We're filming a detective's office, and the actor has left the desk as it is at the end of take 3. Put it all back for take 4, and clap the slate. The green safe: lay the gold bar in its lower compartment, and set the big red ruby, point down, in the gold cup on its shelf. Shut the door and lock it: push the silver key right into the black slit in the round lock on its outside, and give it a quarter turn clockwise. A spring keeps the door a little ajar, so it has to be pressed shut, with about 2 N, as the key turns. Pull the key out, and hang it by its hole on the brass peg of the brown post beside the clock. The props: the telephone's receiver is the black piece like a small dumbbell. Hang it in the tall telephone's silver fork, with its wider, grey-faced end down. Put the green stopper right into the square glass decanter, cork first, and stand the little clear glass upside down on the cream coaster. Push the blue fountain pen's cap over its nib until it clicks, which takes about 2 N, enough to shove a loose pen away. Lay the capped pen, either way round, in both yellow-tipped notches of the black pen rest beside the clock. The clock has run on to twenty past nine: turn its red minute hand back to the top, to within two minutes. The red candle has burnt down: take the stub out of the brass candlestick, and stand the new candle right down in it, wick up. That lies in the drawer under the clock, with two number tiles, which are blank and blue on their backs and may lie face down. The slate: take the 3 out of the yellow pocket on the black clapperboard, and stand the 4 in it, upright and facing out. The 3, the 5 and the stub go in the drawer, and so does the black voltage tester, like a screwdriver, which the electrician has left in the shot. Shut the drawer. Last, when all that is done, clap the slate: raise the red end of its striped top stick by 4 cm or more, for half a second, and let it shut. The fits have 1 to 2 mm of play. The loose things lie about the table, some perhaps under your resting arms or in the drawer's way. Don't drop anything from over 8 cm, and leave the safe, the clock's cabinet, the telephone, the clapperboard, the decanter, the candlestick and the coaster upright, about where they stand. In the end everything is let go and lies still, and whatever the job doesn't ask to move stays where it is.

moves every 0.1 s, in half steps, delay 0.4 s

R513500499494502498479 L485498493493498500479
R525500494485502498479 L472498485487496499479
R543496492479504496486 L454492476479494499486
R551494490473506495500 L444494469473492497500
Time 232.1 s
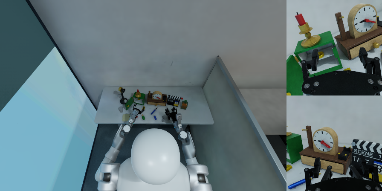C552 R559753405472490596596495528072e593766264 L493757418544495590587526459071e428763286

R557492489471506494500 L436488467473492497500
R557490489471504494500 L435490464471492498500
R539488494483504497500 L456490477481494500500
R539486494483504497500 L457488478484494499500
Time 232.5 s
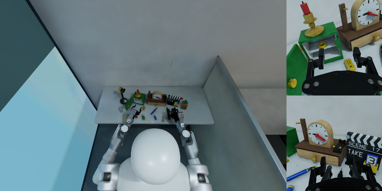C552 R568754404475511596597498525051e597765264 L483757413539511591590516459051e424761281

R550498489472504496500 L444494469473492497500
R541486495484504495500 L454488478484494499500
R533488497486504496500 L461488483486494500500
R533498492479504496500 L460496477479494499500
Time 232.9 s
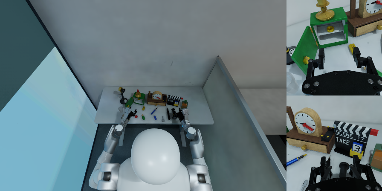C552 R576755402478527594597499523051e602763266 L474756408536525590591509461050e420760278

R538488496484504495500 L460486482485494498500
R525490497489502498500 L470490488491496499500
R523494498489502498500 L486494496
R523498498489502498500e528480515 L496498500
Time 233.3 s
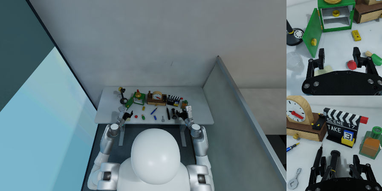C552 R584754400482542589598500520051e605761270 L465755402533539586593502464050e418759277

R522496499491502499500e530478512 Le485490502
R520500498490502496500 Le482488503
R515500498492502497500
R515500498492502497500
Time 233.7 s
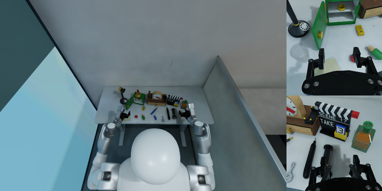C552 R589753399483549585598500519051e608758275 L462754401531542585594500465050e416758277

R515500498491502499500e524480508
R513498499e527478505
R510500499
Le489490503
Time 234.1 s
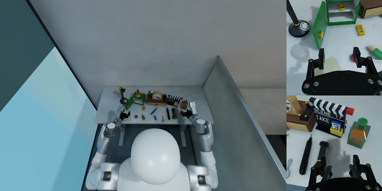C552 R592753399485555582598499518051e612755277 L462754401531542585594500465050e415757277

Le489492503
hold
hold
hold
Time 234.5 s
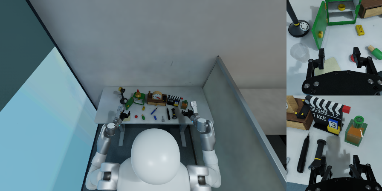C552 R594753398486557581598500517051e615753277 L462754401531542585594500465050e414757277

hold
hold
hold
hold
R493512507494502498492
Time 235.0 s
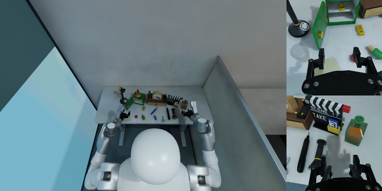C552 R594753398486557581598500517051e615753278 L462754401531542585594500465050e413756277

R483522515488504500492
R468530525481506500495e521466549
R469540530476508497500e522456563
R468544536475508494500
R462546538474508496500
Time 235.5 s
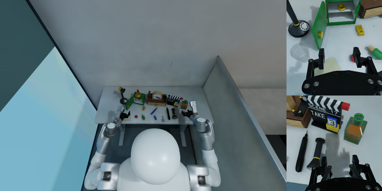C552 R592756400487561579599501516044e615752281 L461754401531542585594500465050e413756277

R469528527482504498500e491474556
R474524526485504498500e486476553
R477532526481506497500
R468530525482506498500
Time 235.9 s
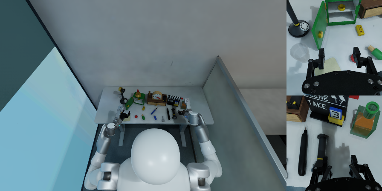C552 R585766406493575566600501509043e615746293 L461754401531542585594500465050e413756277

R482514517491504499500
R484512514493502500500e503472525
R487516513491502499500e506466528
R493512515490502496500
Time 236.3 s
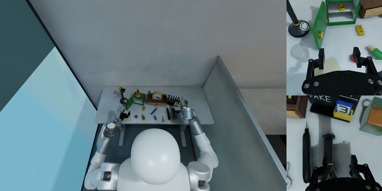C552 R580773411497583555600500504043e611741305 L461754401531542585594500465050e413756277

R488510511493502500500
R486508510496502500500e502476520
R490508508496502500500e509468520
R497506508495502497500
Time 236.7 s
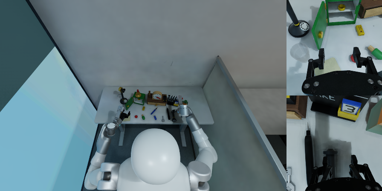C552 R578776413499587550600500502043e609737310 L461754401531542585594500465050e413756277

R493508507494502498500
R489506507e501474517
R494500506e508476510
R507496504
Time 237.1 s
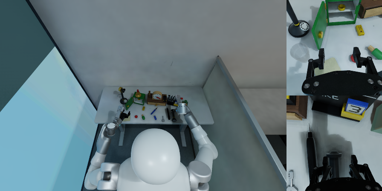C552 R576778414500588547600500501043e609734313 L461754401531542585594500465050e413756277

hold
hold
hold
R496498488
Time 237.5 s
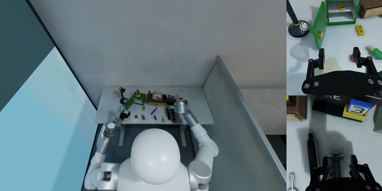C552 R575779415500589545600500500043e609731315 L461754401531542585594500465050e413756277

R495496478500502500500
R495498482
R494498487e524474496
R495498485500502500500e530466498
R502494485
R494494487
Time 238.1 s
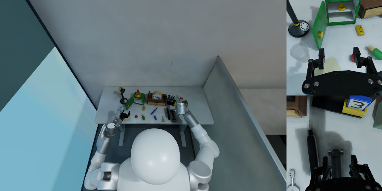C552 R575778412501589545600500499043e611731314 L461754401531542585594500465050e413756277

R495496485500502500500
R495498485e518478497
R495500490e519472500
R502496497
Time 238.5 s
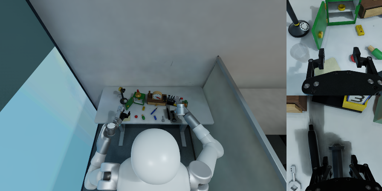C552 R574778409501589545600499498043e615727313 L461754401531542585594500465050e413756277

R497498498
R496498500
hold
hold
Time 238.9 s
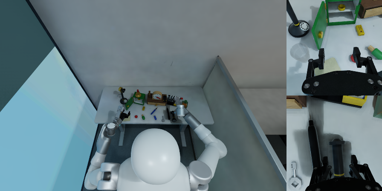C552 R574778407502589545600499497043e617725313 L461754401531542585594500465050e413756277

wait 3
R500514507
R500524514
R504524509
R502520508
R502520508e498492506
R503520507500498500500e501490506
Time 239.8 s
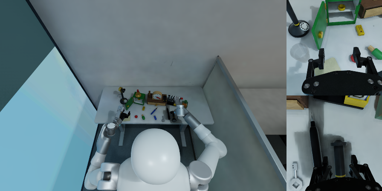C552 R573780409501589545600500498043e616725313 L461754401531542585594500465050e413756277

R508510505
R508510505
R505512508
R501516506
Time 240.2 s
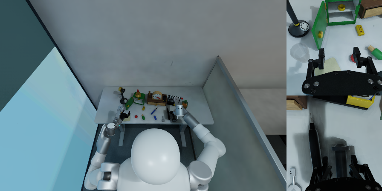C552 R572783410500589545600500499043e615725314 L462754401531542585594500465050e413756277

R501516506
R503512502497500501460
R503506499497500501460
R502502501500502500471
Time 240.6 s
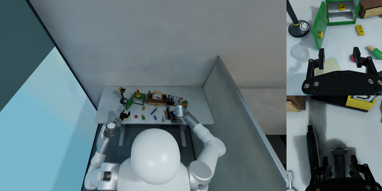C552 R573786412501589546600500499043e615724315 L462754401531542585594500465050e413756277

R502500501500502500480
R500502500500500500480
R500502500500500500480
hold
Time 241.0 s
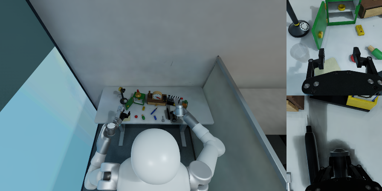C552 R573787412501589545600500498022e614725315 L462754401531542585594500465050e413756277

hold
hold
hold
R500482500 L508500498502504494491
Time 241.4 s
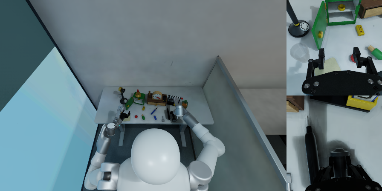C552 R573787412501589545600500498022e614724315 L462754401531542585594500465050e413756276

R500464500 L514502497503510488492
R487456501504494505490 L518506495502514482495
R478460501506490509490 L520506494504516479500
R467468496509486513490 L523504493505520477500
R457470494512482515490 L526508493503520476500
R447472490514478518490 L525506494503520473500
R438470489515476521490 L528508494504522472500
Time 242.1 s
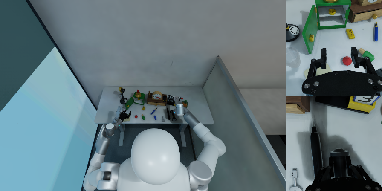C552 R571781411497589546600503501022e616723314 L467753400545534583589490456043e412755275

R439468488514476523490 L528508494504520474500
R439468488514474523490 L529506492504520474500
R441468489515474521490 L531504491505522473500
R439470488515476521490 L529506495504522472500
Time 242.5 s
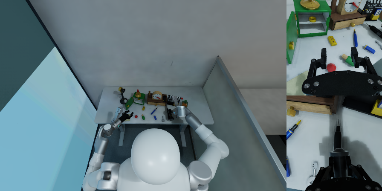C552 R558774410474581553596518520022e620723310 L473754398565519573575474440043e413755274

R437470487515476521490 L531504496504522472500
R439470488514474523490 L531504496505522473500
R439470488512474522490 L532504494505522473500
R444472488513476520490 L532502494505520473500
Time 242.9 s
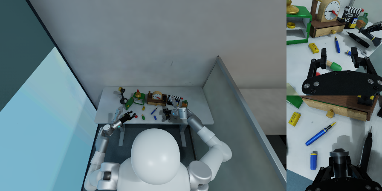C552 R546768408454571554588529537022e622724308 L479754396577503563560464428043e415757277

R439470488515476521490 L532502494505520473500
R439472488514476523490 L532502494505522473500
R439474488512476522490 L531502496505522473500
R439474488513476520490 L533500497505522473500
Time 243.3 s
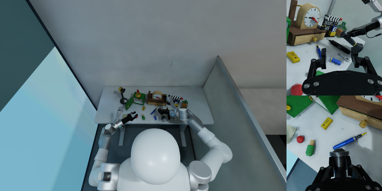C552 R533761405433556550573537557022e622725307 L485755395585484550540458419043e421759283

R438472489515476521490 L522500499501512484500
R438472489514476523490 L510498504e493492512
R438472489512476522490 Le481490504
R440470491513476520490
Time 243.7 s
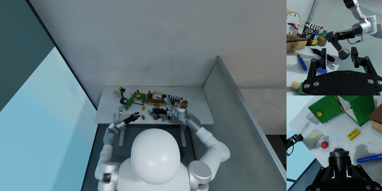C552 R520755402417538541555541573022e618727310 L491755393587465534516456412043e427760291

R465482495509486513490
R470486495507488511490e471514512
R465482495510484514490
R459478493508484514490
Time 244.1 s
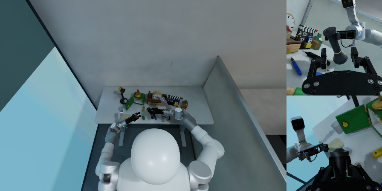C552 R507749400406520527533541585022e612729314 L492755393587464533515454412043e428759294

R481488500505492508490 Le483490504
R484490499504494505490 Le482488505
R481490497506492506490
R479488496506492506490
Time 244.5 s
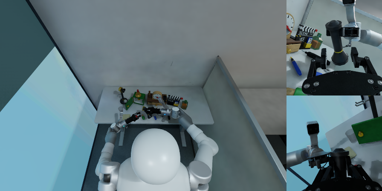C552 R500746398402509518520538590022e605731318 L492755393587463533515455412043e427759295

R485492498504494505490
R488492497504494505490
R486492496504494505490
R487490499504496505490 Le485490505
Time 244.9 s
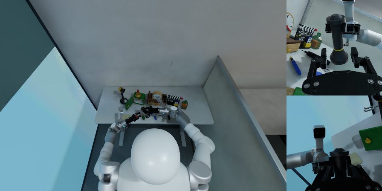C552 R497744398401505514515536592022e601732320 L493755393587464533515455412043e426758295

R487492499502496504490 Le484488507
R492494497
R497496501
hold
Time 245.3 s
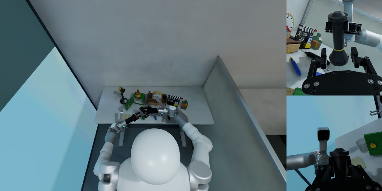C552 R494743397401501510510535593022e598732321 L492755393587463534515455412043e425758295

hold
hold
hold
hold
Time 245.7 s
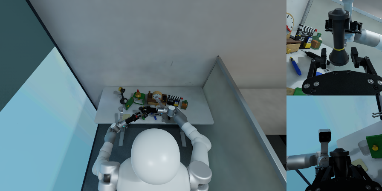C552 R493743397400500509509535593022e597732322 L493755393587464533515455412043e424757296

hold
hold
L514494504
L525488506498502499500
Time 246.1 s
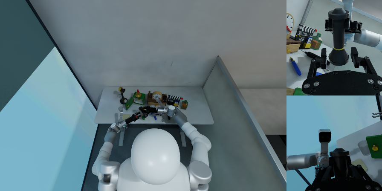C552 R493742397400500509509534593022e597732322 L493755393587464533515455412043e424757296

L524488503
L521490504
L520492506
L518492505
L511496502e494494506
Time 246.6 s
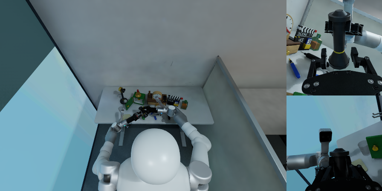C552 R493742397400500509509534594022e597732322 L496753394587463533514454412043e424757297

L512498500e492494505
L512498503
L514494504
L514494504
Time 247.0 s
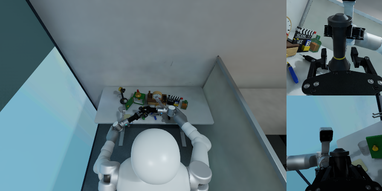C552 R493742397400500509509534594022e597732322 L499752395587463533514454412043e425757298

L509496501499500502460
L506498499499500502460
L501502498500500500470
L501504498500500500478
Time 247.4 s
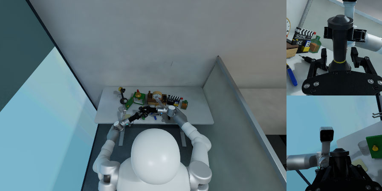C552 R493742397400500509509534594022e597732322 L501751396587463533514454412043e425756299

L501504498500500500478
L501504498500500500478
hold
hold
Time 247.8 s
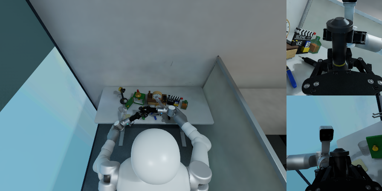C552 R493743397400501509509534594022e597732322 L501751396587464533515454412023e425756299

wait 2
R500498500502500501520
R500498500502500501520
R500500500500500500516
hold
L499496502
L499496502
L499496502
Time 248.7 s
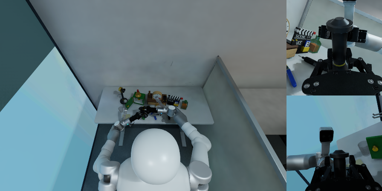C552 R493742397400500509509534594040e597732322 L502751396587464533514454412023e425756299

R518502497 L499496502
R535502496
R552504497
R554502496
R534502498 L482494510501494506490
R512502500 L465490518502488508490
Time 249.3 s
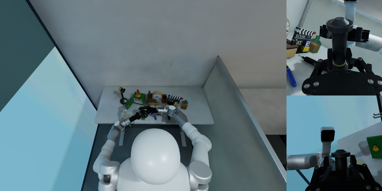C552 R496742397400500509508534594040e599731321 L502751396587464533514454412023e425756299

L447486524504482512490
L438486527504478517490
L453488518504484512490
L451492514504484512490
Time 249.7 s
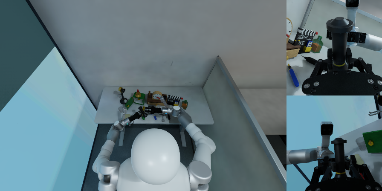C552 R503742396400500509509534594040e603731319 L497750399586467538522455413023e422755297

L441494519502480515490
L445492515503482514490
L445496508503482514490
L435500509504478517490
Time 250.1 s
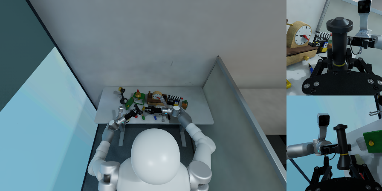C552 R503742396400500509509534594040e603731319 L488748403584474547535459416023e416753294

L445500505503482514490
L447500502503484514490
L436500504504478517490
L445500505503482514490
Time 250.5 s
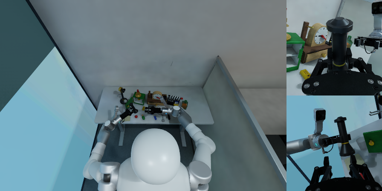C552 R503742396400500509509534594040e603731319 L475747406578482560552466422023e410750289

L448502503503484514490
L435502506505478518490
L446500504503482514490
L453510515501484513490
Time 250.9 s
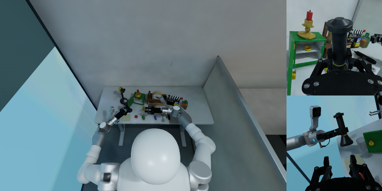C552 R503742396400500509509534594040e603731319 L463747408570489570566474430023e404746283

L448516531502482515490
L448514534503484514490
L460518541504486509490
L467528552504486509490
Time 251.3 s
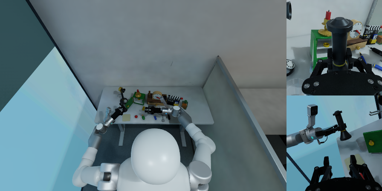C552 R503742396400500509509534594040e603731319 L452749411561494579577483439023e401743280

L471528553502488508490
L472524556503490507490
L471526557503490507490
L477524552501490506490
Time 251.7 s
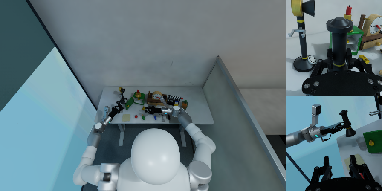C552 R503742396400500509509534594040e603731319 L443753420553498585584491447023e403744285

L487512532501494506490
L490510527502496504490
L487514528502494504490
L490514524501494503490
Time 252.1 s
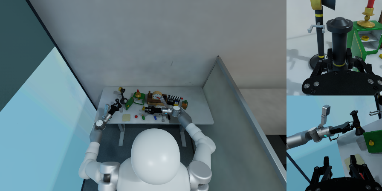C552 R503742396400500509509534594040e603731319 L438759430547499588588496453023e407746292

L492510521
L492508516501498503490
L494506513
L494506513501498503490
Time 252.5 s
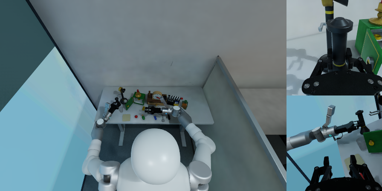C552 R503742396400500509509534594040e603731319 L436761434544500590590498456023e410746296

L496506514501496503490
L497506512
L496506510
L498504506
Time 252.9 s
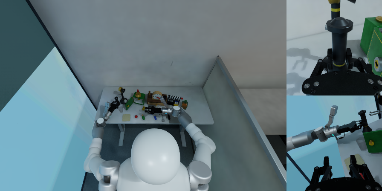C552 R503742396400500509509534594040e603731319 L434762437543500590590500457023e412746299

hold
hold
hold
hold
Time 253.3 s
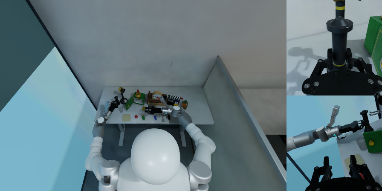C552 R503742396400500509509534594040e603731319 L433763440541500591591500459023e413746301

L508500510
L514500523
L518498528
L516496527
L515498526
L512498522
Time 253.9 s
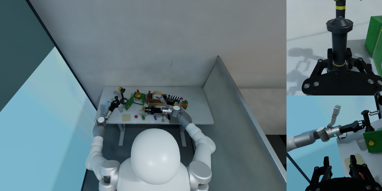C552 R503742396400500509509534594040e603731319 L434764442541500591591500459023e415746304

L508498514
L506502509
L506508509
L505508508
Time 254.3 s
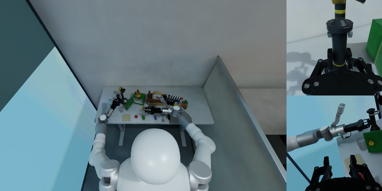C552 R503742396400500509509534594040e603731319 L438763447541500591591500459023e418745309

L502508504
L501512503
L500512500
L500504500500500500518
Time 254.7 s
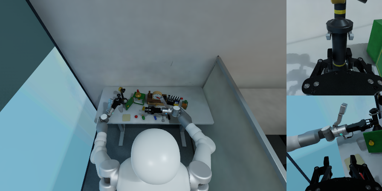C552 R503742396400500509509534594040e603731319 L439764448541500591591500459023e420744311

L500502500500500500518
L500502500500500500515
hold
hold
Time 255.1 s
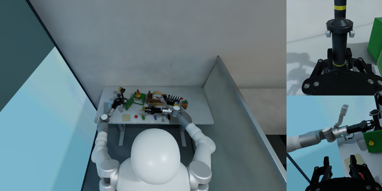C552 R503742396400500509509534594040e603731319 L439766449541500591591500459024e421744312

hold
hold
hold
hold
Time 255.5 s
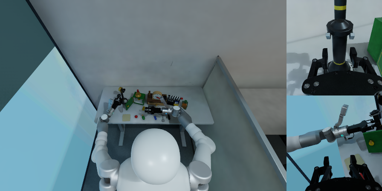C552 R503742396400500509509534594040e603731319 L438766449541500591591500459039e421745312

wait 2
L493500481
L485500464
L476504452499496502500
L478504448
L493506436494490501528
L501508430489482503528
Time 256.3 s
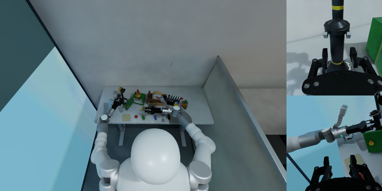C552 R503742396400500509509534594040e603731319 L438766445542500591591500458039e419746308

L512508439492488502518
L511504441492486502500
L508502434489482503500
L515500431491486504500
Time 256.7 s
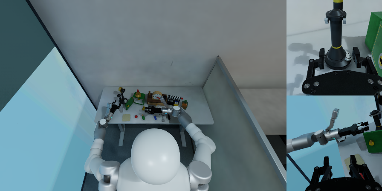C552 R503742396400500509509534594040e603731319 L436767432533504594594500467065e410748292

L511512434492486502500
L512522436492484502500
L511526441492486502500
L507512467494494501500
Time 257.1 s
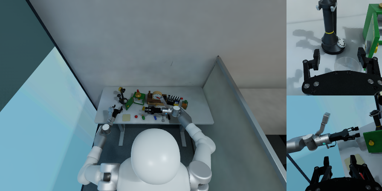C552 R503742396400500509509534594040e603731319 L437767421522511597597500478067e406748281

L502520485497496501500
L498524492
L502532489497498501500
L500526493
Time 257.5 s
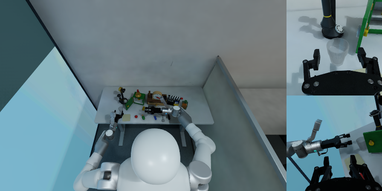C552 R503742396400500509509534594040e603731319 L440772411514516598599500486067e404748272

L502520494497496501500
L499518494
L502516494
L500516496
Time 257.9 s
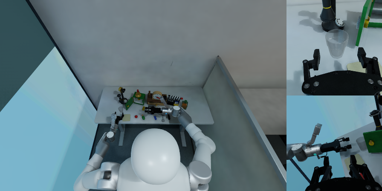C552 R503742396400500509509534594040e603731319 L439776409511516598599501489067e405749271

L502518494500498500500
L500514496
L499508497
hold
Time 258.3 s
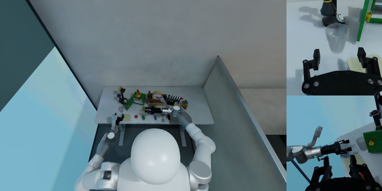C552 R503742396400500509509534594040e603731319 L439779408510517598599501490067e406750270

hold
hold
L501504517
L503506533
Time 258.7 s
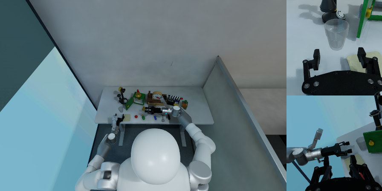C552 R503742396400500509509534594040e603731319 L440781408509517598600501490067e407751271

L505504541
L504504538
L503502525
L504502519
L504502519
L504502519
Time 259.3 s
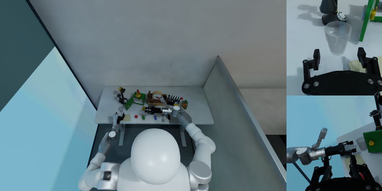C552 R503742396400500509509534594040e603731319 L440782415509517598600501491067e409753275

L501500513
L503502511
L501504513
L503502514
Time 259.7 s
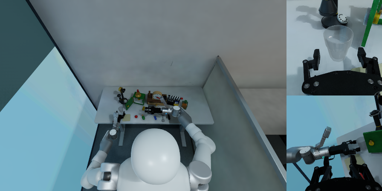C552 R503742396400500509509534594040e603731319 L440783419509517598600501491067e411754279

L502502515
L503502511
L502500504500500500460
L502498501500500500460
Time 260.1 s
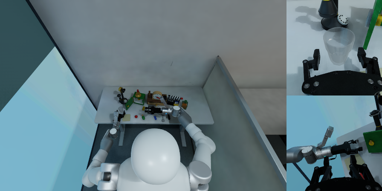C552 R503742396400500509509534594040e603731319 L440783421509517598600501491067e413755281

L502500501500500500460
L502500501500500500460
L502500501500500500460
L500500500500500500460
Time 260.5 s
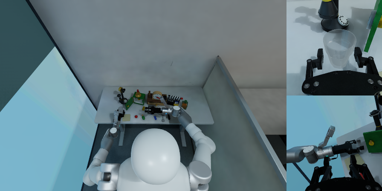C552 R503742396400500509509534594040e603731319 L441784422509517598600501491048e413755282

L500500500
hold
hold
hold
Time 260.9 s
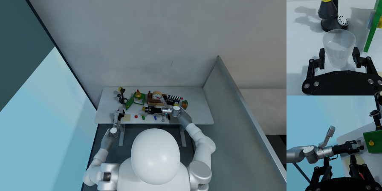C552 R503742396400500509509534594040e603731319 L441784422509517598600501491049e413755282

L500482500
L500464500
L499458497505500508490
L498466492505500515490
L502478485507500523490
L506480480510500530490
L509484478510502532490
L508482476509502534490
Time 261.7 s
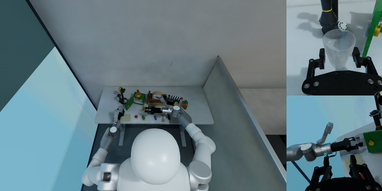C552 R503742396400500509509534594040e603731319 L441777421507516599599509492049e411753281

L505484477509502534490
L507482478511502535490
L506484475510500537490
L508482476511500535490
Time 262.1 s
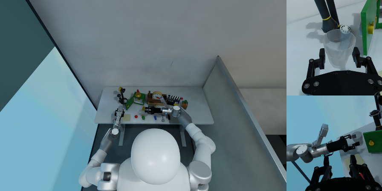C552 R503742396400500509509534594040e603731319 L441773418504510599595530493049e408751279

L507484478511502535490
L506486480508502536490
L508490484508500536490
L509492489511500535490
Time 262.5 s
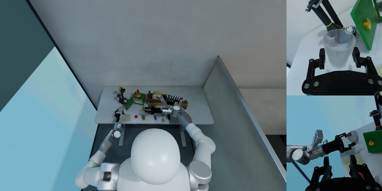C552 R503742396400500509509534594040e603731319 L442770413502503600583555496049e405748278

L509494494511502535490
L504498498511500535490
L504500500511500535490
L507500500509500534490
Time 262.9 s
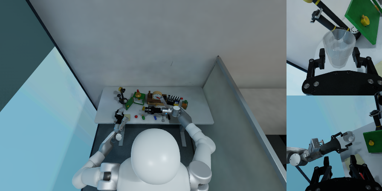C552 R503742396400500509509534594040e603731319 L444767410503496600565576501049e403746278

L506498499511500535490
L504498500511500535490
L504500500510500537490
L504498500510500537490
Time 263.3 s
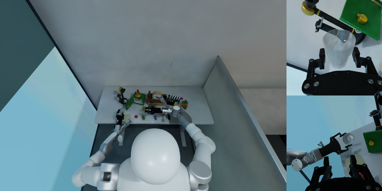C552 R503742396400500509509534594040e603731319 L445767409505490599543590507049e403745280

L504500500511500535490
L504498500511500535490
L504500500511500535490
L504500500511500535490
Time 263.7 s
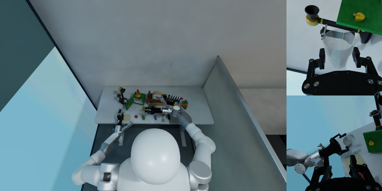C552 R503742396400500509509534594040e603731319 L446767409509484598517597514049e403745282

L504500500510500537490
L504498500510500537490
L504498500511500535490
L504500500509500534490
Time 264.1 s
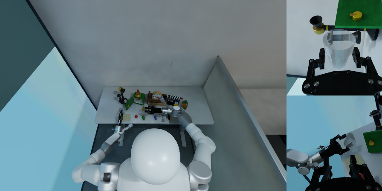C552 R503742396400500509509534594040e603731319 L448767409514478597492597523049e402744284

L503500502508500536490
L503498502510500537490
L503500499511500535490
L503502499511500535490
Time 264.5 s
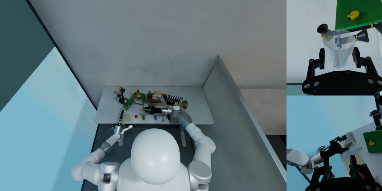C552 R503742396400500509509534594040e603731319 L450767409521476595463588531049e401742287

L503506499511498535490
L504508498511498535490
L505514496510500537490
L503516495510500537490
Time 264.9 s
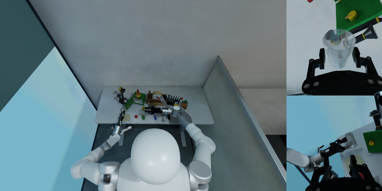C552 R503742396400500509509534594040e603731319 L451767409528475593442572537049e401740289

L500516496511500535490
L502518494511500535490
L502520494510498537490
L502518494510500537490
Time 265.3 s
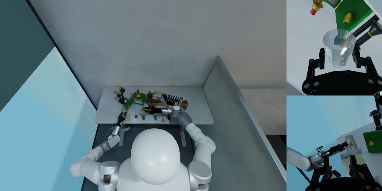C552 R503742396400500509509534594040e603731319 L453770407535476591425551542049e400738291

L502514494510500532490e500502496
L499514497509498527490e500506493
L499514497506498520490
L500512496506500520490
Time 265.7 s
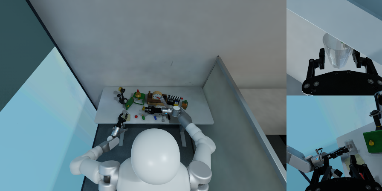C552 R503742396400500509509534594040e603731319 L454773406541479589415525546049e400737292

L500512496507500523490
L499512497507498523490
L498504499503498514490
hold
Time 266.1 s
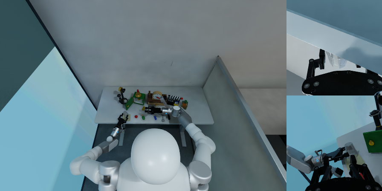C552 R503742396400500509509534594040e603731319 L455776405544481588412510547049e400737292

Le500506493
Le502508494
hold
hold
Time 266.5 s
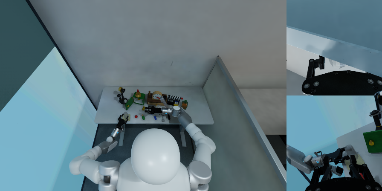C552 R503742396400500509509534594040e603731319 L455777404545484588411499546049e400737292

hold
hold
hold
hold
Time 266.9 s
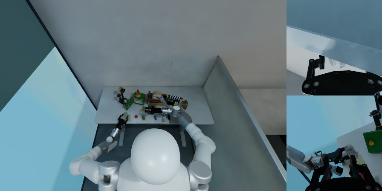C552 R503742396400500509509534594040e603731319 L455777404545484588411499546049e400737292

hold
L500506500
L500512500
L497512501
L497512501
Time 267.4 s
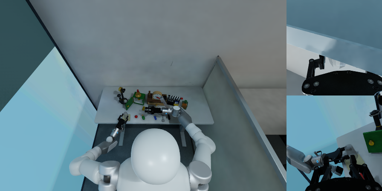C552 R503742396400500509509534594040e603731319 L455777404545484588411499546049e400737292

L498514499
L500512500
L500514500e510516492
L498516499e513520491
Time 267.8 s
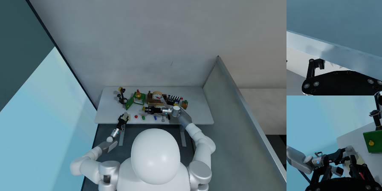C552 R503742396400500509509534594040e603731319 L455779404545484588411499546049e401739292

L496514500
L497512501
L497512501
L497510501
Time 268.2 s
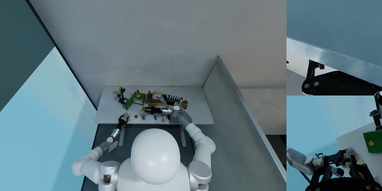C552 R503742396400500509509534594040e603731319 L455782404546484587411499546049e402740292

L497506501
L497504501
L497504501
L497504501
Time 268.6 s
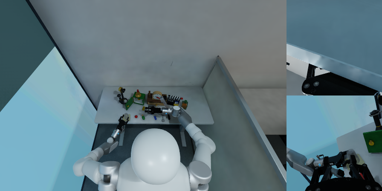C552 R503742396400500509509534594040e603731319 L455784404546483587411499546049e403742291

L500500500
hold
hold
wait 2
L500500500500500500515
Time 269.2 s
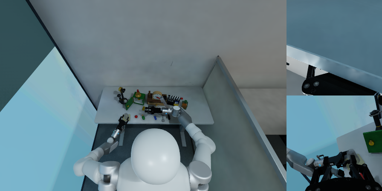C552 R503742396400500509509534594040e603731319 L455784404545483588411499546049e404742291

L500500500500500500515
L500500500500500500513
hold
hold
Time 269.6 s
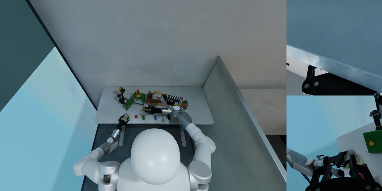C552 R503742396400500509509534594040e603731319 L455784404545484588411499546049e404742291

hold
hold
hold
hold
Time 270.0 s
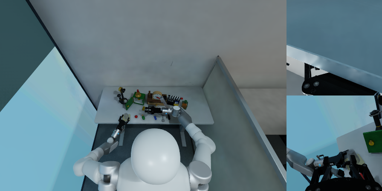C552 R503742396400500509509534594040e604731318 L455784404545484588411499546062e403742291

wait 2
R498510499499506494506 L492504483
R498520499498514492506 L483508463
R495530492499522487500 L476510452
R494538491499526483500 L475508449498500499500
R492540486500526481500 L484496469492502490500
R491542487498528480500 L494484487486502482500e482486472
R491544485497530482500 L500466496484500476500e482482472
R491542485498530480500 L498460496482500472500
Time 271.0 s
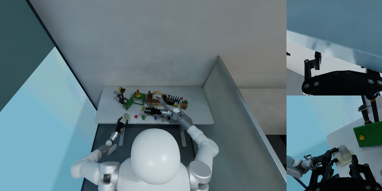C552 R503749397404511525527533590046e609733314 L451785396545483588411500546062e400740287

R489544484498528480500 L499458497480502471500
R488542485497528482500 L500456500480502471500
R488546485497530482500 L501454498480502471500
R485544486498528480500 L500454500480500471500
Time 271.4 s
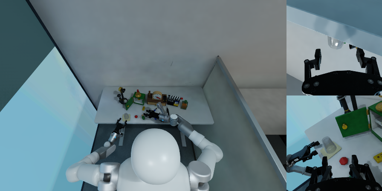C552 R502759397418527550556527578046e612737308 L450779394543488590414524544062e395735282

R484544485497528482500 L500454500480500471500
R485542486499530483500e450544492 L501454498480502471500
R485526486499516490500e467532493 L501472498489502484500
R486520489498512492500 L501476498491502487500
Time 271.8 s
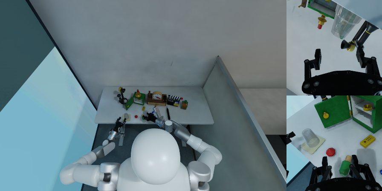C552 R502768396434538565574519564046e610741306 L450772395541492591421546539062e392728280

R497524498499520487500 L500476500486500482500
R488528490497516489500 L499468502490500482500
R493518493499508494500 L503480499495502490500
R497514498499508494500 L503486499495502492500
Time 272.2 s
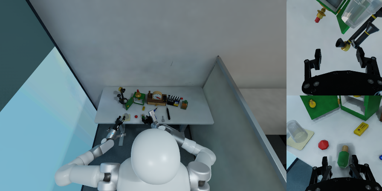C552 R501775395453545576587509549046e602748305 L450765394540497591431564533062e389722278

R498516499500512493500 L500486500494500491500
R492516495499510494500 L500482500494500491500
R494516494499508494500 L500484500494500491500
R497516498500510493500 L499484502495500490500
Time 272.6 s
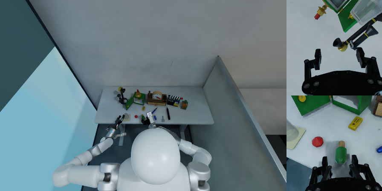C552 R501779394461547579591505542046e597750306 L450762394541499591436571530062e387719277

R495516497500510493500 L500484500495500490500
R495510497 L502488501496500495500
R497504498 L502494501
hold
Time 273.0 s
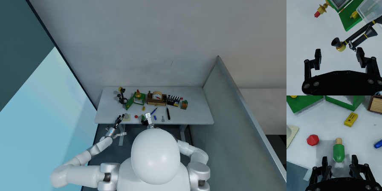C552 R500782394470549582594501534046e593752306 L450759394540500591441577526062e387716277

hold
hold
hold
hold
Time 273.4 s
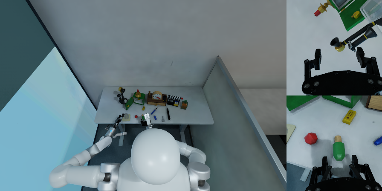C552 R499783393472550582595499532046e590753306 L450758395540501591443578524062e386715277

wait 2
R497508512
R494514525
R494510520
R495506516
R494508517
R495506518
R498502511
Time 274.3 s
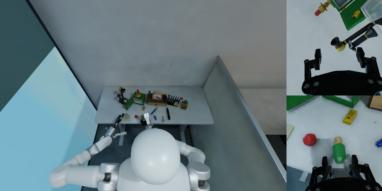C552 R499785396472550582595499532046e588753307 L450758395540501591443578524062e386715277

R497502508
R495504511
R494504513
R496504514
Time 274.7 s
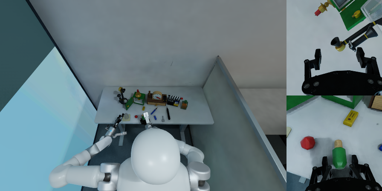C552 R498787399472550582595499532046e587753308 L450758395540501591443578524062e386715277

R496502510
R500498504500500500460
R499496502500500500460
R499498502500500500468
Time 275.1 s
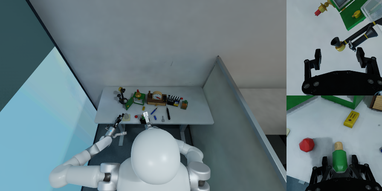C552 R497788401472550582595499532046e585752309 L450758395540501591443578524062e386715277

R499496502499500502476
R499498502499500502476
R500498500502500501476
R500498500
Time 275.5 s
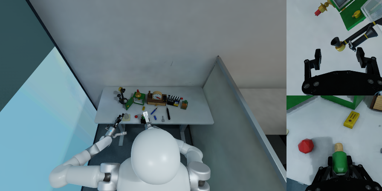C552 R497788401473550582595499532026e585752309 L450758395540501591443578524062e386715277

hold
hold
hold
R500480500 L500500500498498492500
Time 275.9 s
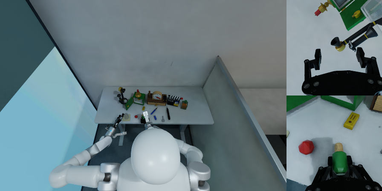C552 R497788402472550582595499532026e585752309 L450758395540501591443578524062e386715277

R500462500 L500500500495496485500
R508448505500496496490 L501504498489494479500
R516448508500492493490 L501502498487492473500
R528440513502490489490 L504502498487492473500
R532434513502486485490 L504502498487494473500
R528442513501488487490 L504502498489496479500
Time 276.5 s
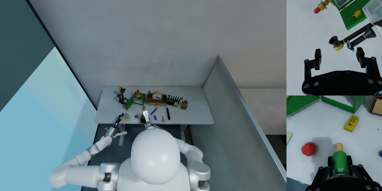C552 R497783401472551581594498534026e587750311 L449758395538501593450585519062e386716277

R529442514501488487490 L501502498492494483500
R532438513501486484490 L501502498491494480500
R539428517502486482490 L503502499491494478500
R521452511504490490490 L503502499494496487500
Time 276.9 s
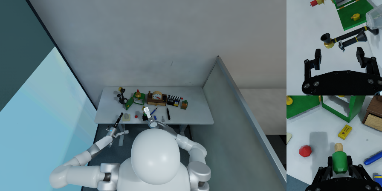C552 R503772403470554578590490542026e593744314 L450757395533503594467594509062e387716276

R523452512504492490490 L503502499494496487500
R530448509500486486490 L498504499490494482500
R536428518501484484490 L501502498489494479500
R525452513502492489490 L503502499494498487500
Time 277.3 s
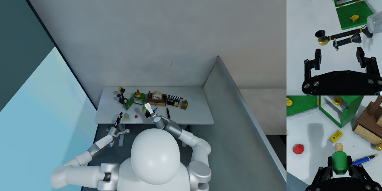C552 R509760404468558575583480552026e599735319 L450758395530504595480598502062e387717276

R525452513502492489490 L503502499494498487500
R531448510499486483490e532416517 L498504499490494482500
R542430519503486481490e537394516 L501500498489494479500
R552436523503482476490 L501500498488492474500
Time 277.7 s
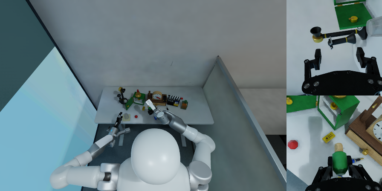C552 R514751406467561572577473558026e604726321 L450758395527506596491600496062e387717276

R557444522503480473490 L501502498488492471500
R545462519502488482490 L504502498491496480500
R545478519500486481490e517414492 L503502499491494480500
R554492520500478474490e516402486 L501502498487492473500
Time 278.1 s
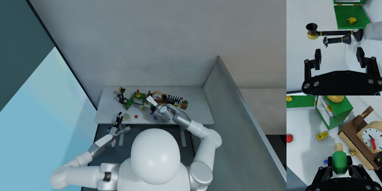C552 R520741407466567566564465569026e609711324 L449758395524510597508599488062e387717275

R571484530503478469490 L503502499484490469500
R567492525500478469490 L501502498484490469500
R565494524500478469490 L501502498485490467500
R566494523499476471490 L501500498485492467500
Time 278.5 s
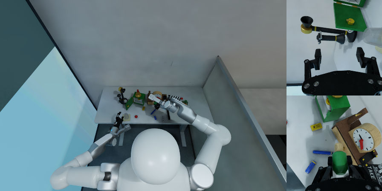C552 R530736410468572561546456577026e613694322 L449758395521514597526594481062e387718275

R563494523499476471490 L503500499485492467500
R563496523502476471490 L500500500484490469500
R560496521501476472490 L501502498484490469500
R562496522499476471490 L501502498487492468500
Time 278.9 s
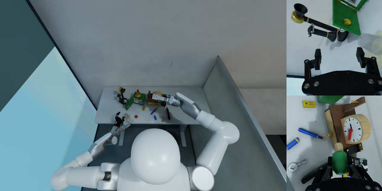C552 R544736414474580554517449584026e613679320 L449758394518521596553580472062e387719275

R561496524499476471490 L503502499485492467500
R562496522499476471490 L500502500484490469500
R562496522499476471490 L503500499484490469500
R560496521499476471490 L501502498484490469500
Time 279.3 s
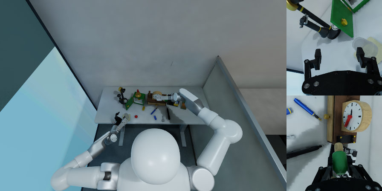C552 R555736417481585549493449585026e611674319 L450758394517527595570564469062e387719274

R560498521499476471490 L500500500487490468500
R560498521499476471490 L500500500487490468500
R560506521499476471490 L500502500484490469500
R560512521499476471490 L500502500485492467500
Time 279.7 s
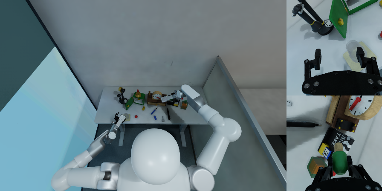C552 R567736421490589545466454582026e608671320 L450759394518534592585541468062e387720274

R561524519499476471490 L498502499485492467500
R561530519499476471490 L496504500484490469500
R559534518499476471490 L497502501492494483500
R558534517499476471490 L497504501
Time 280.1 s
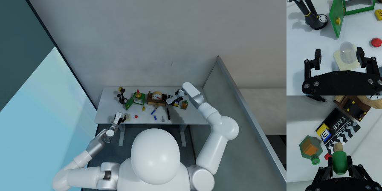C552 R579737425501590544442465573026e605671322 L450758394521539590594516471062e388720273

R554534515497478475490e500528512 L498506499
R545528514497480479490e501530510 L500504500
R533524511498486485490
R519512507501492491490
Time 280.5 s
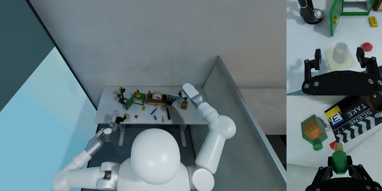C552 R591744429512589545423480561026e604673324 L450758394523542588597501475062e388721272

R516510505500492493490 L498504499
R520510506499492490490
R520510506499494490490
R513508506500494493490e503516502
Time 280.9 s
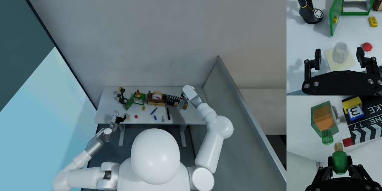C552 R598748431518587545415490552026e604677325 L450758394522542588597501475062e388721272

R513508506499494494490e506516502
R511508505499496497490
R513506506502496494490
R514506504500494493490
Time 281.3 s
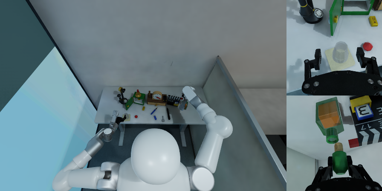C552 R602751432521586546411497546026e603678326 L450759394522542588597501475062e388721272

R506506502
hold
hold
hold
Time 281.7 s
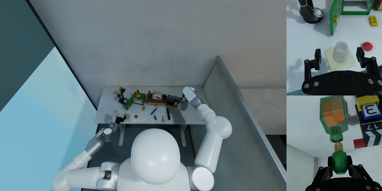C552 R604752433522586546410500543026e604680326 L450759394522542588597501475062e388721272

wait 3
R500504500
R500508500502502501490
R501510498
R499512497
R499512497
R499512497
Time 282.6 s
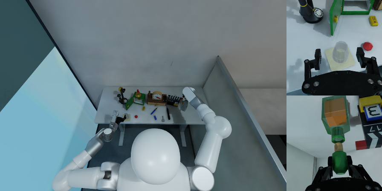C552 R605753433523585547410500544026e604680326 L450759394522542588597501475062e388721272

R498512499
R501514498
R500514500
R500516500
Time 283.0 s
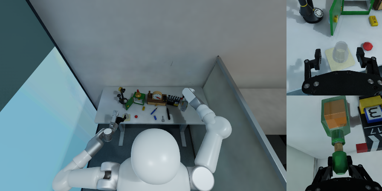C552 R604755433523585547410500544026e604681326 L450759394522542588597501475062e388721272

R500512500
R500512500
R500514500
R500512500
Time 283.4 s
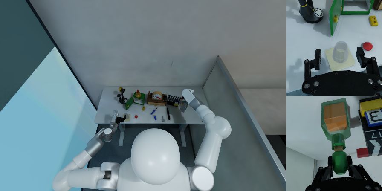C552 R605758433523585547410500544026e604682327 L450759394522542588597501475062e388721272

R500506500e504512500
R500504500e504512500
R499504497
R500500500
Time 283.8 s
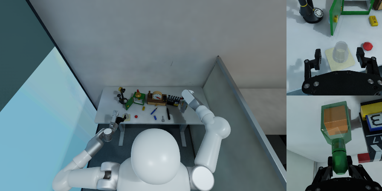C552 R605759433523585547410500544026e604684327 L450759394522542588597501475062e388721272

hold
hold
hold
hold
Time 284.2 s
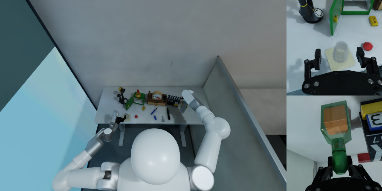C552 R605759433523585547410500544026e604685327 L450759394522542588597501475062e388721272

R500500500500500500518
R500500500500500500518
R500500500500500500515
hold
hold
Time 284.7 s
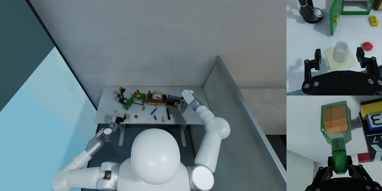C552 R605760433523585547410500544027e604685327 L450759394522542588597501475062e388721272

hold
hold
hold
hold
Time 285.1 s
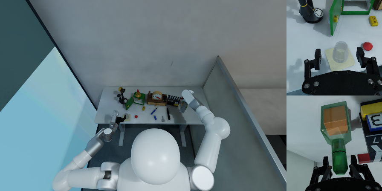C552 R605760433523585547410500544042e605684327 L450759394522542588597501475062e388722273

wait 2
R497486493 L522508507499504502461
R492472486 L542516512497510501461
R489466484 L561516519499512497473
R488468485 L563516523500512500491
R490474486 L562514522498510499500
R493486493 L561512524498510499500
R497498498 L566516523498510499500
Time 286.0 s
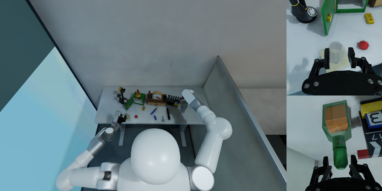C552 R604755431523585547410500544042e606682325 L457762396527544586595502470026e391728276

L566518523498510499500
L569516522498510499500
L569516525500510500500
L571516523501510498500
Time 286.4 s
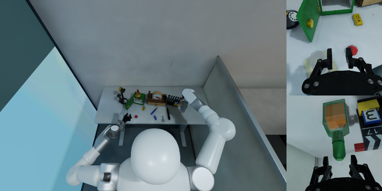C552 R603752429523585547410500544042e608680324 L469766400533546583593502462024e398738283

L569516522498510499500
L570516520497512501500
L571512523498512499500
L569512522498510499500
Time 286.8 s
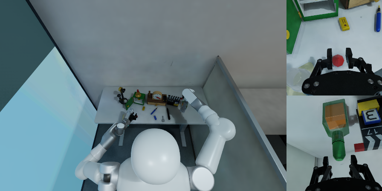C552 R603752429523585547410500544042e608680324 L482771405538546580590502456024e406745291

L572512521500510500500
L573512520500510500500
L570512520497510501500
L569512522497512501500
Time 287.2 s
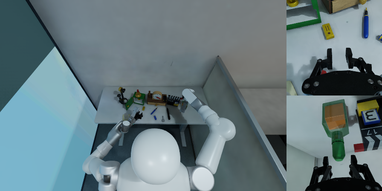C552 R603752429523585547410500544042e608680324 L498775409545548575586501448024e416749300

L564510522500510500500
L542506512500506500500
L532510509500506500500
L528514513500506500500
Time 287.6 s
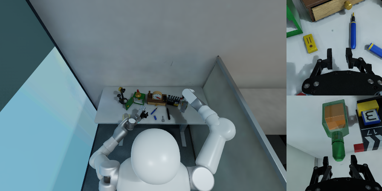C552 R603752429523585547410500544042e608680324 L510778413550549571582501442024e423750306

L528514513498506499500
L523510512500506500500
L520506510
L517506506500502500500
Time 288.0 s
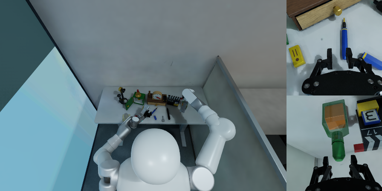C552 R603752429523585547410500544042e608680324 L518782416553550568579501438024e429750311

L516504505500504500500
L513504506e506490513
L512504507500502500500
L513504506
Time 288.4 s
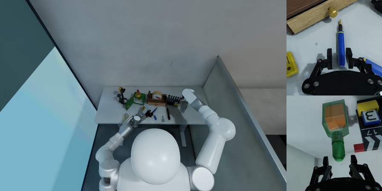C552 R603752429523585547410500544042e608680324 L521784417555550567577501437024e431750313

L510500504
L506496502
L502496501
L502496501
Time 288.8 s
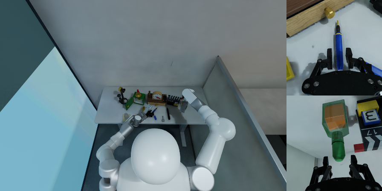C552 R603752429523585547410500544042e608680324 L523785418556551566576501435024e433749315

L502496501
L502496501
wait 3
L511506509
L517514518
L515512514
L511510512
L511510512
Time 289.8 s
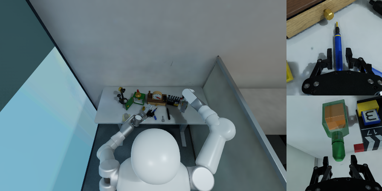C552 R603752429523585547410500544042e608680324 L524786420556550566576501435024e435748316

L510510511
L506506506
L505506508
L506508509
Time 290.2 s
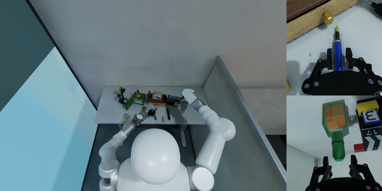C552 R603752429523585547410500544042e608680324 L527788422556550566576501435024e438748318

L508508510
L508508510
L504506505500500500476
L502504501500500500476
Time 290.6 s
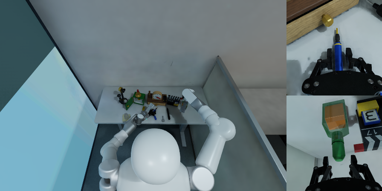C552 R603752429523585547410500544042e608680324 L528789424556550566576501435024e440748319

L500502500500500500487
L498502499500500500489
L498502499500500500489
L498502499500500500489
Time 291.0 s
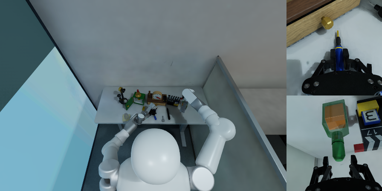C552 R603752429523585547410500544042e608680324 L529789425556550566576501435012e442747320

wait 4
R494502491501506506489 L500484500
R487506483501510513489 L500466500
R479506473501514522493 L492452502
R475506465502520527500 L481452500
R473508464504522528500 L461454494
R470510465504520528500 L447452490
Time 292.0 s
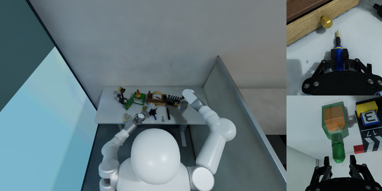C552 R601753427521586546412496548033e610680322 L529788424556551565576501435012e440747320

R481504478501512517500 L461470494
R481504486500510514500 L462472493
R474506486502514520500 L455462486
R476510485502514520500 L444458491
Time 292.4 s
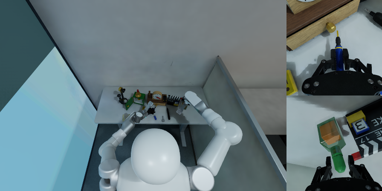C552 R596755420510588546424477560032e616681318 L523779422556550566576501435012e434746319

R474510488502514520500 L445458489
R469512490503516521500 L443456485
R471512494502514520500 L444456488
R469512492502514520500 L445458489
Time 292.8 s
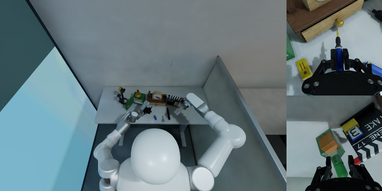C552 R592757417503589546433468567032e620682315 L514772420556550566576501435012e426744315

R471510494502516520500 L445456486
R472512492502514520500 L446458488
R467514493501518524500 L468474494
R459518491501522529500 L490490501
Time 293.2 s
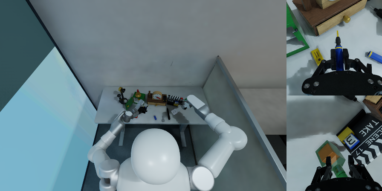C552 R586759416495588547447457573032e622685314 L503765417556550566576500435013e417741312

R454518490502522530500e514536490 L502496501
R455518488502522530500e515538488 L502496501
R454520487501522532500 L502496501
R455520488502522530500 L502496501
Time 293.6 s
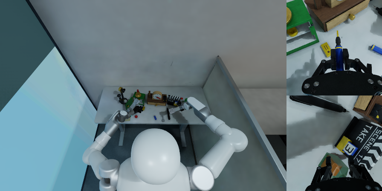C552 R579762414486586550467448579032e624689312 L496760415556550566576501435013e412739309

R457516485502522530500
R457514482502522530500
R455508481502522530500
R454506478501520532500
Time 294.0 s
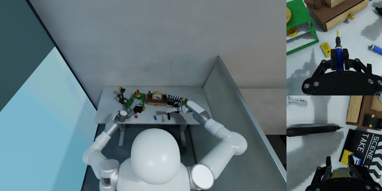C552 R570766412476580555494442581032e627696310 L496760415556550566576501435013e412739309

R454502478501522532500
R456502477502522530500
R452502475502520530500
R455502474501522532500
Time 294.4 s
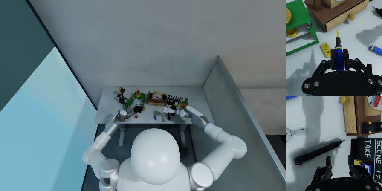C552 R561767409468572561521442579032e629702307 L496759415556550566576501435013e412739309

R455502474501522532500
R455502474502522530500
R454502476502522530500
R449500475501520532500
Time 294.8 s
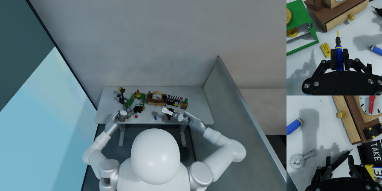C552 R552767405464563569547448572032e630709304 L496759415556550566576501435013e412739309

R452504475501520532500e485558490
R454510476501522532500e480562490
R456526477500522533500
R459536479501520532500
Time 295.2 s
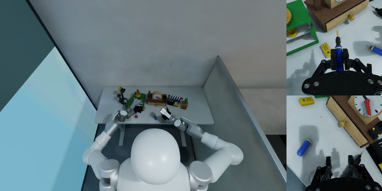C552 R543767400464553576569460560032e629718302 L496759415556550566576501435013e412739309

R468548483501520529500
R478550486500518523500
R485544490498514518500
R492524495499508509500
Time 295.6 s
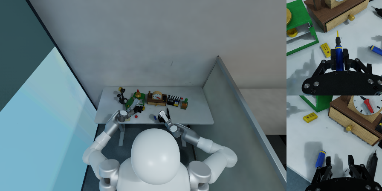C552 R534772396466542584587479545032e624730300 L496759415556550566576501435013e412739309

R492520497500506507500
R491518499503508511500
R493522496501506510500
R495520497500506507500
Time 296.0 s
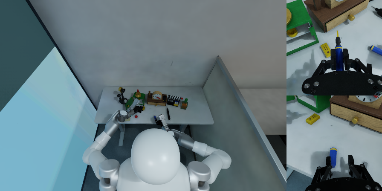C552 R532778394469539587592489538032e620737299 L496759415556550566576501435013e412739309

R494516498501506506500
R492516497500504507500
R494516498498504506500
R496514500500504504500
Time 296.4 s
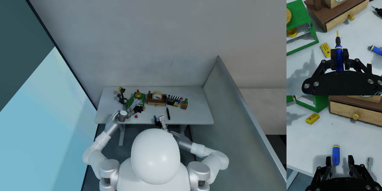C552 R531782394471536589594495533032e618740298 L496759415556550566576501435013e412739309

R496506500
Re495510492
hold
hold
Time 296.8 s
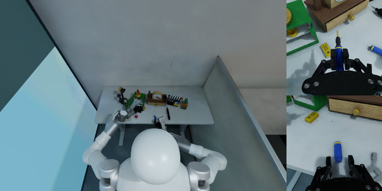C552 R529785393472535590595499530032e616743297 L496759415556550566576501435013e412739309

hold
hold
R497504517
R494508529
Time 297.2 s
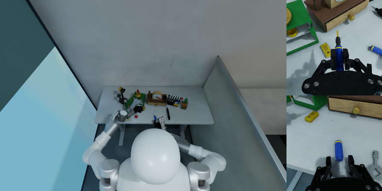C552 R529785393472535590595499530032e615744297 L496759415556550566576501435013e412739309

R495504523
R497504517
R495506518
R495504518
R500502512
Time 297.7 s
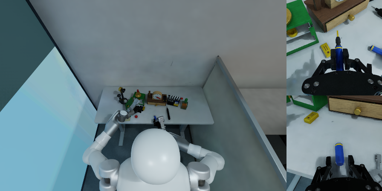C552 R528786396472535590595499530032e613745298 L496759415556550566576501435013e412739309

R498502511
R497502512
R496502514
R498504515
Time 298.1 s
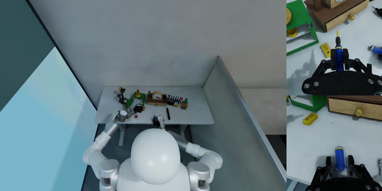C552 R527787399472535590595499530032e611745300 L496759415556550566576501435013e412739309

R498502511
R500500504500502500468
R502498501499502502468
R500498500499500502481
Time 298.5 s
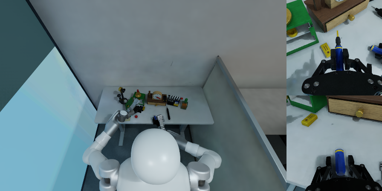C552 R527788402472535590595499530032e610746301 L496759415556550566576501435013e412739309

R500500500500500500485
R500500500500500500485
R500500500500500500485
hold
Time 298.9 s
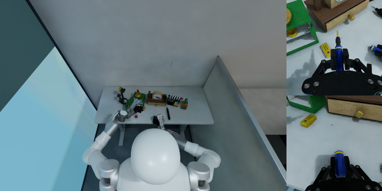C552 R526788402472535590596499530016e609746301 L496759415556550566576501435013e412739309

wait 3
R500488500 L499498497506504502490
R500474500 L497498493512508503490
R499466502500498500490 L494500487519514503490
R497464501499496502490 L493500484524518503490
R496468500497492501490 L490502482525520506490
R493474500494490501490 L493502481527520505490
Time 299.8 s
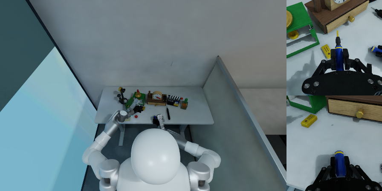C552 R526786402472535589595499530016e610745301 L496758415557547567574505433013e410738308

R491472499492486502490 L490502482527520505490
R488470497492482502490 L488506481526520504490
R488464500492480502490 L487502483527520505490
R485464498491478504490 L490504482526520507490
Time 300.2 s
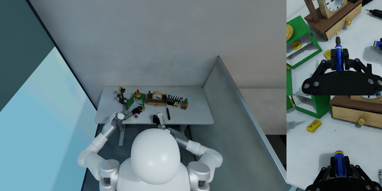C552 R525781401467538587594501535017e613742302 L495756412566534567564521426013e405736304

R487460499491478504490 L489502484527520505490
R487464499489478503490 L489502484527520505490
R487462501491480504490 L489504484527520505490
R489464503491480504490 L489502484527522505490
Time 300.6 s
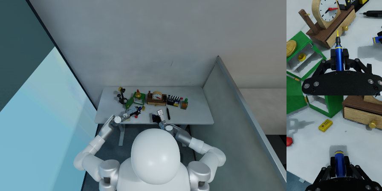C552 R521775400452545575586507550017e617736304 L494754408576521561549541424013e402734300

R490466501489480503490 L489504484527520505490
R492464502490480501490 L492500486528520504490
R489464503490478501490 L493498484527520505490
R489464503489478503490 L491498487527520505490
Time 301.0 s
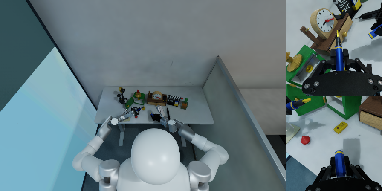C552 R517769398440549564577514562017e618731307 L492753405584513553537557427013e402734300

R487464501489480503490e488484523 L492496486528522504490
R487466501489480503490e485484524 L494498487528520504490
R485464502490478505490 L492496486528520504490
R488464504491480504490 L491494487528520504490
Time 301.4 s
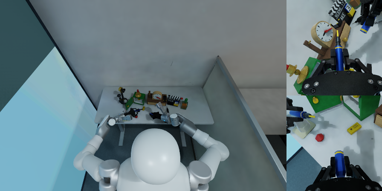C552 R514762397430553548565521573017e618726311 L490752402591505541525573437013e403735302

R487468501490480501490 L495496497515510502490
R486468500490478501490
R492480505494488501490
R495484504494492501490
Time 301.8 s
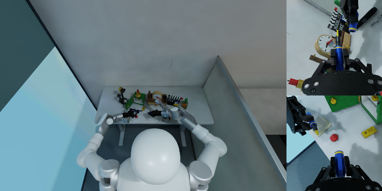C552 R511755396422554531552530580017e615722316 L489751398596500527513586451013e406736305

R492484497492488502490
R490480501493488500490 Le507510497
R495490504497494498490 Le507510497
R498492503498494499490
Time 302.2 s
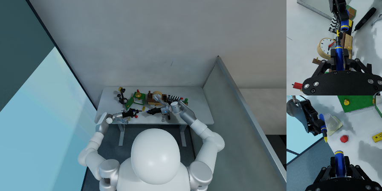C552 R509751395418554517541536584017e611717321 L489751399597500526513587452013e407736306

R497490501494492501490
R494488501494492501490
R494488501497492501490
R494488501497492501490
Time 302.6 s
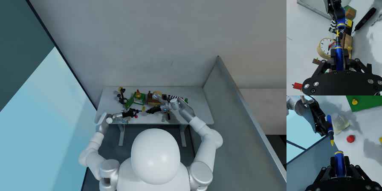C552 R507747394417554508534540585017e607713324 L489751399597500526513587452013e408737306

R498494503
R500498504
hold
hold
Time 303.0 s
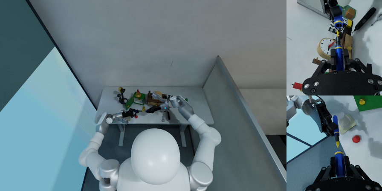C552 R506745394416554502529543586017e605711326 L489751399597500526513587452013e408737306

hold
L504498498
L509496496
L512494496
L509494496
L508496498
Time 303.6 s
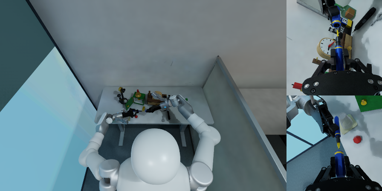C552 R506745394416554501529543586017e604710327 L489751399597500526513587452013e408737306

L508496498
L509496496
L511494497
L511494497
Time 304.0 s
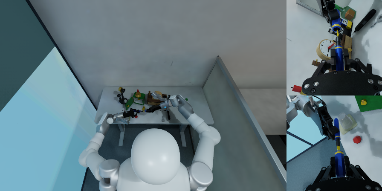C552 R506745394416554502529543586017e604710327 L491751398597500526513587452013e408737306

L512494496
L514494497
L514494497
L514494497
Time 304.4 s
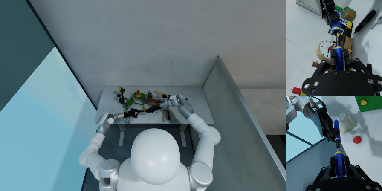C552 R506745394416554502529543586017e604710327 L493750398596500526513587452013e408738305

L514496497
L514494497
L512494496
L513496494
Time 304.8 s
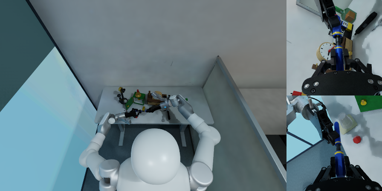C552 R506745394416554502529543586017e604710327 L496749397596500526513587452013e408738305

L515496495
L515496495
L515496495
L516496493
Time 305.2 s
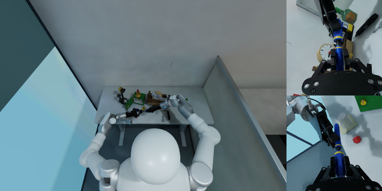C552 R506745394416554502529543586017e604710327 L497749397596500527513587452013e408738305

L516496493
L509498494
L507496493
L506496494
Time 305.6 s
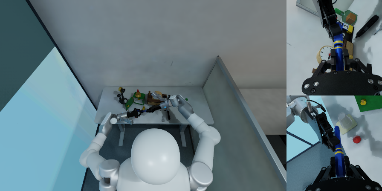C552 R506745394416554502529543586017e604710327 L500748397596500527513587452013e409738305

L506496494e507508497
L506496494e507508497
L508498495
L508498495
L500500500500500500490
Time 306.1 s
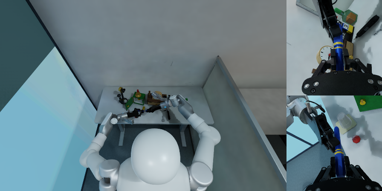C552 R506745394416554502529543586017e604710327 L500748397596501527513587452013e409739305

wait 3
L501500498500500500519
L501500498500500500519
L500500500500500500515
hold
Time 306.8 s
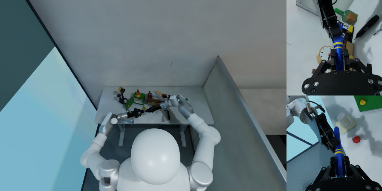C552 R506745395416554502529543586017e604710327 L500748397596501527513587452013e409740305

hold
hold
hold
L482500495
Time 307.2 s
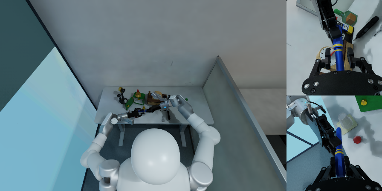C552 R505745394416554501529543586017e604710327 L501748396596500527513587452030e409740305

L465500492
L454500487
L450500485
R507490507502508497490 L469502490
R515476514505516496490 L490502496
R519460519509522496490
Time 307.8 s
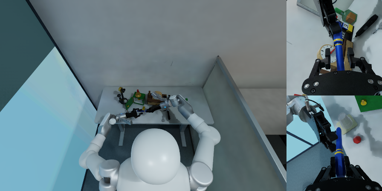C552 R506745394416554502529543586017e605710326 L493748395596500527513586452030e406738303

R524456522512528496490
R530464528512532496490
R536476532510532495490
R541490536511532493490e523504482
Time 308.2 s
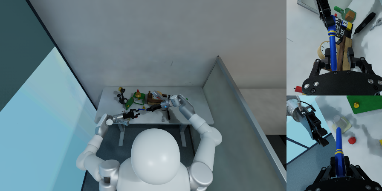C552 R509739399419556516543537583017e608711324 L491748394596501527513586452030e405737301

R543496541513534494490e523502482
R545502540511534493490
R542502538511532493490
R543498541513532494490
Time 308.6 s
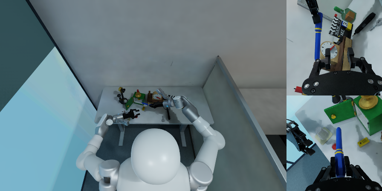C552 R518735407429557541564528572017e613713320 L491748394596501527513587452030e405737301

R543500541513534494490
R543500541511534493490
R541500540510532495490
R538500541512532496490
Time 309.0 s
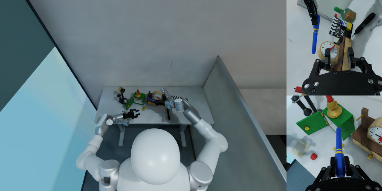C552 R527735415443556560580519557017e615715318 L491748394596501527513587452030e405737301

R541502540511534493490
R539504539511534493490
R540506542511534493490
R536534537509530494490
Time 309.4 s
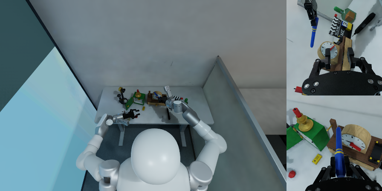C552 R537734425464552578593511536017e614718318 L491748394596501527513587452030e405737301

R530554531509528496490
R521552520505520496490e473534502
R511556512502514497490e475534498 Le506510499
R510564511504514498490 Le507510497
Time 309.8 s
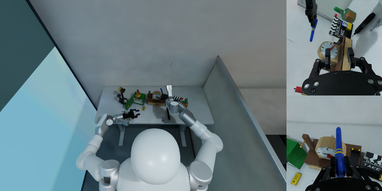C552 R546735434487545588599504512017e610721320 L491748394596501527513587452030e405737301

R511574509502514497490
R504550505501508498490
R503538502501506498490
R505536503501508498490
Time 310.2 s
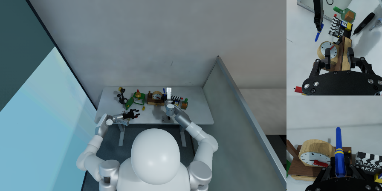C552 R551747437501541591600501499017e605727320 L491748394596500527513587452030e405738301

R502540504501506498490
R502530504501504498490
R502526501501504498490
R500520500
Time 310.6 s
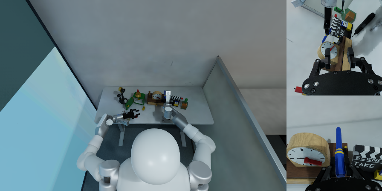C552 R552755438507540592600500492017e602731320 L491748394596500527513587452030e405738301

R500520500500504500490
R501516503
R499518502
R502516501501502498490
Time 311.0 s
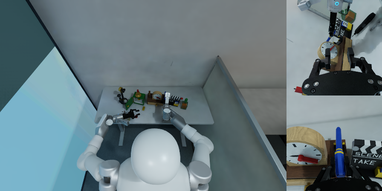C552 R553760439510538592599499490017e600733320 L491748394596500527513587452030e405738301

R500512500
R497506501
hold
hold
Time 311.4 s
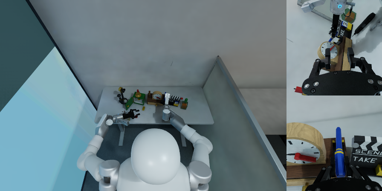C552 R553763440512538592599499488017e599734320 L491748394596500527513587452030e405738301

hold
hold
hold
hold
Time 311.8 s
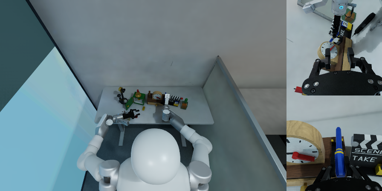C552 R553764440512537592599499487017e598734320 L491748394596500527513587452030e405738301

hold
R500508500
R500514500500498500490
R501520498500496500490
R504518498
R507518497501498498490
R504518498
R506516499
R504508500500500500518
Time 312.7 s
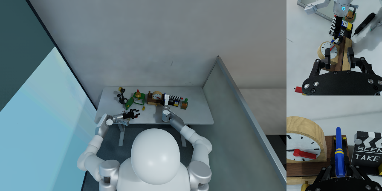C552 R553766440510537592599499489017e598735319 L491748394596500527513587452030e405738301

R503502499502500501518
R501504498500500500514
R501504498
hold
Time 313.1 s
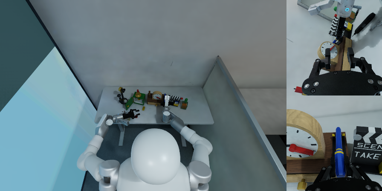C552 R553769440509536593600499491018e599736319 L491748394596500527513587452030e405738301

hold
hold
hold
hold
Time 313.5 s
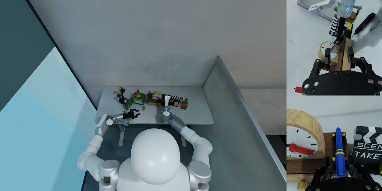C552 R553769439509536593600499491033e599736318 L491748394596500527513587452030e405738301

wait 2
R498492480
R496486462
R484486450
R479490444503500499500
R459500448509500501468
R443512455514500500468
R445516463512498500480
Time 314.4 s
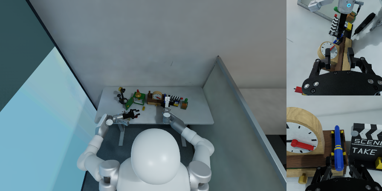C552 R552766432510536593599498490033e601737316 L491748394596500527513587452030e405738301

R448516500512498500500
R453512534514502500500e435522513
R454512540512502500500e432518514
R476512539
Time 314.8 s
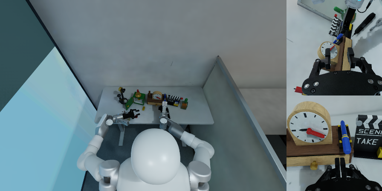C552 R543768424511527596599499489000e597741315 L491748394596500527513587452030e405738301

R492506540503500499500
R498498534
R497498527503502499500
R495498523
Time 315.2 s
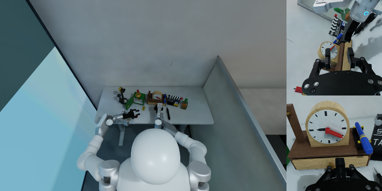C552 R536770431511521597599499489000e589744316 L491748394596501527513587452030e405738301

R495498518
R498498518503500499500
R497498517
R498500515
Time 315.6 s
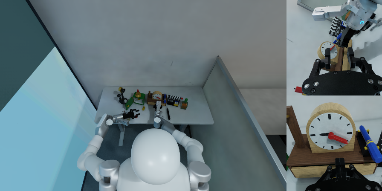C552 R535770437512519597599499488000e585743319 L491748394596501527513587452030e405738301

R496498514
R498498511
R498498503
hold
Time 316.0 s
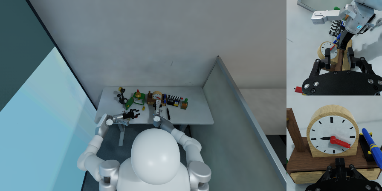C552 R534770440512518598599499489000e582742320 L491748394596501527513587452030e405738301

hold
R500498514
R504498528
R511494528
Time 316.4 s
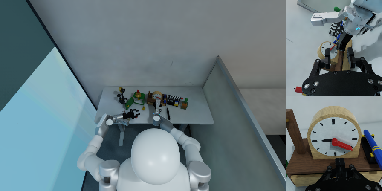C552 R534770441512518598599498488000e580741321 L491748394596501527513587452030e405738301

R517490522502500501500
R521484511
R527478503
R520470498
R513464499
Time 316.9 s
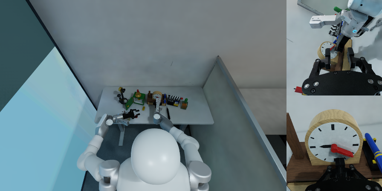C552 R536769446511518598599499489000e580740322 L491748394596501527513587452030e405738301

R503462499
R498460503
R486464503
R482470503
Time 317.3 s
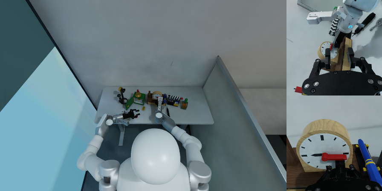C552 R540764446511518598599499489000e583738322 L491748394596501527513587452030e405738301

R480480502
R483486501
R486492500
R485492502
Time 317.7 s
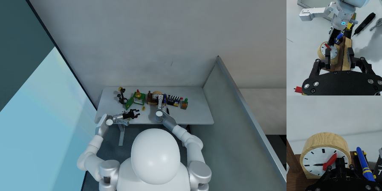C552 R539759446512518598599499488000e584737323 L491748394596501527513587452030e405738301

R492496502
hold
R505498489
R509498478
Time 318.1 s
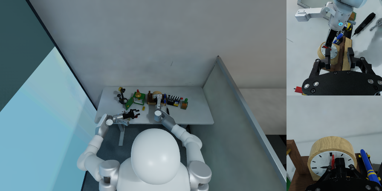C552 R536757446511518598599499489000e583737324 L491748394596501527513587452030e405738301

R508502479
R503502481
R500500481
R501500484
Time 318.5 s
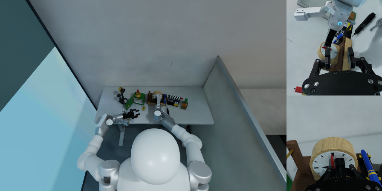C552 R537756444511517598599499488000e585737323 L491748394596501527513587452030e405738301

R500502486
R500502486
R501502484
R501500491
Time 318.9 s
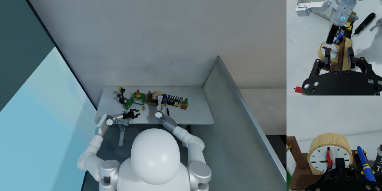C552 R538756441511518598599500489000e588738321 L491748394596501527513587452030e405738301

hold
hold
hold
hold
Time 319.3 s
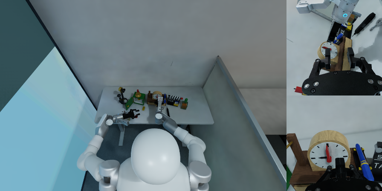C552 R538757438511518598599499489000e589739321 L491748394596501527513587452030e405738301

L502506504495494497513
L504512509490490494513
L507522511484484492508
L505524518480478490500
L507530516478476486500
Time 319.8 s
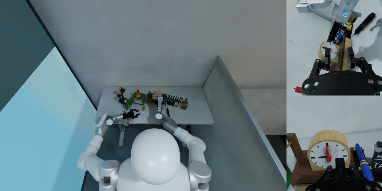C552 R538756438511518598599499489000e589739320 L491748395596500529515586451034e405739300

L507532519478474486500
L509532515477474488500
L509530515476476485500
L509530515476476485500
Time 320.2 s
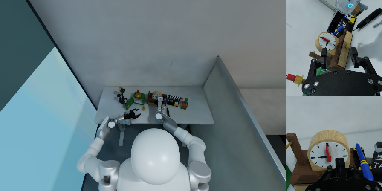C552 R538756438511518598599499489000e589739320 L491753399590498544529577443042e406742296

L508532517478474486500
L508528517478474486500
L510530518476474485500
L510528518478474486500
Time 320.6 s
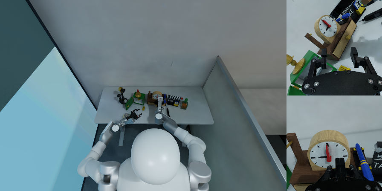C552 R538756438511518598599499489000e589739320 L493760403579499561548562438042e407746292

L510528518478476486500
L510528518476476485500
L509528520476474485500
L510526518478474486500
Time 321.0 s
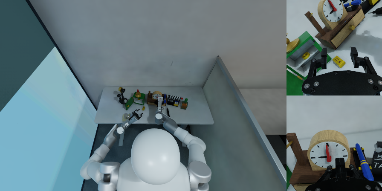C552 R538756438511518598599499489000e589739320 L494767408565504576566547441042e411751290

L510526518478474486500
L510528518479474484500
L510528518479474484500
L507528519478476486500
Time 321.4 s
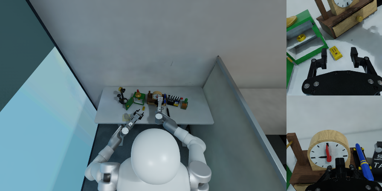C552 R538756438511518598599499489000e589739320 L495775413548514587582528450042e420757289

L508522517481480488500
L505514515486484491500
L504506509493492496500
L502506508495492497500
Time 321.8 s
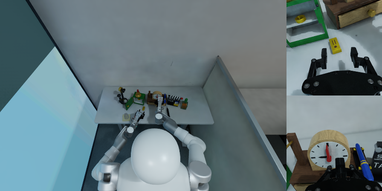C552 R538756438511518598599499489000e589739320 L496780416535523591591513461042e427761290

L499510509492490495500
L504510509492490495500
L501510510492488495500
L502512508492490495500
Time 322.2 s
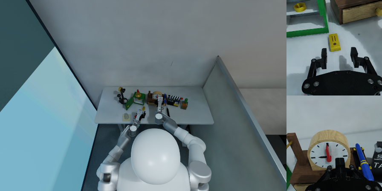C552 R538756438511518598599499489000e589739320 L497783418528528592595507469042e434763291

L500506507495494497500
L500500504
hold
hold
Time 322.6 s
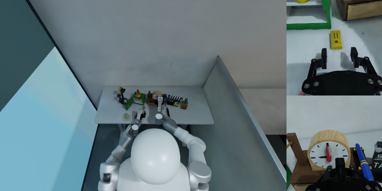C552 R538756438511518598599499489000e589739320 L497786419523534591597502475042e438764292

hold
L501506517
L504510528
L505504522
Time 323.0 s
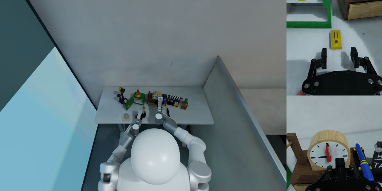C552 R538756438511518598599499489000e589739320 L497786420522534591597501476042e440764293

L507504516
L507506516
L507504516
L505502510
L506502509
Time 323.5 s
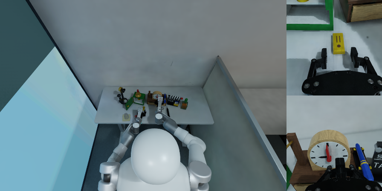C552 R538756438511518598599499489000e589739320 L497787424521534591597501477042e442764296

L507504511
L506504513
L506504513
L505502508
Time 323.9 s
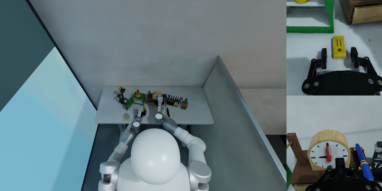C552 R538756438511518598599499489000e589739320 L498788427521534591597501477042e443763298

L505498503501502498460
L503500499500502500460
L500500500500500500471
L500500500500500500478
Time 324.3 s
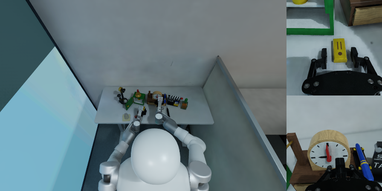C552 R538756438511518598599499489000e589739320 L499789429521534591597501477042e444763299

L500500500500500500478
L500500500500500500478
hold
hold
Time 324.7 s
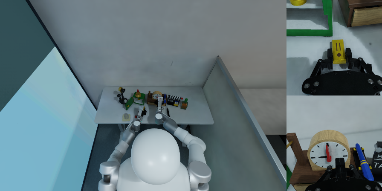C552 R538756438511518598599499489000e589739320 L499789429522535591597500476023e444762300

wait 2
L500484500
L500468500
L489460503
L475464506503502499490
L452476508503506499490
L443484509
L443490509502502501490
L472492504
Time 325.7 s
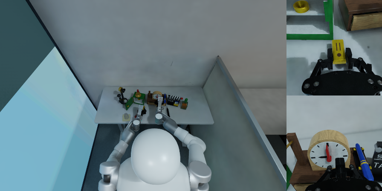C552 R538756438511518598599499489000e589739320 L497784429523535591597500475023e441762300

L479492511
L484492518500502500490
L479492522
L481492519500502500490
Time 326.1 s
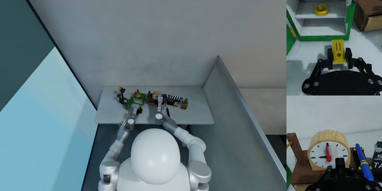C552 R538756438511518598599499489000e589739320 L488783430525534590596501473023e435760300

L486494515
L486494515
L490494512
L488494511
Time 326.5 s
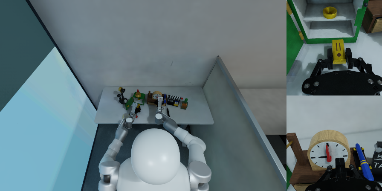C552 R538756438511518598599499489000e589739320 L485782433527535590596501471023e434759301

L488492511
L492494509
L497494505
L499494502
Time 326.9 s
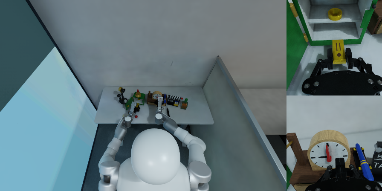C552 R538756438511518598599499489000e589739320 L483782436527535590596501471023e433758303

L499494502
L499494502
L501494503
L502496501
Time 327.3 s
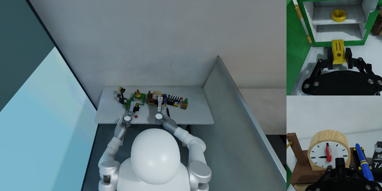C552 R538756438511518598599499489000e589739320 L482782436527535590596501471023e433757303

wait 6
L504502517
L510502532
L513502539
L514502537
L508502524500502500490
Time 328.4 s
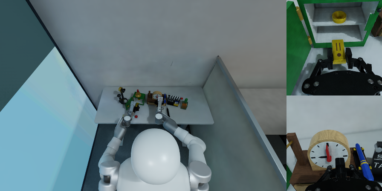C552 R538756438511518598599499489000e589739320 L482781438527535590596501471023e434757305

L508502521
L505504522
L508502521
L508502517
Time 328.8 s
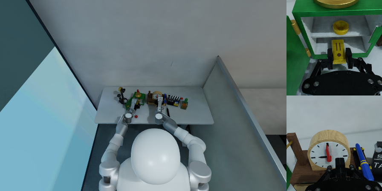C552 R538756438511518598599499489000e589739320 L485781444528534590595500470023e438755310

L504502509
L504504509
L503508511
L505510510
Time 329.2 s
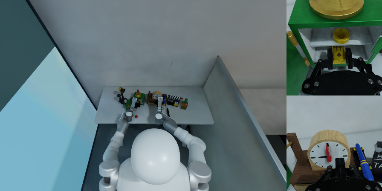C552 R538756438511518598599499489000e589739320 L486782449528534590595500470023e440753314

L504510512
L503506507499500502517
L501502503499500502517
L500504500500500500514
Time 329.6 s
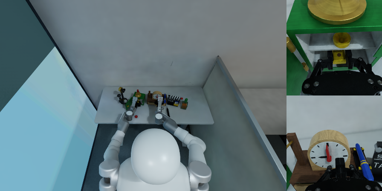C552 R538756438511518598599499489000e589739320 L486783451528534590595500470023e442751316

L499506497
L499508497
L499508497
L498506499
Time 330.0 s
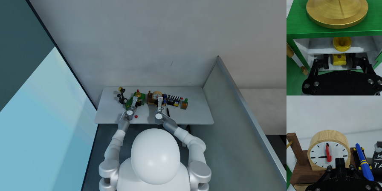C552 R538756438511518598599499489000e589739320 L487782452528533590595500470038e443751317

L498504499
hold
hold
hold
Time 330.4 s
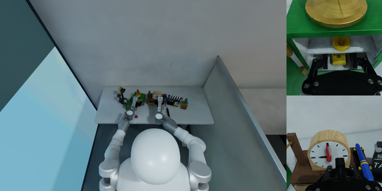C552 R538756438511518598599499489000e589739320 L487783452528534590595500470038e443751316

L494494480
L488486462
L484484450
L485482445501498498500
L487486438500494500511
L490490430500492500511
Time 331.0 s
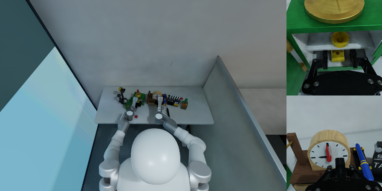C552 R538756438511518598599499489000e589739320 L486782448528534590595501470038e440753313

L496492436501494498508
L493496436500492500500
L492496431500490500500
L492498426501492498500
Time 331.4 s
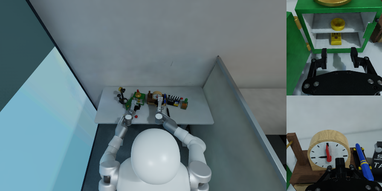C552 R538756438511518598599499489000e589739320 L484779435525534591596501474047e434758303

L495502455
L494506456500494500500
L490504441500490500500
L493510432498492499500
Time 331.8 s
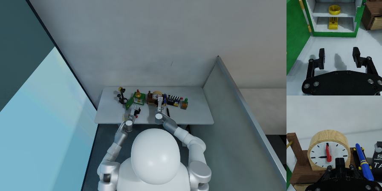C552 R538756438511518598599499489000e589739320 L482778421519534592598501479050e432762291

L495506455
L495512466500496500500
L492514471
L496518472500496500500
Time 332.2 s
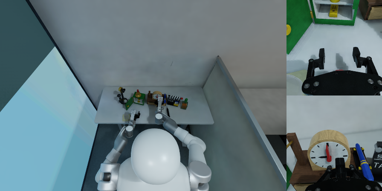C552 R538756438511518598599499489000e589739320 L481779409514534593599500485050e430764281

L496512476
L501510479
L498508485
L499506487500498500500
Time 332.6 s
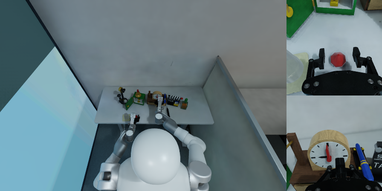C552 R538756438511518598599499489000e589739320 L480782404512534593599501487050e429765275

L499504487e507504485
L501504487
L499506487501498498500
L499500494
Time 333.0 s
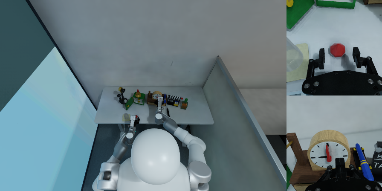C552 R538756438511518598599499489000e589739320 L480784400511535593599501488050e429765271

hold
L499496502
L499496502
L499496502
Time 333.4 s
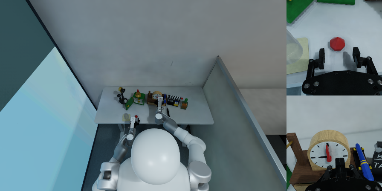C552 R538756438511518598599499489000e589739320 L480786398510535593599500489050e429765270

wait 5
L502506515
L505510527
L503508521
L505508518
L504510519
L504508517
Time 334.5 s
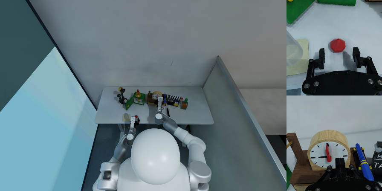C552 R538756438511518598599499489000e589739320 L480786401510534594599500489050e430766271

L504506509
L504506509
L503508511
L503508514
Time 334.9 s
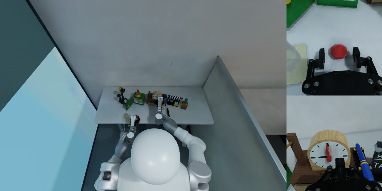C552 R538756438511518598599499489000e589739320 L480787405510534594599500489050e432766274

L504508512
L503506507
L503504502499500502460
L503504499499500502460
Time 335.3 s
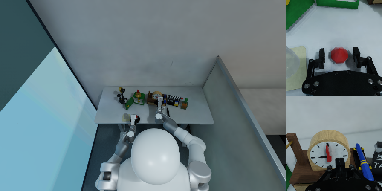C552 R538756438511518598599499489000e589739320 L480788407510534594599500489050e433766276

L503504499499500502462
L500504500500500500471
L500504500500500500471
L501504498499500502471
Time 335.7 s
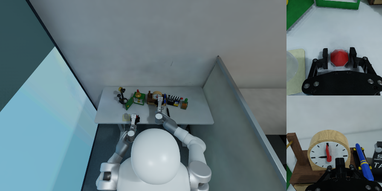C552 R538756438511518598599499489000e589739320 L481788408510534594599500489030e433766277

hold
hold
hold
hold
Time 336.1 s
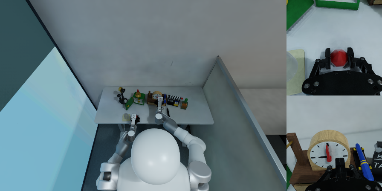C552 R538756438511518598599499489000e589739320 L481788408510534594599501490029e433766277

R494500491505494503540
R488498485508490505540
R479502473515484507540
R470498465520480510522
R465504450517478511509
R458500443519478512500
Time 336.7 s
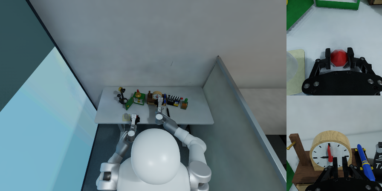C552 R537756437507515599600502492029e591740319 L481788408509534594599501490029e433766277

R472502461512486507500
R472504461512486507500
R463494450520480510500
R469506459510486506500
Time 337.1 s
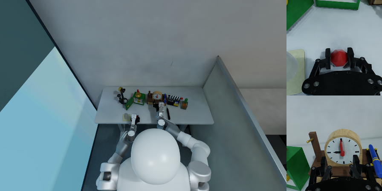C552 R530754428491499600599510509050e596743314 L481788408509534594599501490029e433766277

R471504460510486506500 L500484500
R461494449520480510500 L500466500
R473506460512486507500e498520477 L498464503
R474506462510486506500e495522478 L500462504502502494490
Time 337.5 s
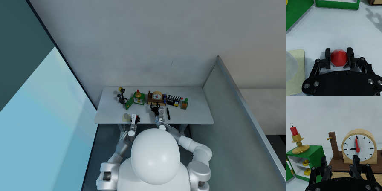C552 R523754419480487597597514522050e599746309 L481788408510534593599501489029e433766277

R464496452517482511500 L503462502497506489490
R474502462512488507500 L501466503500504493490
R471506460512486507500 L503464502497506489490
R461498449520480510500 L511462497490512482490
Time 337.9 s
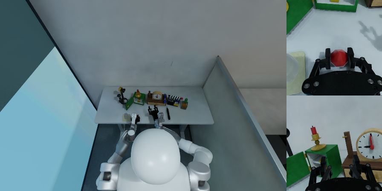C552 R517753410470476592593516534050e599749306 L482785407511536592599500488029e433766278

R470506462513486506500 L502462504495508485490
R473504464512486507500 L505458503493510484490
R464498452519480512500 L515456495486516477490
R462502452521476511500 L512440500488516474490
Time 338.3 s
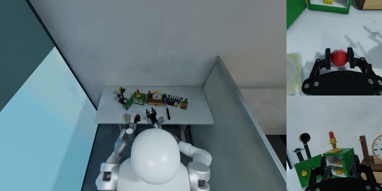C552 R509752400460462583586517549051e597752303 L484779406522541589598488481029e432765279

R468502461521476511500 L512442500487516473490
R486502482511488505500e475518487 L512442500485516474490
R495504497e486520477 L512442500485516474490
R505504503 L512446500487516473490
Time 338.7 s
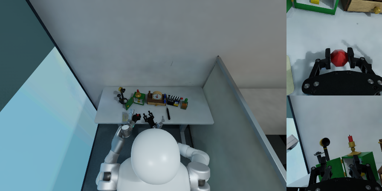C552 R503752391453449572577517562051e593754302 L488774404537546581592472473029e431765282

L512446500487516473490
L513448499484516473490e479478541
Re492512483 L513446501484516473490e472474541
Re491514480 L506458502487514480490
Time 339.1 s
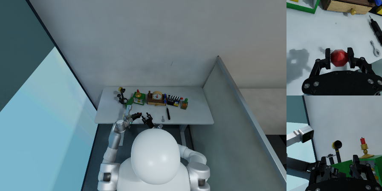C552 R501752389451445567573515566051e590757301 L492764402557547568580451466029e431763288

R503502502 L508460503488510481490
L507464504492508483490e476478523
L503474507497504489490e458474514
Re491514480 L495488504498502496490
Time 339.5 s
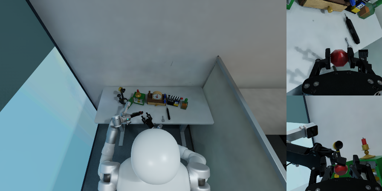C552 R501752389451445567573515566051e589758299 L496756400573543553565433464029e429760295

Re489516476 L503484499495504492490
R504502500 L503482502495506492490e470476514
L502478504496504491490e461470513
L498484503495504492490
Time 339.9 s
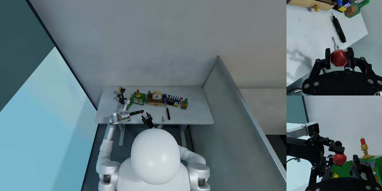C552 R500752389450445566573514567051e589759298 L498752399580539547557425465029e425756299

L502484501495504492490
Re488512481 L501486503e471474508
Re487512483 L500490504e471476505
L492498505
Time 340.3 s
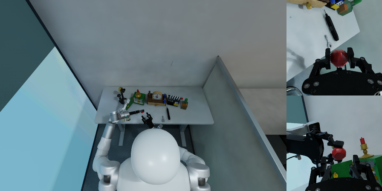C552 R501752389451445567573515566051e587760296 L499749399585535540549420467029e420752301

L500494504
L500494504
L497492505
L498494503
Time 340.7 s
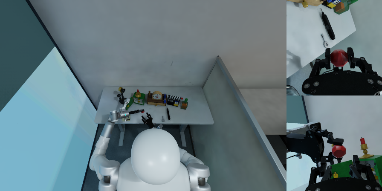C552 R501752389451445567573515566051e587761294 L499748398585535539548419467029e418749302

L499496502
hold
hold
hold
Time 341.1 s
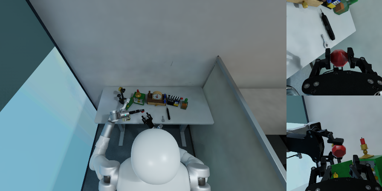C552 R501752389451445567573515566051e587761294 L499748399585534540548419467029e418749302

R491490514
R484482525
R486480526
R488484523
R489486521e480500506
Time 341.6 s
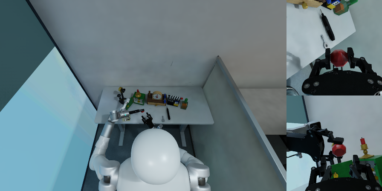C552 R499751390450445567573515567051e585761295 L499747399585534540548419467029e418749302

R488484523e478502505
R496494514499500502460
R501500506500500500460
R502504504500500500462
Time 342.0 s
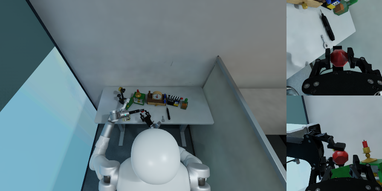C552 R496747395450445567573515567051e583761297 L499747399585534540548419467029e418749302

R500502500501500498472
R500502500500500500472
R500502500500500500472
hold
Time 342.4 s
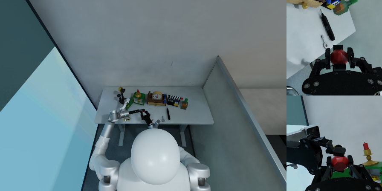C552 R496746396451444567573516567030e581761298 L499747399585534540548419467029e417749302

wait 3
L500500500500500500519
L500500500500500500519
L500500500500500500516
L500500500500500500505
hold
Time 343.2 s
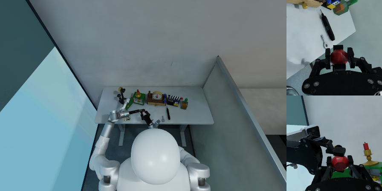C552 R496746396451444567573515567030e581761298 L499747399585534540548419467031e417749302

hold
hold
L482492491
L462484481
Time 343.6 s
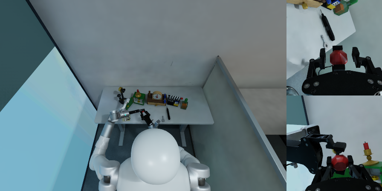C552 R496747396450444567573515567030e581761298 L499747399585534540548419467047e416749301

L454480476504498505500e440464472
L460478473507496507500e431454466
R500498504495498492490 L474476470516494515500
R500496507491496487490 L491472469525492520500
R502492508487494480490 L501472472529492521500
R500492512483492475490 L500476477531490522500e473482469
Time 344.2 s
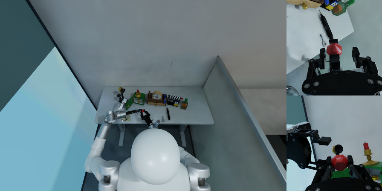C552 R496747396450444567573515567030e582760298 L491742395584533543550421465047e409745297

R503488511482492472490 L502488485530490524500e477484476
R499488509481492469490 L504500490529492525500
R498488506481490469490 L507506493526494523500
R498488506482490472490 L506506494526492523500
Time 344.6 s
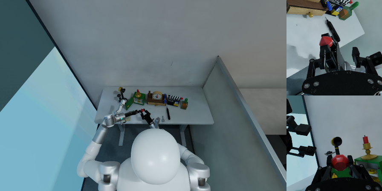C552 R496747399441460570572512568030e590758298 L490735391575535556563437454047e403741291

R500490504483492470490e530472516 L505504496527492524500
R501490503481492469490e524472518 L507506493527494524500
R502490501480490471490 L506506494528492523500
R501488503482490472490 L508506495528492523500
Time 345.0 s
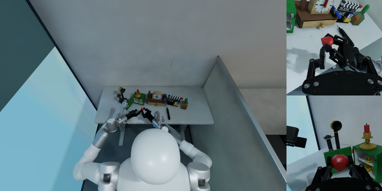C552 R496748401430490570570507571030e601751302 L490735390563533570577464448047e400740287

R501490503483492470490 L509506494526496526500
R501490503483492470490 L509506494525498528500
R503490511481492469490 L507504497525498528500
R501490517480492471490 L508504495523500527500
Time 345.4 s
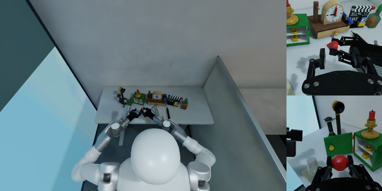C552 R496748401426514566567504574030e604745307 L490734391553527580584487448047e399739286

R502490530482492472490 L507502497522502528500
R504494538481492469490 L505502496523502531500
R505494545481492469490 L505502496523502531500
R503492547481492469490 L507504497523502531500
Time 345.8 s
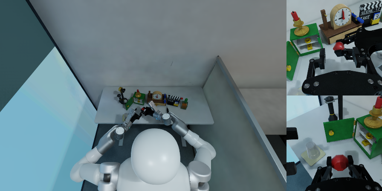C552 R496748403428540557563501578030e603736316 L491735390547521586585514450047e399738286

R506494532490496482490 L505508503523502531500
R502492515 L506514509521502530500
R503504502 L505532529520506532500
L508542540517508530500
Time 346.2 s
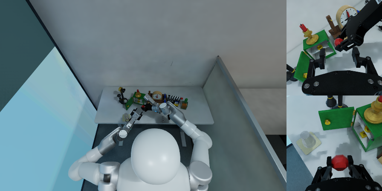C552 R497748411437564544557500582030e596723326 L492734390543515589577545455047e398736288

L503534533509504520500
Re505484503 L505524527506502513500
Re507482504 L503522525505504510500
R504500505 L504524524504504509500
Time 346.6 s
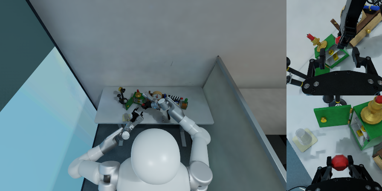C552 R497747412438565544557499582030e594719329 L493739395544511589565565460047e398735291

R500500500 L502520520504502509500
L503516514503502507500
L501514513503502507500
L503512511501502506500
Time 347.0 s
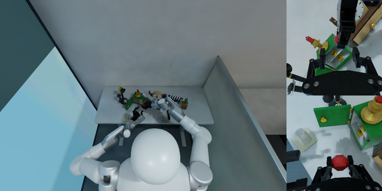C552 R497748412438565544557499582030e595717329 L494744400545511589558572461047e399735294

L503512511502502504500
Re505484503 L503512511502502504500
Re505482503 L502512508501500506500
L502506504
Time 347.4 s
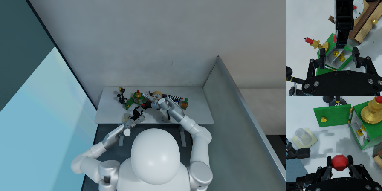C552 R497748412438565544557499582030e595717329 L494746403546511588554575462047e401736296

L502506501
L499504502
hold
hold
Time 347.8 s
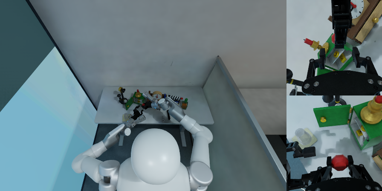C552 R497748412438565544557499582030e596715330 L494747405546511588552577463047e401736297

hold
hold
hold
hold
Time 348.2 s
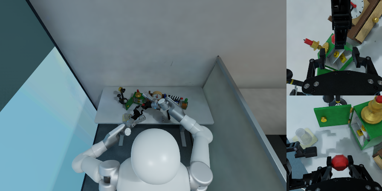C552 R497748412438565544557499582030e596715330 L494747405546511588552577463047e401736297

L508502514
L513504525
L513502520
L511500516
L511500516
L509500515
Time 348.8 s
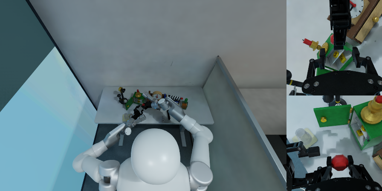C552 R497748412438565544557499582030e596715330 L496748407546511588552577463047e403737299

L505500508
L505500508
L507500511
L509500513
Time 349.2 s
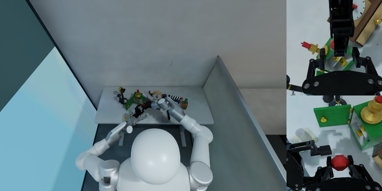C552 R497748412438565544557499582030e596715330 L497749411546511588552577463047e405738301

L507500511
L506500506500500500460
L503498502500500500460
L500500500500500500465
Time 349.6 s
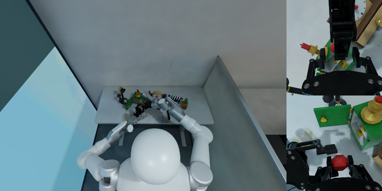C552 R497748412438565544557499582030e596715330 L498749413546512588552577463047e407739303

L500500500500500500472
L500500500500500500472
L500498500500500500472
hold
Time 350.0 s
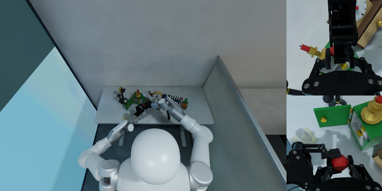C552 R497748412438565544557499582030e596715330 L499749414546512588552577463029e408739304

hold
hold
hold
R500500500500500500514
R500500500500500500511
R500500500500500500508
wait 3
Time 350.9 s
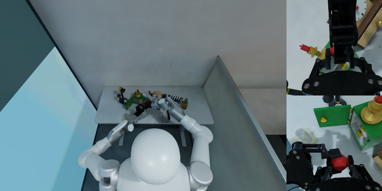C552 R497748412438565544557499582039e596715330 L499749414546512588552577463029e408739304

R510488492
R521476485
R531466481
R532462480
R519476488 L495508508497498493490
R504490498e510480499 L490514515492498486490
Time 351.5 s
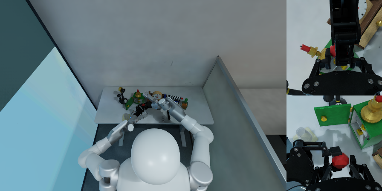C552 R500745410438565544557499582039e599714328 L499749414546512588552577463029e408739304

R497498498e505480503 L483524527488496478490
R502498501 L479528534484494473490
L477532537483492470490
L477532540481492469490
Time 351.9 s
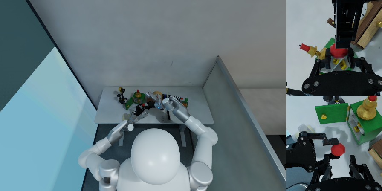C552 R503741407437565543557500582039e602713327 L498750415546512588556573461029e409740304

L477534540481492469490
Re503484502 L476530539482492468490
Re503482502 L476534539482492468490
R503498502 L476534539482492468490
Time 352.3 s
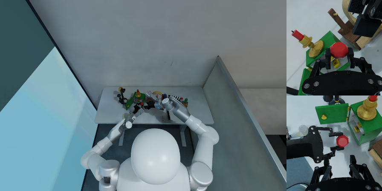C552 R504741408438565544557499582039e603711327 L494756422544513589572554456029e412743304

L485520524488494481490
L487518520491496485490
L487520525488496481490
L484520525490494482490
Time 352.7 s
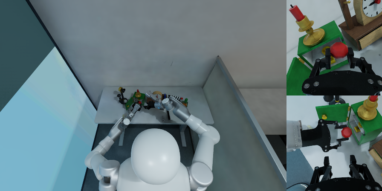C552 R503741408438565544557499582039e604709327 L489762430543515589585529455029e416747305

L493508515495496490490
Re502484501 L494508513495498490490
Re503482502 L493508515495498490490
L491508514496496491490
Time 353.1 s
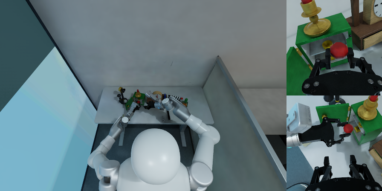C552 R503741407438565544557499582039e604709327 L486766434542516589588516456029e419748305

L494506510496498491490
L494510510494498491490
L493510512494498491490
L495506511495498492490
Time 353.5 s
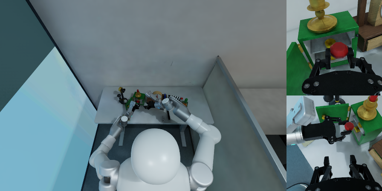C552 R503741408438565544557499582039e604707327 L485768437541516590590508457029e421749307

L496504507
L500500504
hold
hold
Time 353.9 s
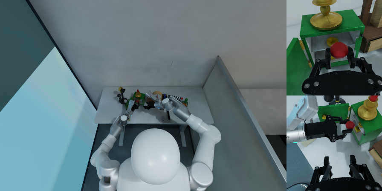C552 R503741407438565544557499582039e604707327 L484769439541518589591501458029e423750307

hold
hold
hold
hold
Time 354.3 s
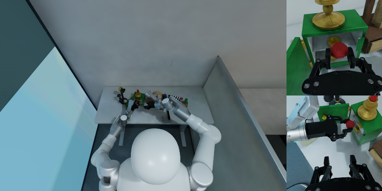C552 R503741407438565544557499582039e604707327 L484769439541518589591501458029e423750308

L501500506
L503500511
L505500510
L505500510
L507502511
L505502510
L507502511
L507502511
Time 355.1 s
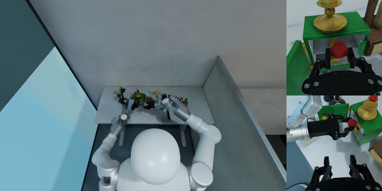C552 R503741407438565544557499582039e604707327 L484769442541517590591500458029e425749310

L506500509
L505502510
L506502513
L507502511
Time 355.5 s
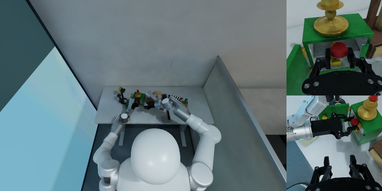C552 R503741407438565544557499582039e604707327 L485769444541517590591500458029e427749311

L505500510
L505502510
L505502510
L507502511
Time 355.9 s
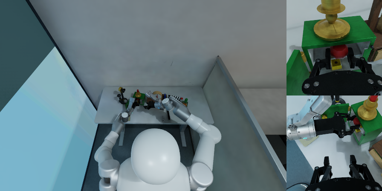C552 R503741407438565544557499582039e604707327 L486769446541517590591500458029e429748313

L507502511
L506502509
L506506509
L505510510
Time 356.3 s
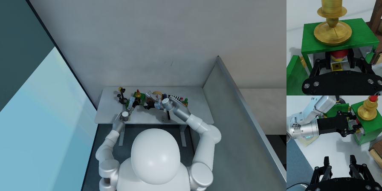C552 R503741407438565544557499582039e604707327 L486769449541517590591500458029e431747316

L506508506
L503510502
L502514501
L501516498
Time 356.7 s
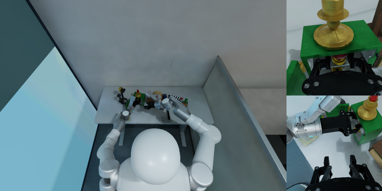C552 R503741407438565544557499582039e604707327 L487770451541517590591500458029e433747317

L501510498
L501506498
L502506497
L504504498
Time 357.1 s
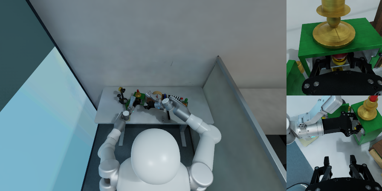C552 R503741407438565544557499582039e604707327 L487772452541517590591500458029e434747318

L504504498
hold
hold
hold
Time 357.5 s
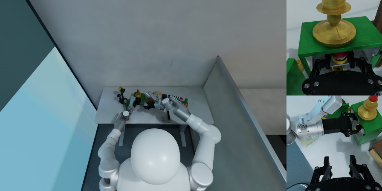C552 R503741407438565544557499582039e604707327 L487772451541517590591501458029e434747318

hold
L500500500497500501514
L500500500497500501511
L497500501500500500508
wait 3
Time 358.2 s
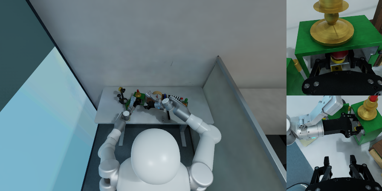C552 R503741407438565544557499582039e604707327 L488773451541518589591500458038e434747318

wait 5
L493496481
L484492462
L474492451
L474492448
L475486449
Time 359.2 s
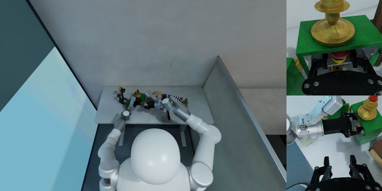C552 R503741407438565544557499582039e604707327 L487772450541518589591501458038e432747316

L475478449
L472454447499504502461
L468438442497506501461
L463420439499504502474
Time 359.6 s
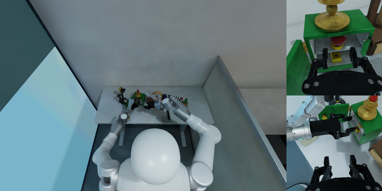C552 R503741407438565544557499582039e604707327 L482770440541518589591501458038e422748308

L463420434498504503494
L454434450498508503500
L443454467497510505500
L445468479494506506500
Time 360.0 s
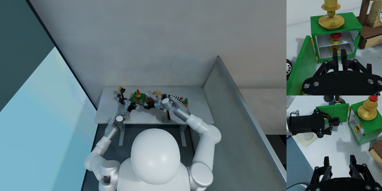C552 R503741407438565544557499582039e604707327 L476759428544521588590500455000e411745300

L440486493494508506500e475472487
L434500503494512506500e483476494
L422508512492510505500
L437526517495508504500
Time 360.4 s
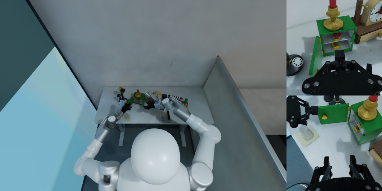C552 R503741407438565544557499582039e604707327 L466749420548525584587500450000e401737293

L452548524497504505500
L470558521496504502500
L477552521497504501500
L479554522496504502500
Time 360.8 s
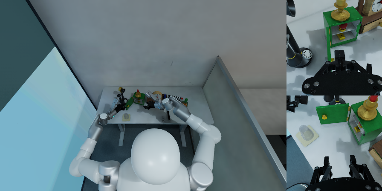C552 R503741407438565544557499582039e604707327 L454751421555531578582501442000e398733293

L502540530
L524526537
L546510517
L549506498
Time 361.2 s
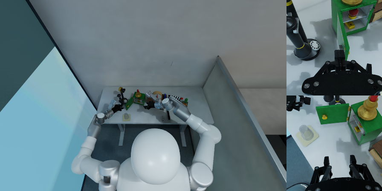C552 R503741407438565544557499582039e604707327 L448763425556534575580501440000e400734297

L551504480
L550504473
L552500474
L552498478
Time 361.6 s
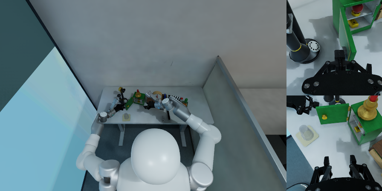C552 R503741407438565544557499582039e604707327 L454766429556534575580501440000e404737300

L556498486
L559498490
L561500493
L560500498
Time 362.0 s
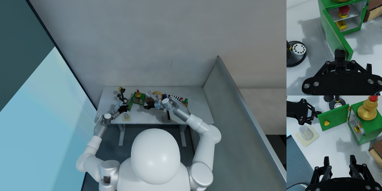C552 R503741407438565544557499582039e604707327 L463767425556535575580501440000e404739299

L561498505
L559496511
L558496517
L552498523
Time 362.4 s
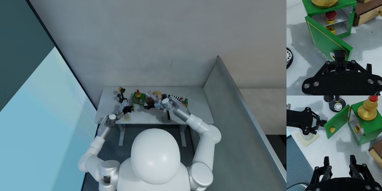C552 R503741407438565544557499582039e604707327 L474768424556535575580501440000e408741300

L548498528
L543498529
L529496518
L521496516
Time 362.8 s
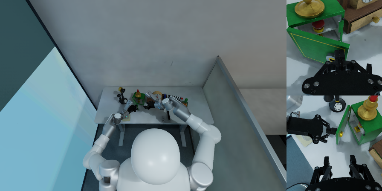C552 R503741407438565544557499582039e604707327 L485767427556535575580501440000e413744305

L519500519
L518498516
L515498514
L513498513
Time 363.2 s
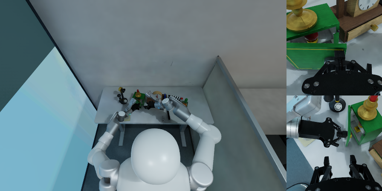C552 R503741407438565544557499582039e604707327 L491767431556535575580501440000e419744310

L513498513
L509498508
L509498508
L510498511
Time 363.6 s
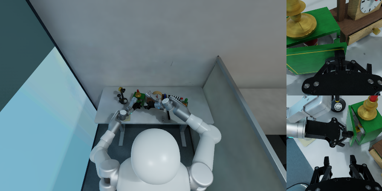C552 R503741407438565544557499582039e604707327 L493767435556535575580501440000e422744313

L511496512
L507496507
L506496502
L504498500
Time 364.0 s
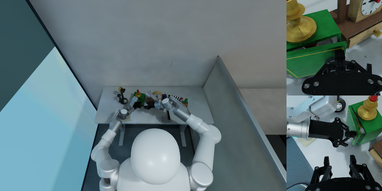C552 R503741407438565544557499582039e604707327 L495768437556535575580501440000e423744314

L504498500
hold
hold
hold
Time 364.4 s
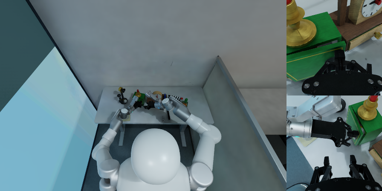C552 R503741407438565544557499582039e604707327 L496767437557535575580501440000e424744315

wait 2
L486494484
L475488468
L491498454505500496500
L517508447511502493500
L542522444514504490540
L548526450514502490540
L550528454511502490540
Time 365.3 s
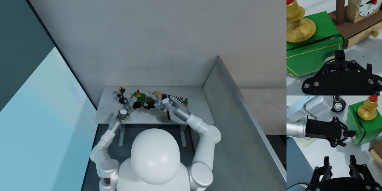C552 R503741407438565544557499582039e604707327 L494765433557532576580501440000e421745311

L552528455509504494522
L555528454508506495509
L554524456506506494500
L552524455503504495500
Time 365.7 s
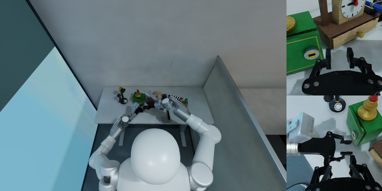C552 R503741407438565544557499582039e604707327 L502768423560519578579502439041e421751304

L553524453502504497500
L552524455501506498500
L552524455497506501500
L555522454493506503500
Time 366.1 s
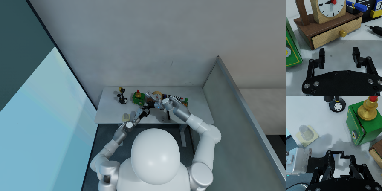C552 R503741407438565544557499582039e604707327 L513773415562513577577503437049e424755300

L554520456493506503500
L551520456491506506500
L552524455487506509500
L550518458489506507500
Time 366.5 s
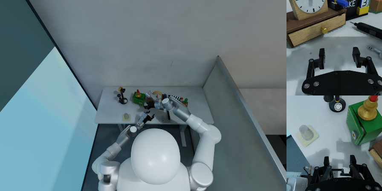C552 R503741407438565544557499582039e604707327 L523778406565515574575503434049e427758297

L531510473493504503500
L524508480495504504500
L523512479494504506500
L526508478492504505500
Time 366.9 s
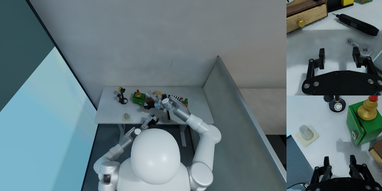C552 R503741407438565544557499582039e604707327 L533782397567524571572502431049e430759297

L521506482495504504500
L517502487496502502500
L514504490496502502500
L514502490496502502500
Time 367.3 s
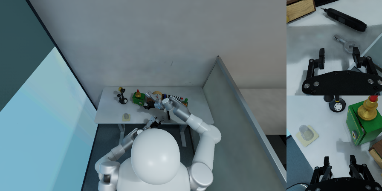C552 R503741407438565544557499582039e604707327 L538785393568529568571501429049e432760297

L512504489496502502500
L512502489496502502500
L511502490
L508498495
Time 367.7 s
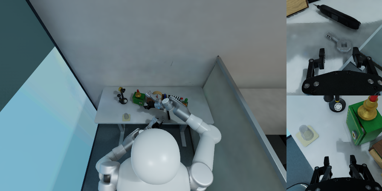C552 R503741407438565544557499582039e604707327 L540786391568532566570501428049e433760298

L502500497
hold
hold
L511506509
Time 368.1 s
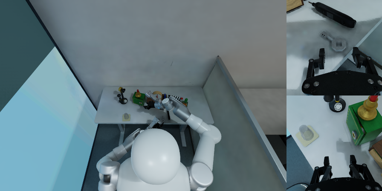C552 R503741407438565544557499582039e604707327 L542786390568534565569500428049e434760298

L520510517
L519506514
L514504511
L513506513
L513506513
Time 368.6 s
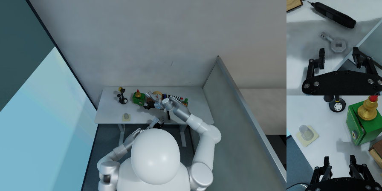C552 R503741407438565544557499582039e604707327 L544787391568534565569500428049e436761299

L507504507
L508504505
L509506508
L511504509
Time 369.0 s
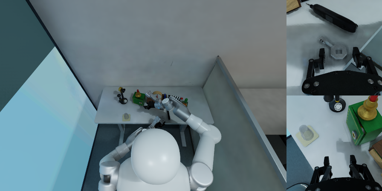C552 R503741407438565544557499582039e604707327 L547788394568534565569500428049e439761301

L511504509
L508502505
L503502502500502500460
L500500500500502500460
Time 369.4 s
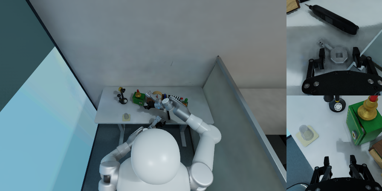C552 R503741407438565544557499582039e604707327 L549789396568534565569500428049e441760303

L498500499500500500463
L498502499500500500472
L500502500500500500472
L500502500500500500472
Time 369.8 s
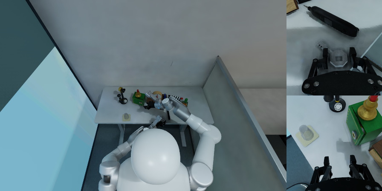C552 R503741407438565544557499582039e604707327 L550789396568534565568500427029e442760303

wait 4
R522500499 L500482500
R542500498 L500464500
R561500496 L487458506503502499490
R566500492 L474468512504504498490
R555500495 L472482511503504499490
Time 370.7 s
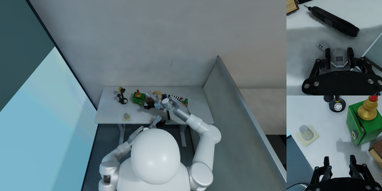C552 R505741407437565544557500582039e606707326 L550789396568535564568500427029e441760303

R555500495 L457482513503506499490
R563500490 L440480517503508499490
R570500494 L428482524504506500490
R564500493 L432480518504510500490
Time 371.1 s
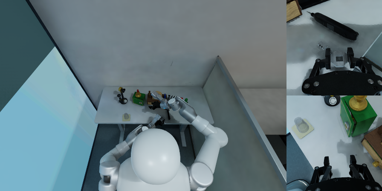C552 R519741406438565544557499582039e615705320 L545783396571533562566501424029e436758304

R565500494 L428482516502512501490
R567500495 L424482519502512501490
R567500495 L424482519500512500490
R566500492 L423484520498512499490
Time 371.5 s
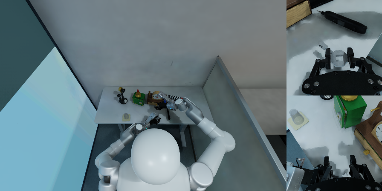C552 R531741405437565544557499582039e622704315 L534781398575533557560502420029e428754304

R568500493 L425482521500512500490
R568500493 L428482532499508502490
R569500496e519504470 L431482542500504500490
R570502497e518506471 L435480544502502501490
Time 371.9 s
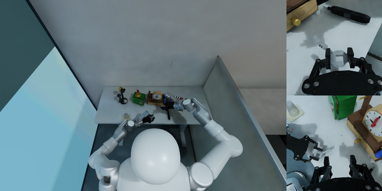C552 R546741404437565544557499582039e628703307 L518778401582533547550501413029e419748305

R539502498 L440484547
R513500501 L444482552
L449482551
L469486535
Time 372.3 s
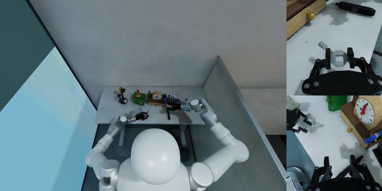C552 R558741402437565543556499583039e632702302 L507777406583534544546500411029e415743308

L476486527
L477488526
L474488526
L482488522
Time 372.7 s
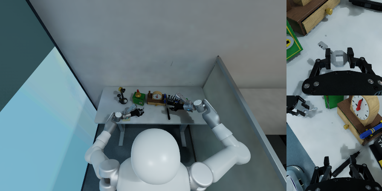C552 R560741402438565544557499582039e633702301 L497775415583534544547501412029e415740311

L487490518
L489490514
L490492512
L490492512
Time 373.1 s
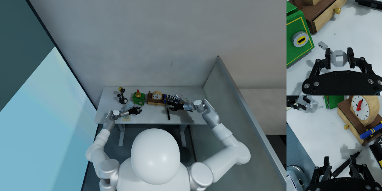C552 R560741402438565544557499582039e633702301 L492774419583534544547500412029e416739314

L490492512
L491494511
L497494508
L501494503
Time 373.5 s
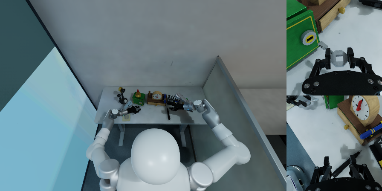C552 R560741402438565544557499582039e633702301 L489773421583534544547501412029e417738315

L502494501
L502496501
L502496501
L502496501
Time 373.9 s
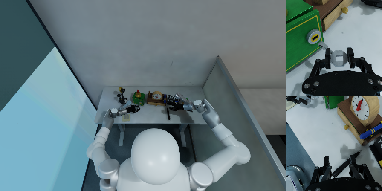C552 R560741402438565544557499582039e633702301 L488773422583534544547501412029e418737316

L502496501
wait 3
L502498504
L504496509499500497490
L503498511
L501498513
L501498510
L501502510
L502504508
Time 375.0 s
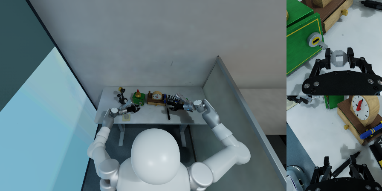C552 R560741402438565544557499582039e633702301 L489772424583533544547500412029e419737317

L504504509
L504502509
L503504511
L503504514
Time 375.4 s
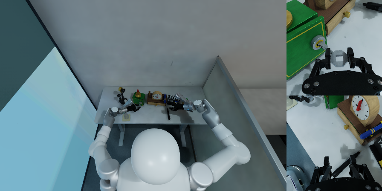C552 R560741402438565544557499582039e633702301 L490771426584533544547500412029e421736319

L504504517
L504498512
L504500512
L503500514
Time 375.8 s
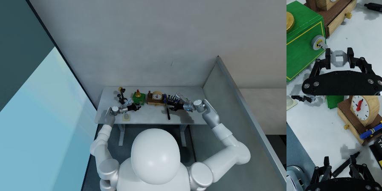C552 R560741402438565544557499582039e633702301 L490772428584533544547500412029e423736321

L504500512
L501500506
hold
hold
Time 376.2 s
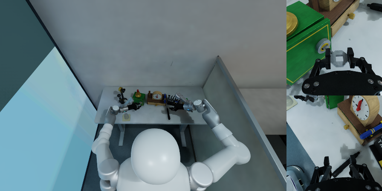C552 R560741402438565544557499582039e633702301 L491772430584533544547500412029e426735323

hold
L502500501505500515490
L503500499510500530490
L503500499513500536490
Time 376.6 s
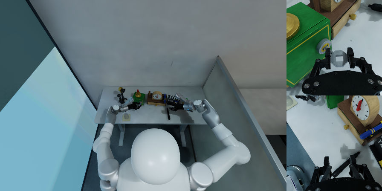C552 R560741402438565544557499582039e633702301 L491772431583533544547500412029e426734324

L501500498513500536490
L501500498510500537490
L501500498510502537490
L502500501513502536490
L504500505513500536490
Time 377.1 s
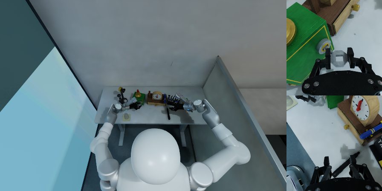C552 R560741402438565544557499582039e633702301 L492773431573548548545518412029e423732324

L504500505511500535490
L503500499513500536490
L501500498513500536490
L501500498513500536490
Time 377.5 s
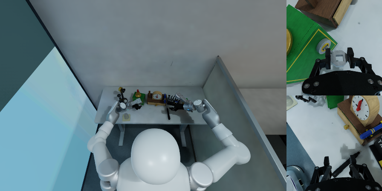C552 R560741402438565544557499582039e633702301 L492773431559563551537536414029e421728325

L502500501513500536490
L503502507513500536490
L504502509513500536490
L503500507513500536490
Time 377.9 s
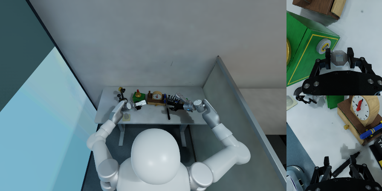C552 R560741402438565544557499582039e633702301 L492774431540572557525551418029e422724327

L500500500513500536490
L498500496513500536490
L499500502512500538490
L500500507512500538490
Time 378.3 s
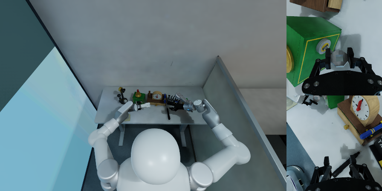C552 R560741402438565544557499582039e633702301 L493775432521575563510562422029e426720331

L504500509513500536490
L503502511513500536490
L500500507513500536490
L496500502512500538490
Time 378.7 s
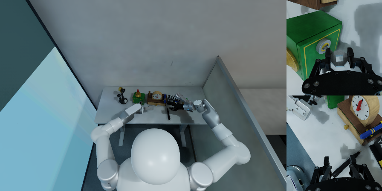C552 R560741402438565544557499582039e633702301 L492775432501572569492569428029e433716335

L497498501508500521490
L500498507503500507490e507506500
L501496510497500486490
L503496511493500470490
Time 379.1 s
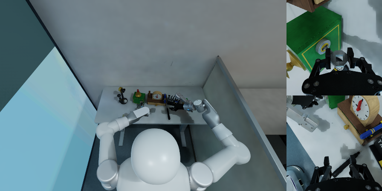C552 R560741402438565544557499582039e633702301 L492776432482564574473570433029e441713338

L497496508497500479490
L493496503
L493498503
L494498506
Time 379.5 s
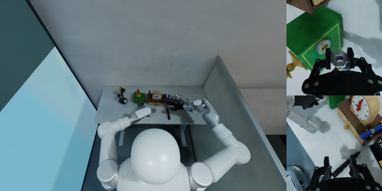C552 R560741402438565544557499582039e633702301 L493775433488568573479570432029e442714338

L500500500500500500490
hold
hold
hold
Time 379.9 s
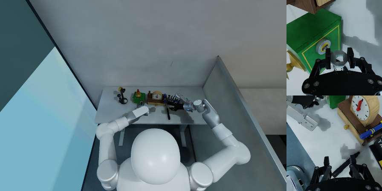C552 R560741402438565544557499582039e633702301 L493775432490568573480570432029e439715337

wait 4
L499500494
L497500489
L497500489
L496500488
L497500486
L497502489
L497502489
L497500486
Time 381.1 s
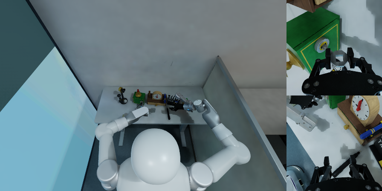C552 R560741402438565544557499582039e633702301 L493775431490568573480570432029e438715337

L496502488
L493502489
L494502487
L496502488e492512495
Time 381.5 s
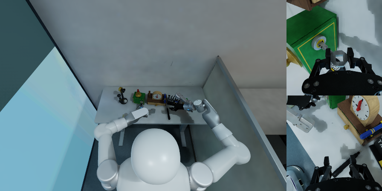C552 R560741402438565544557499582039e633702301 L493775428490568573480570432029e436715337

L497502493e494512494
L499506494
hold
hold
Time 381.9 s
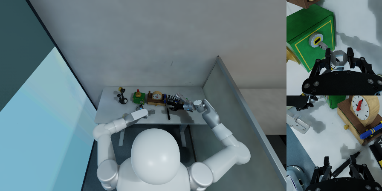C552 R560741402438565544557499582039e633702301 L492775426490567573480571432029e434715336

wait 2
R491496499502502504511 L501496498495496492490
R481492500505504508511 L501490498491494487490
R471490498506506513507 L502484497488492481490
R466488498508510514500 L503480495485488474490
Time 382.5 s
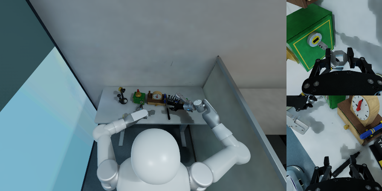C552 R560741402438565544557499582039e633703301 L492775426490568573480570432029e433716335

R460486496508512517500 L503478495482486472490
R454482495511512521500 L503480495480486471490
R452488494511512521500 L503478495481486469490
R450490492509512520500 L504478493481484469490
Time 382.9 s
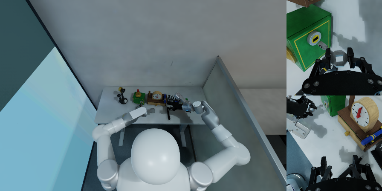C552 R555739403435557550562501579050e633705299 L493773424496575566494566425029e432716335

R450494492509512520500 L504478493480484471490
R448494493511510521500 L503478495480486471490
R448500493509510522500 L503478495481486469490
R448500493509512522500 L503480495481484469490
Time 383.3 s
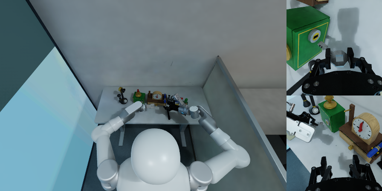C552 R546735403434543561569505572050e634709297 L494768422507584554515553417029e431716334

R448502493509512522500 L503480495480484471490
R446502492509512522500e479550508 L504480493480486471490
R449504491509512520500e475554510 L504478493481486469490
R447502490509512522500 L504480493481484469490
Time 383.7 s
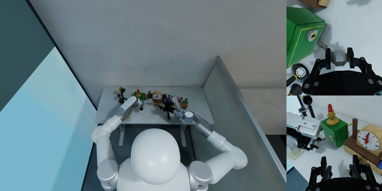C552 R536734403435527571575510565050e632715298 L496764420521588543534535413029e430717334

R448502493509512522500 L503480495480484471490
R446508492508510521500 L505480492479486470490
R449514494508512521500 L507480493480486471490
R453522496508514521500 L507482493480484471490
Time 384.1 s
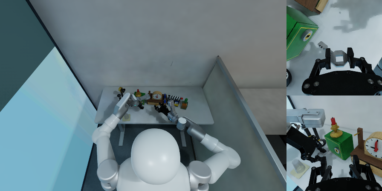C552 R526733403439510579579517559050e627725300 L497759418536587534549514414029e430718333

R449536494508512521500 L507480493480486468490
R450544497508512521500 L507480493481486469490
R456550498507512519500 L504482493482486472490
R462548497507510516500 L506486494484490476490e477486495
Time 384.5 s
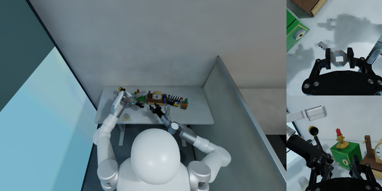C552 R515735402448492585581527552050e616737303 L499754416553581525558486420029e429721332

R471542498504508512500 L496492500488490485490
R484526499501504506500 L494496501494494494490
R488520500501504506500 L498496499494496494490
R488518500503504507500e470524491 L501494498494496491490
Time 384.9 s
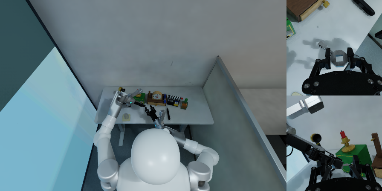C552 R506743402457480588581534548050e605746305 L501750415567572521560465428029e428722331

R485522498501504506500 L497496501495494492490
R492516502501504506500 L498498499494496494490
R492512502501504506500 L499500497494498494490
R493512500502504504500 L498498499496496495490
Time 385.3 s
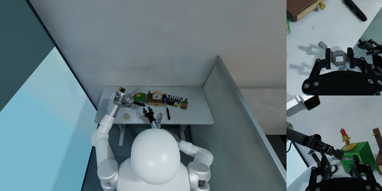C552 R503746401459477588581536547050e599750304 L501749414570569520560459431029e426720331

R491514499502502504500 L498498499496496495490
R491516499501502506500 L499498497496498495490
R493510500
R496504500 L497504501
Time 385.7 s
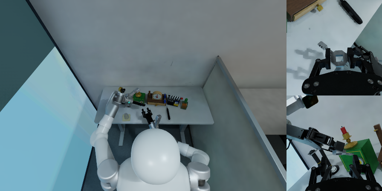C552 R502749401463474589581539545050e594754303 L501747414573566520560454435029e425720330

Le493490500
Le493490500
L496500502
hold
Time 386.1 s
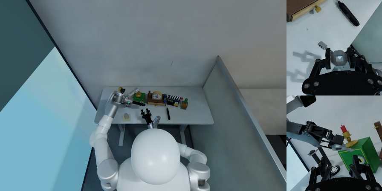C552 R500751402464473589580541544050e591755303 L501747414574564519559451436029e424720330

hold
hold
hold
hold
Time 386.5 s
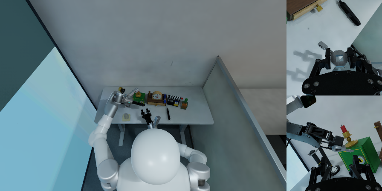C552 R500751402464473589580541544050e591755303 L501747414574565520560452436029e423719330

hold
R496496514
R493492526501498498500
R492492524
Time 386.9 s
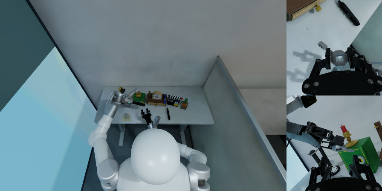C552 R500751401464473589580541544050e591755303 L501747414574565519559451436029e423719330

R496494521
R493494519
R494494517
R496496510
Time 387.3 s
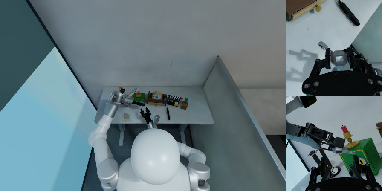C552 R499750405463473589580540545050e589754305 L501747414574565519559451436029e423719330

R498498511
R496496514
R495494516
R496494514
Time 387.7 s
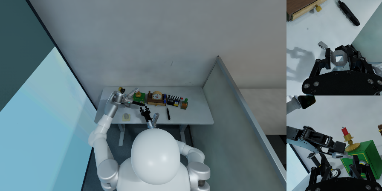C552 R498749408463473589580540545050e587753307 L501747414574565519559451436029e423719330

R499498509501500498460
R501500503500500500460
R500500500500500500463
R500500500500500500472
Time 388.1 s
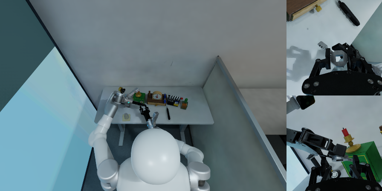C552 R497748410463473589580540545050e586753308 L501747414574565519559451436029e423719330

R500500500500500500472
R500500500500500500472
hold
hold
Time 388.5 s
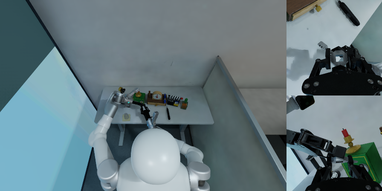C552 R497748411463473589580539545029e586753308 L501747414574565519559451436029e423719330

hold
hold
L500500500500500500520
L500500500500500500520
L500500500500500500516
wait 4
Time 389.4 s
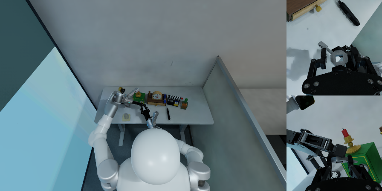C552 R497748411463473589580539545029e586753308 L501747414574565519559451436047e423719330

L485488498
L473476495
L463468491
L463468488
R506500509494504506490 L475480494
R512502515491508511490 L491494499
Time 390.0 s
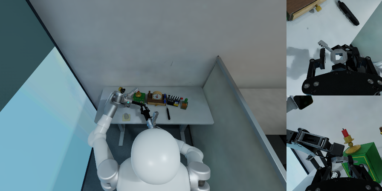C552 R497748411463473589580539545029e586753308 L498745413574564519559451436047e421717329

R518502516483510515490 Le491478499
R524506518476510520490 Le489474498
R521500508472504522490 L493502500
R517500499470500521490
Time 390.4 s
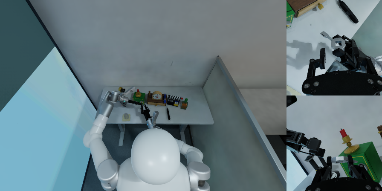C552 R498748412467474591580544542029e585753308 L493741412574565520560451436047e417713328

R518500497468496520490
R515500498469494519490 Le491472499
R514496504469494516490 Le489468498
R514498509467492515490 L493502503
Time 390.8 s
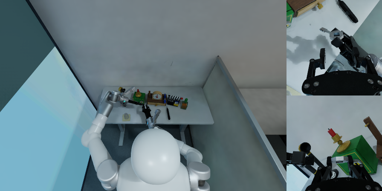C552 R502750414473490596573563527029e586754307 L493741412574565520560451436047e416710328

R518492532469492516490
R522494552469492516490e497486519
R522492566474492512490e486480529 Le494472498
R518494568476494511490 Le491468499
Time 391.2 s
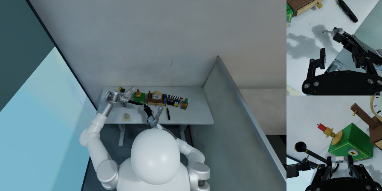C552 R505751415468511594563576513029e589753307 L493741412574565520560452436047e415708328

R518494566480496509490 L492502502
R512494538491498504490 L499500502
R510496532492498502490
R506502532488496504490
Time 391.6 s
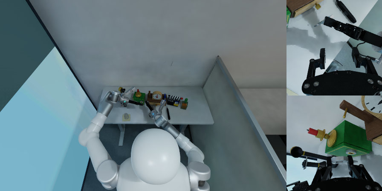C552 R508751428459529587554584498029e588749312 L493741412574565519559452436047e414706327

R511494535491498504490 Le496472500
R507496526493500503490 Le496470500
R505498522493500503490 L492500502
R503500518493498503490
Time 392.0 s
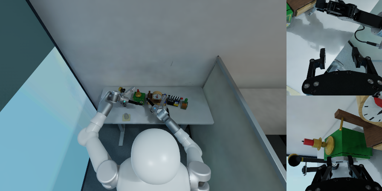C552 R510751435456534583552585493029e585744317 L494741412574564519559451436047e414704327

R505498518
R505498515496500502490
R503498514494498501490 Le498476499
R503498514494498501490 Le498474499
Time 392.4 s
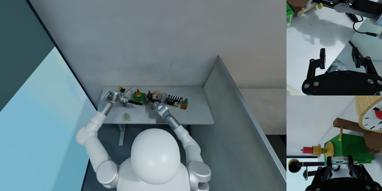C552 R510751438454537581550586489029e584742320 L493741412574565520560452436047e413701327

R504498509 L496502502
R502500504
hold
hold
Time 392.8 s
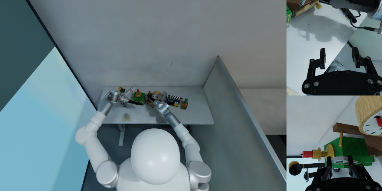C552 R511751441453539579549586487029e583740322 L493741412574565519559451436047e413699327

hold
hold
hold
hold
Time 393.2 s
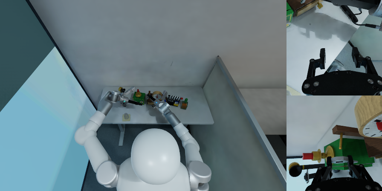C552 R511751441453539579549586487029e582739322 L493741412574565519559451436047e413698327

hold
R501500506
R503502511
R502502508
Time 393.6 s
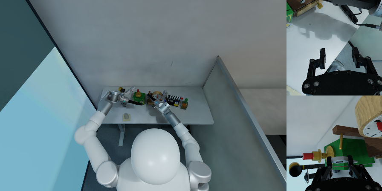C552 R511751442453539579549586487029e582739322 L493741412574565519559451436047e413698327

R501502510501502498490
R501502513
R499502509
R502504508
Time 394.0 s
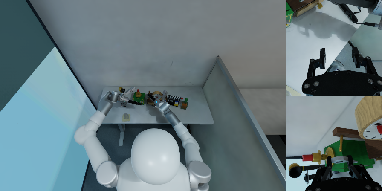C552 R511752443453539579549586487029e582738323 L493741412574565519559451436047e413698327

R501504510
R502504508
R501504510e504486509
R500504512e503482511
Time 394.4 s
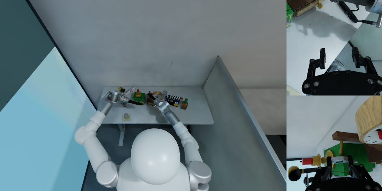C552 R512752445454539580549586487029e580737324 L493741412574565519559451436047e413698327

R507502511
R505504510
R503506511
R500504507
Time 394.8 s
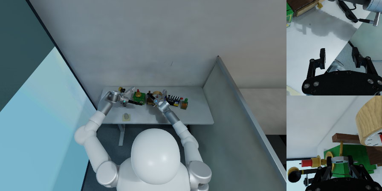C552 R511752447453539579549586487029e580735325 L493741412574565519559451436047e413698327

R502504508
R500506512
R501506510
R501502503
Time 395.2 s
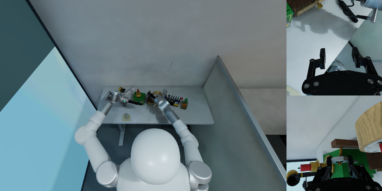C552 R512753449454539580549586487029e579733326 L493741412574565519559451436047e413698327

hold
hold
hold
R500500500500500500522
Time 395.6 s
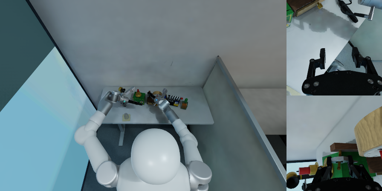C552 R512754451454539580549586487029e578732327 L493741412574565519559451436047e413698327

R500500500500500500522
R500500500500500500518
R500500500500500500505
hold
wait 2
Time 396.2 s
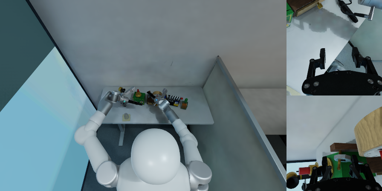C552 R512754451454539580549586487050e578732327 L493741412574565519559451436047e413698327

hold
hold
hold
hold
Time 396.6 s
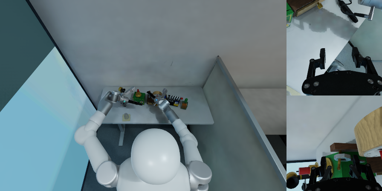C552 R512754451454539580550586487051e579733327 L493741412574565519559451436047e413698327

R510494485
R517486468
R522488464500500496500
R521492463501500491500
R519508474503500483488
R516524482503500476488
R513534482503500469492
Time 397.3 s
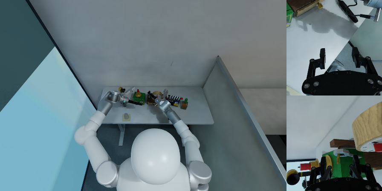C552 R515752446455540580551585486051e583735325 L493741412574565519559451436047e413698327

R514534481502500466500
R514532481502502466500
R516530482505502465500
R514532481505500465500
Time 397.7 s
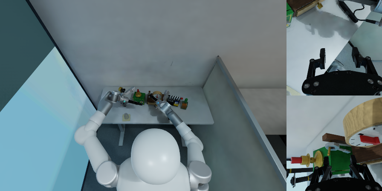C552 R519756441462545581565575488039e588736323 L493741412574565519559451436047e413698327

R516534482503500464500
R516534482503500464500
R516532482502500466500
R516534482502500466500
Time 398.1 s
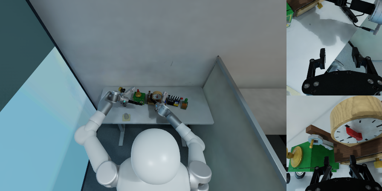C552 R523763437476551582582556489039e589736322 L493741412574565519559451436047e413698327

R513532482503500464500e489510498
R505520489503500481500e490510496
R501522487501500484500
R510522488502502478500
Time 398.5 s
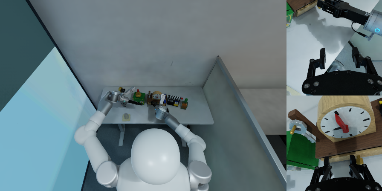C552 R527770434491554584594533489039e589736322 L493741412574565519559451436047e413698327

R506522487501500479500
R502514494500500488500
R505512496501500491500
R506512494502500489500
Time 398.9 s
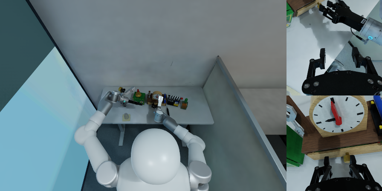C552 R529774431501553585598517489039e588737322 L493741412574565519559451436047e413698327

R507514493501500487500
R506514494500500488500
R504514493500500488500
R506512494500502488500
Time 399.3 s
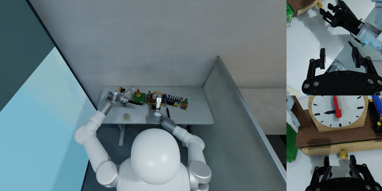C552 R530777430505551586599509489039e587737322 L493741412574565519559451436047e413698327

R502508497499500494500
R500504500
hold
hold
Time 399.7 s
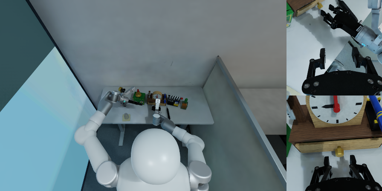C552 R531779429510550586599500489039e587737322 L493741412574565519559451436047e413698327

hold
R503508514
R506514525
R504510519
R502508515
R499508516
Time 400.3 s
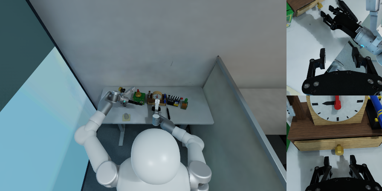C552 R531780429509551586599500489039e586737323 L493741412574565519559451436047e413698327

R499508516
R501504510
R501504510
R500506512
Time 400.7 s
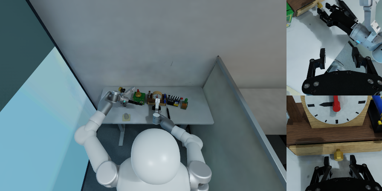C552 R532782433510551586599500489039e583737323 L493741412574565519559451436047e413698327

R500506512
R501506513
R499502509
R499500502503500499462
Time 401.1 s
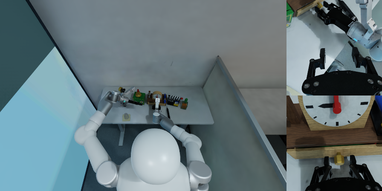C552 R532784436510551586599500489039e582736324 L493741412574565519559451436047e413698327

R497500501503500499462
R498502499500500500475
R498502499500500500484
R498502499500500500484
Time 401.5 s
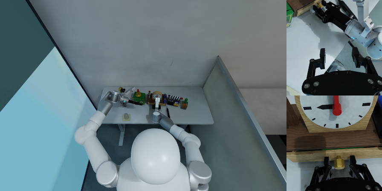C552 R532784437510550586599500489026e580736324 L493741412574565519559451436047e413698327

R498502499500500500484
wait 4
R497500482
R495500464
R494500454
R493500451
R494500449
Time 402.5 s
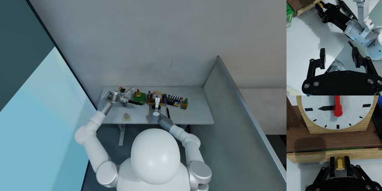C552 R532784436510550586599500488018e581737324 L493741412574565519559451436047e413698327

R494500449
R494500454
R496500462
R496500469
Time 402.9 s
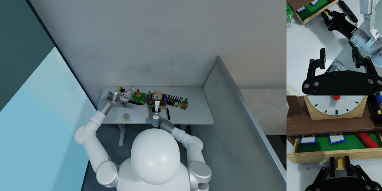C552 R531784426510550586599500488018e586739321 L493741412574565519559451436047e413698327

R497500482e504514486
R498500485e501516487
R498500485
R498500485
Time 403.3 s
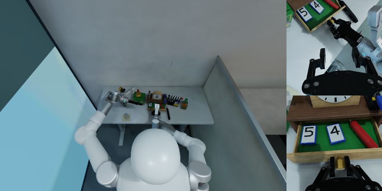C552 R530784418510550586599500489018e589742318 L493741412574565519559451436047e413698327

R498500485
R498500485
R498500485
R499500487
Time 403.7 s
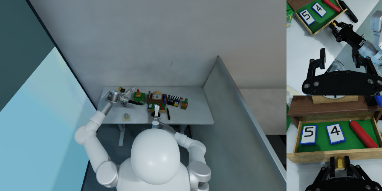C552 R530784415510550586599499489018e590744316 L493741412574565519559451436047e413698327

R500500493500500500518e499510490
R499500497500500500517e498510492
R500500500499500502514
R501494503
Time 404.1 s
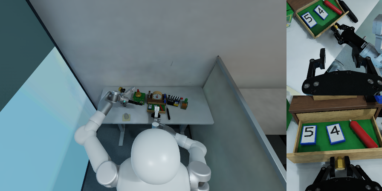C552 R529784413510550586599500489018e591745315 L493741412574565519559451436047e413698327

R502494504
R503494502
R503496502
hold
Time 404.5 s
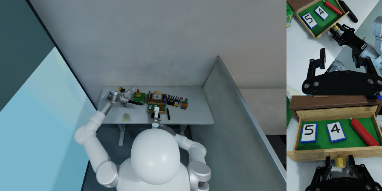C552 R529785412510550586599500489034e590746314 L493741412574565519559451436047e413698327

hold
hold
hold
hold
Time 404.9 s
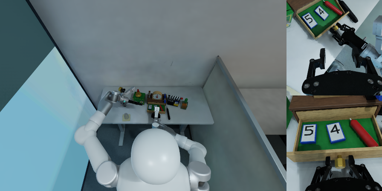C552 R529784412510550586599500489034e591746314 L493741412574565519559451436047e412698327

hold
R498494492 L497500508507496500491
R497486482 L495502516513490499491
R496484476 L493504519521486497494
R495484473 L491506525525482497500
R496490483 L491508525528480496500
R499498494e496514488 L493508526531480496500
Re494516487 L491510525528480496500
R498506496 L490510527528480496500
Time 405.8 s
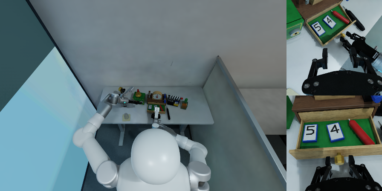C552 R529781408510550586599500489034e592746313 L492741418572559537566461436039e409702323

R497502498 L490508527530480498500
L491512525528480496500
L493510526528480496500
Re493514489 L493512526530480498500
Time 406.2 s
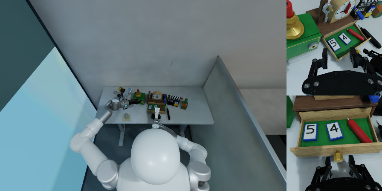C552 R529781407510550586599500489034e592748312 L490742425565546560575474439039e404707319

Re492516486 L497512524530482498500
R499504497 L497516524528482496500
L493516526528480496500
L493518526528478496500
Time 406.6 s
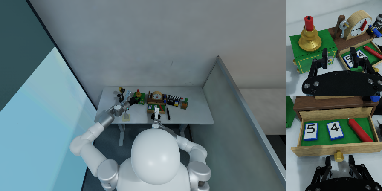C552 R529780408510550586599499489034e591748311 L488741432555527579584486447039e404713317

L499516513513488499500
Re491516485 L503516511510492499500
Re489518484 L492504521520486498500
R497504498 L498512518517488499500
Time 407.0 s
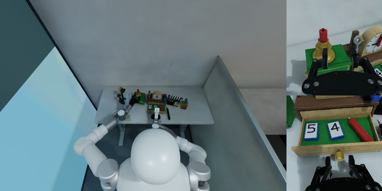C552 R529781407510550586599500489034e591750310 L486742439542506591591495459039e408719318

L502512508507494500500
L497508508507494500500
L495504511513492499500
Re489516484 L497510512513492499500
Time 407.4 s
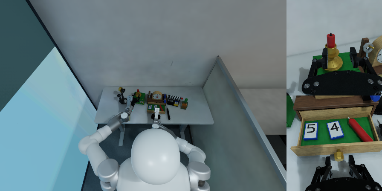C552 R529781407510550586599500489034e590751308 L485744442534495594594498466039e413724321

Re487518483 L500510512513490499500
R501506498 L498508511510492499500
L502508504
L499506502
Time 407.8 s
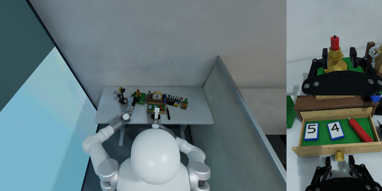C552 R529780408510549586599499489034e589752308 L484743444530487595595500470039e417727322

hold
hold
hold
hold
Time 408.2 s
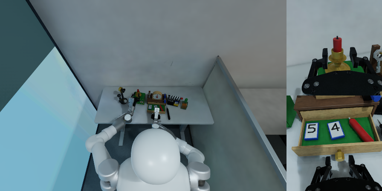C552 R528781407510550586599500489034e588753307 L484744446526483595596500473039e420729324

hold
hold
hold
L503498514
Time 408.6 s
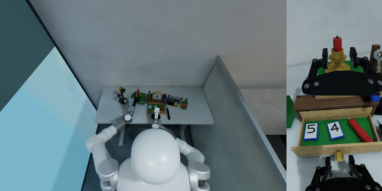C552 R529781407510550586599500489034e588754306 L484745445526483595596500473039e421729324

L506496528
L507492523
L504492519
L504494519
L505492518
L504492512
L503494511
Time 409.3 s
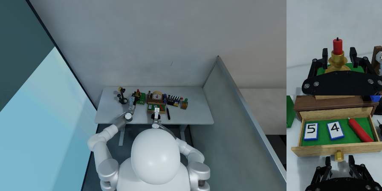C552 R529781407510550586599500489034e588754306 L485745450527483595596501473039e424729326

L503494514
L502494515
L502492515
L501494510500502500461
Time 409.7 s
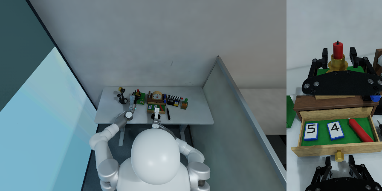C552 R529781407510550586599500489034e588754306 L486744452526483595596501473039e426729327

L502494504500502500461
L499496502500500500475
L499496502500500500484
L499496502500500500484
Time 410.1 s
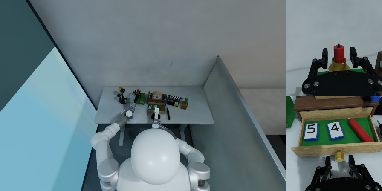C552 R529781407510550586599500489034e588754306 L487744454527483595596501472026e428729328

L499496502500500500484
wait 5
L500482500
L500462500
L501456491499502502490
L500462481
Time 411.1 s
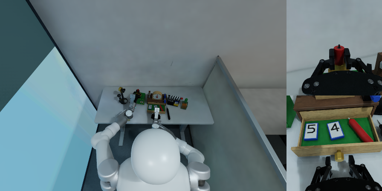C552 R529781407510550586599500489034e588754306 L487743455527483595596501472017e427728328

L502484456494504506490
L505504435490508508490
L503510450493508507490
L505514451492508509490
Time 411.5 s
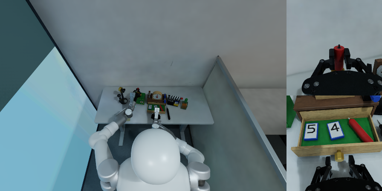C552 R529781407510550586599500489034e588754306 L487735452529485595596502471017e422725326

L513520437487510513490
L512520432487512513490
L522526446483516515490e468490475
L533538459477518521490e481488488
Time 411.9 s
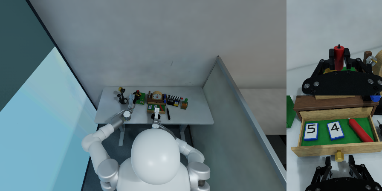C552 R529781407510550586599500489034e588754306 L488737442534492594594505466017e414722322

L541538476477518521490
L544536490479520522490
L546538494477520521490
L544538497477520521490
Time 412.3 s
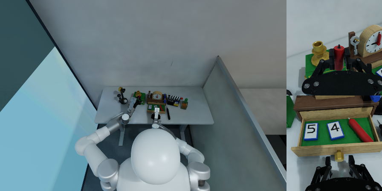C552 R529781407510550586599500489034e588754306 L493743431544510589589511455017e408719319

L547540497478520524490
L546540498478520524490
L547538497477520521490
L544538497477518521490
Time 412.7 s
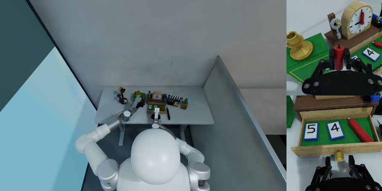C552 R529781407510550586599500489034e588754306 L502752428553532578579515440017e411715322

L547540497479520522490
L544536497480518521490
L528524501488510516490
L521518501490510512490
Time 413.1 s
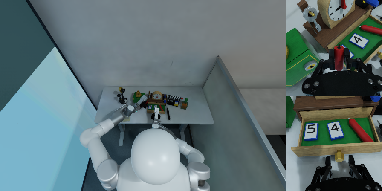C552 R529781407510550586599500489034e588754306 L511760427556554562566516427017e419710329

L520522498487512513490
L519518500489510514490
L516514501491508511490
L512514500492508509490
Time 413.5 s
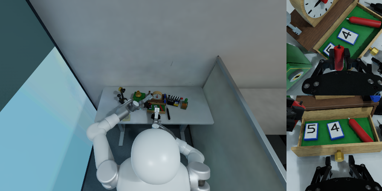C552 R529781407510550586599500489034e588754306 L518767426555569548555513418017e430706336

L510514499492508509490
L512512500491508511490
L511512502491508511490
L511512502491506511490
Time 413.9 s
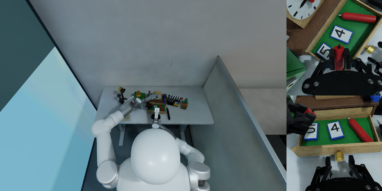C552 R529781407510550586599500489034e588754306 L521769426553575540550511414017e437704339

L504508500496504507490
L502504501
L497504501
L497504501
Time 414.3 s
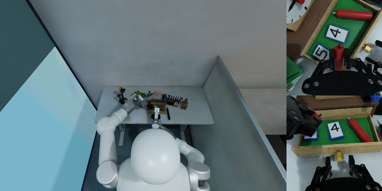C552 R529781407510550586599500489034e588754306 L523771426549581531544507411017e445702341

hold
hold
hold
hold
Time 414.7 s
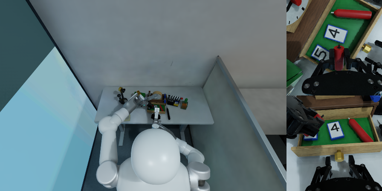C552 R529781407510550586599500489034e588754306 L523772426549582531543508410017e447702341

hold
L500516500
L498530499
L499524497
L499520497
L501518498
L501522498
L501516498
L501514498
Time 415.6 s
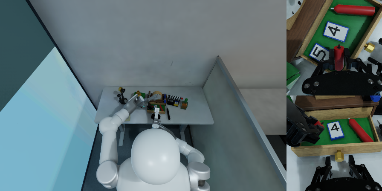C552 R529781407510550586599500489034e588754306 L523776426549581531543508410017e448704341

L501514498
L501514498
L501514498
L500508500499500502514
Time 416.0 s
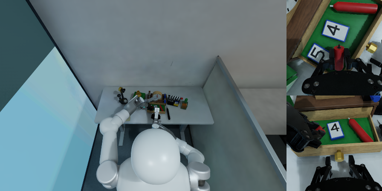C552 R529781407510550586599500489034e588754306 L523779425549582531543508410017e448706341

L500504500499500502510
L503500499500500500507
hold
hold
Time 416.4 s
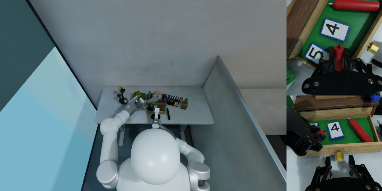C552 R529781407510550586599500489034e588754306 L523782425549582531543508410018e449707341

hold
hold
hold
hold
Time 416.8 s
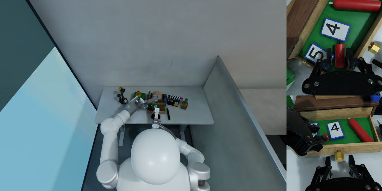C552 R529781407510550586599500489034e588753306 L523782425548582531543508410026e449707341

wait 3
R505484503494496498496 L490486494
R512466507487492499500 L481472488
R522440518484490499500 L472460492
R525430520479486499500e506478525 L470458488
R529438525476486497500e500476526 L457458485
R527456524475486498500 L447458483
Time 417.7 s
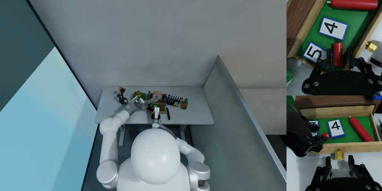C552 R529779407507555583600498492031e589752308 L521780424548582530543508410026e445705340

R527476524478486498500 L440458483
R528488523481488497500 L441458482
R526496519483492497500 L450462485
R524496518482492498500e524446534 L450462485
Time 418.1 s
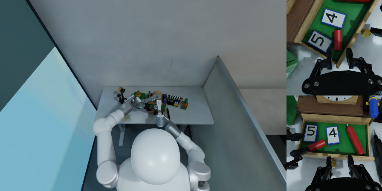C552 R534769411499570571600496505031e590747313 L513772420549582530543508410026e435700338

R523498517481490497500e527436536 L447464483
R534492521485492493500 L447468486
R516496512492494497500 L468482491
R516508512487492499500 L488494497
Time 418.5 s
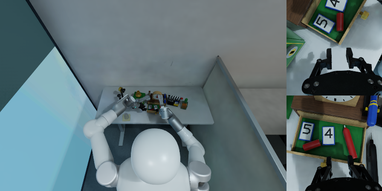C552 R538769414493581558599497515031e592739319 L501763416549582530543508410026e423696333

R522518514478488498500e508440529
R521510516483492497500e512434526
R528506515490496494500
R515512510490494496500
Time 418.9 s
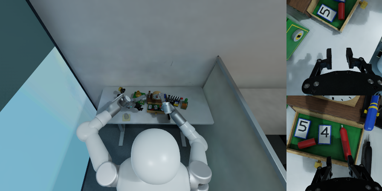C552 R541769416492586550598497522031e594731324 L496760414549582531543508410026e418693330

R512512507492496497500
R510510506493496500500e504460512
R510510506494496498500e503456514
R521506511493498496500
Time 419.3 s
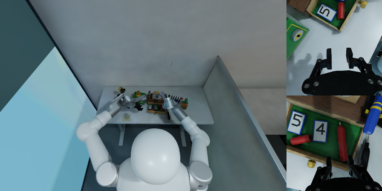C552 R544773419490592539596498528031e594721328 L496760414549582531543508410026e418693330

R514508509492496497500
R508504505
R507500504
hold
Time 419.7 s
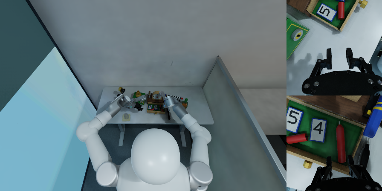C552 R546775419489593534595500531031e594716330 L496760414549582531543508410026e418693330

hold
hold
hold
R500514504
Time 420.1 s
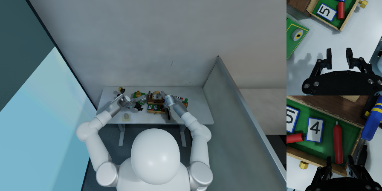C552 R546776420489594532595500532031e592713331 L496760414549582531543508410026e418693330

R497526508
R497524505
R498520503e494480506
R498518506e495476508
R508514510
R502510504
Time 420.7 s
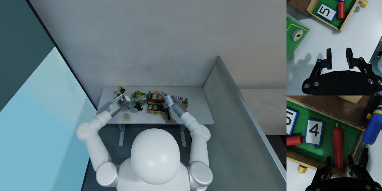C552 R546779421489594532595500532031e591713332 L496760414549582531543508410026e418693330

R499510502
R498512503e492484505
R498516503e490482505
R505510508
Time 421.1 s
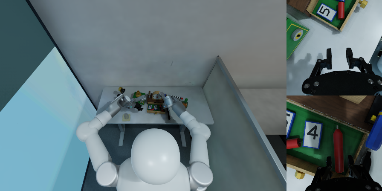C552 R546782422489594532595500532031e590710333 L496760414549582531543508410026e418693330

R502508504500500500470
R499502502500500500470
R502500501500500500483
R500500500500500500484
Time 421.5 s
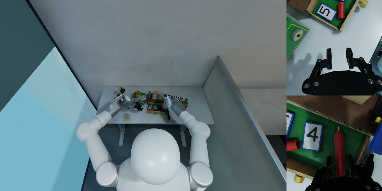C552 R545784423489594532595500532031e589709333 L496760414549582531543508410026e418693330

R502500501500500500484
R502500501500500500484
hold
hold
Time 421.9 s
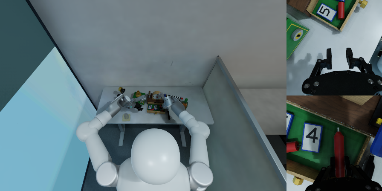C552 R545785423489594532595500532017e588709333 L496760414549582531543508410026e418693330

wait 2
R500482500 L500498500501498498512
R500464500 L498496499500496496512
R498450499 L498492496500496493508
R497450498 L496492495500494493500
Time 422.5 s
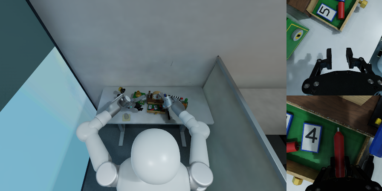C552 R545785423489594532595500532017e588708333 L496760414549582531543508410026e417693330

R497450498e512460500 L496490495501494491500
R495452497e514456500 L496490495502494489500
R502440501507498500490 L496488495503492488500
R494430498508496505490 L497488493501490487500
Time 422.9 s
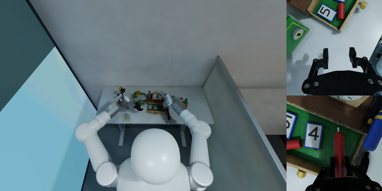C552 R545776422489594531595501532017e590704333 L495759413551580533547506412037e415694328

R488424500510498506490 L497488493501492487500
R487424499510498506490 L497488493502492489500
R488430497508496505490e518452490 L496490495501492491500
R489428498508496505490e519448488 L497490493501494491500
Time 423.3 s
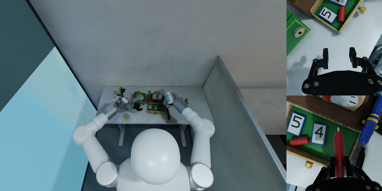C552 R545765422487593534594501533017e593698333 L494757412555576536552504414037e411696326

R491426499511498505490 L496490495502494489500
R488428497512498507490 L498490496502494489500
R469436492518494513490 L496490495500492488500
R455440488523492519490 L497486493501490487500
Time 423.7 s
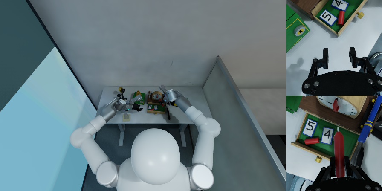C552 R542750422483590539594503535017e598691331 L493755411558571539556501417037e407698322

R466464486515494514490 L495490497501494491500
R462486485516494515490 L496490495501494491500
R446496485524492522490e535522482 L496486495501490487500
R439502476525490525490e536530480 L494486491501490487500
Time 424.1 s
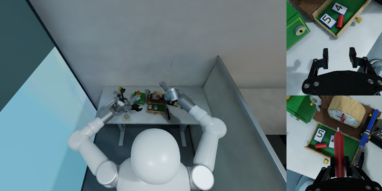C552 R537737421473583550592507538017e604687328 L493752410561566543560496420037e404700319

R441504477526490523490 L494486491501490487500
R439504476525490525490 L494484494502490485500
R441504474522492526490 L493486493502490485500
R441504477521492527490 L493488493501490487500
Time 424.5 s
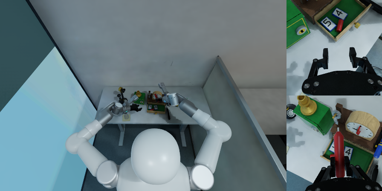C552 R527734419460569561589513544017e610691324 L492750409564561547564492424037e401701316

R441504477520490529490 L494486491501490487500
R446506478520492529490 L494484491501490487500
R446506478520492529490 L493486493501490487500
R447530479520492529490e489572495 L493486493501490487500
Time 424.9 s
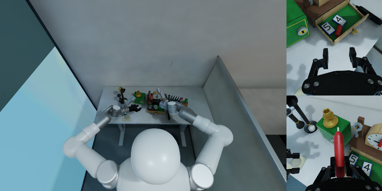C552 R515733415445547569583520552017e614699322 L491747407566554552568486428037e397703311

R451548481520492529490e479582496 L494486491501490487500
R465570485513494525490 L494488494501490487500
R478572491511498521490 L494490494500492488500
R484568492508498517490 L494492494500494493500
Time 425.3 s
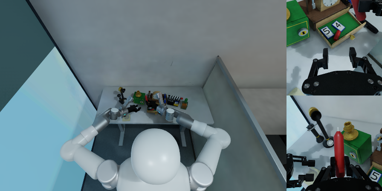C552 R504734412433521571574526561017e613710321 L490744406567547557571480433037e395704307

R487548494504498512490 L497494498500496496500
R497522498 L497490498501494491500
R500506500 L494486494501490487500
L502494504502490489500
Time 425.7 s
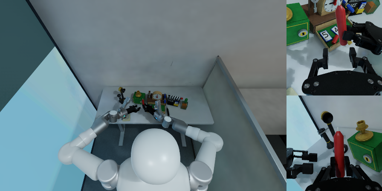C552 R497746409429503570567532567017e609722320 L489742404567541561573474437037e393705303

L513502513500494493500
L515502510
L509504513
L508504514
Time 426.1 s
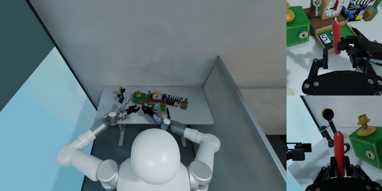C552 R497749409429501570567533567017e607726320 L488740404567536565575470440037e392705302

L510504514
L510504511e508514510
L510506511e508516510
L509506513
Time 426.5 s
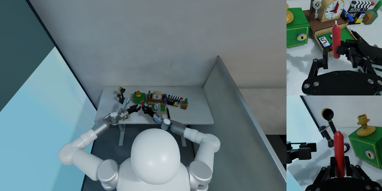C552 R497749409429501570567533567017e607726320 L491741406567535565574468441037e394707304

L506504509
L501500506
hold
hold
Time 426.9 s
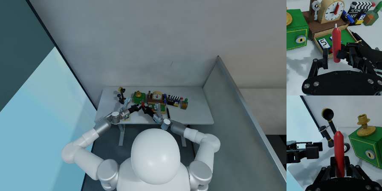C552 R497749409429501570567533567017e607726320 L493742408567535565574468441037e395708306

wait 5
L510506511501498498500
L519512519499498497500
L518510513
L514508511
L511508512
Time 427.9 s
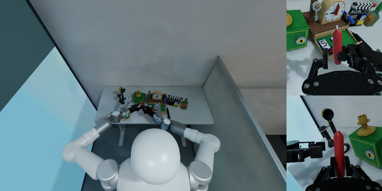C552 R497749409429501570567533567017e607726320 L494743410566535566575468442037e396709308

L512508510
L507506507
L507506504
L507506507
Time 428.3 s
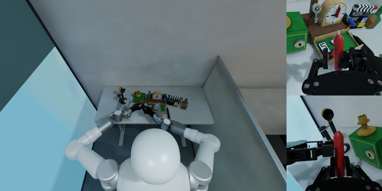C552 R497749409429501570567533567017e607726320 L497744413567534566575467442037e399710311

L511506509
L511506509
L506506506500500500463
L502504501500500500463
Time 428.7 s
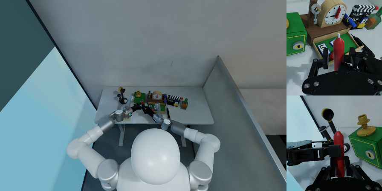C552 R497749409429501570567533567017e607726320 L499745414567534566575467442037e400711313

L500502500500500500475
L501502498500500500483
L501502498500500500483
L501502498500500500483
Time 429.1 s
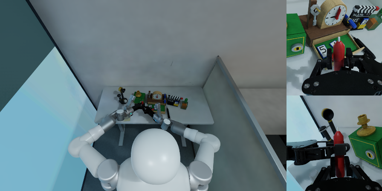C552 R497749409429501570566533567017e607726320 L500746416566535566575467442018e401711314

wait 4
R500498500500500500520
R500498500500500500520
R500500500500500500516
hold
hold
hold
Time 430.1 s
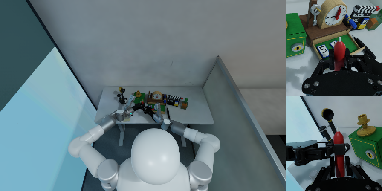C552 R497749409429501570567533567034e607726320 L500746415566535566575467442018e401712314

hold
R513500487
R526500474
R536504466
R536504461
R522502476 L496480510502498501490
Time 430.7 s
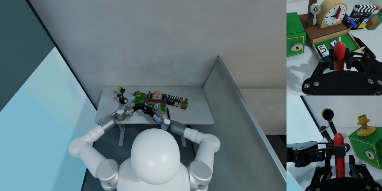C552 R499749408429501570566533567036e609726318 L500746415566535566575467442018e401712314

R505502492 L494462517504498500490
L493442526509498501490
L492436528509496501490
L496450521507496500490
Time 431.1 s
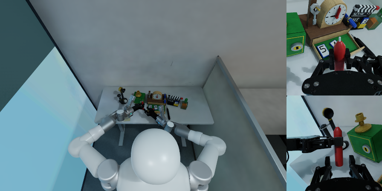C552 R504749403429501570567533567036e614725315 L500745416566535566575468442018e401711315

L497450519507498500490
L494442525509498501490
L493438526509496501490
L489454540513494501490
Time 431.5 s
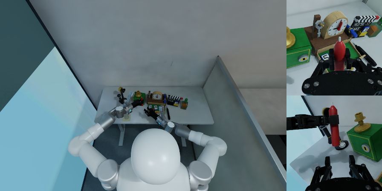C552 R504749402429501570567533567036e615725315 L498734421565531570576471442018e402708316

L485464557519494503490
L488476549518494502490
L487490551518494502490e520518517
L484500563519494503490
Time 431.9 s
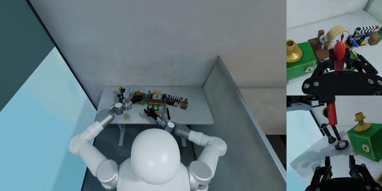C552 R504749402429501570567533567036e615725315 L497724427562527573578476442018e403707318

L484506559518492502490
L486518555518492502490
L488532554517494503490
L488538549512494503490
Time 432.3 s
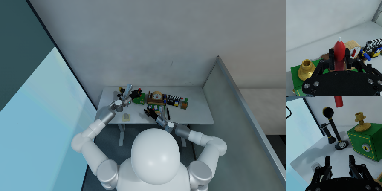C552 R504749402429501570567533567036e615725315 L493720439559516579581487443018e407708321

L496522526507496500490
L497524517504498500490
L495526518506498502490
L495530518506498502490
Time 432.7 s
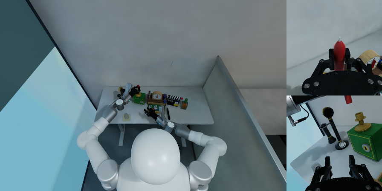C552 R504749402429501570567533567036e615725315 L490723450554507584584495446018e413712325

L499524513
L497520512502498501490
L498516511
L501516510504500500490
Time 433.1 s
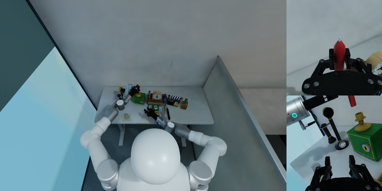C552 R504749402429501570567533567036e615725315 L489727453553503585585498447018e416714327

L499516509
L499518509502498501490
L498512506
L502508501
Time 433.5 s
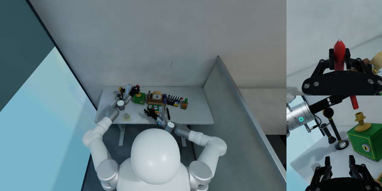C552 R504749402429501570567533567036e615725315 L488729456552501585585500448018e419716328

L500506500
L503504499
L503504499
L503504499
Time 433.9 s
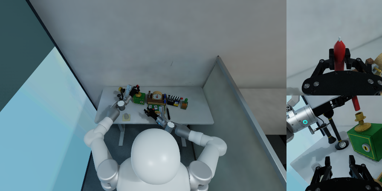C552 R504749402429501570567533567036e615725315 L488731457552500586586500448018e420717329

hold
hold
hold
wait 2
L498504499
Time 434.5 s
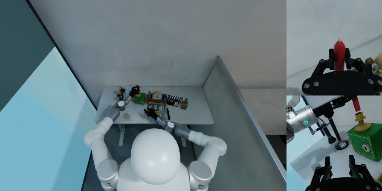C552 R504749402429501570567533567036e615725315 L488732457552500586586500448018e420717329

L498508499
L498512499
L498512499
L500510500
L500510500
L501508498
L501510498
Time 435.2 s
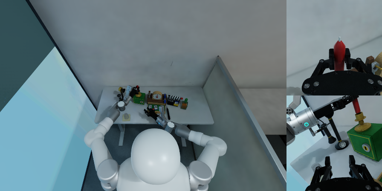C552 R504749402429501570567533567036e615725315 L488733457552500586586501448018e421718329

L500512500
L499516502
L499512502
L500512500
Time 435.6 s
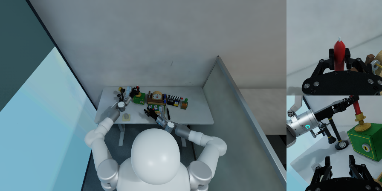C552 R504749402429501570567533567036e615725315 L488735457552500586586501448018e421718329

L500514500
L500514500
L499508502
L500504500
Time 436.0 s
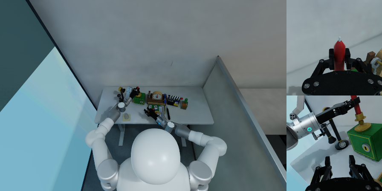C552 R504749402429501570567533567036e615725315 L488737457552500586586501448018e422719329

L500504500
L500504500
L500504500
L500504500
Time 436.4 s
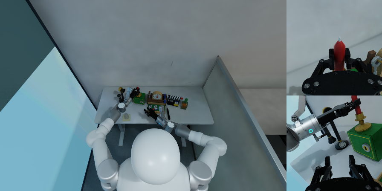C552 R504749402429501570567533567036e615725315 L488738457552500586586501448018e422720329

L500504500
L500500500
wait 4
L500500500500500500517
L500500500500500500517
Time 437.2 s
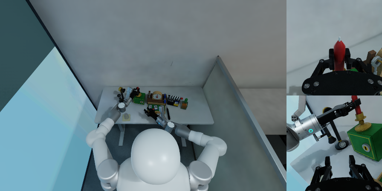C552 R504749402429501570567533567036e615725315 L488738457552500586586501448018e422720329

L500500500501500498514
hold
L500496500
L502494501
L500496500
L500496500
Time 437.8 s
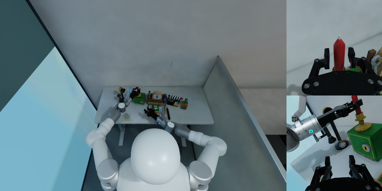C552 R504749402429501570567533567036e615725315 L488739457552500586586500448033e422720329

hold
hold
hold
R519506507499506497516 L492500486
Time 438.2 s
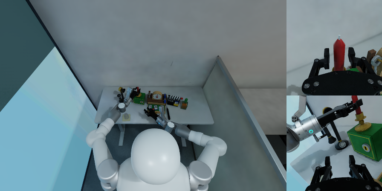C552 R504749402429501570567533567036e615725315 L488739457552500586586500448033e422720329

R536512513502514494516 L483500470
R557518519503522492510 L476504466
R563520521503524492500 L476504466
R549516516502518494500 L484504473
R549516516502520494500 L491506487
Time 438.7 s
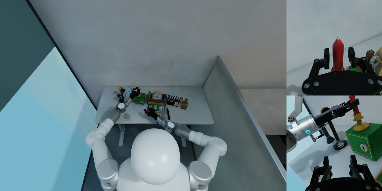C552 R508750404433502574571531564050e615725314 L487738454552499586586500448033e420720327

R561520519502524494500 L500506496
R558522517502522494500 L501504498
R558520517501522491500e507514485 L501504498
R564522522501524491500e505516484 L501504498
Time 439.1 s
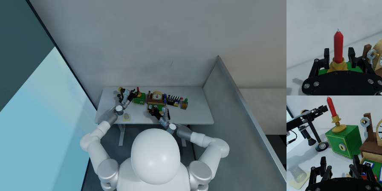C552 R519753408445503584581526552051e618725312 L483738450552499586586500448033e414719324

R562520522502522494500 L501504498
R562520522502524494500 L501504498
R568520524503526492500
R558518520503522492500
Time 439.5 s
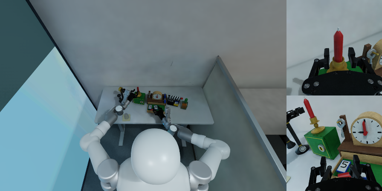C552 R531757412460505592590521538051e618727310 L483738450552499586586500448033e414719324

R558520520501522491500
R563522523501524491500
R558520520502522494500
R558520520502522494500
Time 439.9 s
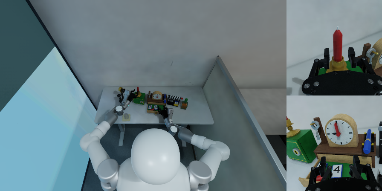C552 R545762416479505598597515520051e618729309 L483738449552500586586500448033e414719324

R564522522503526492500
R560518521503524492500e485522498
R557518522503522492500e485524498
R564522522503524492500
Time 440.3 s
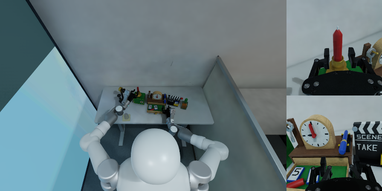C552 R555765420494505600599510506051e617730309 L483738449552500586586500448033e414719324

R558520520500522493500
R535510512500514496500
R527506510502510497500
R531508510502512497500
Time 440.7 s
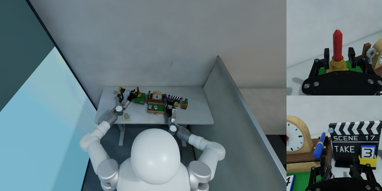C552 R568769424511502599599505489051e613734310 L483739449552500586586500448033e414719324

R531508510500512496500
R525506509499508497500
R522506507499508497500
R520504506501508498500
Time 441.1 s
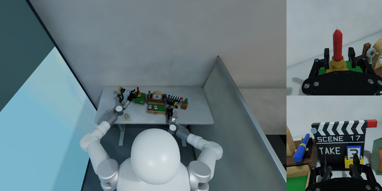C552 R575771426521501598598502479051e611735311 L483739449552500586586500448033e414719324

R515504507
R517504506501506498500
R518504505499508497500
R511502505
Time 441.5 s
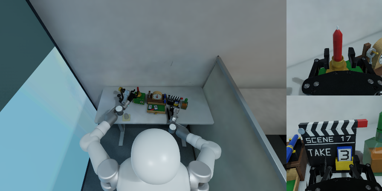C552 R578772428526501597597500474051e609736312 L483739449552500586586500448033e414719324

R510500504e499508494
R505500503e499508494
R504504500
hold
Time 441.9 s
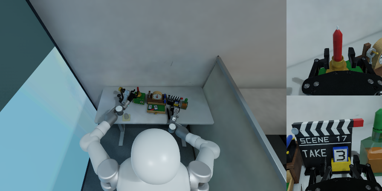C552 R581773428529501596596499471051e608737312 L483739449552500586586500448033e414719324

hold
hold
hold
R505498515
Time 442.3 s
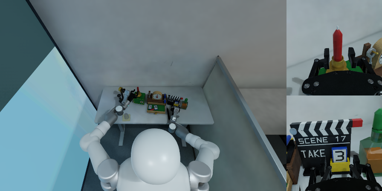C552 R581773429529501596596499471051e607737312 L483739449552500586586500448033e414719324

R509498527
R508496521
R507498516
R505500518
R505498518
R503496511
R504498509
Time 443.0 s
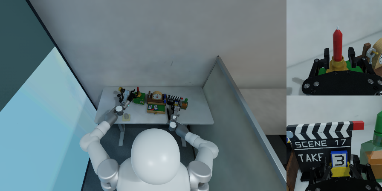C552 R583773433529501596596499471051e606737313 L483739449552500586586500448033e414719324

R504498512
R505498515
R505498515
R502498508502500501460
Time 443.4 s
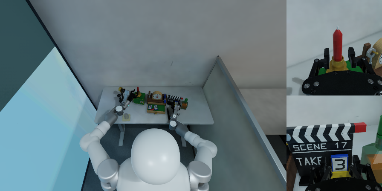C552 R583773435529501596596499471051e604737314 L483739449552500586586500448033e414719324

R501498503502500501460
R500500500500500500462
R500500500500500500468
R500500500500500500468
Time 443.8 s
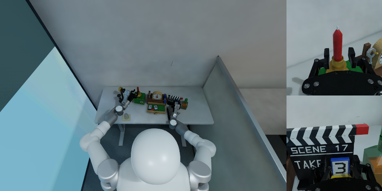C552 R584773438529500596596499471039e603737315 L483739449552500586586500448033e414719324

R500500500500500500468
hold
hold
hold
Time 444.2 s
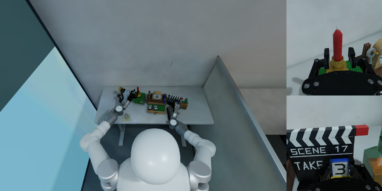C552 R584773438529500596596500471033e604737315 L483739449552500586586500448033e414719324

hold
R500482500
R502464501
R498456492
R493462481
R486474470497498501490
R483482463
R474482462488494500490
R469480464480492502490
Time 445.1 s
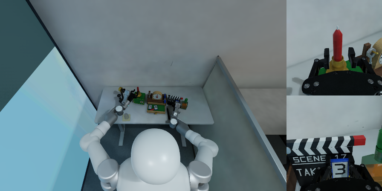C552 R584766436530501595595499470033e607734314 L483739449552500586586500448033e414719324

R463466460475490503490
R456462458472488504490
R453462466472486504490e526478488
R454470476470486502490e514484497
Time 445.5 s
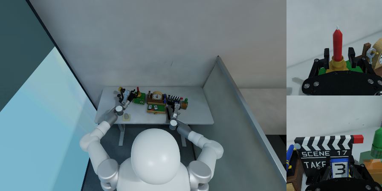C552 R580763429527510596596497473033e614731311 L483739449552500586586500448033e414719324

R458482488469488504490
R459484498469488504490
R457486504470486502490
R458488507470488502490
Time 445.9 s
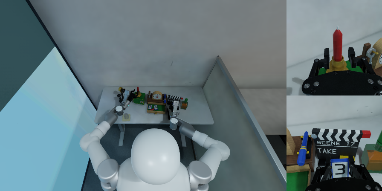C552 R571759421518533593598493483033e619725310 L483739449552500586586500448033e414719324

R462494507470490502490
R461492509470488502490
R465502511469488504490
R463508514469490504490
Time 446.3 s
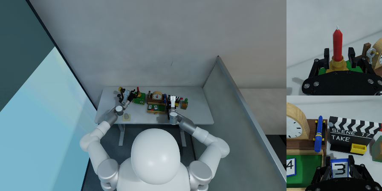C552 R562758420509556582600493494033e616721315 L483739449552500586586500448033e414719324

R466522516471490501490
R471524520476490501490
R482524514480494502490
R487520513486496500490
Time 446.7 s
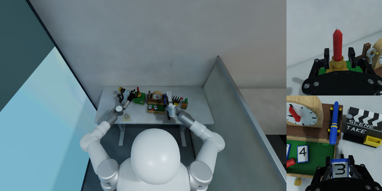C552 R554760422500574567600495505033e610717322 L483739449552500586586500448033e414719324

R486520510488496500490
R490516508490498501490
R493512507493498500490
R494512506493498500490
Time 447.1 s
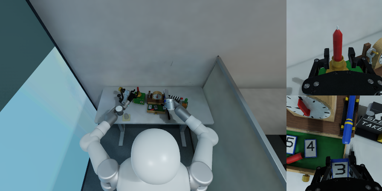C552 R549765425496584555599497512033e602714327 L483739449552500586586500448033e414719324

R492512505493498500490
R494510506493498500490
R494510506493498500490e482480510
R497506505e490482508
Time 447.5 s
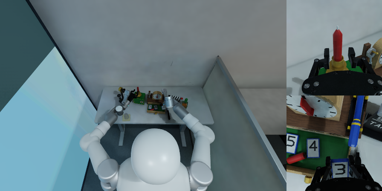C552 R547768426494587549599499514033e597713330 L483739449552500586586500448033e414719324

R504500505
hold
hold
hold
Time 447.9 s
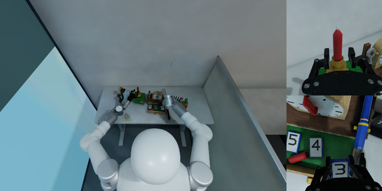C552 R545770427493589545599500515033e594711331 L483739449552500586586500448033e414719324

R502514501
R502528501503500499490
R499526497
R498522496
R500520500
R500522500502500501490
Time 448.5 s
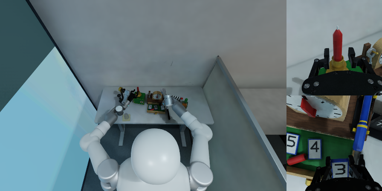C552 R545772427493588546599500515033e593711331 L483739449552500586586500448033e414719324

R500516500
R499516497e503494499
R499516497e502492501
R504514500
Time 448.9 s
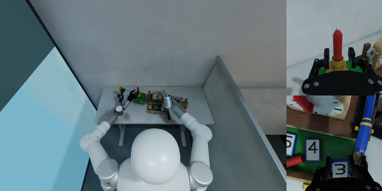C552 R545776427493588547599500515033e593713331 L483739449552500586586500448033e414719324

R504514500
R503508499501500498518
R499504497500500500518
R498502499500500500515
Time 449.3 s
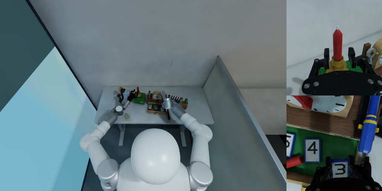C552 R545779427493588547599500515033e593713331 L483739449552500586586500448033e414719324

hold
hold
hold
hold
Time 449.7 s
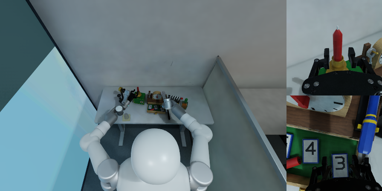C552 R545780427493588547599500515050e594713331 L483739449552500586586500448033e414719324

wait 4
R501486491
R502472485
R498462485
R491460485504500500500
R467482500513502501505
R454502513517502503505
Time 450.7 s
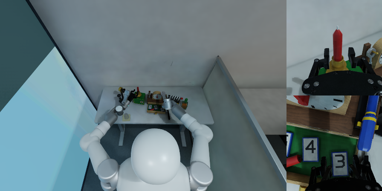C552 R546778425494588547599499515050e595713330 L483739449552500586586500448033e414719324

R456512506511500502500
R468510506509502501500
R471508508509502501500
R473510505506500502500
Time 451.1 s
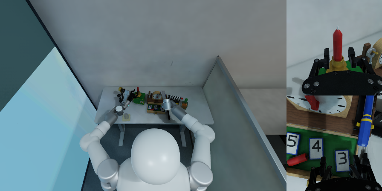C552 R541774426494584554599499513054e596713330 L483739449552500586586500448033e414719324

R481508504506502502500
R485506505
R485506502504500500500
R488504504
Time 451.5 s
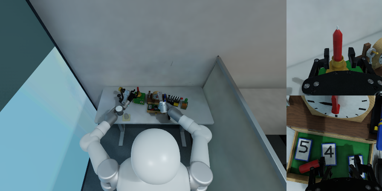C552 R535776427494580559599499511054e593716331 L483739449552500586586500448033e414719324

R487506501503500502500
R485504505504502500500
R492504502
R496502500
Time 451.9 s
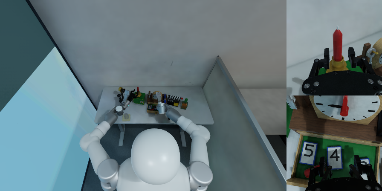C552 R532777429494578563599499510054e590717331 L483739449552500586586500448033e414719324

hold
hold
R501514510
R501524517
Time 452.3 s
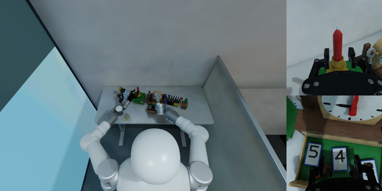C552 R530777429494577564600499510054e589718331 L483739449552500586586500448033e414719324

R498520511
R498516511
R497516512
R496516510
R498508506
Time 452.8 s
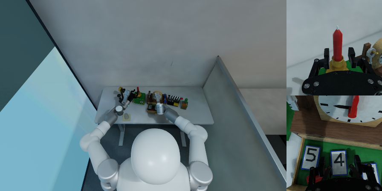C552 R530781432495577564600499509054e586718331 L483739449552500586586500448033e414719324

R497508505
R497510508
R496512510
R497512508
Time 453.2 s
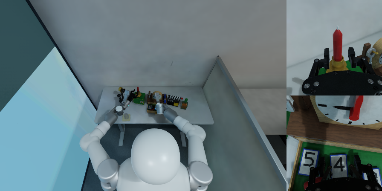C552 R530783433495577564600499509054e584719332 L483739449552500586586500448033e414719324

R497508505
hold
hold
hold
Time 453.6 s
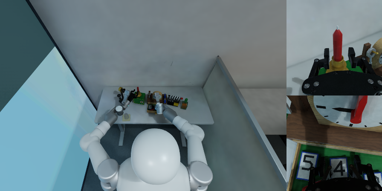C552 R530785435495577564600499509054e582719332 L483739449552500586586500448033e414719324

hold
R497498498502498501460
R498498499502500501460
R500500500499500502460
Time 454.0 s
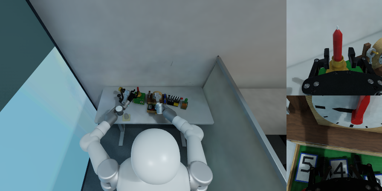C552 R530785435495577564600499509054e582719332 L483739449552500586586500448033e414719324

R500500500499500502468
R500500500500500500468
R498500499500500500468
hold
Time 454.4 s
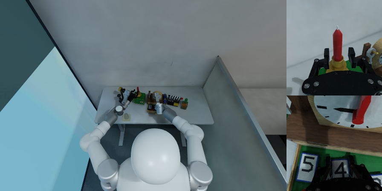C552 R530785435494577564600499510033e582719332 L483739449552500586586500448033e414720323

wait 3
R500482500 L502504485497500493494
R500464500 L508508469497498486494
R503450502 L512514451492496479500
R502450501 L517518440489496472500
R498454499 L518518433490498470500
R495456497502500504490 L518520431490498470500
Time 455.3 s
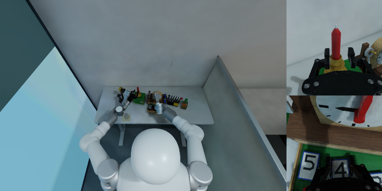C552 R529783435494577563600500510033e583718332 L484739447551498586586496449029e412721322

R497470498 L510514454493498481500
R490474494506502509490 L512514455491498480500
R475472487509502515490 L513512442491496473500
R481482488506502513490 L513516454493498481500
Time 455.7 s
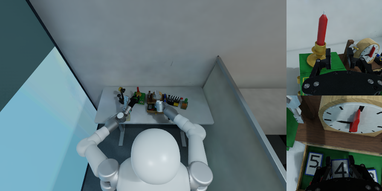C552 R528774434493577564600501510033e585716332 L487742434548494588584474452028e408725316

R475476484508502517490 L512516455491498480500
R463462477513502525490 L515512443491496473500
R471474482508502517490 L515514453493498481500e497526475
R471474482507502519490e513526487 L513514454491498480500e498528473
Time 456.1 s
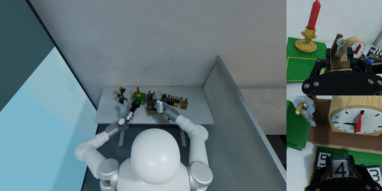C552 R525769432488573567599508509033e589717331 L490746424545493589580460456028e405728311

R458460476513502527490e516534482 L513514442489496472500
R471474479509502520490 L513516454491498480500
R471474479510502518490 L512516455493498481500
R460460477513504525490 L512514444491496473500
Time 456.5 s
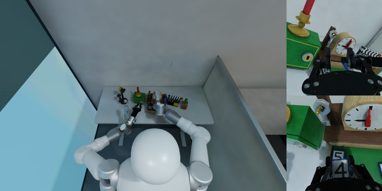C552 R518763428479565573597522508033e593720329 L492747414541490591573445461028e405732306

R468474480507500519490 L514516455491500480500
R473476483508500517490 L509508482497500493500
R473470483511504521490
R468472480509502520490
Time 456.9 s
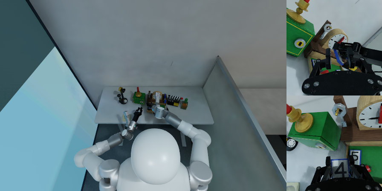C552 R510755423470554578592538509033e595725326 L494750403537489592563430466028e404736303

R481484488505500510490
R485486490505500508490
R484484492505502510490
R482484491505500510490
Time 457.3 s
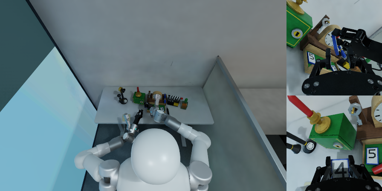C552 R504750420464545582586550510033e595729324 L495751401537489592561428467028e405737301

R486486491505500508490
R490488494505502508490
R489490495503502507490
R487490494504500505490
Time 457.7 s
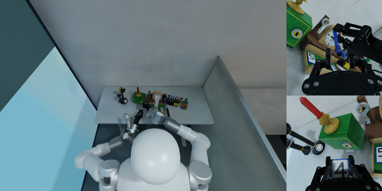C552 R501747417462540584582555512033e595731323 L495751401537489592561428467028e405737301

R490488494506500506490
R492492495
R497498498
hold
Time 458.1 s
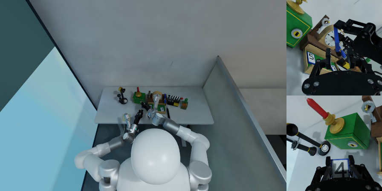C552 R499745416461535585580559512033e594732323 L495751401537489592561428467028e405737301

hold
hold
L506498513
L510498525
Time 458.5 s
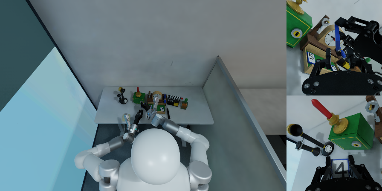C552 R498745416460534585579560513033e594733323 L495751401537489592561428467028e405738301

L509494522
L508492521
L506492520
L507492519
L505494510
L504494509
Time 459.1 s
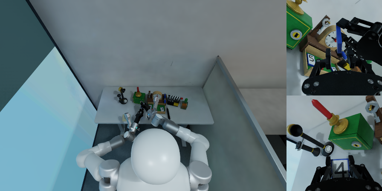C552 R498745416460534585579560513033e594733323 L497752405537490592561428467028e407738303

L503494514
L507492516
L508492514
L504494509500500500472
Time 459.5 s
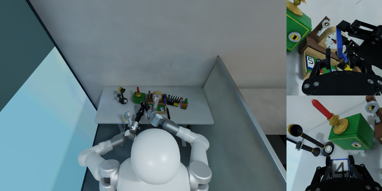C552 R498745416460534585579560513033e594733323 L498751408537490592561428467028e409739305

L500496504500500500472
L499496502500500500484
L499496502500500500493
L498496503500500500493
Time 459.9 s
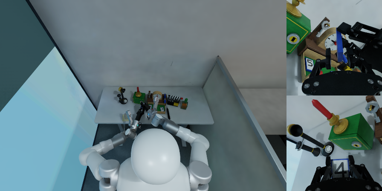C552 R498745416460534585579560513033e594733323 L499751410537490592561428467017e410739306

L498498503500500500493
hold
hold
hold
hold
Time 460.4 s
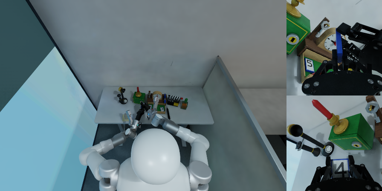C552 R498745416460534585579560513033e594733323 L499750410537490592561428467008e410739306

R500500500500500500520
R500500500500500500521
R500500500500500500517
L504498498
L504498498
L504498498
L504500498
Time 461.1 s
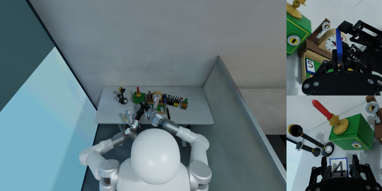C552 R498745416460534585579560513052e594733323 L499750411537490592562428468008e410739306

R507494485
R515486469
R523482460
R526482459497498501500
R540488473487496499500 L509500496506506499493
R553490486481494497500 L517500496508512498493
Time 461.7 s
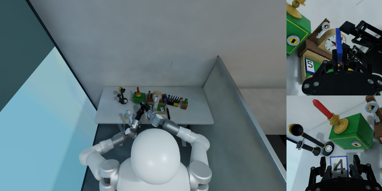C552 R499743413461534585579559513052e596733322 L499750411537490592562428467008e410739306

R568484498479494496500 L526508500510518499493
R572484498475494494500 L538506500514522500493
R551486501486498496500 L525506502510514499493
R552486504485496498500e521488489 L527506503510514499493
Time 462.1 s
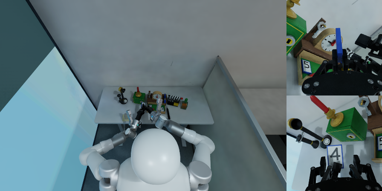C552 R507742406458542580580560510052e604730319 L501749410541486590559429462008e411740307

R563494494474492496500e524486489 L539502501515522498493
R557488507483500497500 L527502503511516497493
R553488505485498498500 L530500505511516497493
R559494497479494496500 L543500503513520499493
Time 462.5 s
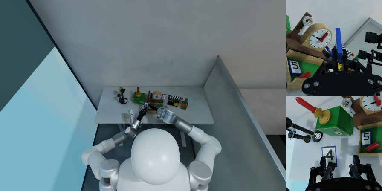C552 R519740404455558568581558504052e612725317 L510750408555475579550434444008e414742308

R560490507483498497500 L536500506510514499493
R526492507494500498500e497502501 L530500505506506499493
R508496505e493512500 L531500503
L532500501
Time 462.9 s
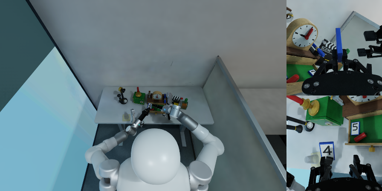C552 R530739404454568557583556499052e614723316 L518750408565468569541439432008e419744311

L525500502
L518502502
L515502502
L512502503502500501493
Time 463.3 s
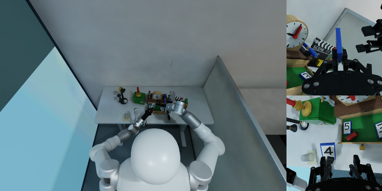C552 R533738404455569556583556498052e615722316 L524750408566466567539439431008e424745313

L512500503
Re493512500 L512500503e513510499
Re493512500 L511500502e512510496
L503504502
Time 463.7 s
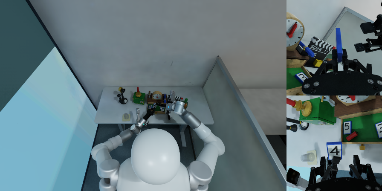C552 R532738404455569556583556498052e615722316 L527750408567466566539440430008e427746314

L498504503
L497502505
L497502505
L498502503
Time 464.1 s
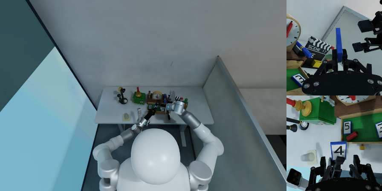C552 R532738404455569556583556498052e614723316 L530750408567466566539440430008e429747314

hold
hold
hold
hold
hold
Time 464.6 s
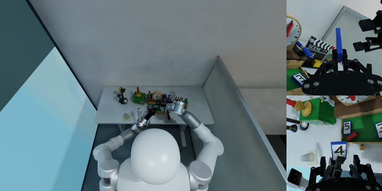C552 R533738404455569556583556498052e614724316 L529750408567466566539440430008e429747314

R495512508
R488522516
R488520511
R490516508
R491514511
R490514508
R495508504
R495508504e488516500
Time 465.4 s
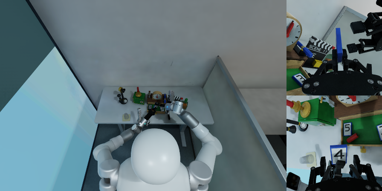C552 R531741407455569557583556498052e612725317 L529750408567466566539440430008e429747314

R494510506e485518502
R490512505
R493510507
R495506504500500500460
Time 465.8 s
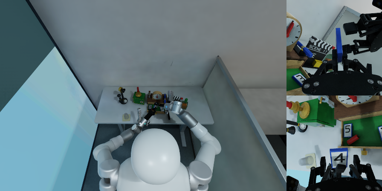C552 R529744409455569557583555498052e610726318 L529750408567466566539440430008e429748314

R497504501500500500460
R498502499500498500461
R498500499500498500468
R500500500500500500468
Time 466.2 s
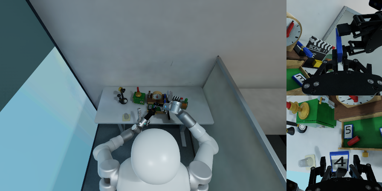C552 R528745410455569557583555498040e608728318 L529750408567466566539440430008e429748314

R500500500500500500468
hold
hold
hold
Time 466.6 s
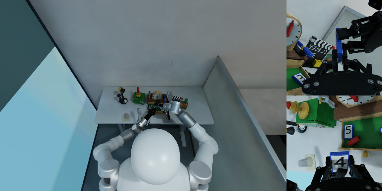C552 R528745410455569557583555498033e608728318 L529750408567466567539440430008e429748314

hold
L500498500500502500519
L500498500500502500519
L500500500500500500515
L497502501
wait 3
L490508486
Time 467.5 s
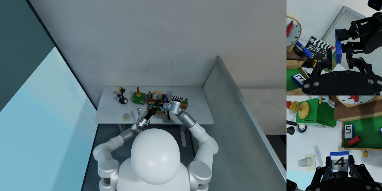C552 R528745410455569556583555498033e608728318 L529750409567466566539440430025e429747314

L478514474
L468520468
L466520464
R513506506505504496490 L479514477
R526512514508506491490 L494508491
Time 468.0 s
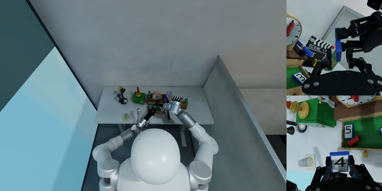C552 R528745410455569556583555498033e608728318 L527751406567466566539440430025e427748312

R540522518514508485490 L502500497
R550526522519512481490
R553532521517514480490
R552534523519514481490
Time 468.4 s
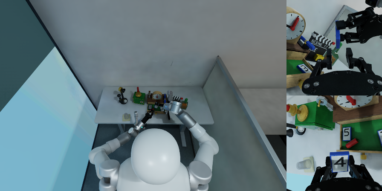C552 R531746412459569560585553498033e609728317 L522754402567466566539440430025e422748309

R532524513512508489490
R533526511510508488490
R549524524519512481490
R535524512511508486490
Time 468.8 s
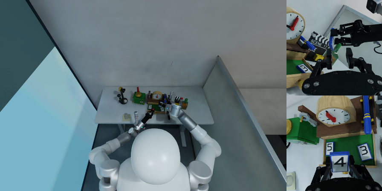C552 R543751418475563574591541496033e612729314 L523753402567466566539440430025e422748309

R533526511510508488490
R549526524518514483490
R536528513510510488490e497518489
R536526513510508488490e495518490
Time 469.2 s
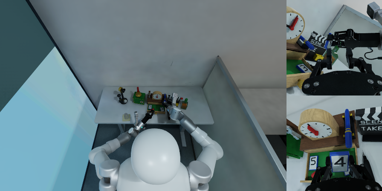C552 R552756422488557582595530493033e614731311 L523754402567466566539440430025e422748309

R549526524518512483490
R535528515510510488490
R534528514510510488490
R547526523519514481490
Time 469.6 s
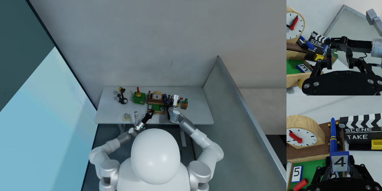C552 R561759427501547588597521488033e614734309 L523754402567466566539440430025e422748309

R534530514510508488490
R528528513509506489490
R538518519513510487490
R535528515510510488490
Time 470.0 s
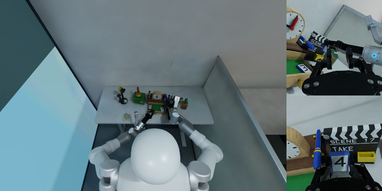C552 R570763431513536592598512482034e613736309 L523754402567466566539440430025e422748309

R518516509507506493490
R513516506504504493490
R516512508507504493490
R517514506506506494490
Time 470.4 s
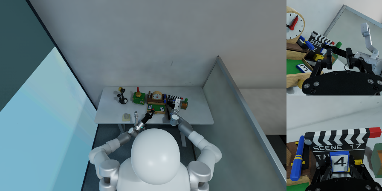C552 R577767434521527594597505477034e611737309 L523754402567466566539440430025e422748309

R513512506505504496490
R510510506503502495490
R511510505503504495490
R508508505505504496490
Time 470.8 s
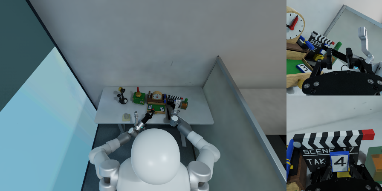C552 R581769435526522594596502473034e609739309 L523754402567466566539440430025e422748309

R508508505505502496490
R506508502
R500506500
R497504501
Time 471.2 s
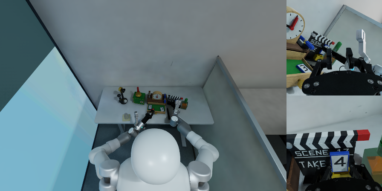C552 R583770437529518594596500471034e608739310 L523754402567466566539440430025e422748309

hold
hold
R497502498
hold
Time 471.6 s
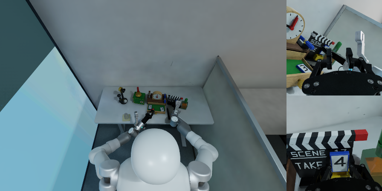C552 R585771437529517594596499471034e607740310 L523754402567466566539440430025e422748309

hold
hold
hold
R498502499
R497508498501502498490
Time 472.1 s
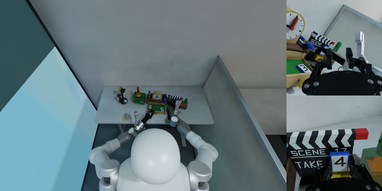C552 R584771437529517594596499471034e606740310 L523754402567466566539440430025e422748309

R498510499
R500514500
R504510500
R502512501
R502512501
R502516501
R502520501
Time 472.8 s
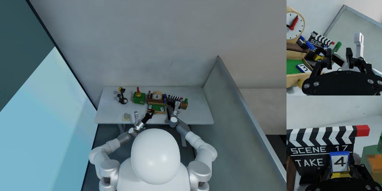C552 R584773437530516594595498470034e605741310 L523754402567466566539440430025e422748309

R502522501
R502516501
R502508501
hold
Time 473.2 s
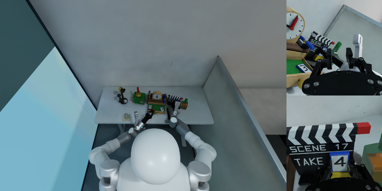C552 R584776437530516594595499470034e604741311 L523754402567466566539440430025e422748309

hold
hold
R500500500500500500518
R500500500500500500518
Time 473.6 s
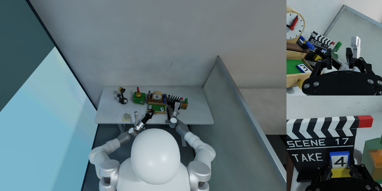C552 R584777437530516594595498470034e604742311 L523754402567466566539440430025e422748309

R500500500500500500515
hold
hold
hold
hold
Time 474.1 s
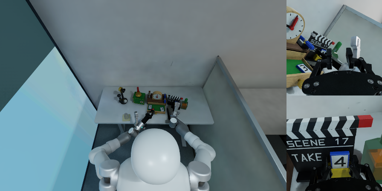C552 R584777437530516594595498470050e604742311 L523754402567466566539440430025e422748309

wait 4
R495498482
R489494465
R483496456496498500500
R479496454493496500500
R476498459485492502489
R473502464476488504489
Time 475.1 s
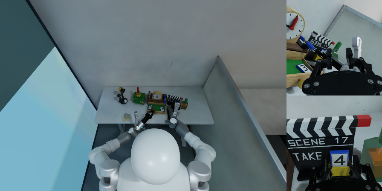C552 R583776434530516594595498470050e606742309 L523754402567466566539440430025e422748309

R472496466473486505493
R469492466472486506500
R469490466472486506500
R469490466472486504500
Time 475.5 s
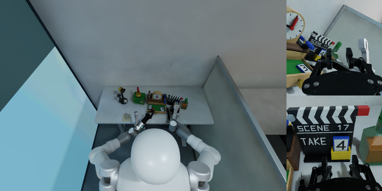C552 R578778425525528593597496475041e612740305 L523754402567466566539440430025e422748309

R470492465472486504500
R469492466471484505500e511490497
R473494469473486505500e506494499
R478496474481490504500
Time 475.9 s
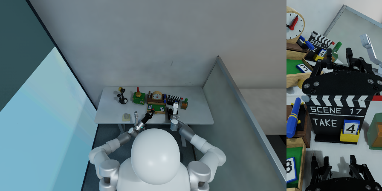C552 R571778416513552585599495488040e617736304 L523754402567466566539440430025e422748309

R482498479485492502500
R492496490490496501500
R493496493492496502500
R490500489492494502500
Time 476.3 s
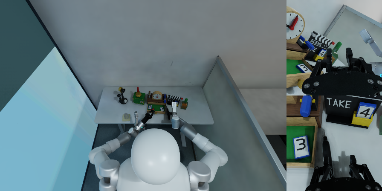C552 R565779410504566575600497497040e618734304 L523754402567466566539440430025e422748309

R492500490492496502500
R492500490492496502500
R492498490493496500500
R492500490493496500500
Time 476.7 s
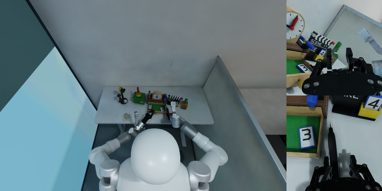C552 R563779408501571570600498501040e618733305 L523754402567466566539440430025e422748309

R494500494494496501500
R498498499
hold
hold
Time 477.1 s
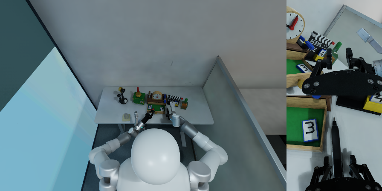C552 R561780405498576565600499505040e618733305 L523754402567466566539440430025e422748309

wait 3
R501510510
R500520519
R496518514
R497516512
R497516512
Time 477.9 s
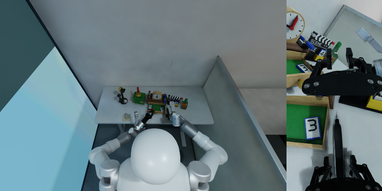C552 R562780406497576565600499505040e618733306 L523754402567466566539440430025e422748309

R496514510
R497508505
R496508507
R496510510
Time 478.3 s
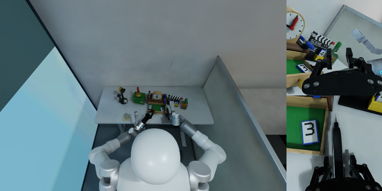C552 R561784409497576565600499505040e616733307 L523754402567466566539440430025e422748309

R496512510
R497512508
R495508504500500500461
R497502501500500500461
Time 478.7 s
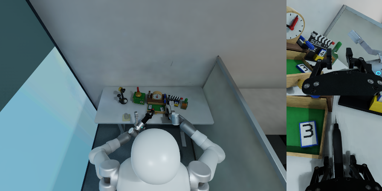C552 R561786411497576565600499505040e615734308 L523754402567466566539440430025e422748309

R497500501500500500474
R497500501500500500483
R497500501500500500483
R496500500500500500483
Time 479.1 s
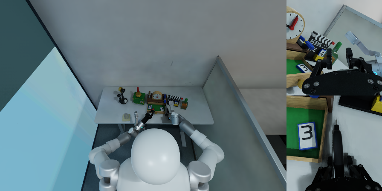C552 R561787412497576564600500505018e614734309 L523754402567466566539440430025e422748309

R498500499
hold
hold
hold
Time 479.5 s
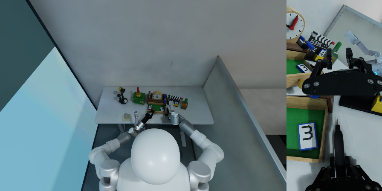C552 R561787412498576564600499505018e614734309 L523754402567466566539440430025e422748309

R500482500
R500464500
R498452496501496498490
R495454490501492498490
R486446477504486498490
R482438465505482496490
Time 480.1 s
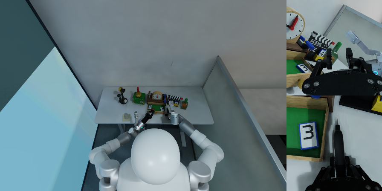C552 R561784411498577564600499505018e615733309 L523754402567466566539440430025e422748309

R476426456505476496490
R472416451506472494490
R469424459507468493490
R468438468507464493490
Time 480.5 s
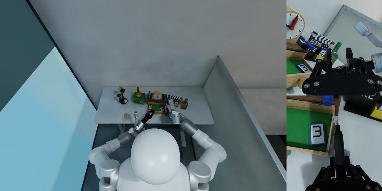C552 R558774406493576564599497514018e618730308 L523754402567466566539440430025e422748309

R470462484504464493490
R473480495504466493490
R474494500505468492490
R477500502505468492490e511458509
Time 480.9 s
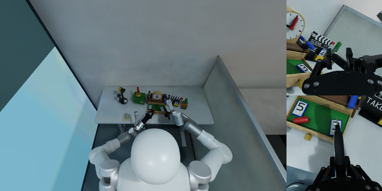C552 R551760397481575564593492537018e623724306 L523754402567466566539440430025e422748309

R475502503504466493490e510450511
R480498509505468492490
R477508521505468492490
R478514536505466492490
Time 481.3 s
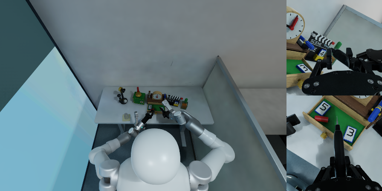C552 R543758396466573559577486562018e625718307 L523754402567466566539440430025e422748309

R485524550503472492490
R493528564503480495490
R495528561502484497490
R498530560500486496490
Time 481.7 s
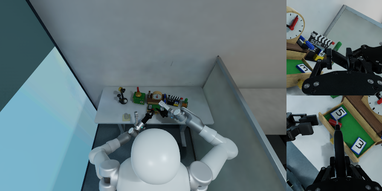C552 R538759400457573553560480577018e623712311 L523754402567466566539440430025e422748309

R496530563502488497490
R496528559502488497490
R501518536500494496490
R502512530501496498490
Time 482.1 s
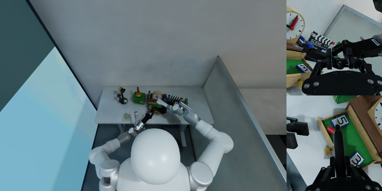C552 R536765412452574547548477585018e617709318 L523754402567466566539440430025e422748309

R500514531501494498490
R500516531501494498490
R498510525501494498490
R502510520
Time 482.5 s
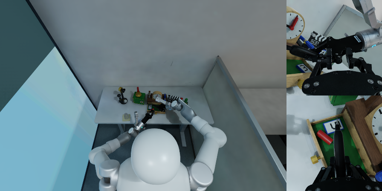C552 R535770421450574544541475588018e608709325 L523754402567466566539440430025e422748309

R501506517501498498490
R500506514
R500506514500498500490
R500508514500496500490
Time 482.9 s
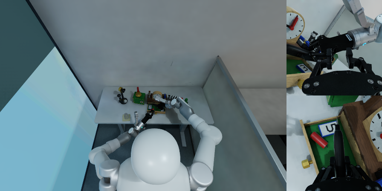C552 R534772426449574543537474589018e603709327 L523754402567466566539440430025e422748309

R501508513
R501504506
hold
hold
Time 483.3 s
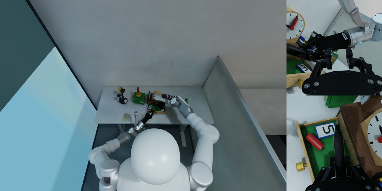C552 R534773428448574542535474590018e601709329 L523754402567466566539440430025e422748309

hold
R502514501
R503526499
R501522498
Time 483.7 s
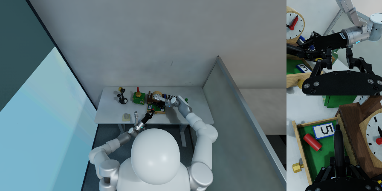C552 R534773429448574542535474590018e599710329 L523754402567466566539440430025e422748309

R500516500499500497490
R499516502
R500518500
R503512499
R502510501
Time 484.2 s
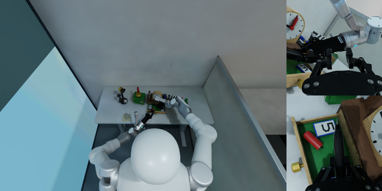C552 R534777429448575542535474590018e598711329 L523754402567466566539440430025e422748309

R499512502
R500516500
R500512500
R502506501500500500518
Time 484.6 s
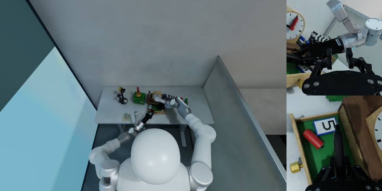C552 R534780429449575542535474590018e597712330 L523754402567466566539440430025e422748309

R501502503500500500518
R500500500500500500514
hold
hold
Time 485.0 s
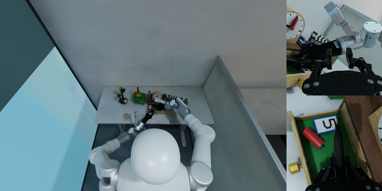C552 R534782429449575542535474590020e597713330 L523754402567466566539440430025e422748309

hold
hold
hold
hold
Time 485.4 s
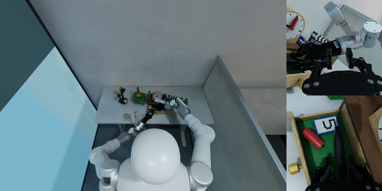C552 R534782429448575542535474590035e598712329 L523754402567466566539440430025e421747309

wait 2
R511486493 L477500502
R521470485 L455500505
R521462485502502501500 L434502508
R511462486503504502500 L427502506
R507468485501506503500 L431502508
R500470488501512506466 L431500508
R495470490505516508466 L427500506
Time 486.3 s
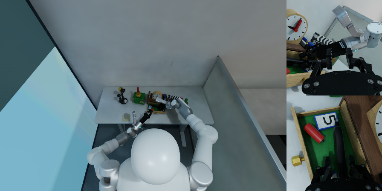C552 R538778427449575542536474590035e602711328 L515753402567466566538440430025e418746307

R490472486505516508479 L424502509
R492484490501508506500 L452504508e486498482
R490486486504514509500 L481504504e497506489
R490482482507528511500
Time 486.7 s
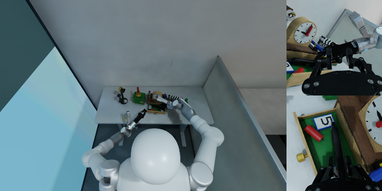C552 R539771424451573548544473586003e609710324 L501753403567466566538440430025e412744304

R485490474506530513500
R478496474508530514500
R483502475508530514500
R480504471505530515500
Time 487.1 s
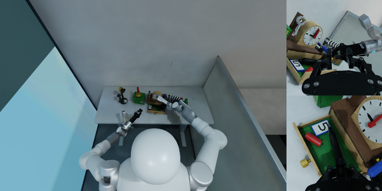C552 R538768422455568558558473577000e613713320 L495754404567466566539440430025e409743301

R484502473505530515500e489566476
R479502473505530515500e481568478
R478504472505530515500
R477502473507530516500
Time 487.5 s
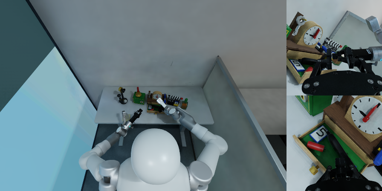C552 R536767418465560572577475558000e615723315 L495754404567466566539440430025e409743301

R478502472507530516500
R478502472507530516500
R479506473507530516500
R479510473505530515500
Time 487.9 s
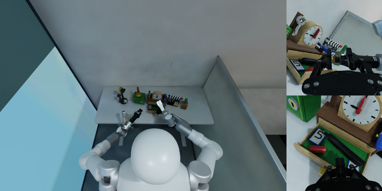C552 R534767414478553582591481537000e610735311 L495754404567466566539440430025e409743301

R483534475506530513500
R484550480506528513500
R491550485500518507500e458542473
R494540491500510504500e467534474
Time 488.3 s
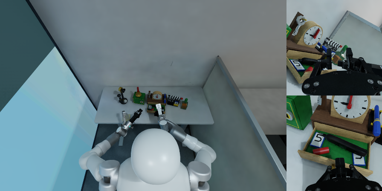C552 R531767409494547588598489513000e602745308 L495754404567466566539440430025e409743301

R498540496500510507500
R498538496500510504500
R496530495501508503500
R496524495
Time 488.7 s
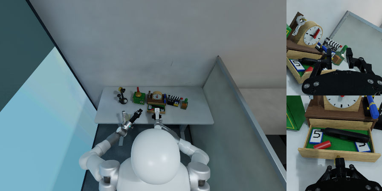C552 R529775406504543590600495499000e594753304 L495754404567466566539440430025e409743301

R499522497499504502500e481518481
R498518499501504503500e477520481
R498520496500506504500
R499518497
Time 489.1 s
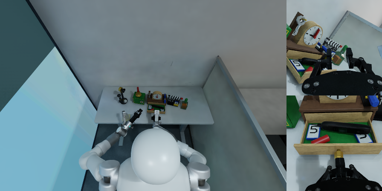C552 R529781405508542590600497493000e589756301 L495754404567466566539440430025e409743301

R498514499499504502500
R500510500
R497504501e491508492
Re494506491
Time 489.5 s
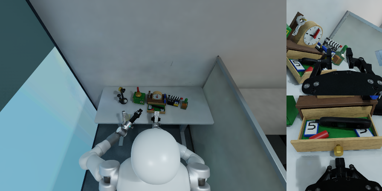C552 R529784405510542590599499490000e587758299 L495754404567466566539440430025e409743301

R498504499
hold
hold
hold
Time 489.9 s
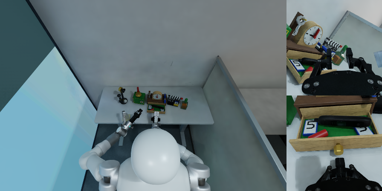C552 R528785405510542590599499489000e586759298 L495754404567466566539440430025e409743301

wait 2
R501500506
R501500513
R502498515
R500498514503500499500
R500498514e489504495
R500498514e488506497
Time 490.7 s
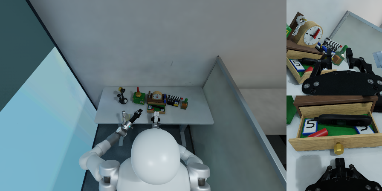C552 R529785406510543590599499489000e585759298 L495754404567466566539440430025e409743301

R501502513
R503500514
R504498517
R504498517
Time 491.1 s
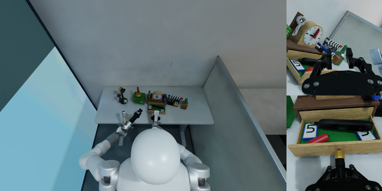C552 R528785409510542590599500489000e584759299 L495754404567466566539440430025e409743301

R502498515
R502498515
R502496515
R502496515
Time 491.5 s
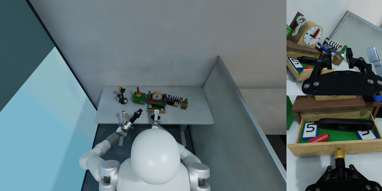C552 R529785412510542590599499489000e583759300 L495754404567466566539440430025e409743301

R502498515
R502498515
R502498515
R502496515
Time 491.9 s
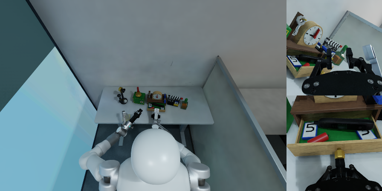C552 R529785414510542590599499489000e582758302 L495754404567466566539440430025e409743301

R502496515
R502496515
R502498515
R504498517
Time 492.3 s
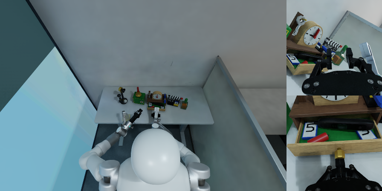C552 R530785417510542590599499489000e581757303 L495754404567466566539440430025e409743301

R504496517
R502496515
R502496515
R502498515
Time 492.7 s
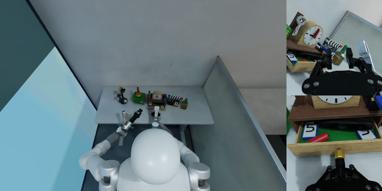C552 R530785420510542590599499489000e580756305 L495754404567466566539440430025e409743301

R502498515
R502498515e502486515
R502496515e503486518
R505494518
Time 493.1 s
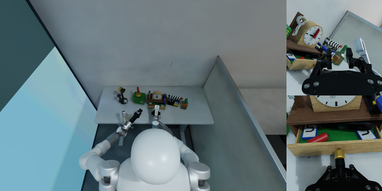C552 R530785423510542590599499489000e579755307 L495754404567466566539440430025e409743301

R504498517
R502498515
R502498515
R502498515
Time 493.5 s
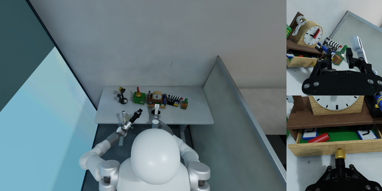C552 R531785426510542590599499489000e579753309 L495754404567466566539440430025e409743301

R502498515
R502496515
R502496515
R502496515e502484515
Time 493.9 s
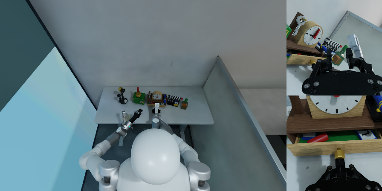C552 R531785429510542590599499489000e578752311 L495754404567466566539440430025e409743301

R502498515e503484518
R505496518
R504498509
R501496503
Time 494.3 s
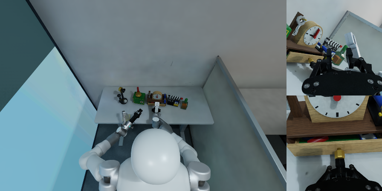C552 R531785432510542590599500489000e577750313 L495754404567466566539440430025e409743301

hold
hold
hold
hold
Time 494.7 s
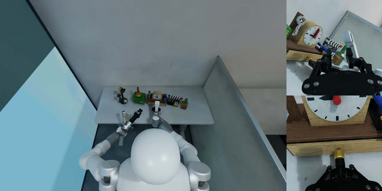C552 R532785434511542590599499489000e578749314 L495754404567466566539440430025e409743301

hold
R505498482
R507498462
R533498471506502499500
R556486493511504497500
R557488500509506496500
R552486500511504497500
R558484501513504499500
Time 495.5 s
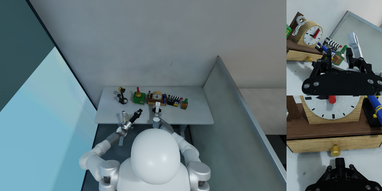C552 R535783429511539591599500488000e582750312 L495754404567466566539440430025e409743301

R567486502511506497500
R564484503511506497500
R567482502511506497500
R567484502511506497500
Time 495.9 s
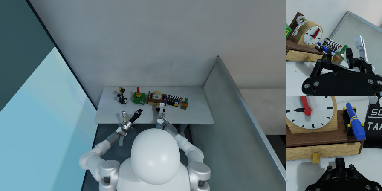C552 R547780430515531594599499484000e589751309 L495754404567466566539440430025e409743301

R564482503513506499500
R567482502514506497500
R567484502512506496500
R567486502511506497500
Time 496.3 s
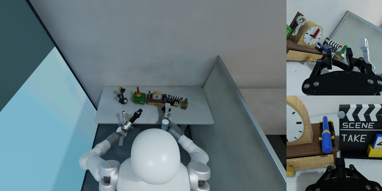C552 R561775431520522595598498480000e596750306 L495754404567466566539440430025e409743301

R567484502511506497500e517504480
R564488503509506496500e513504482
R542498501506504499500
R535498501506504499500
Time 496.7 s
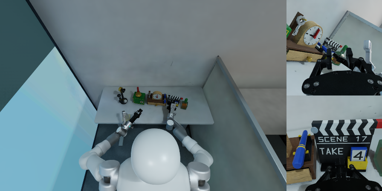C552 R574770432524512596597499476000e602750303 L495754404567466566539440430025e409743301

R533496500506504499500
R535496501504504498500
R528498501
R523498500503502499500
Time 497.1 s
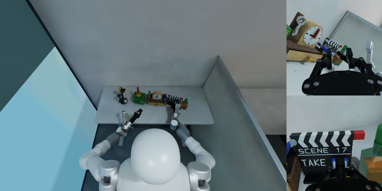C552 R583767432527505596596499473000e605749301 L495754404567466566539440430025e409743301

R522498499
R517502499503502499500
R517502499
R516502501503502499500
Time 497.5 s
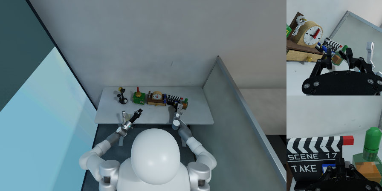C552 R589766433529502596596499471000e606749300 L495754404567466566539440430025e409743301

R516500501
R510504499
R506504499
R503504499
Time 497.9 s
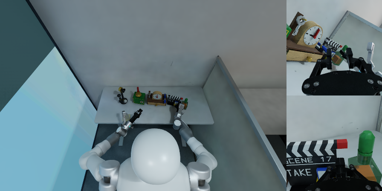C552 R592765433530500595595500470000e607749300 L495754404567466566539440430025e409743301

R503504499
R503504499
R501504498
hold
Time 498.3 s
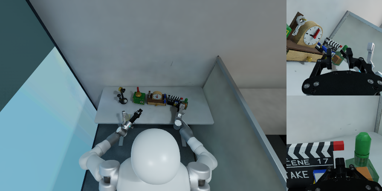C552 R593765433530499595595500470000e607749300 L495754404567466566539440430025e409743301

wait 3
R507500516
R510500532
R510490537
R509484531
R503470518
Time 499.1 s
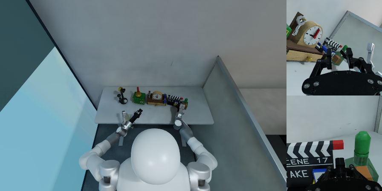C552 R594766434530500595595499470000e606748301 L495754404567466566539440430025e409743301

R496458507
R488450504
R485452505
R477456507
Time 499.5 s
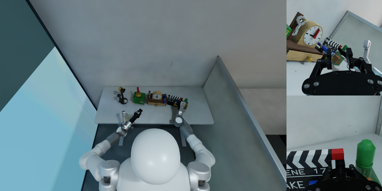C552 R596763440530500595595499470000e605747304 L495754404567466566539440430025e409743301

R476458508
R480472506
R489486503
R494496501
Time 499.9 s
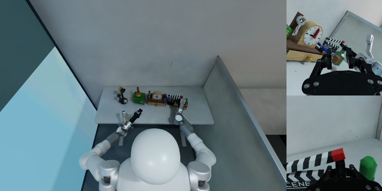C552 R594755440531500595595499469000e606745305 L495754404567466566539440430025e409743301

R494496501
R494496501
R496498500
R497498501
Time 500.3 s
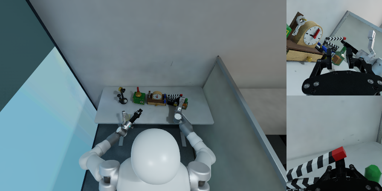C552 R592752441530500595595499470000e605745306 L495754404567466566539440430025e409743301

hold
hold
R495500482
R491500466
R492504452
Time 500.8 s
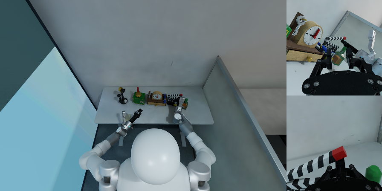C552 R591751440530500595595500470000e606745305 L495754404567466566539440430025e409743301

R493504451
R495504466
R496502472498500499540
R498502473498500499540
R500502474500500500540
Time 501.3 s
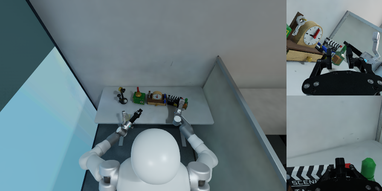C552 R589751433530500595595500470000e609746302 L495754404567466566539440430025e409743301

R501502479500500500521
R501502484501500498508
R501502484
R501502484
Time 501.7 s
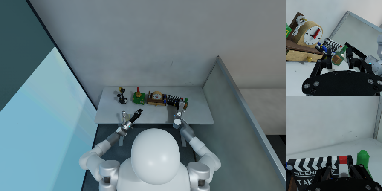C552 R589751427530500595595500470045e612746298 L495754404567466566539440430025e409743301

R499502483
R500502486
R500502493
hold
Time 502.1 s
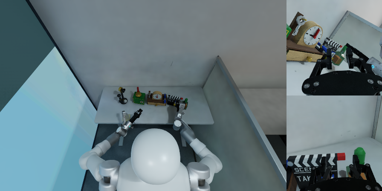C552 R588751424530499595595499470050e613747296 L495754404567466566539440430025e409743301

hold
hold
hold
hold
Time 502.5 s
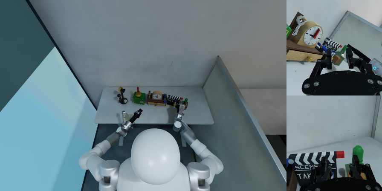C552 R588751423530499595595499470050e614747295 L495754404567466566539440430025e409743301

hold
hold
hold
hold
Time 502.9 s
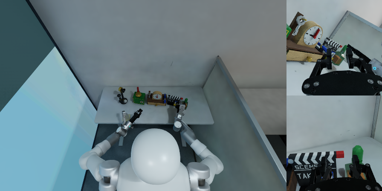C552 R588751423530499595595499470050e614747295 L495754404567466566539440430025e409743301

hold
hold
hold
hold
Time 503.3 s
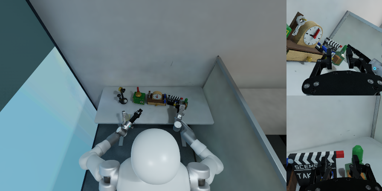C552 R588751423530499595595499470050e614747295 L495754404567466566539440430025e409743301

done
